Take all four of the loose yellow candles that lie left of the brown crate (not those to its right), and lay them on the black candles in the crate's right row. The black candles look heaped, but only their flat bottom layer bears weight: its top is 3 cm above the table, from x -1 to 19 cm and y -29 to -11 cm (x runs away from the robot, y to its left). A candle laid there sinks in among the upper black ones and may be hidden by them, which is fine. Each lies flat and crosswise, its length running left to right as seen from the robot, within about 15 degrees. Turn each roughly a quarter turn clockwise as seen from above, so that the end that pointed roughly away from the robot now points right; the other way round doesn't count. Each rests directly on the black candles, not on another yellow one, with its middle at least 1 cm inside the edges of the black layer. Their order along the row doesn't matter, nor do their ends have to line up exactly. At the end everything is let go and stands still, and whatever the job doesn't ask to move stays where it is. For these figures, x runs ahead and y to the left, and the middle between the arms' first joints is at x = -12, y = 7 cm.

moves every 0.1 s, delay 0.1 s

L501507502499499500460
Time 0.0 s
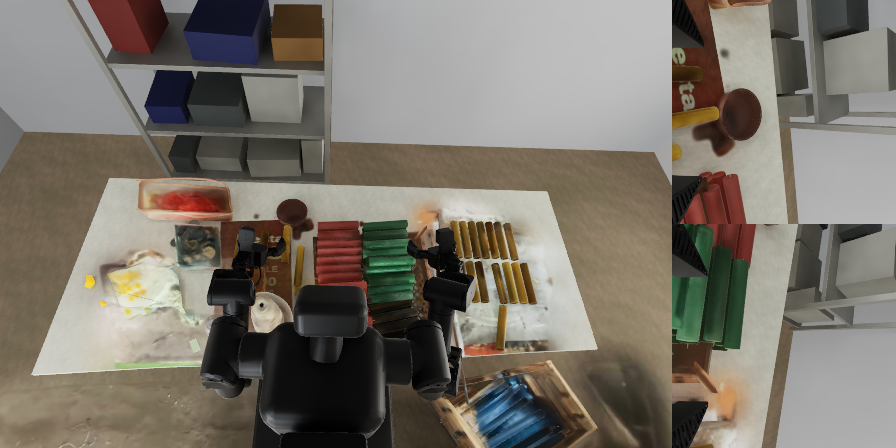C560 R588801411481559578597500523108e580792290 L447803414515558580598499482108e433798293

L503515505497498501460
L506531510494497501460
L509541514492496501460
L512553517490495501472
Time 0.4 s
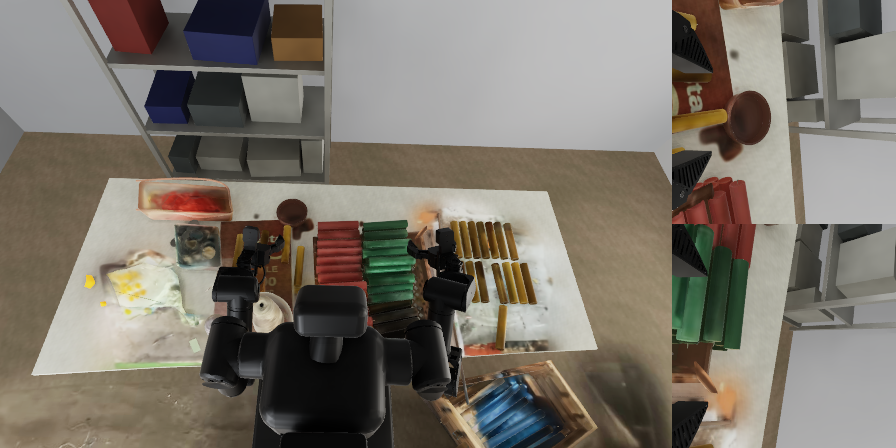C560 R588801411481559578597500523108e580792290 L448814417510564576599500487064e436799295

L514559519490494501482e513499519
L514563520489494501492e512498523
L511563520488494501500
L512555518489495500500
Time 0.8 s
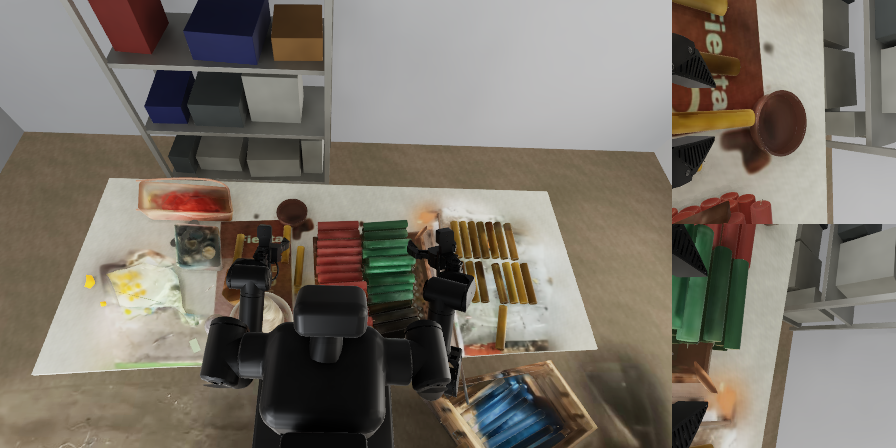C560 R588801411481559578597500523108e580792290 L453838425503575566600500496047e441798303

L511548516491495500500
L506533512494496500500
L505522508496498500500
L502509505
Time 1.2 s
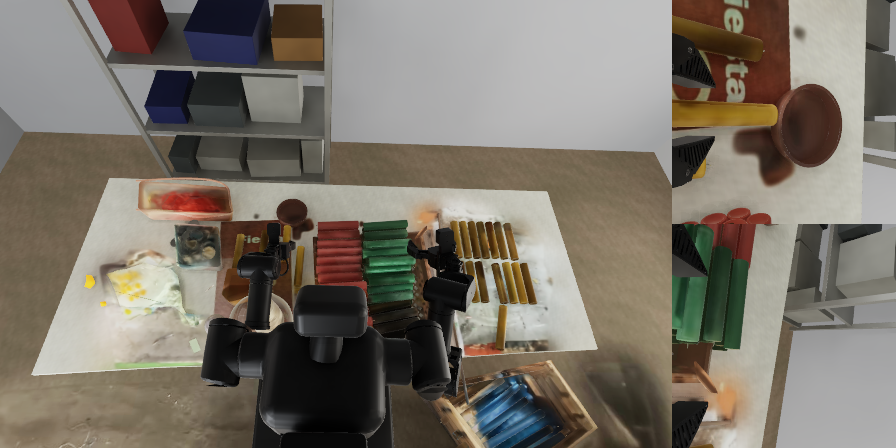C560 R588801411481559578597500523108e580792290 L456853430499581559600500501046e444797311

L502503502e495499504
Le495500502
hold
hold
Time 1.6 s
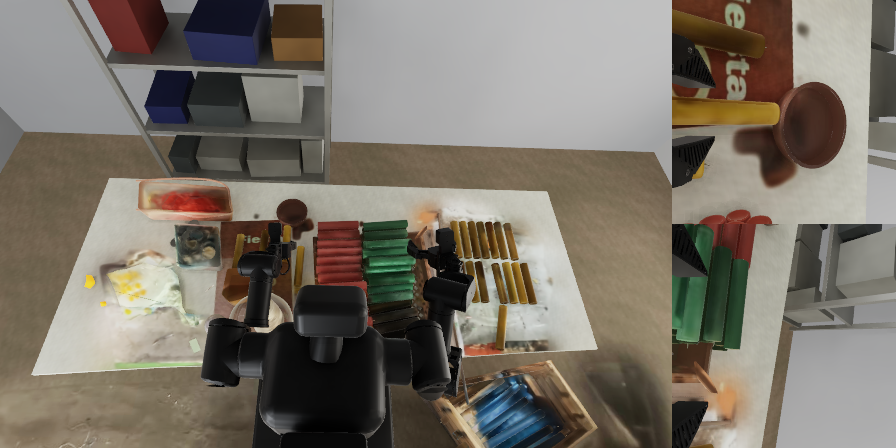C560 R588801411481559578597500523108e580792290 L456854430500581558600499501046e443796312

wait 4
L500504500
L499507501
L499516505
L500522510e485496512
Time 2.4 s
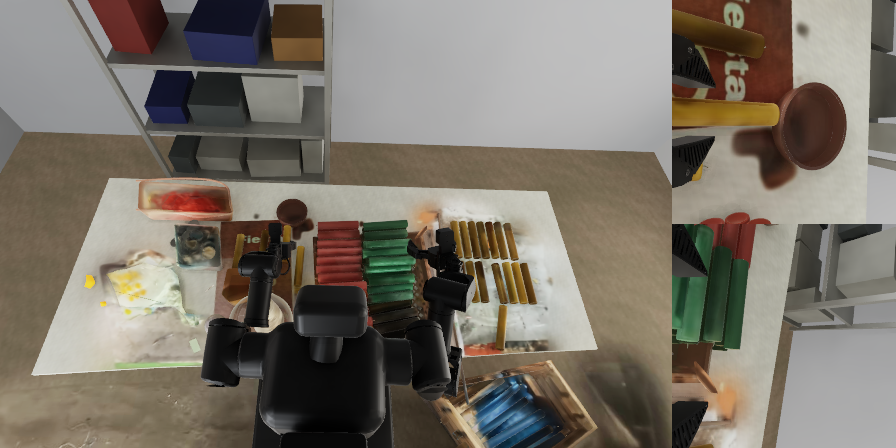C560 R588801411481559578597500523108e580792290 L456856431499581559600500502046e442796313

L501523511e482495515
L497521510
L501516508
L501513507
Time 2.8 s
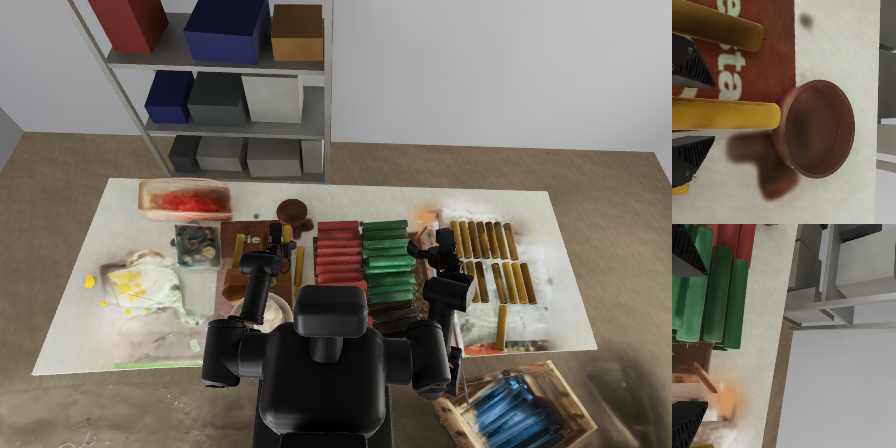C560 R588801411481559578597500523108e580792290 L456864436499581559600500502046e438794317

L499511506e488495511
L499510506e485494511
L498509504499501502493
L504506503499501500493
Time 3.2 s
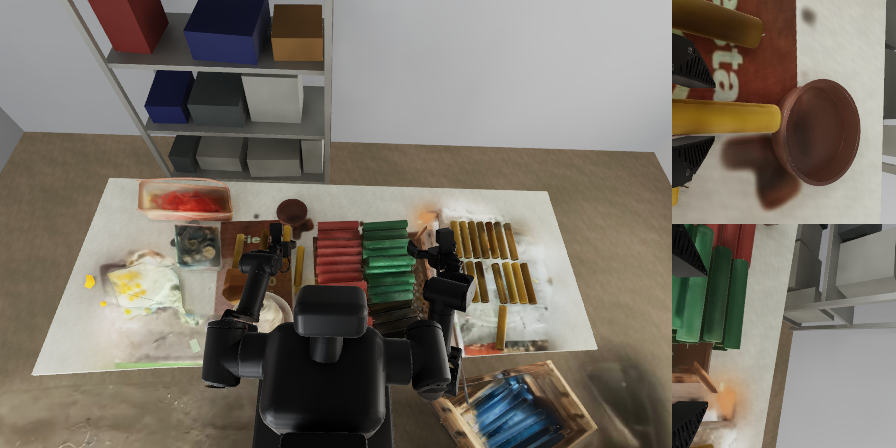C560 R588801411481559578597500523108e580792290 L455868438499581558600500501045e435793321

L503503502500500500473
L502502501500500500477
L502501500500500500483e489497503
L502500499500501499486e486497503
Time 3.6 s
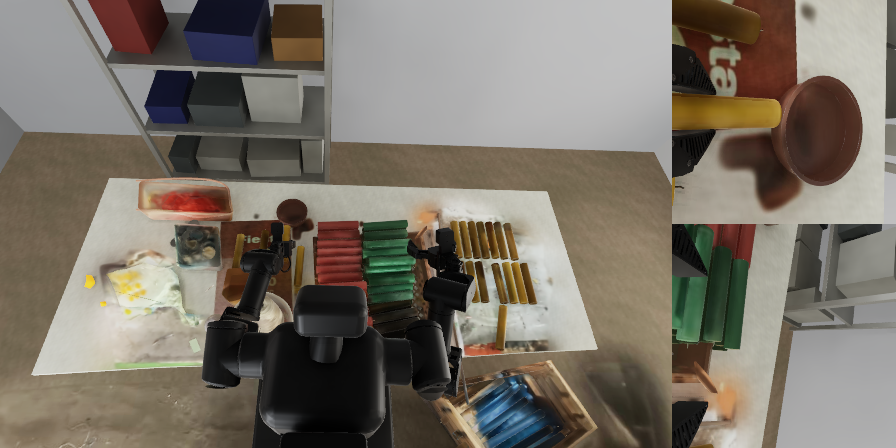C560 R588801411481559578597500523108e580792290 L456869439499581558600500502033e434792322

L499491499500501501486
L501483499500500500486
L504462499
L502449497e489499498
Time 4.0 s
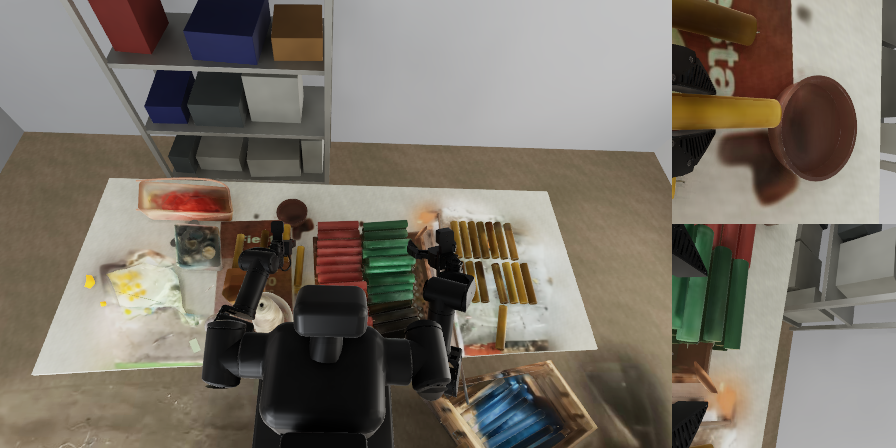C560 R588801411481559578597500523108e580792290 L456863437499582557600501501033e431792322

L506437492e492501495
L508435484
L513439480
L511444481
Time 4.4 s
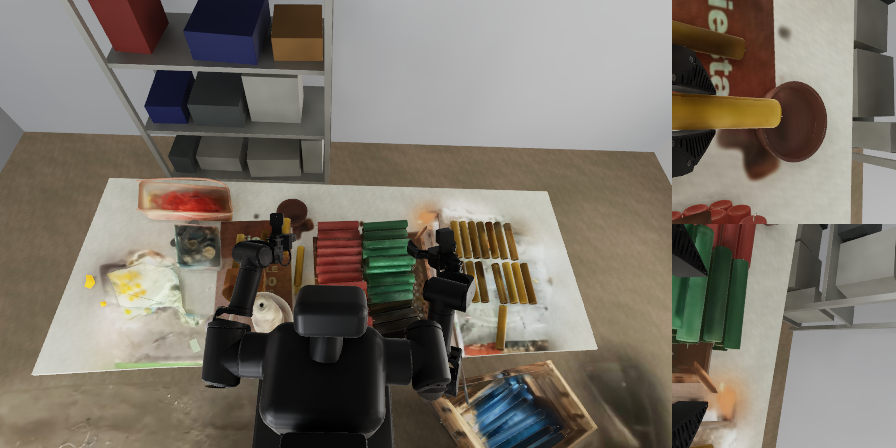C560 R588801411481559578597500523108e580792290 L459838431499582558600501501033e431792320

L507460486e507501500
L505473492e500499502
L498489496
L501494500
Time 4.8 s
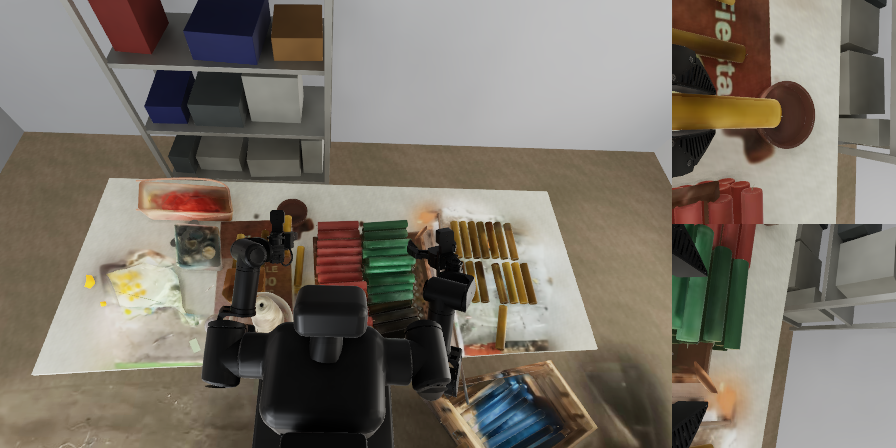C560 R588801411481559578597500523108e580792290 L461827427499581558600500501033e434793319

L501498501
L501498500
hold
hold
L502498500
L502498500
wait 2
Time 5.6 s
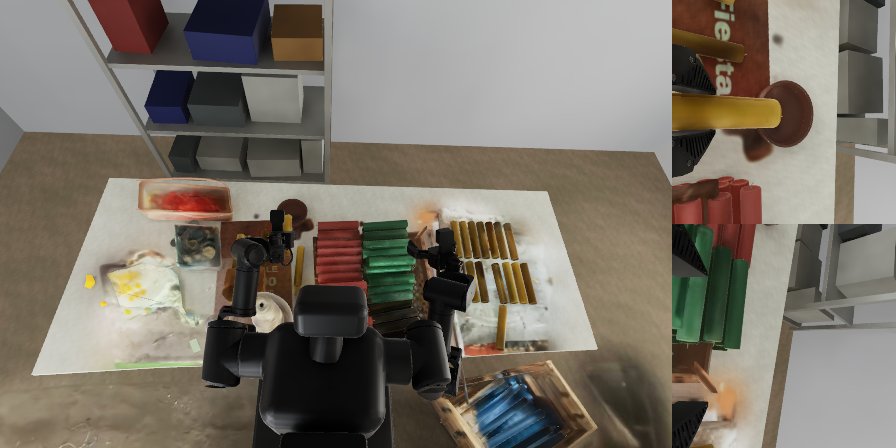C560 R588801411481559578597500523108e580792290 L461827427499581558600500501033e434793319

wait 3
L507500496500503500490
L514499491500506500490
L530499481500511500490
L540500473500515500490e485500493
L553500465500520500490e481499494
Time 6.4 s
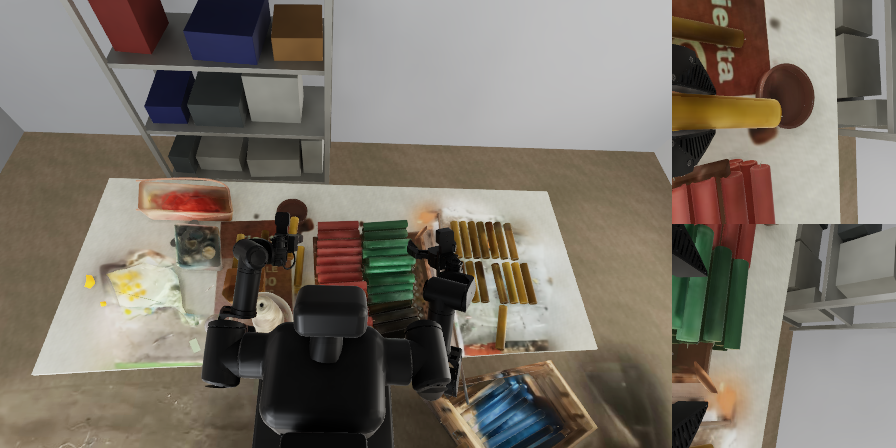C560 R588801411481559578597500523108e580792290 L473825421509581558599499487033e433794318

L555500462500521502490
L564499458500523500490
L564498458500523499490e491497505
L561499458500523500490e490494511
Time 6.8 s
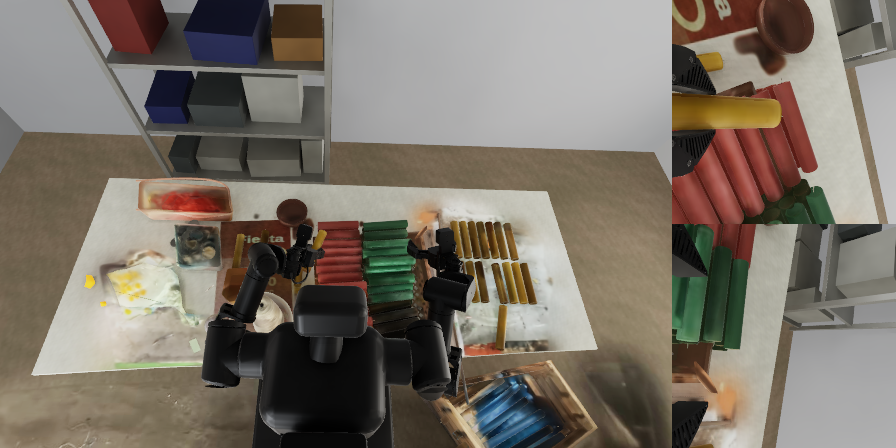C560 R588801411481559578597500523108e580792290 L496824405526581553590499457033e430793318

L560498461501523501490
L563496459501524500490
L562496459501524500490
L562496459501523500490e508488527
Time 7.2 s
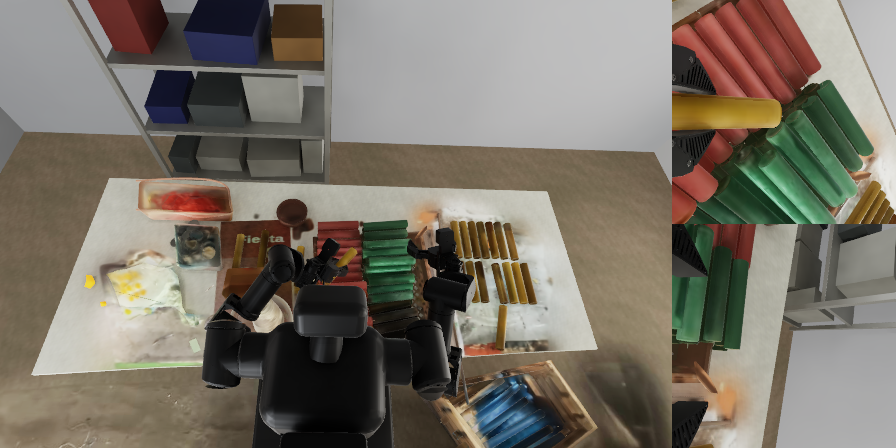C560 R588801411481559578597500523108e580792290 L521823389542580543572500430033e430790325

L562497460501523500490e511485531
L560499460501523500490
L560498460500523500490
L561498459500523500490
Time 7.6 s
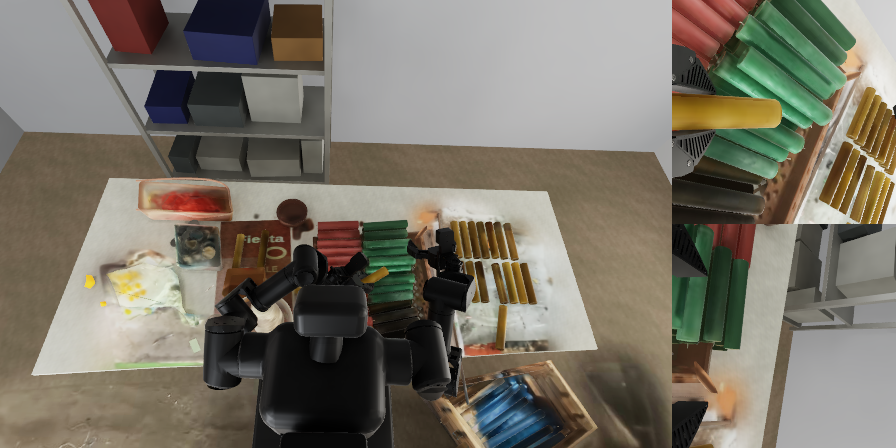C560 R588801411481559578597500523108e580792290 L546821372554580527545499411033e437784336

L561498462501522500490e532472534
L554509465501520500490e528472530
L546521471501518501490
L527544481501512502490
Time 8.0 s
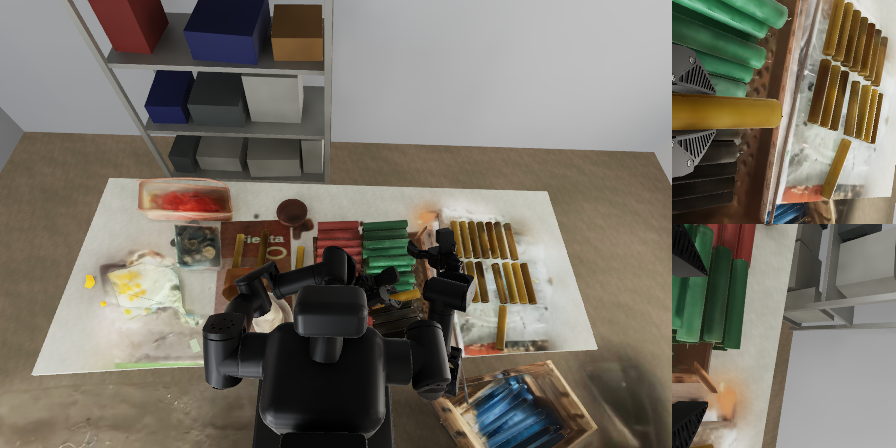C560 R588801411481559578597500523108e580792290 L569824357561579510518499402033e448777345

L514556489501506501490
L500565496500502502490
L498562496
L497549497
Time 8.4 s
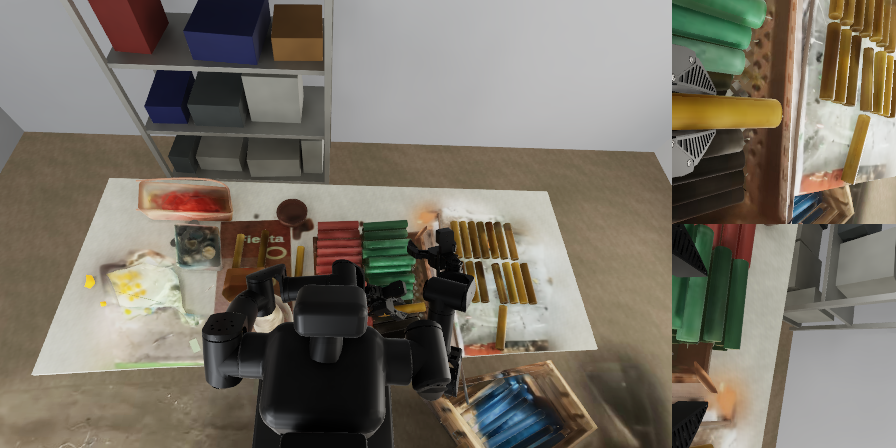C560 R588801411481559578597500523108e580792290 L573845356561578509512501401033e452777344

L497537496
L500525497
L499522498
L499518498499500501504
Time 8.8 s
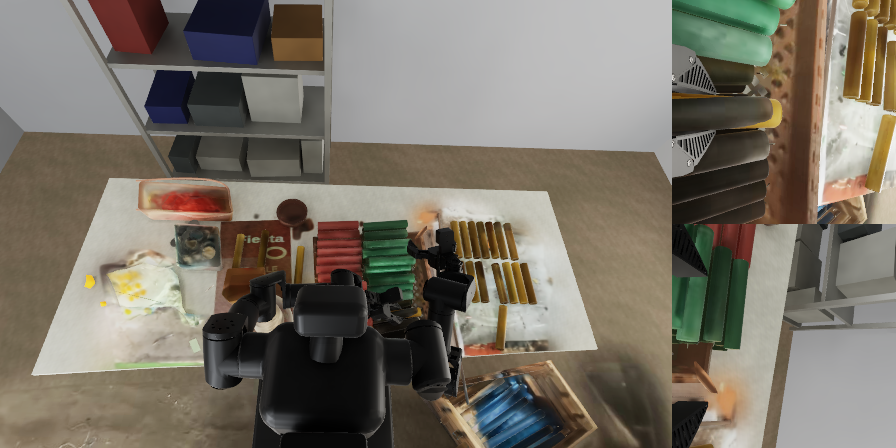C560 R588801411481559578597500523108e580792290 L572856355561579508513501401033e453779342

L499517498
L500510498500500500514
L500506497500500500506
L500502498
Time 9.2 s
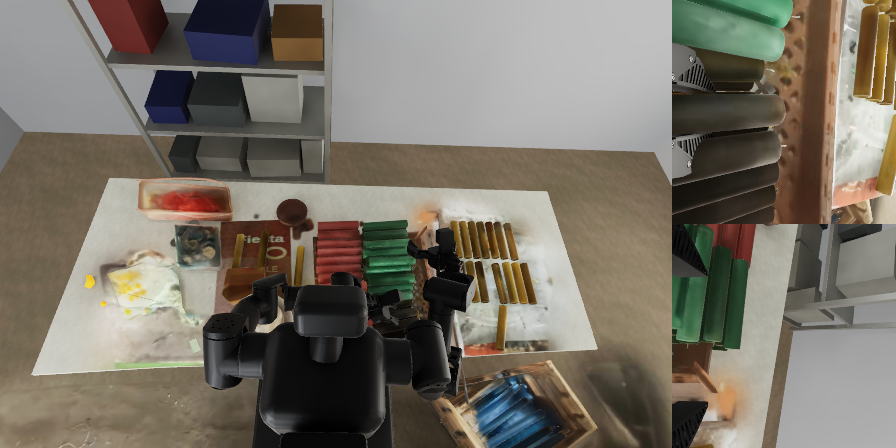C560 R588801411481559578597500523108e580792290 L572860355561579508513501401040e454780340

L499503498
L499503499
L499503499
L499503499
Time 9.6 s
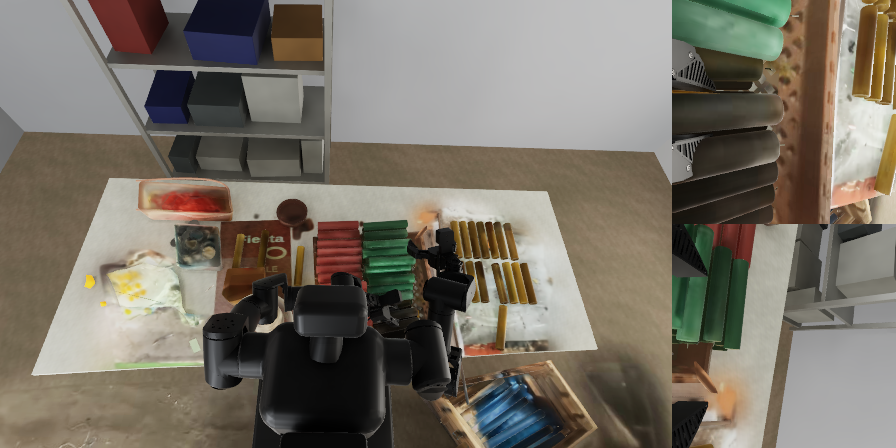C560 R588801411481559578597500523108e580792290 L572860355560579508513501401040e454780340

L499502499
L499502498
L499502498
L499502499
L499502499
L499502499
L499502499
L499502499
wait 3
L500492500
L500484500
L501464501
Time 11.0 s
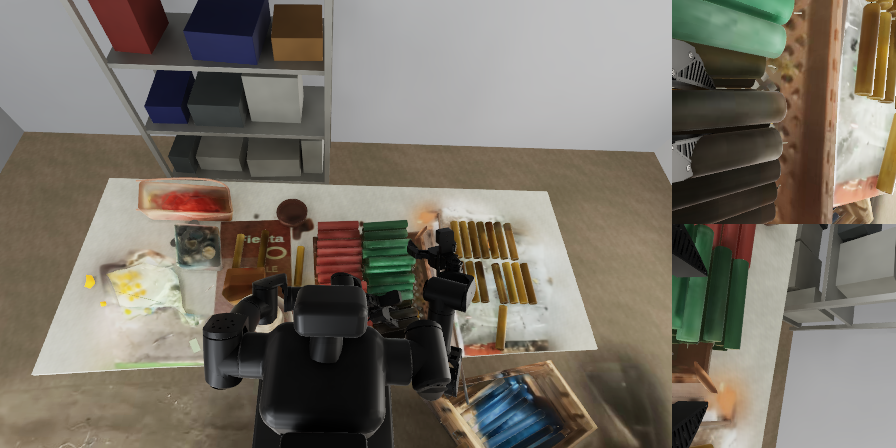C560 R588801411481559578597500523108e580792290 L572858354560580507512500401040e453780341

L501450503
L493437508501498498505
L483434513501495499505
L464450523501490499505
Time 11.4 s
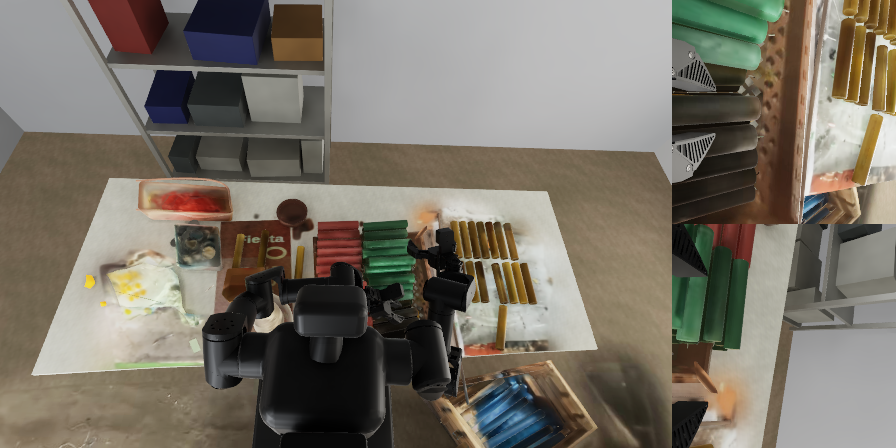C560 R588801411481559578597500523108e580792290 L567838356559580509516499401042e446778343

L452465528501486498500e460511489
L436487531500483500500e451514481
L437492527499483500500
L435497530500483500500
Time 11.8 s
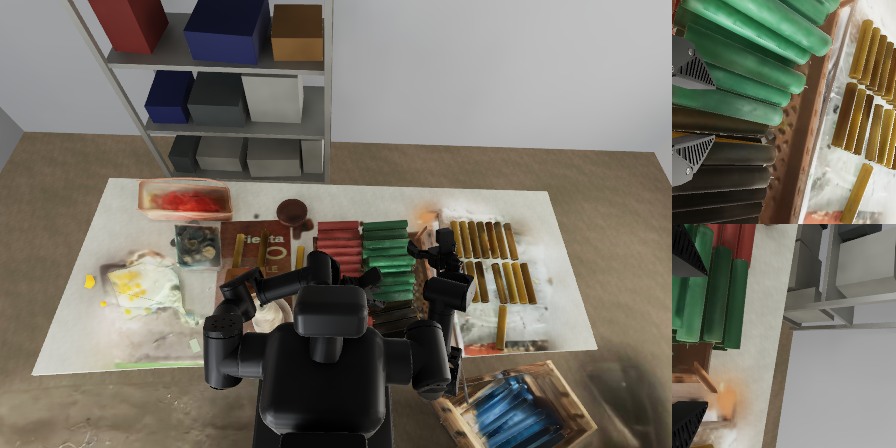C560 R588801411481559578597500523108e580792290 L545830367556580522538500407045e430780339

L435498530500483500500
L434498531500483500500
L435497531501483500500
L434497531501482500500
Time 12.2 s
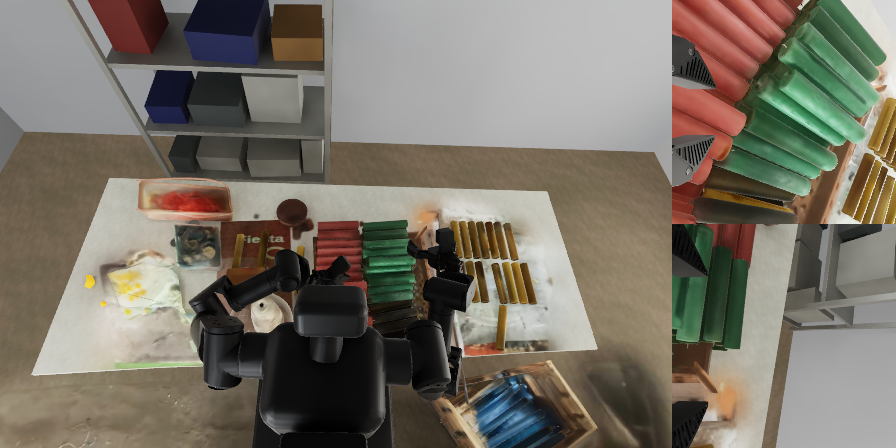C560 R588801411481559578597500523108e580792290 L518829380548580535559500419045e411780330

L435498530500482500500
L434498531500483500500
L433498531500483500500e471492474
L433499531500482500500e476493474
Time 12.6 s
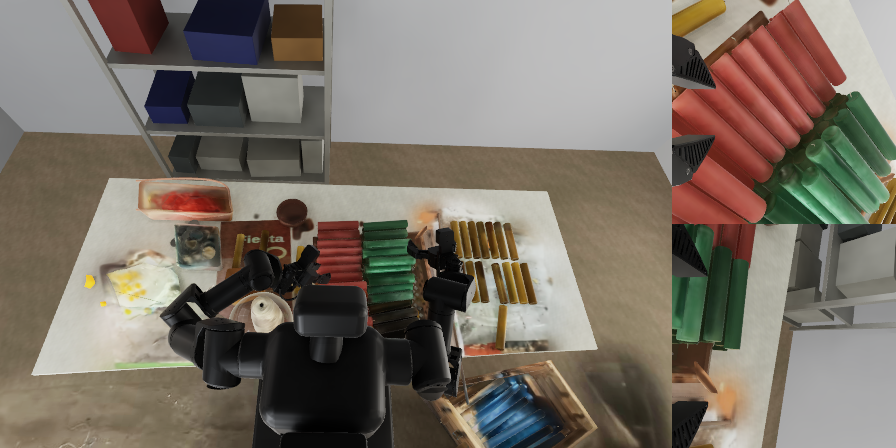C560 R588801411481559578597500523108e580792290 L491829392538580546577500436045e397776321

L433499530500482500500
L431499531500482501500
L431500531500482501500
L432500531500482501500
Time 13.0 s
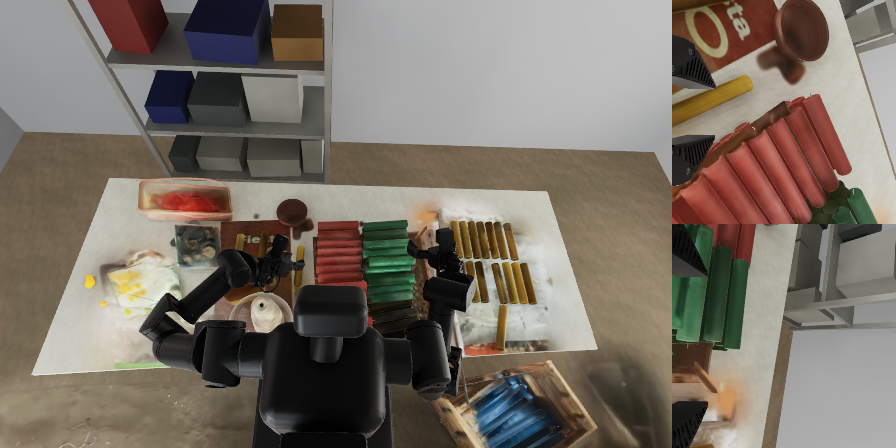C560 R588801411481559578597500523108e580792290 L465829404526581553590500456045e388771313

L431500531500482501500
L434506531500482500500e497500492
L437514531500482500500e503506494
L455534526499485500500
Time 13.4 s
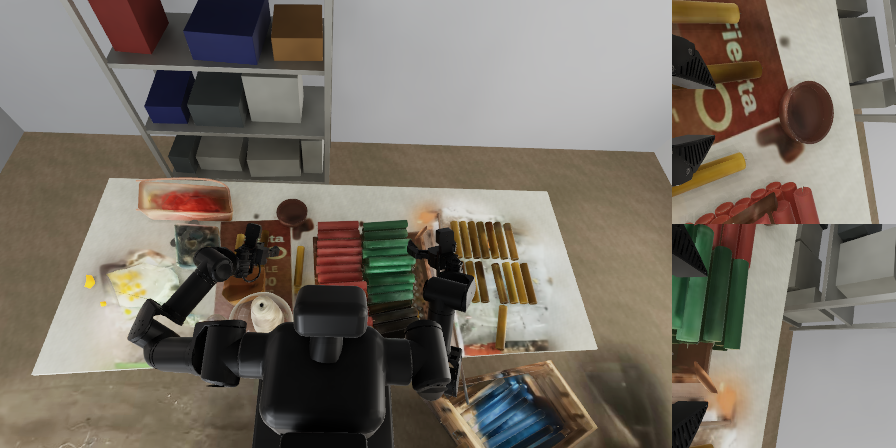C560 R588801411481559578597500523108e580792290 L439832416512581558598500480045e386770311

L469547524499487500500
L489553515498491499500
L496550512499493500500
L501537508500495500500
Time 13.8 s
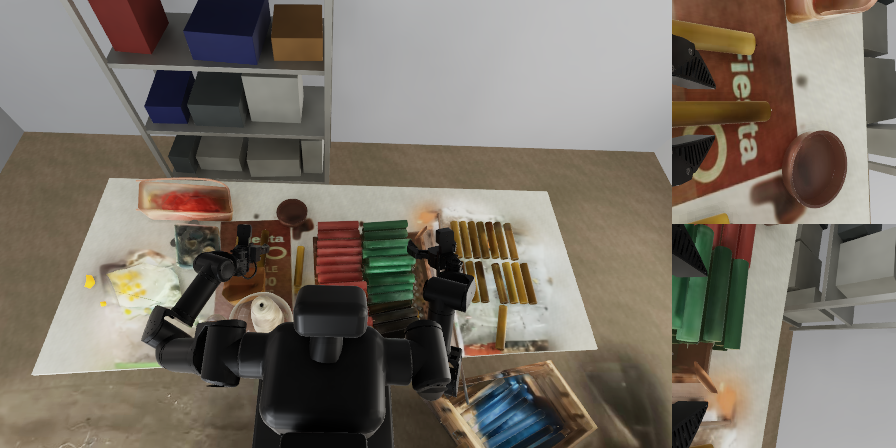C560 R588801411481559578597500523108e580792290 L431851424503581558600501494045e392776311

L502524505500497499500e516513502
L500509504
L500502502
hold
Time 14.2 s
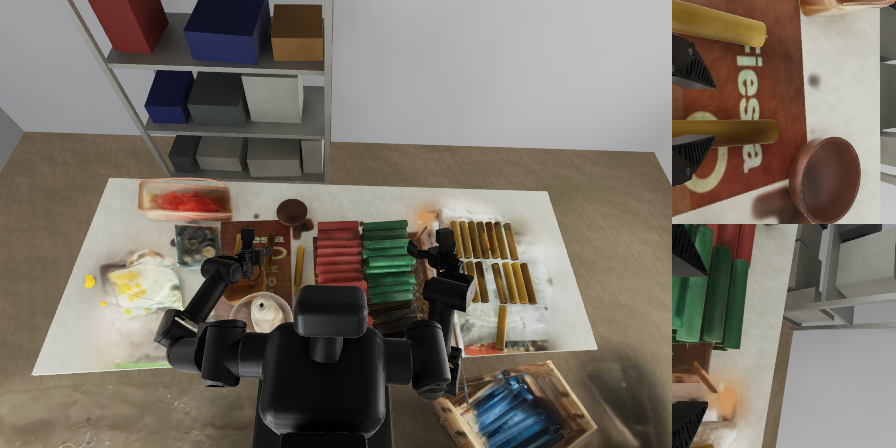C560 R588801411481559578597500523108e580792290 L431857425502581558600500497045e397780312

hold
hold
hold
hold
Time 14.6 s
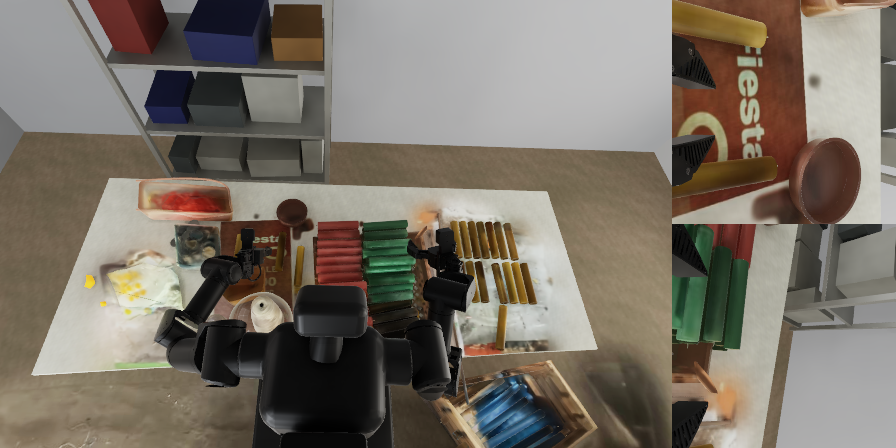C560 R588801411481559578597500523108e580792290 L431857425502581558600500497045e397780312

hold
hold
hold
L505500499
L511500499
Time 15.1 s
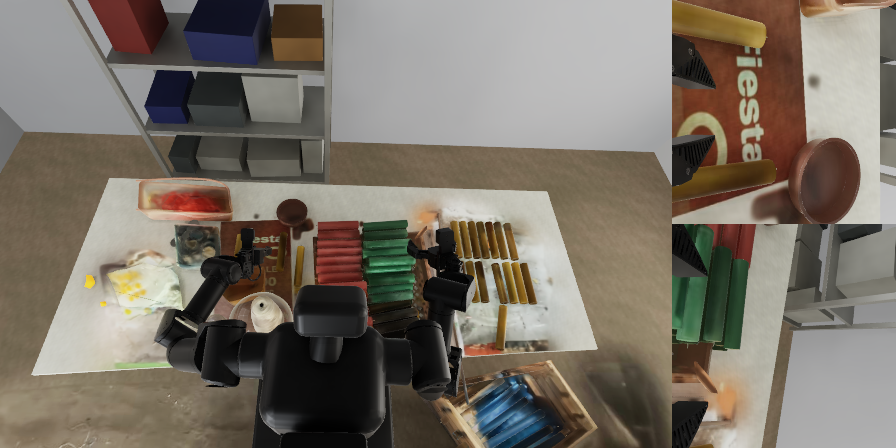C560 R588801411481559578597500523108e580792290 L431857425502581558600500497045e398781312

L525500497
L535500495
L541499495
L539499495
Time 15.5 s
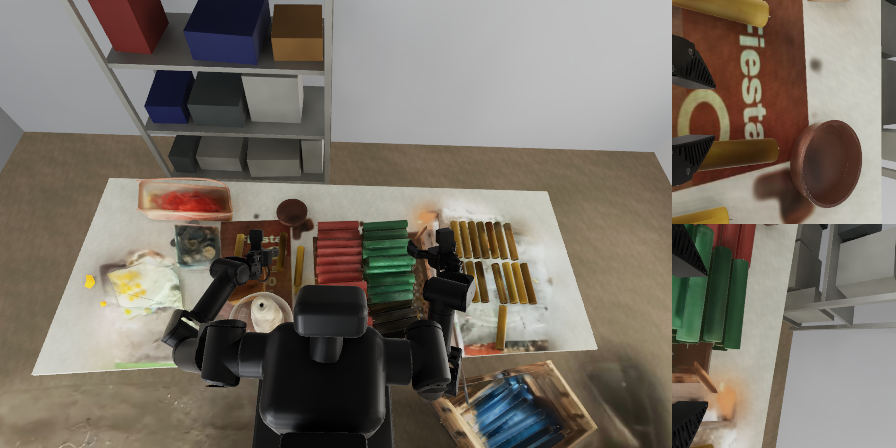C560 R588801411481559578597500523108e580792290 L443858424501581558600500498045e402784313

L530499497
L520500498
L508499499
L504499499
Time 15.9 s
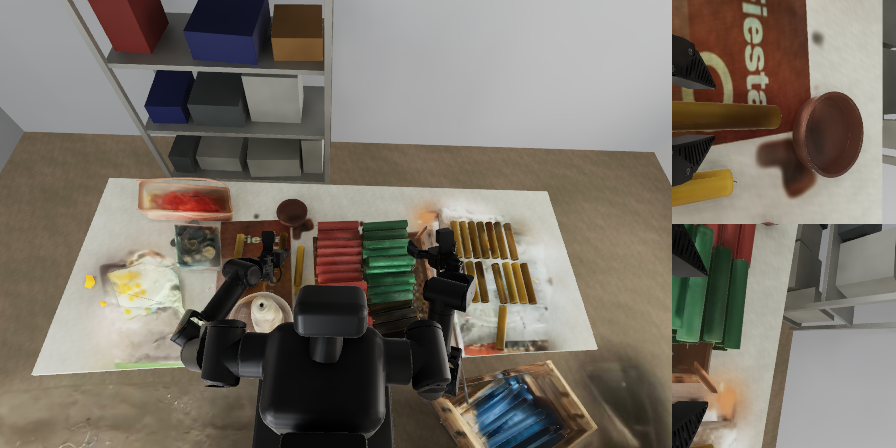C560 R588801411481559578597500523108e580792290 L451857423502581558600500497045e407786313

Le504503499
hold
hold
hold
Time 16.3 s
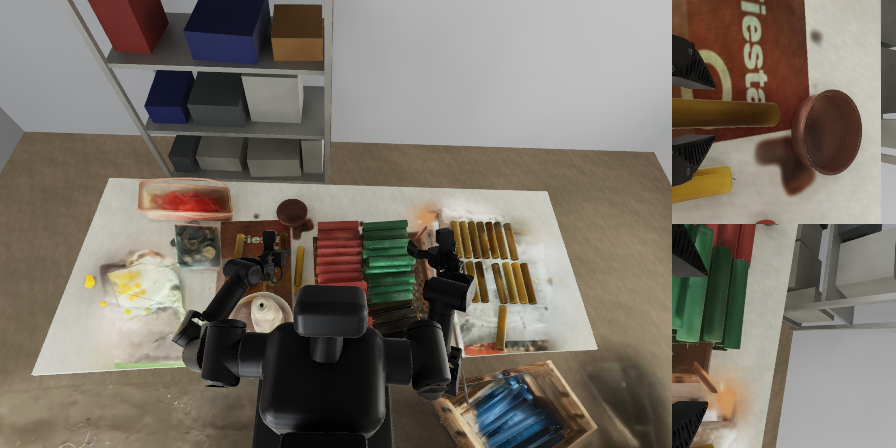C560 R588801411481559578597500523108e580792290 L451857423502581558600500497045e408787313

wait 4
L500505502
L501509505
L501515509500501500500
L501518513
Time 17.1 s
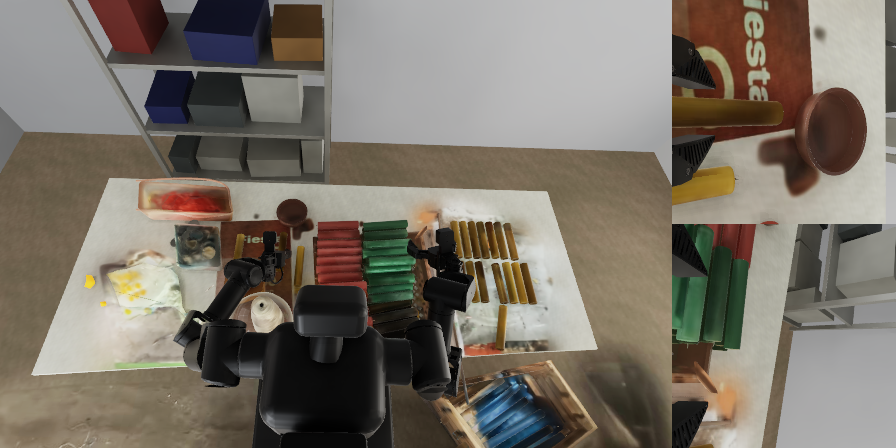C560 R588801411481559578597500523108e580792290 L452861425503581558600499496045e409787314

L498516512
L499512509
L498510509
L498510508
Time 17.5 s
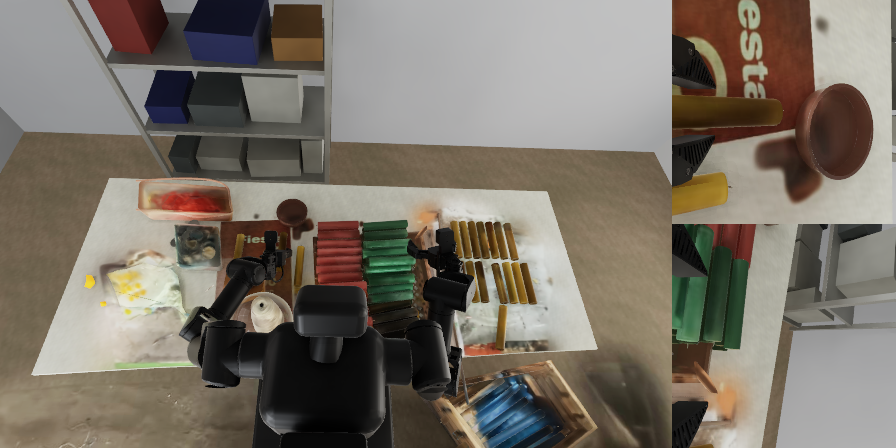C560 R588801411481559578597500523108e580792290 L452866428503581558600500496045e412788318

L499508506500499501495
L501505505500499501495
L502502504500500500474
L499500503500500500476
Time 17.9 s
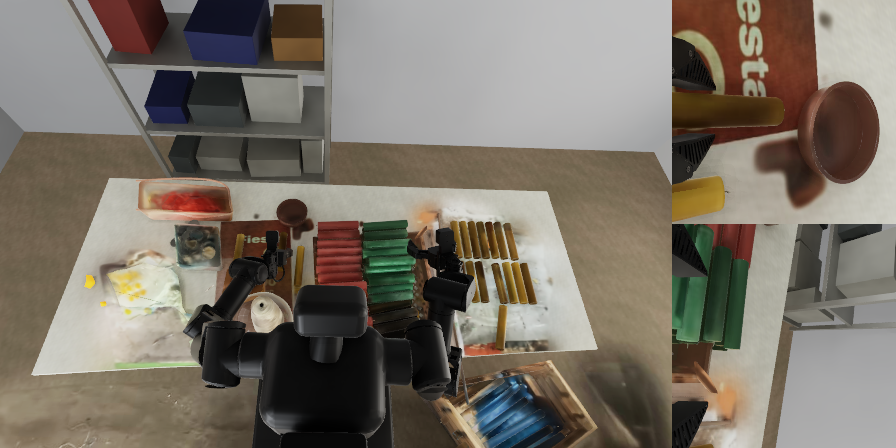C560 R588801411481559578597500523108e580792290 L452869429502582558600500496036e414788319

L498499502500500500482
L499498502501500500487
L499489502501500500487
L499480502500500500487
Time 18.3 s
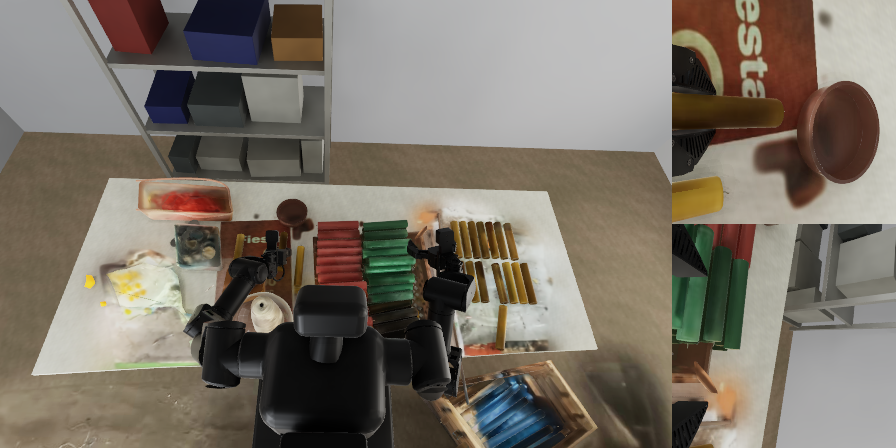C560 R588801411481559578597500523108e580792290 L452868429503582558600500496033e413787319

L499461504
L499446505
L505434499e496500494
L511432488e501505490
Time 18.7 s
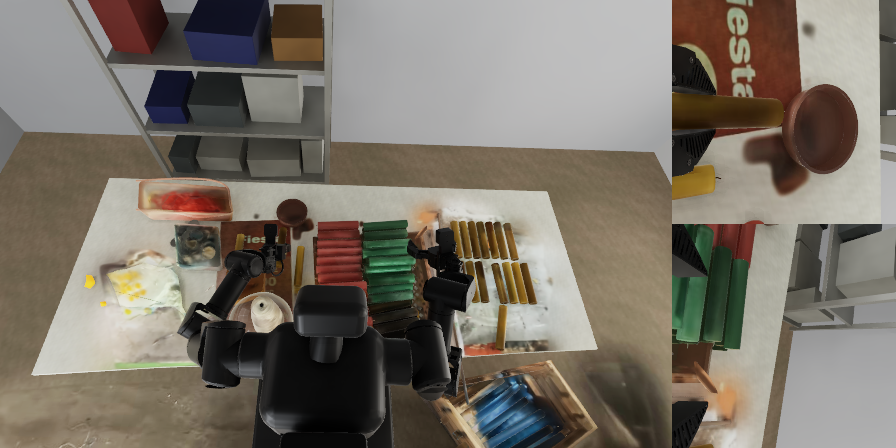C560 R588801411481559578597500523108e580792290 L452850428502582557600501496033e411786319

L517439479
L515445478
L511461484
L507474491
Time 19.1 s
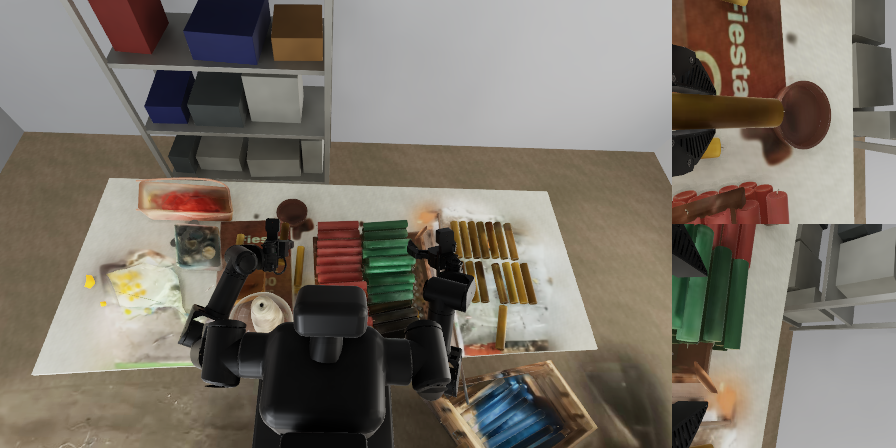C560 R588801411481559578597500523108e580792290 L459829420503582557600500495033e412788316

L502488496
L501495499
hold
hold
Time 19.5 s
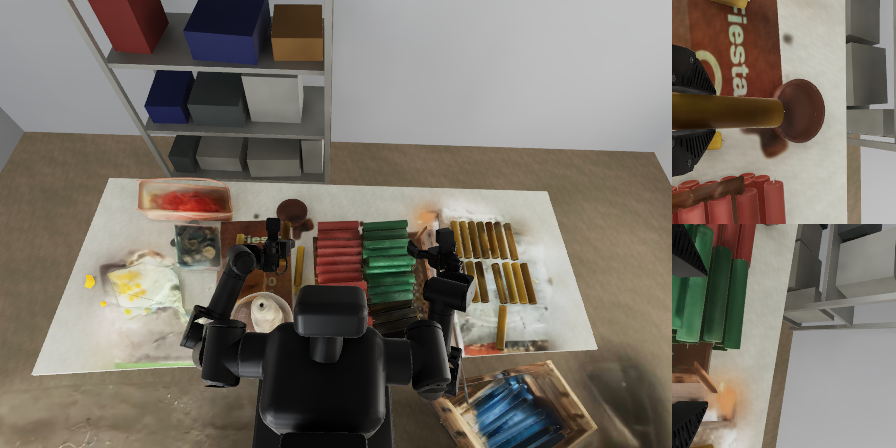C560 R588801411481559578597500523108e580792290 L459827418503582558600500496033e413789315

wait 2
L507499496501502500490
L515499492501505500490
L531499481500510500490
L541498474500514501490
L555497465500519500490
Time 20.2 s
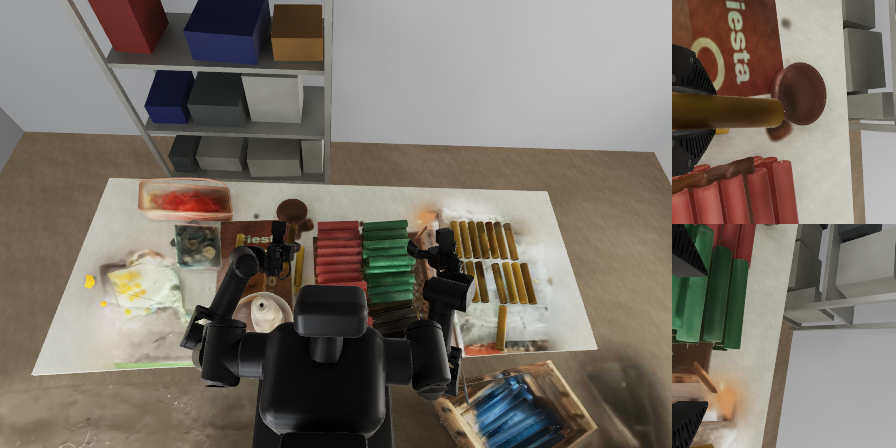C560 R588801411481559578597500523108e580792290 L469826412509581558599501484033e414790314

L562497461501522499490
L566496459501523499490
L564496459501522500490
L565495460501522500490e507496518
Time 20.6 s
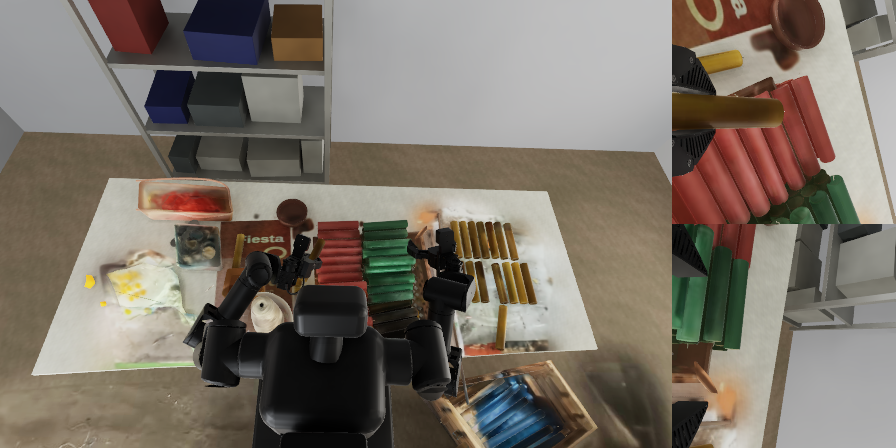C560 R588801411481559578597500523108e580792290 L494825396527581552589500455033e416790316

L565495461501522500490e508494523
L564496461501522500490
L564496460500522499490
L563496460500522500490
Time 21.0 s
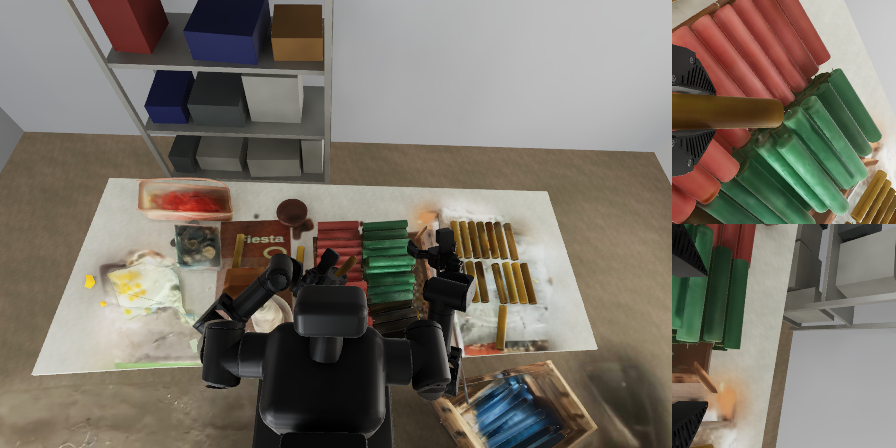C560 R588801411481559578597500523108e580792290 L520823379542580542571499430033e423789324

L562496461501522500490e525490531
L564496460501523500490e526485534
L562498461501522500490
L563497461501522500490
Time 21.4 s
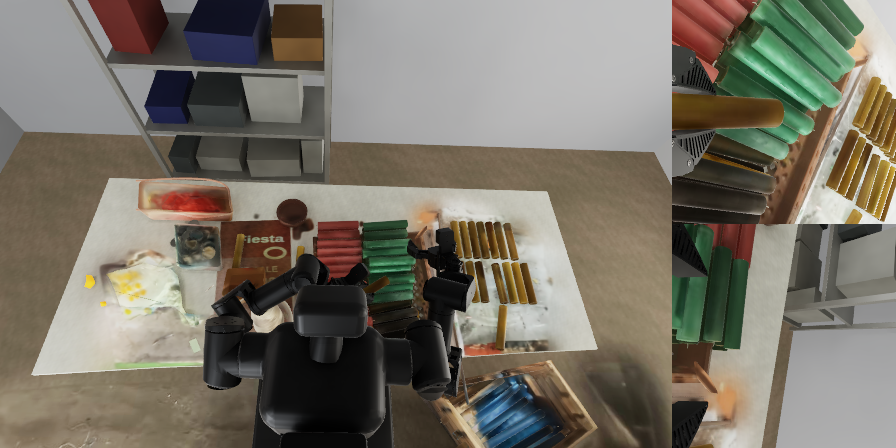C560 R588801411481559578597500523108e580792290 L546822363554580527546499411033e435785334

L561498461501522500490
L555507465501520500490e536475529
L550517468501518500490e533475525
L530539482502512502490
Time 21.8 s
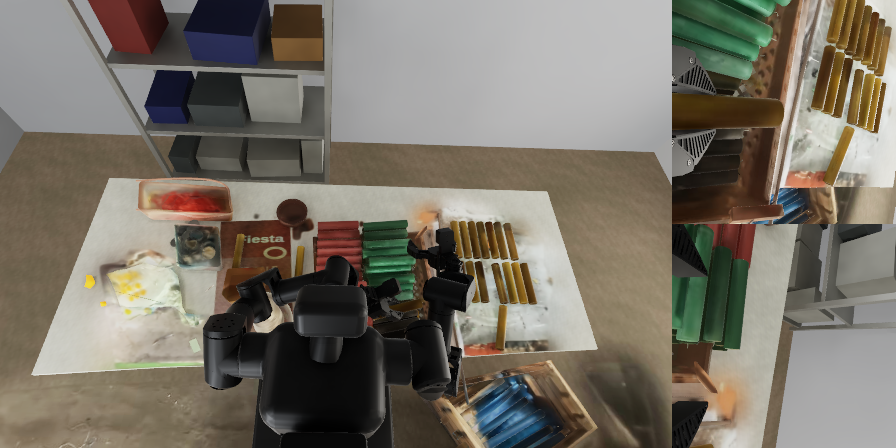C560 R588801411481559578597500523108e580792290 L569824348561579511518499402033e448779342

L517553489501507501490
L503564496500502502490
L499562498
L498549497
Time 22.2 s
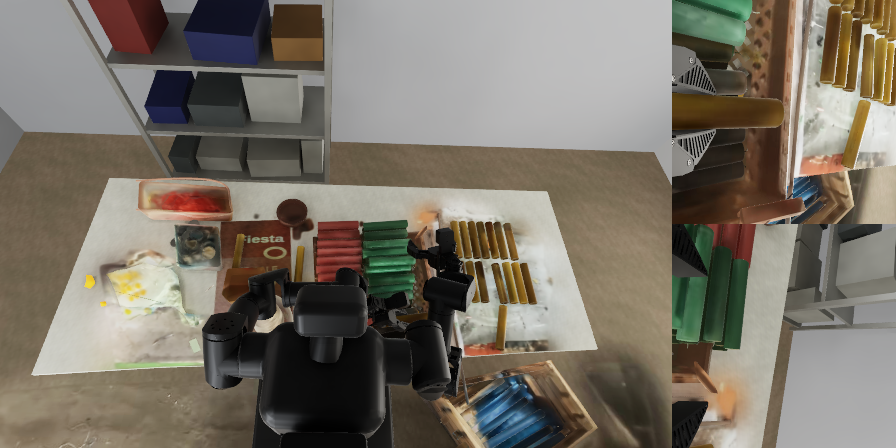C560 R588801411481559578597500523108e580792290 L574845346561579508513501401033e453779343

L498537497
L500525498
L499521499
L500517500500500500504e503507491
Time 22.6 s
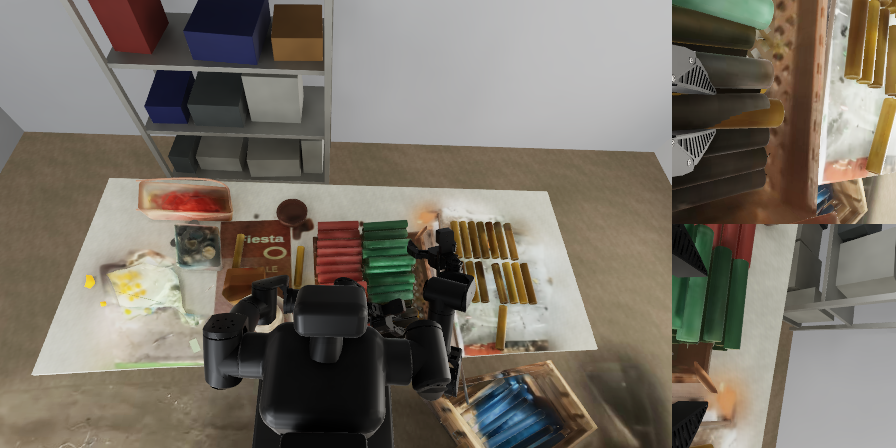C560 R588801411481559578597500523108e580792290 L573857345560579508513500401033e453781339

L501515499e503507490
L500510499499500500514
L500504501500500500507
L500501501500500500505
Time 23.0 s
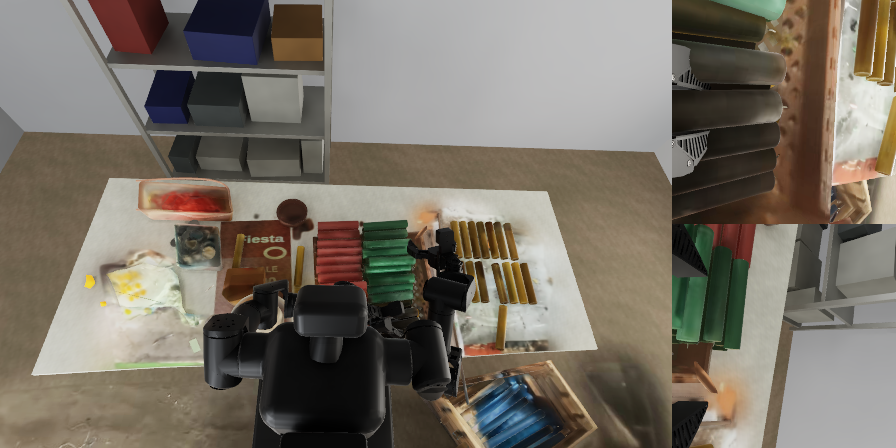C560 R588801411481559578597500523108e580792290 L574860345561579507513500401039e454783337

L499502501
L499502501
L499502501
L499502501
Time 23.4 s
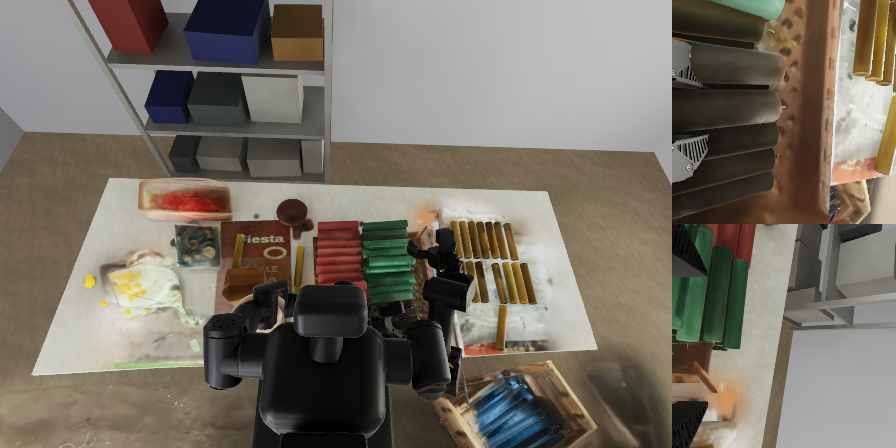C560 R588801411481559578597500523108e580792290 L574860345561579508513500401040e454783337

L499502501
hold
hold
hold
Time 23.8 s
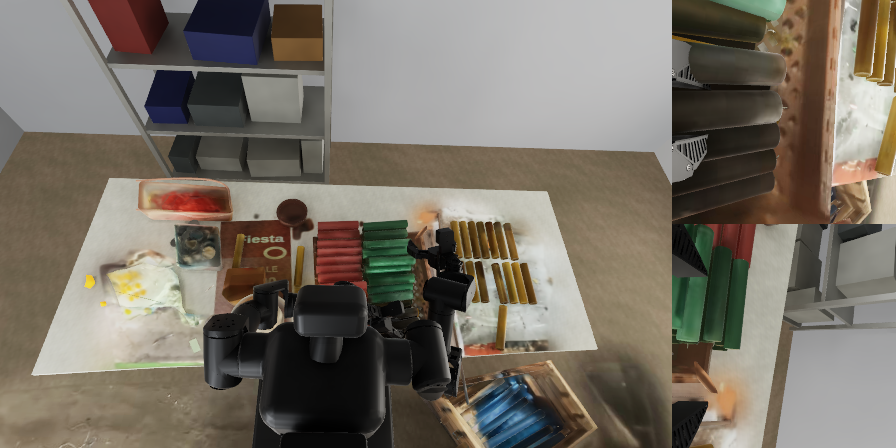C560 R588801411481559578597500523108e580792290 L574861345561579508513500401040e454783337

hold
L500492501
L500484501
L501464501
L501451501
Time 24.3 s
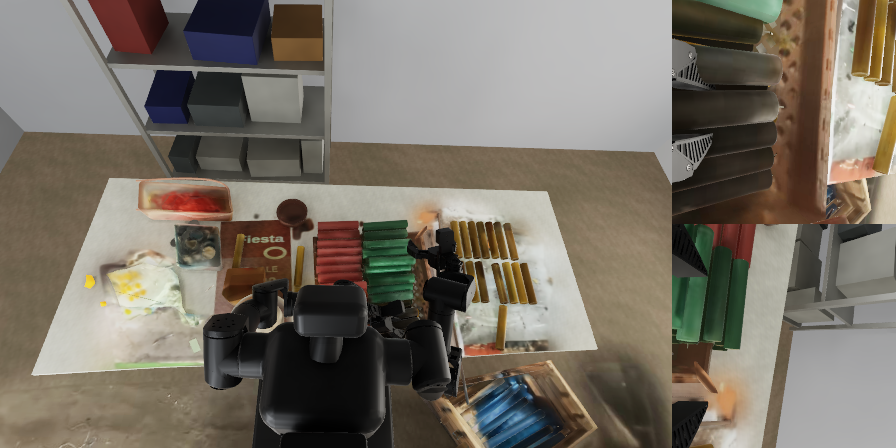C560 R588801411481559578597500523108e580792290 L573855344560580507513499401040e453782339

L494438506501498499505
L484435510501496499505
L465449519501492499505e470506496
L451465524501488499500e458510489
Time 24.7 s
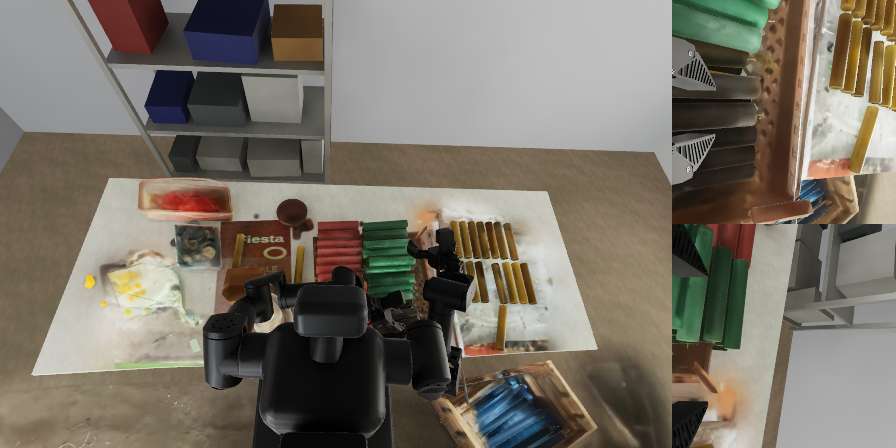C560 R588801411481559578597500523108e580792290 L566832348559580512519501402043e445781340

L437486525499486500500
L437492525500486499500
L433498527500485500500
L435498525500486499500
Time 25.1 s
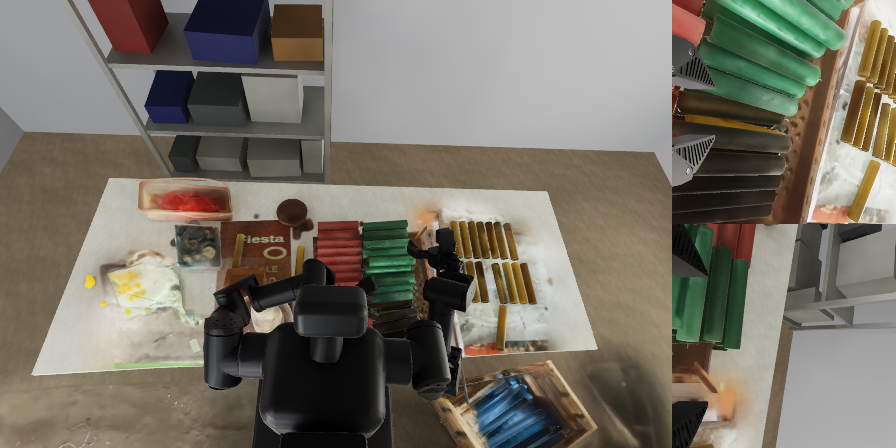C560 R588801411481559578597500523108e580792290 L539830359555580523538500408044e425782334

L435497527500485499500
L434497525500485500500
L434497526500486500500
L434498527500486500500
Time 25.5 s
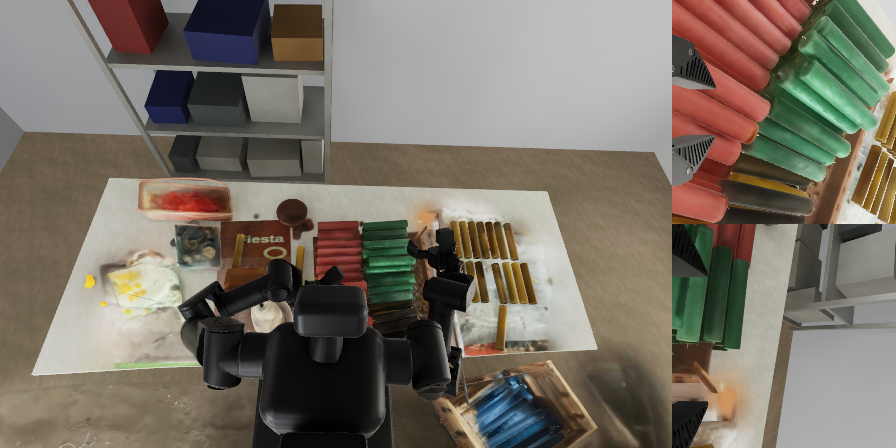C560 R588801411481559578597500523108e580792290 L512829370549580534557500418044e403778325

L434498526500485500500e458481470
L434499525500485500500e462479469
L434499525500485500500
L433499526500485500500
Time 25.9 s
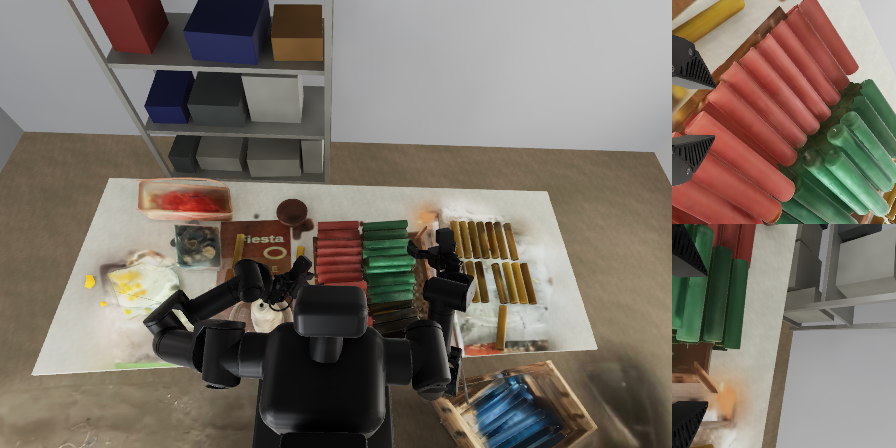C560 R588801411481559578597500523108e580792290 L486829381541580544573500432044e387769314

L433499526500486500500
L432501526500485501500
L432501526499485501500e480471482
L432501526499485501500e484473485
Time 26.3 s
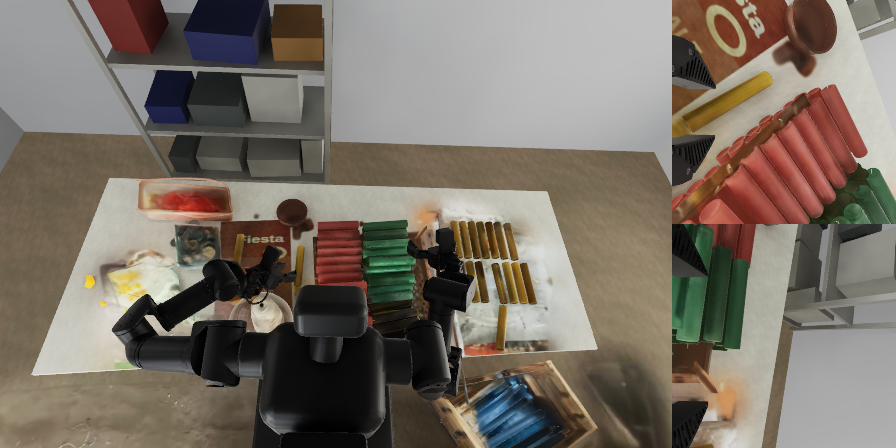C560 R588801411481559578597500523108e580792290 L459829392531581551585500448044e376755307

L430500528500485501500
L431500526500485500500
L431501526500485500500
L431501526499485501500
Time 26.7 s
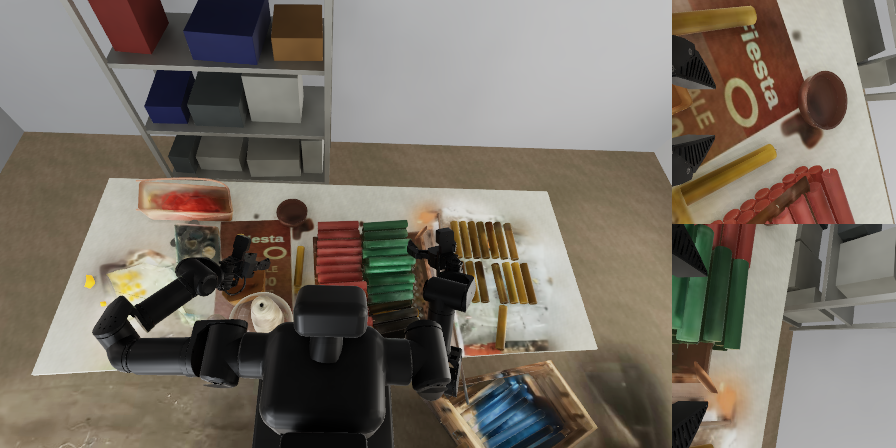C560 R588801411481559578597500523108e580792290 L432829403520580556594500467044e371746304

L435508526499485501500
L439514528500485501500
L456533525500487500500e514540501
L470546523500488500500e522553504
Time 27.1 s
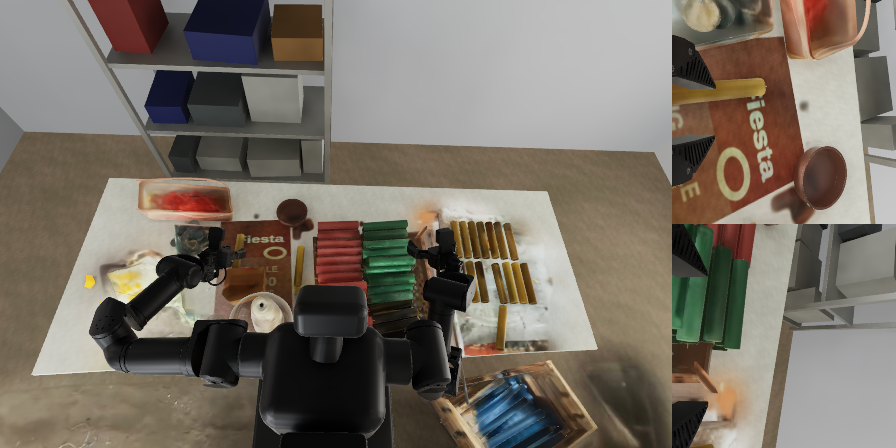C560 R588801411481559578597500523108e580792290 L407835414507581559599502486044e373749304

L489553515499490498500
L496548513500493499500
L501535509500496499500
L501523506499497499500
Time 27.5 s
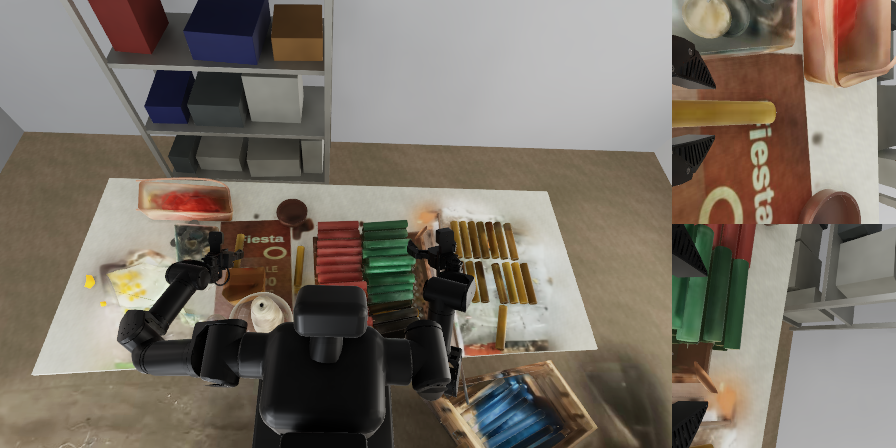C560 R588801411481559578597500523108e580792290 L405855418502581558600500497044e381764306

L500508505
L501502502
hold
hold
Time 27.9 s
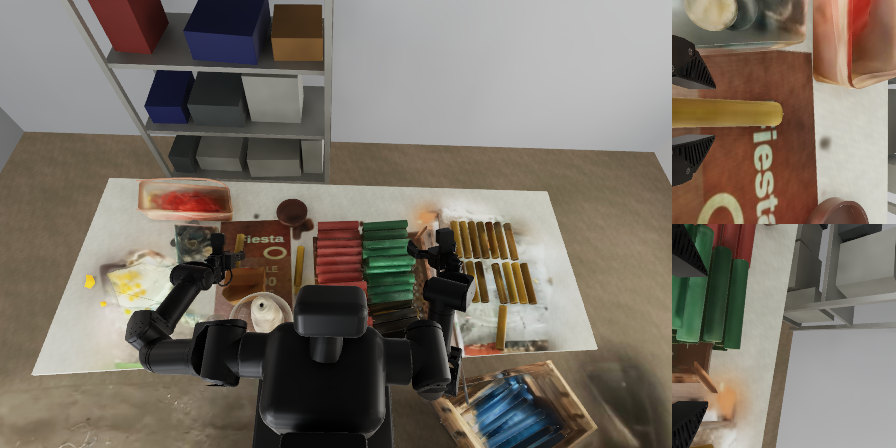C560 R588801411481559578597500523108e580792290 L405857420501582558600500498044e384768308

L501498501
L501498501
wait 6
L499504504
L499508507
L501516509
L501521511
L500519509
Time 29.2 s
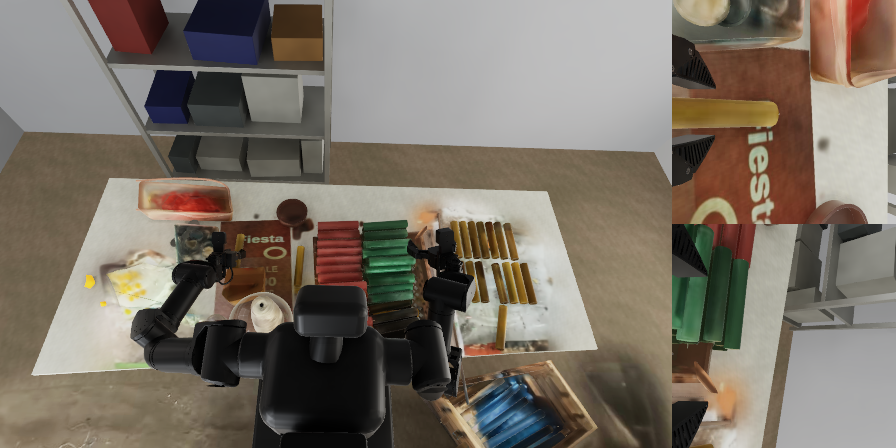C560 R588801411481559578597500523108e580792290 L405862424501581558600500498044e386770311

L499514507
L498512507
L499512506
L500509504500499500495
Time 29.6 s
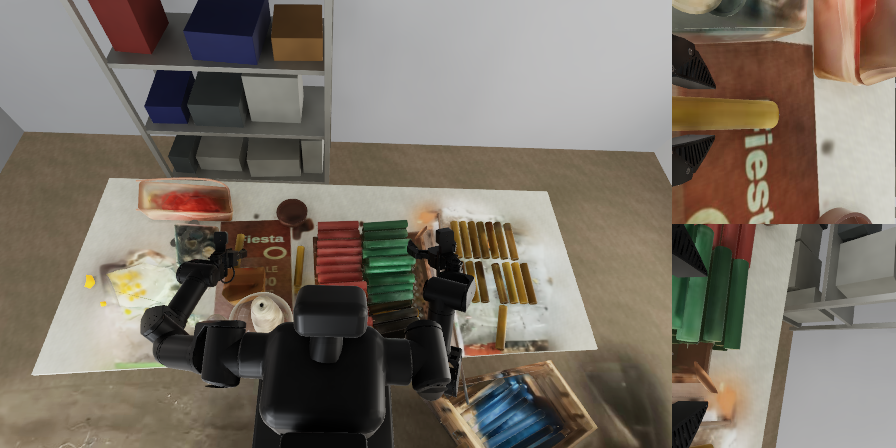C560 R588801411481559578597500523108e580792290 L404867427501581558600500498044e390773314

L502507503500499500495
L502505502500500500475
L501503500500500500477
L500501499500500500482
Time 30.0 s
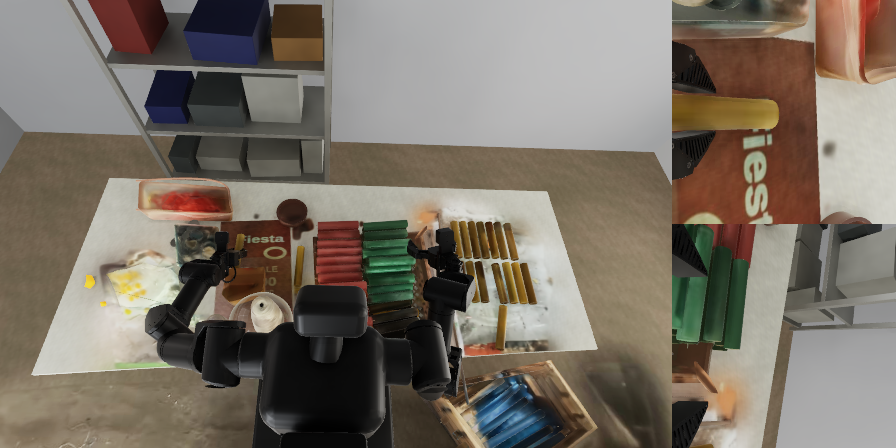C560 R588801411481559578597500523108e580792290 L405868427501581558600500499034e392774315

L500500499500500501486
L501490501500500500486
L501480502500500500486
L502457507
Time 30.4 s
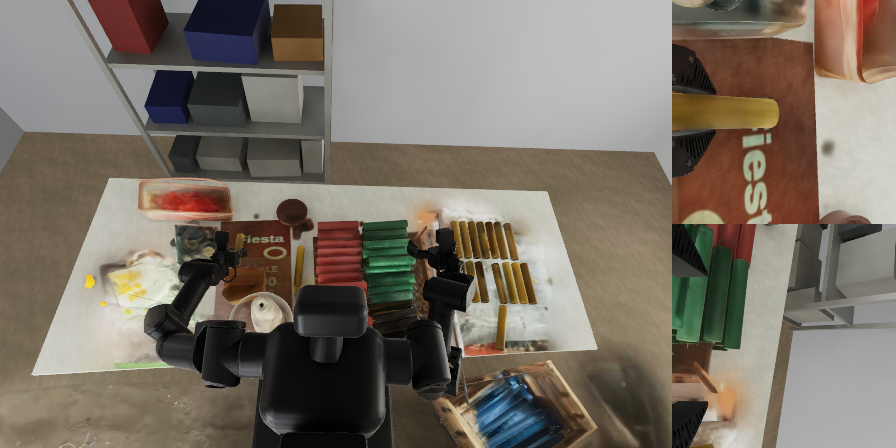C560 R588801411481559578597500523108e580792290 L405865428500581558600500499034e390772315

L505441508
L523435506
L540439500e498499496
L553447494e506508498
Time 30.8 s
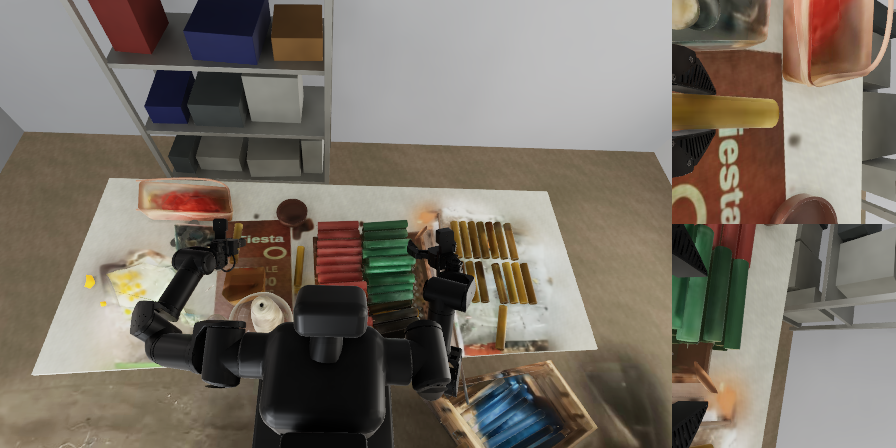C560 R588801411481559578597500523108e580792290 L412842429499582558600501500034e386768314

L552452493
L538465496
L527475499
L510488500
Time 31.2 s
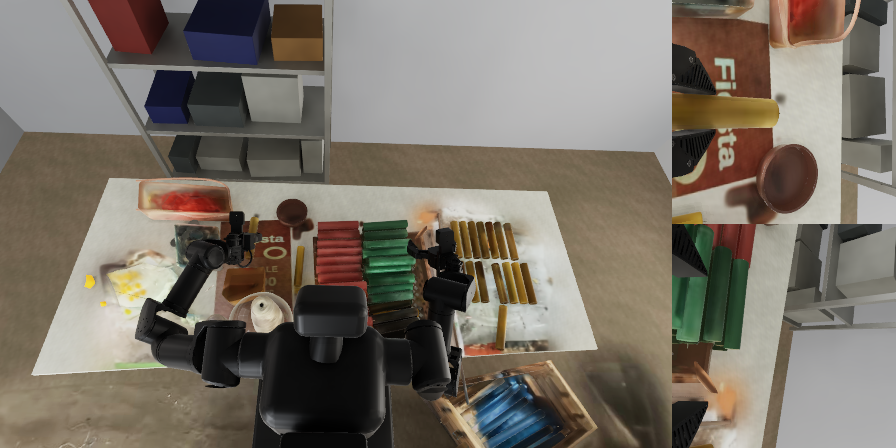C560 R588801411481559578597500523108e580792290 L427828426500582558600501500034e388771315

L505495501
hold
hold
L507499496500502500490
L514499492500504500490
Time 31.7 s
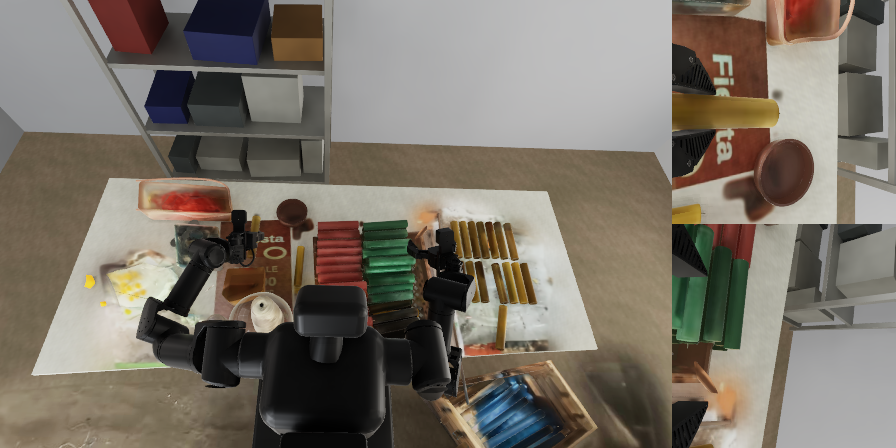C560 R588801411481559578597500523108e580792290 L430826426501581558600500498034e388771315

L529499482500508500490
L540501474500511500490
L553501466500515500490
L559500462500517500490
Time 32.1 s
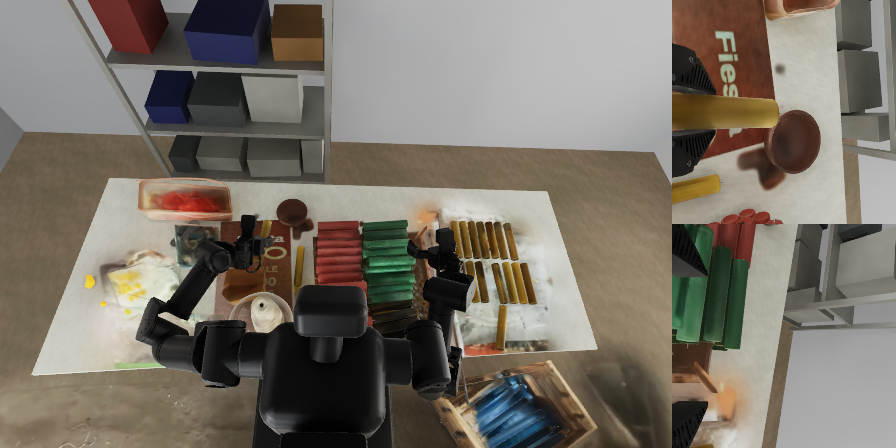C560 R588801411481559578597500523108e580792290 L444825417509581558599501484034e389772313

L563499460500518500490
L564499460500518499490e513514498
L563499460500517499490e517517500
L563498460500517499490
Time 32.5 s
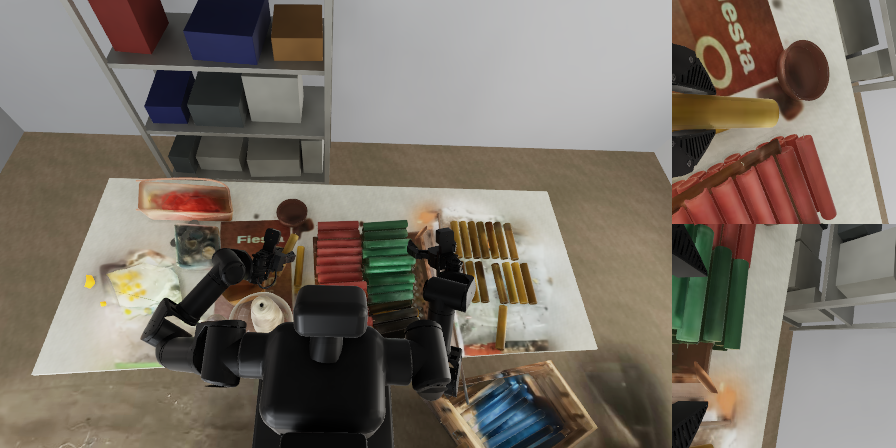C560 R588801411481559578597500523108e580792290 L469825402523580555592500461034e393776313

L563498460500517500490
L563496461500518500490
L564496461500518499490
L563496462501517499490
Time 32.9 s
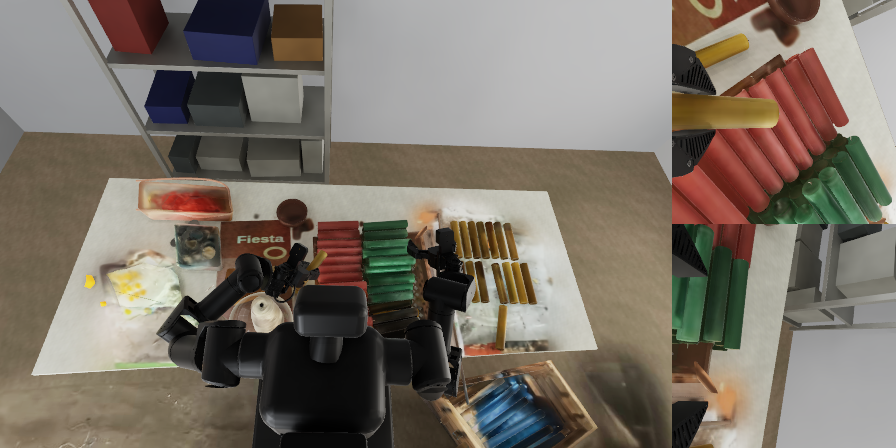C560 R588801411481559578597500523108e580792290 L493824386535581547580500440034e402782316

L563497461500517499490
L563497460500518500490
L562497461500518500490
L562498461500517499490e535502524
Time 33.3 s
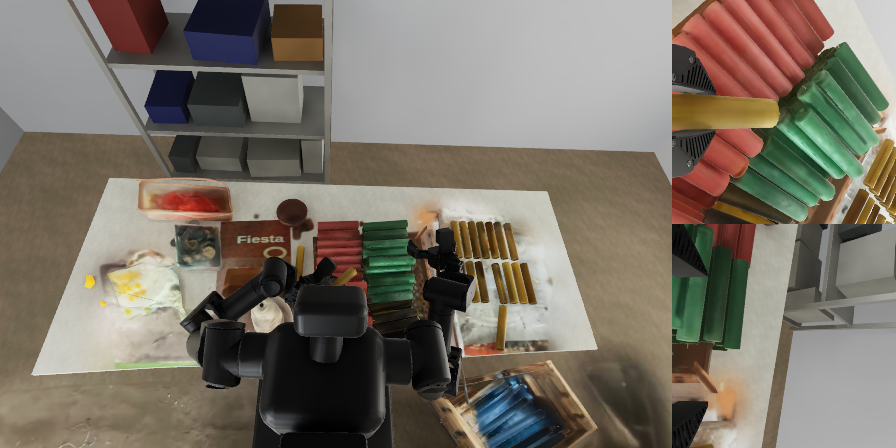C560 R588801411481559578597500523108e580792290 L519822370547580537563500422034e415786323

L561498462500517500490e535498526
L561498462501518500490
L562498461501518500490
L560499460500517500490
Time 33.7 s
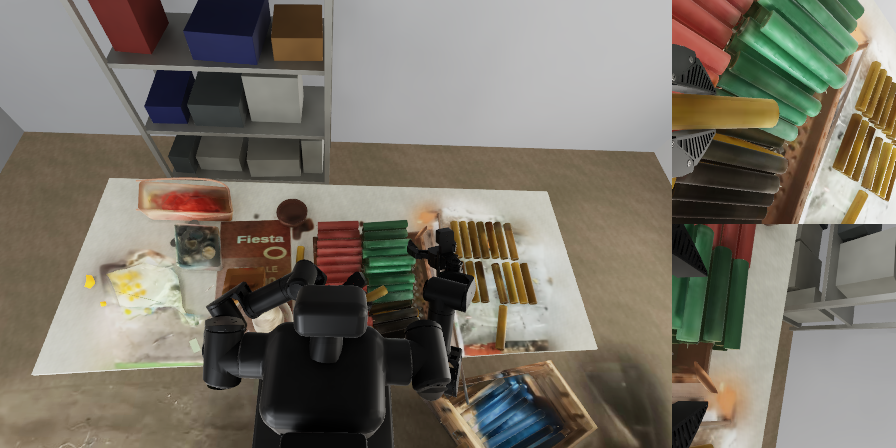C560 R588801411481559578597500523108e580792290 L543821355555579526542501409034e432786332

L560499460500517500490e546486525
L559500461500517500490e545480527
L552513467501515501490
L544525471500513501490
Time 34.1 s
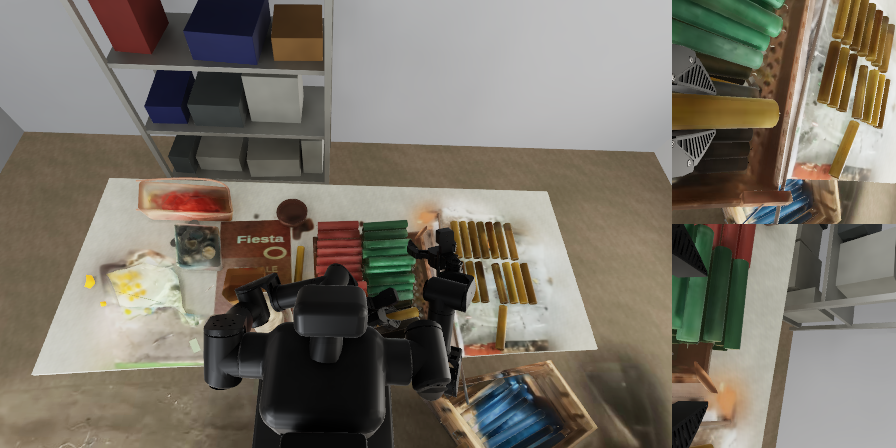C560 R588801411481559578597500523108e580792290 L567822340560579513521500402034e448782339

L525544481500508501490
L512555491500504501490
L500562495
L498559497
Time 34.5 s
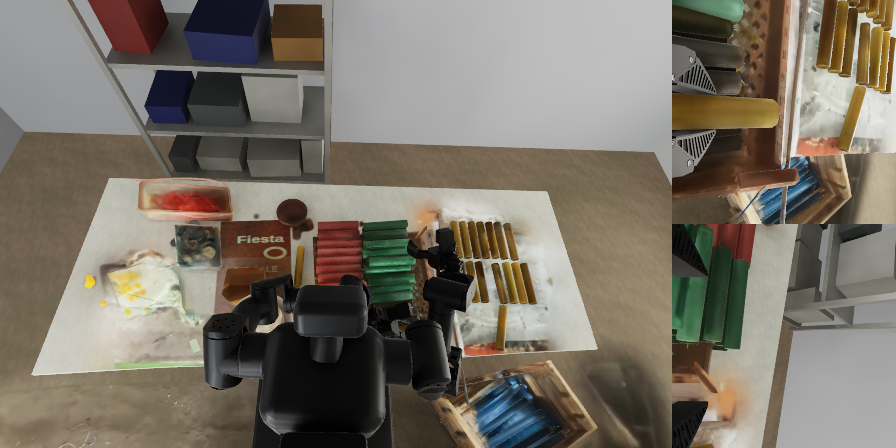C560 R588801411481559578597500523108e580792290 L575840336561579508513501401034e454781339

L497546497
L497535496
L500523497
L500520497
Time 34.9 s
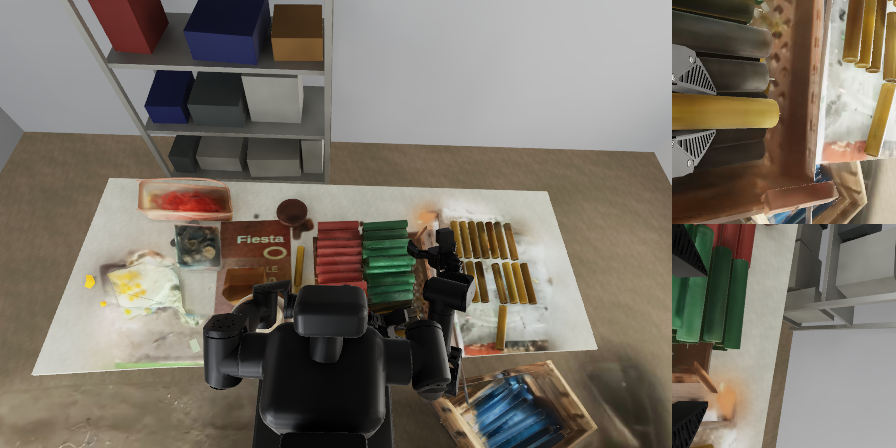C560 R588801411481559578597500523108e580792290 L574855336560580508513501401034e454783337

L501517497e501507490
L500516497e501508489
L498511497499500500514
L500504498500500500506
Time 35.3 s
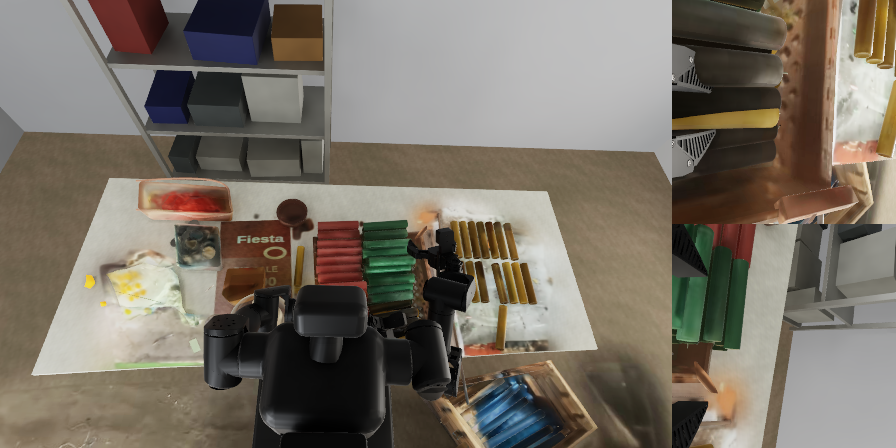C560 R588801411481559578597500523108e580792290 L575860335560579508513500401034e454785334

L500502499500500500505
L499502499
L499502498
L499502498
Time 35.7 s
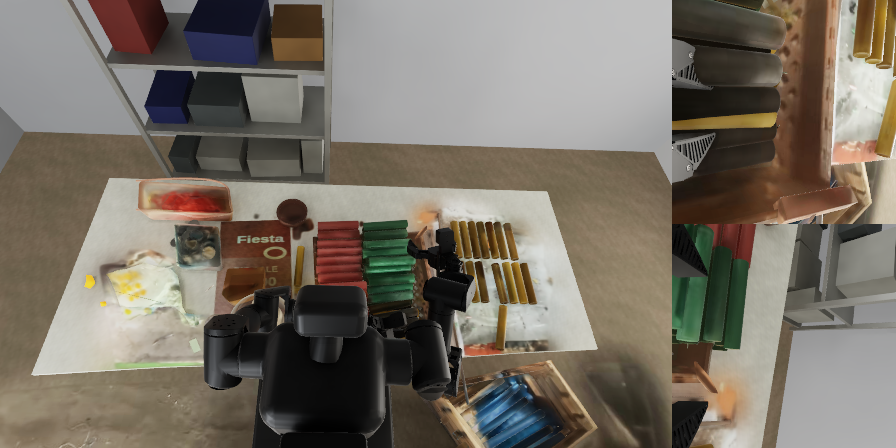C560 R588801411481559578597500523108e580792290 L575860335561579508513500401040e454785334

L499502498
L499502498
L499502498
L499502499
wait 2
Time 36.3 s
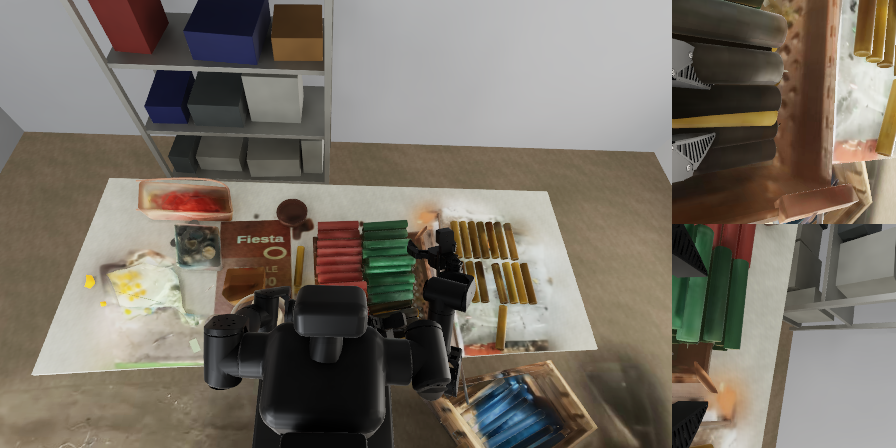C560 R588801411481559578597500523108e580792290 L575860335561579508512500401040e454785334

hold
L499493500
L500485500
L502465501
L502451502
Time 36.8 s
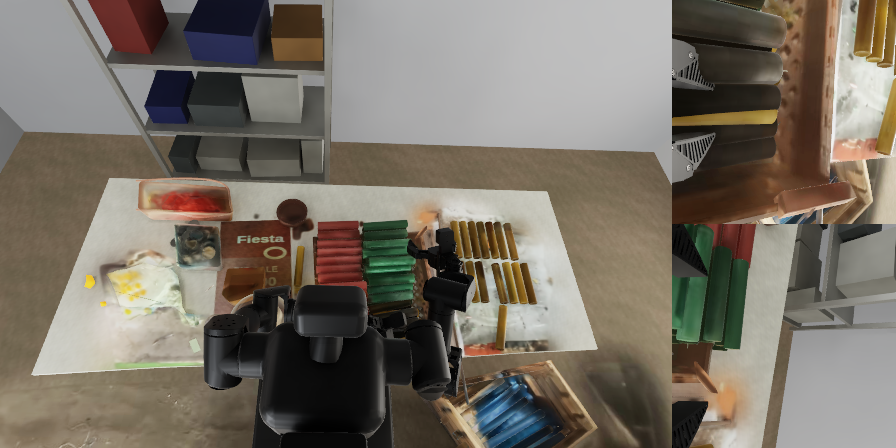C560 R588801411481559578597500523108e580792290 L574855334559580507513500401040e453784335

L495439508501497499505
L487435513501494499505
L471448524501488498505e478510490
L457464531500483498500e467515482
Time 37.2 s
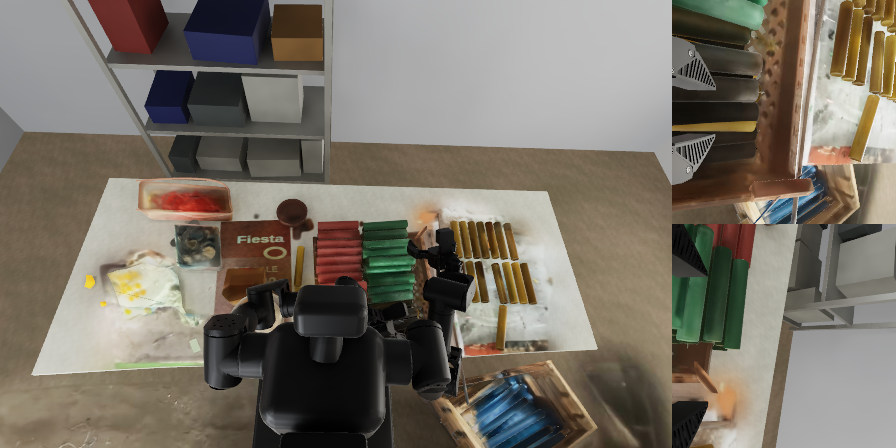C560 R588801411481559578597500523108e580792290 L568833340559579514522501402044e447785335

L444486535499480500500
L444492537500479499500
L440498537499479500500
L441497537499479499500e455502481
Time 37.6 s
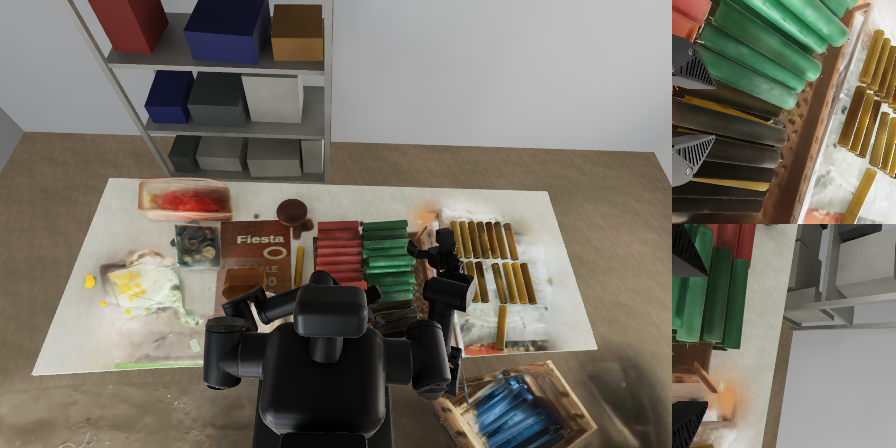C560 R588801411481559578597500523108e580792290 L544830354552580530549501413045e432789327

L441496539500478499500e457499481
L440498538500478500500
L441498537500479500500
L440498538500479500500
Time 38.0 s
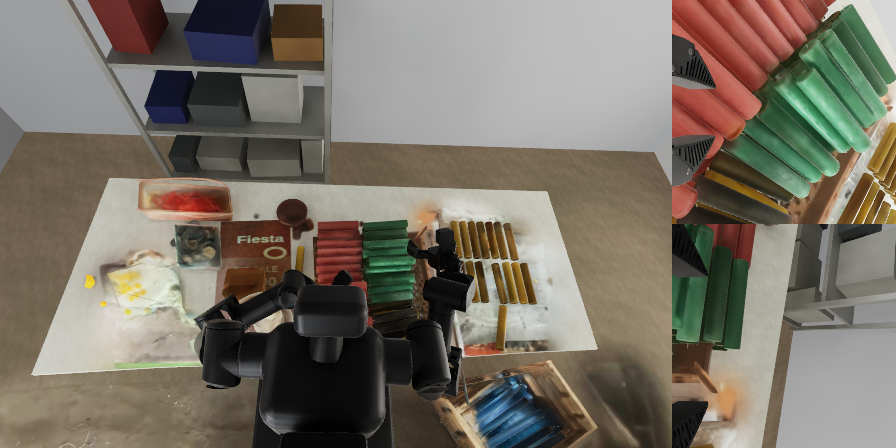C560 R588801411481559578597500523108e580792290 L519830370540580544573501432045e416788319

L440498539500478500500
L440498539500478500500e479497478
L440498538500478500500e483498479
L439498538500478499500
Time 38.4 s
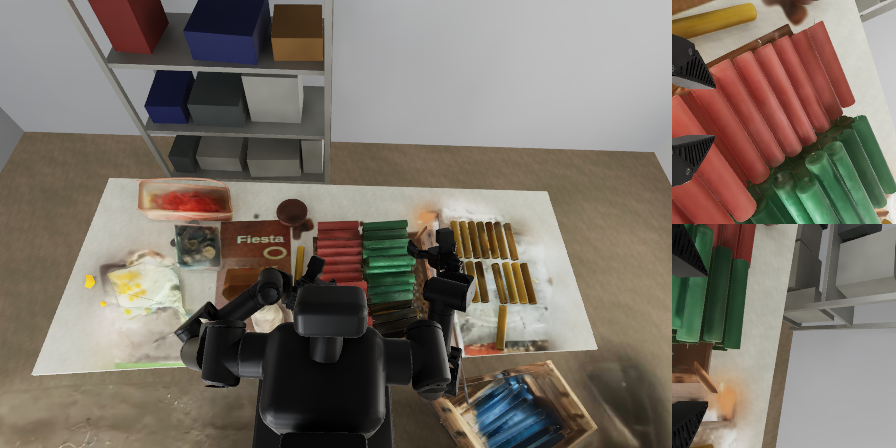C560 R588801411481559578597500523108e580792290 L495829386525580554590501457045e406787312

L442508538499479500500
L444517537498479501500
L460535530497482501500
L473548526497485501500e518512494
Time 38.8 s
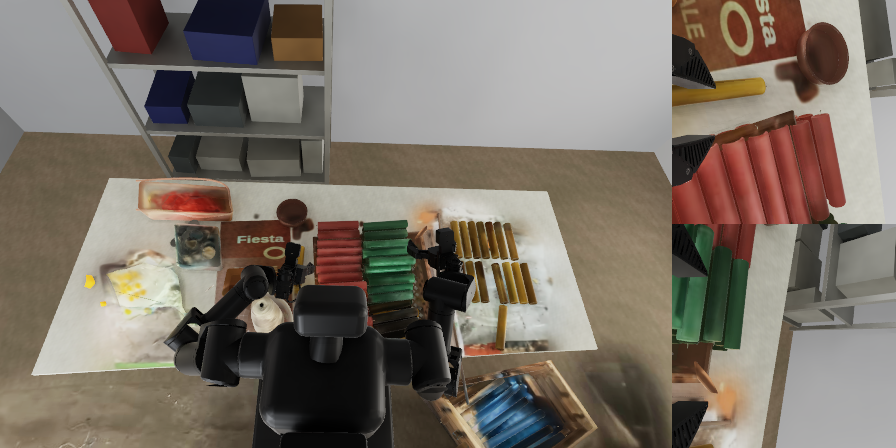C560 R588801411481559578597500523108e580792290 L474835401508581558599501485045e405787309

L491554515495491499500e523514496
L498551510495493499500
L499537506497495500500
L502524504498498500500
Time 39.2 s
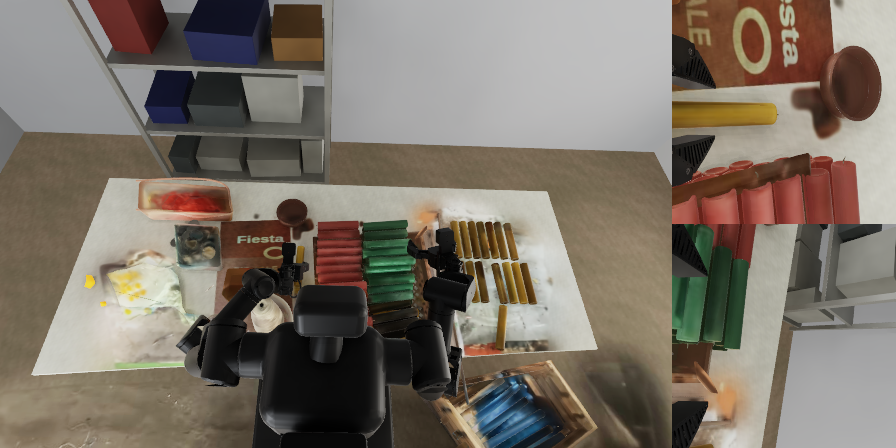C560 R588801411481559578597500523108e580792290 L471855406502584554600500495045e411790308

L501509504
L502501502
L502498502
L502498502
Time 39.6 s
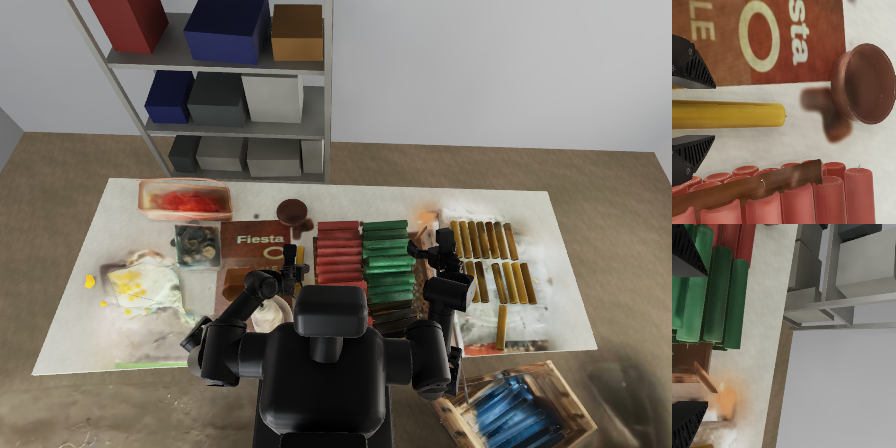C560 R588801411481559578597500523108e580792290 L471858406502585553600500496045e413791309

L502498501
L502498501
L502498501
L502498501
L502499501
L501499501
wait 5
L501503503
L502508504
L501515507
L501520510
L499518510
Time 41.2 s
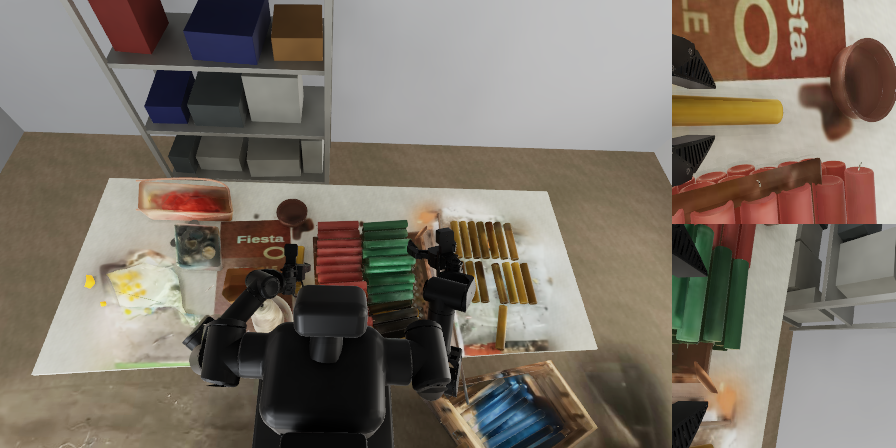C560 R588801411481559578597500523108e580792290 L472862410502584554600500496045e415791310

L499514507
L498512506
L498511506
L500509505499499500494
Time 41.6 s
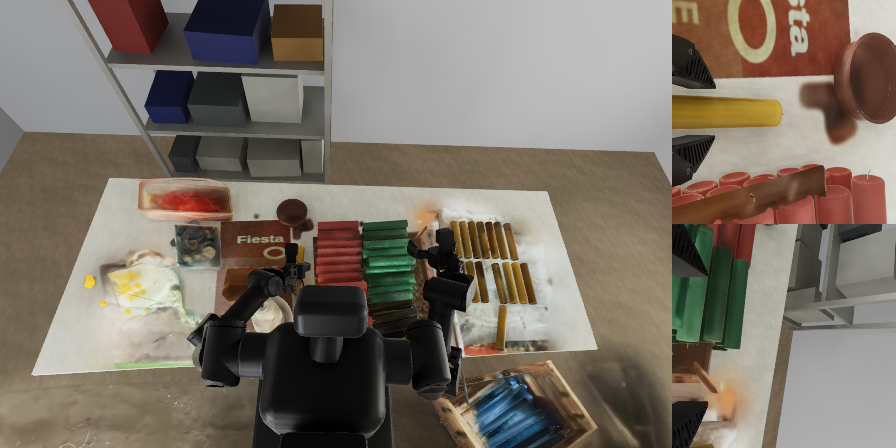C560 R588801411481559578597500523108e580792290 L471867412502585553600500496045e417791313

L502506503499499500494
L502503501500500500474
L500502500500500500477
L499501500500500500483
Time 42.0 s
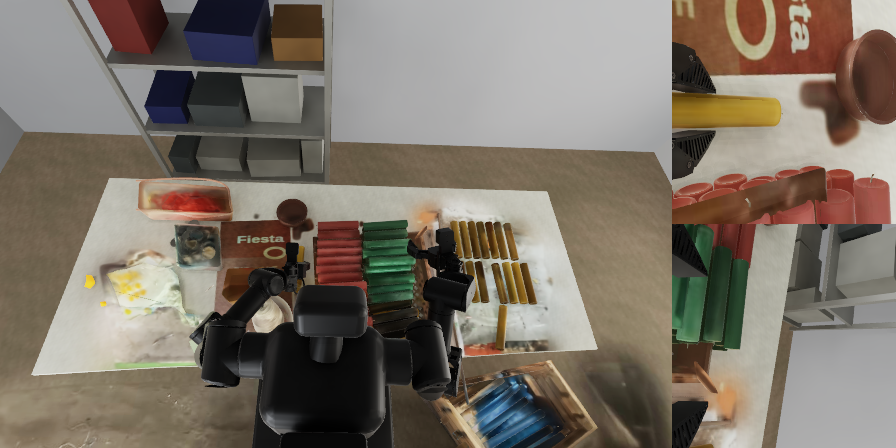C560 R588801411481559578597500523108e580792290 L472869413502585553600500496034e418791314

L499501500500500500486
L499492499500500500486
L499484499500500501486
L499465501
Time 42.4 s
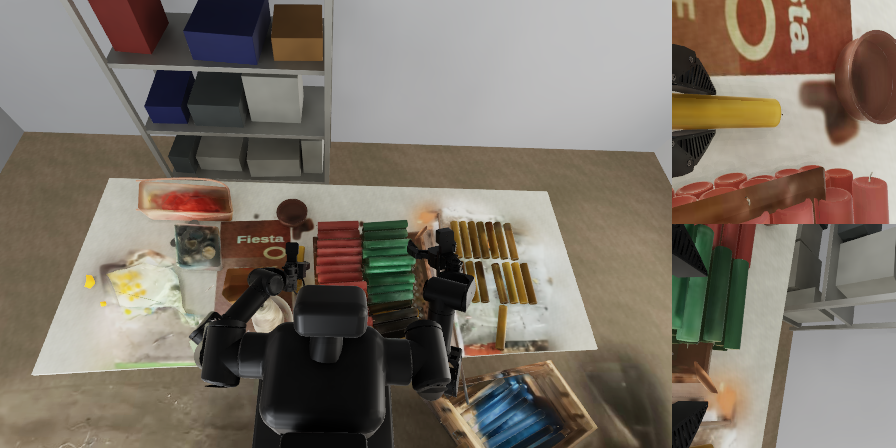C560 R588801411481559578597500523108e580792290 L472866413502585553600500496034e417791314

L500451500
L500439498e499501496
L501435493e504503495
L502439488
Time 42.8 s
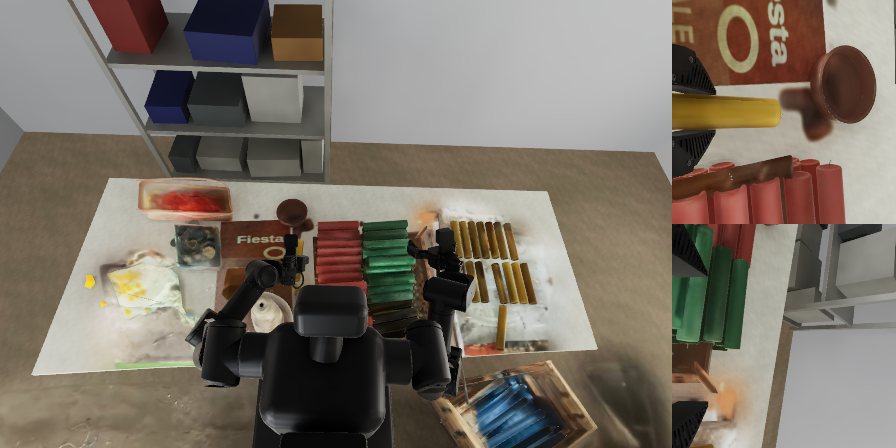C560 R588801411481559578597500523108e580792290 L472844411501585552600501496034e416791313

L500444488
L500461490
L500474494
L499488497
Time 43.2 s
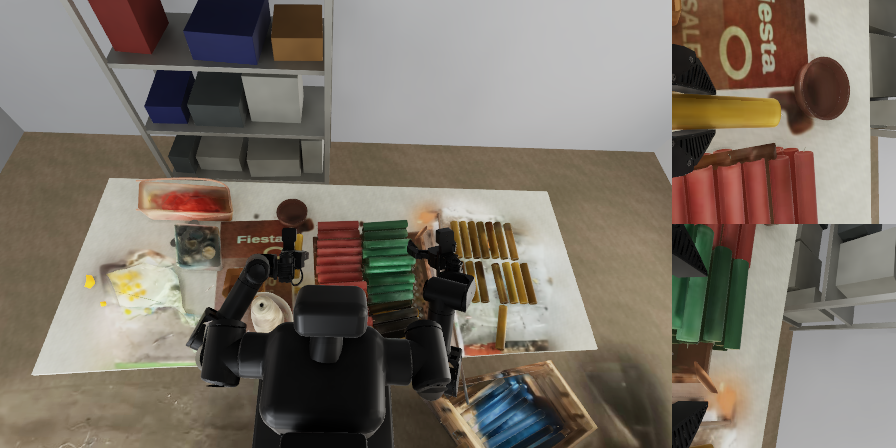C560 R588801411481559578597500523108e580792290 L472828406501585553600500496034e417791313

L500496500
hold
hold
L506499495500502500490
L513498490500505500490
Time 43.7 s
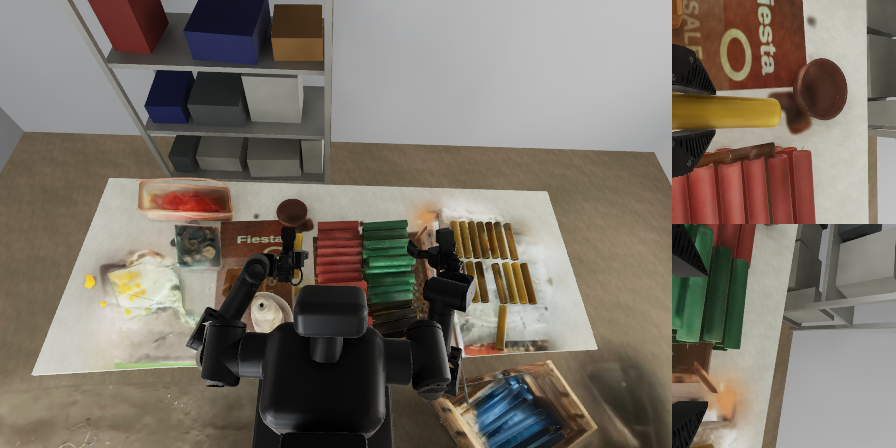C560 R588801411481559578597500523108e580792290 L473827406502585553600501496034e417792313

L528498478500511500490
L538499470501515500490
L550498461501519499490
L555497456501521499490
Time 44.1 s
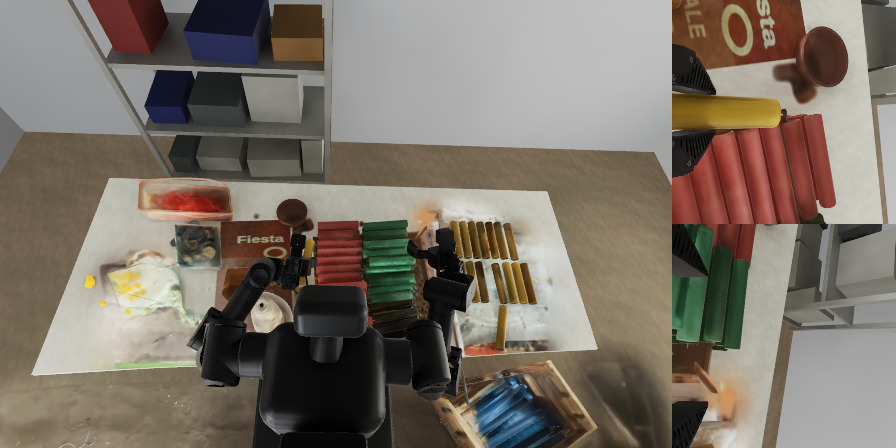C560 R588801411481559578597500523108e580792290 L486826396512584553597501477034e419792312

L559497453501523499490
L558497453501523499490
L558495454502522499490
L558495455502522499490e510498517
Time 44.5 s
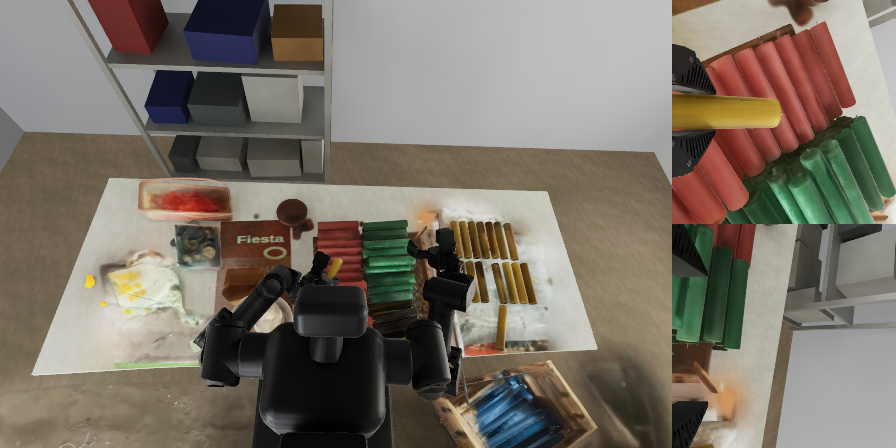C560 R588801411481559578597500523108e580792290 L509825377529583548585500448034e423793313

L559495453501523499490e511495523
L557496455502523500490
L558497454501523499490
L557497454501523499490e527494524
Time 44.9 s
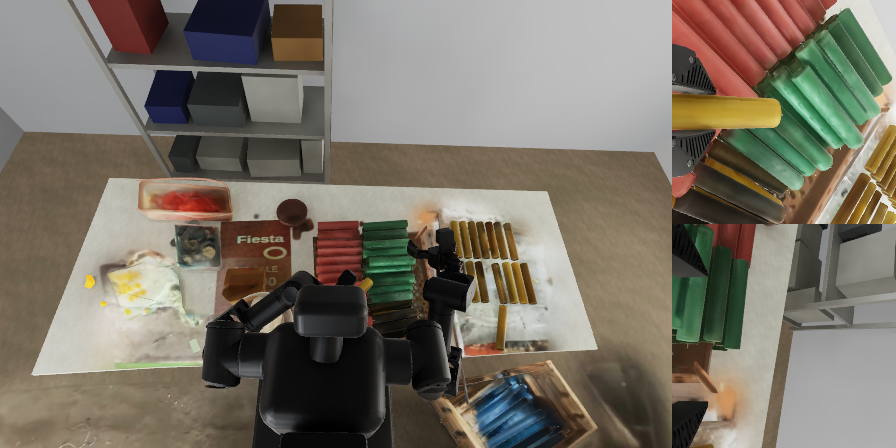C560 R588801411481559578597500523108e580792290 L533823358544582537565500424034e431792320

L556497455501522499490e528490529
L556496456502522499490
L556497455501522499490
L556498454501522499490
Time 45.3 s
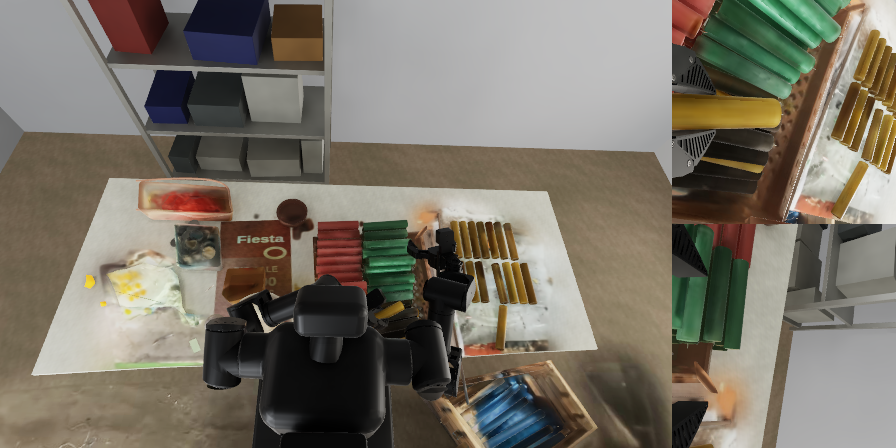C560 R588801411481559578597500523108e580792290 L557821340556580522538499407034e444788330

L549509460501520499490e533479527
L542520465501518500490e525471536
L524542482502511501490
L512555492502506501490
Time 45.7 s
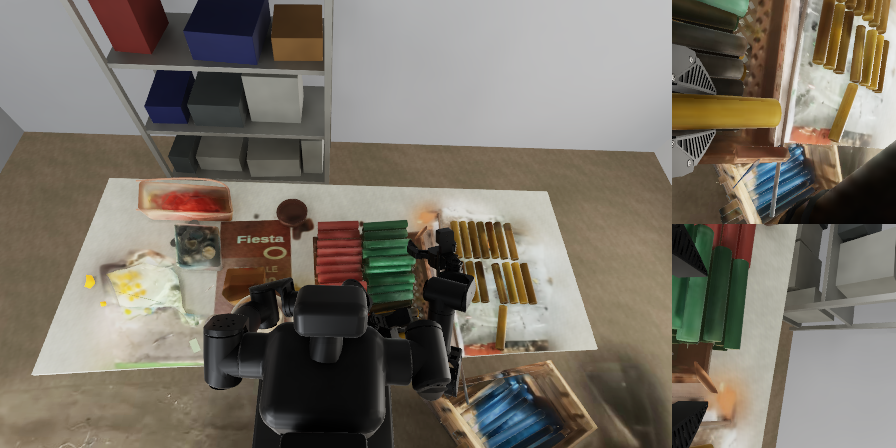C560 R588801411481559578597500523108e580792290 L575827326562578509515500401034e454782337

L500563496500502502490
L498559497e497512485
L496547497e497512484
L497535495
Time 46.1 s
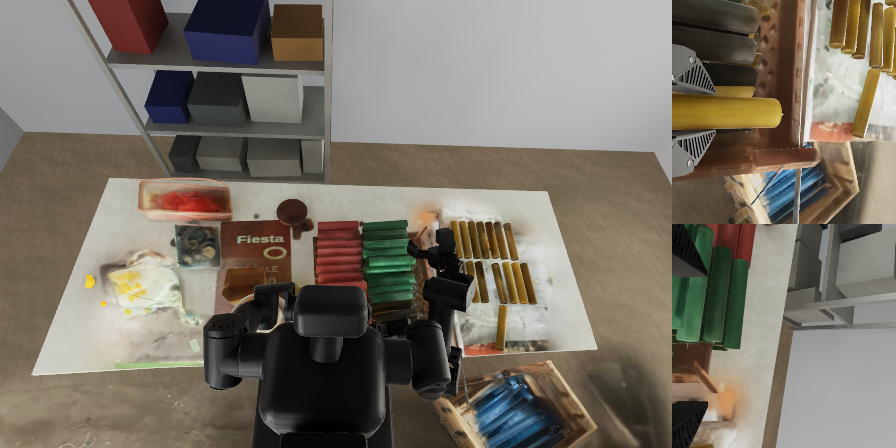C560 R588801411481559578597500523108e580792290 L575850326560579508513500401034e454783336

L500523497
L500519498
L500516497
L500514498
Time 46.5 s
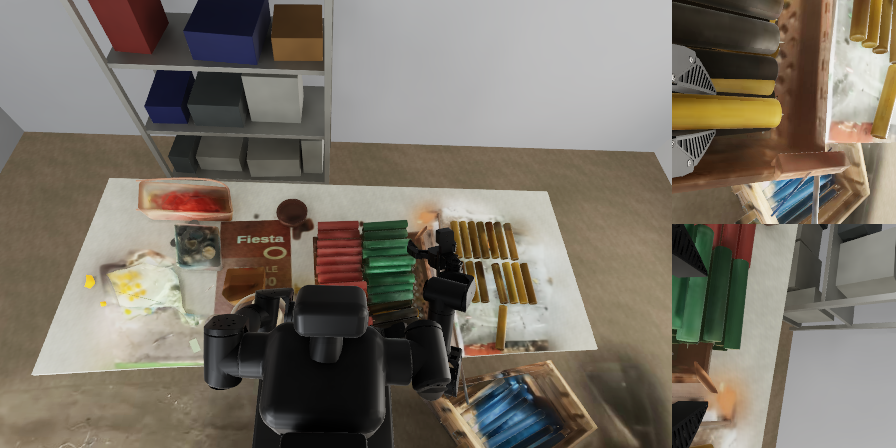C560 R588801411481559578597500523108e580792290 L575858325561579508513500401034e454786333

L499510499500500501514e500506491
L499506500500500501506e500505492
L499503499500499500505
hold
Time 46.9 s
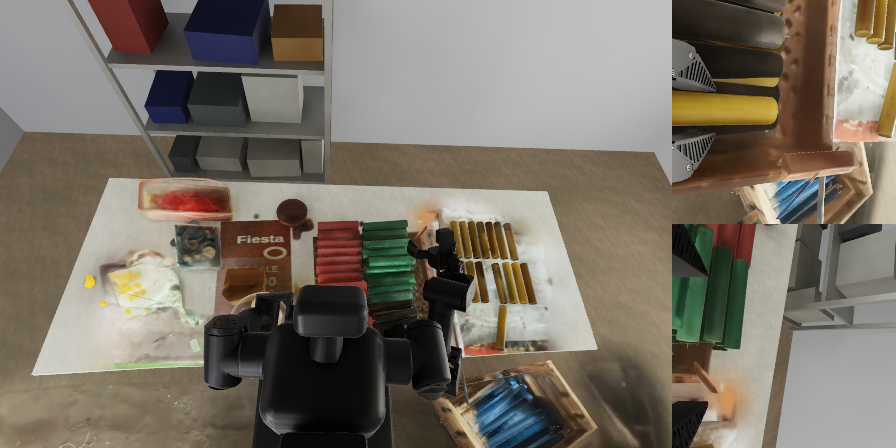C560 R588801411481559578597500523108e580792290 L575860325561579508513500401040e454787331

hold
hold
hold
hold
L499491500
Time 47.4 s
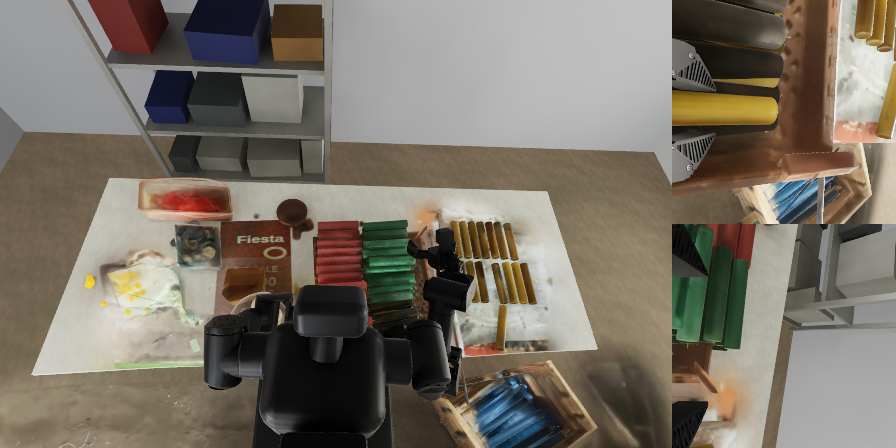C560 R588801411481559578597500523108e580792290 L575860325561579508513501401040e454787331

L499481500
L501458502499500500510
L500441505500500500510
L497433512501500498537
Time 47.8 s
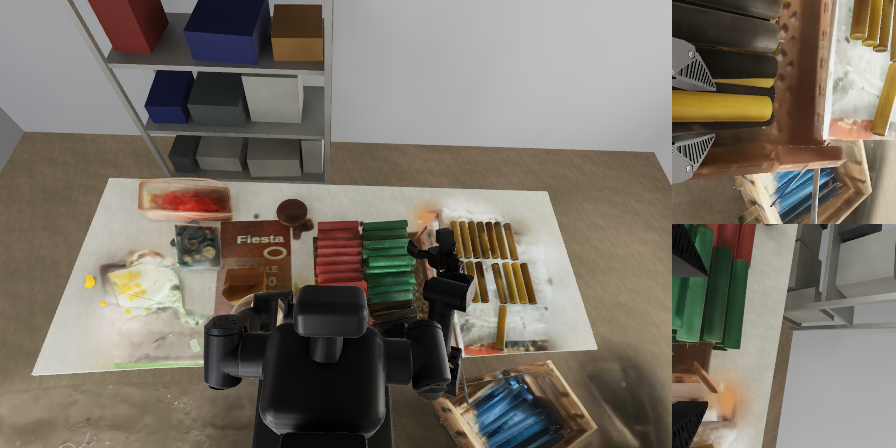C560 R588801411481559578597500523108e580792290 L573847325559580508513500401046e453786333

L492435516501501498532e496496507
L491453517501500499535e497496506
L495467512500499498521
L497486506500500499512
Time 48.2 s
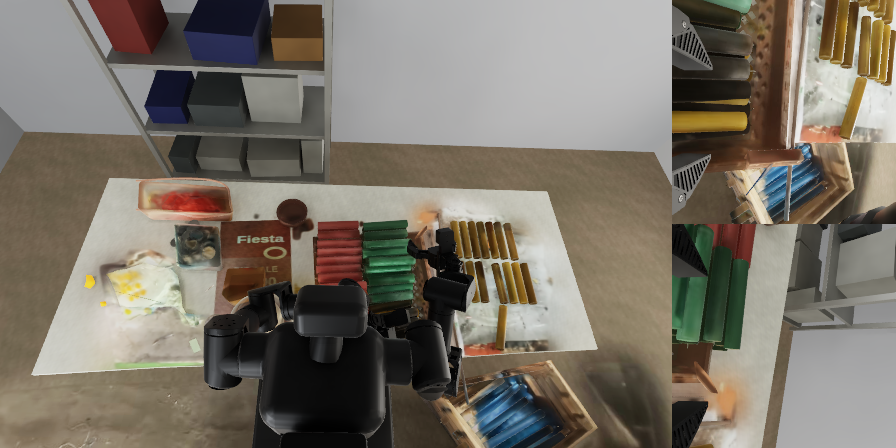C560 R588801411481559578597500523108e580792290 L570828329560579507513500401085e453784336

L500494504501500500505
hold
L501498500
hold
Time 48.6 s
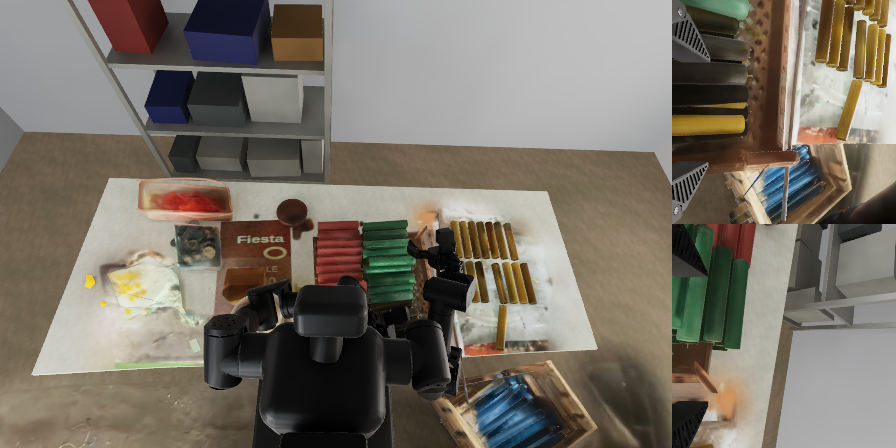C560 R588801411481559578597500523108e580792290 L570827330560579508513501401090e453784336

hold
hold
hold
hold
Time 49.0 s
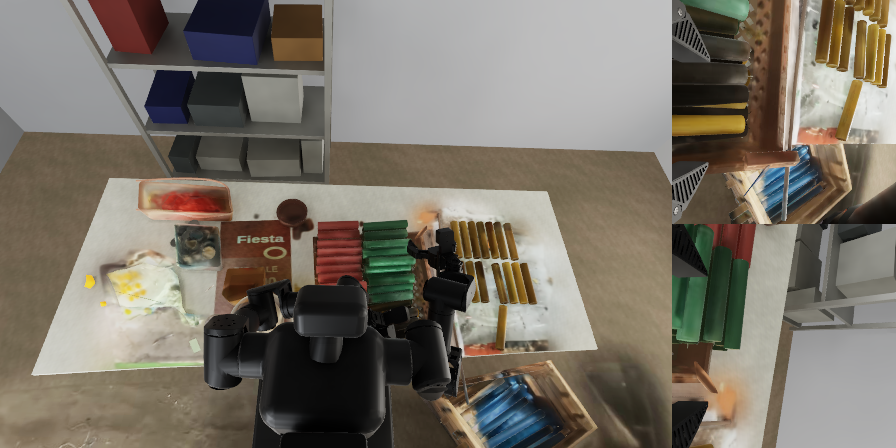C560 R588801411481559578597500523108e580792290 L570827330560579508513501401090e453784336

hold
hold
hold
hold
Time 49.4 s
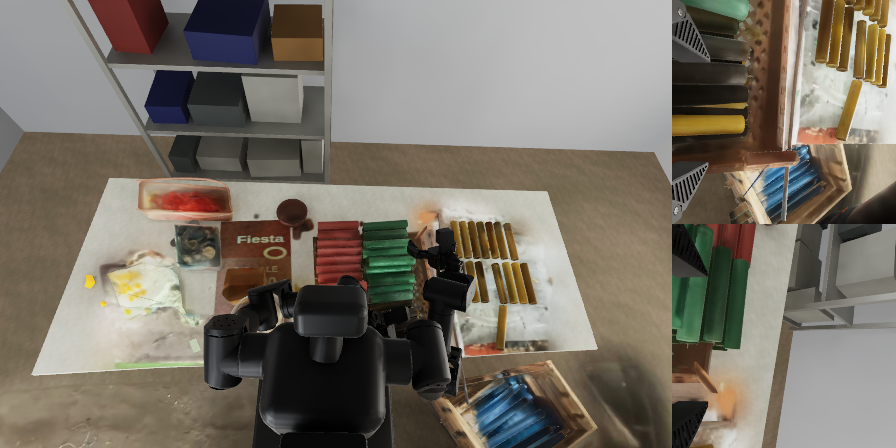C560 R588801411481559578597500523108e580792290 L570827330560579508513500401090e453784336

hold
hold
hold
hold
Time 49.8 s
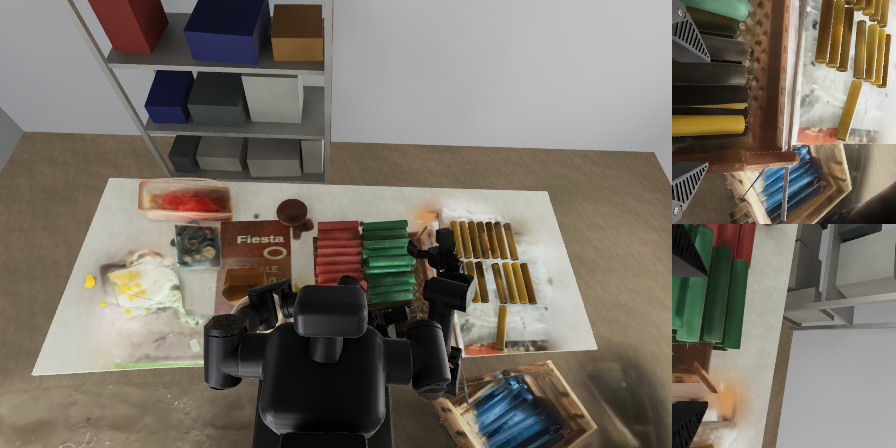C560 R588801411481559578597500523108e580792290 L570827330560579508513501401090e453784336

done
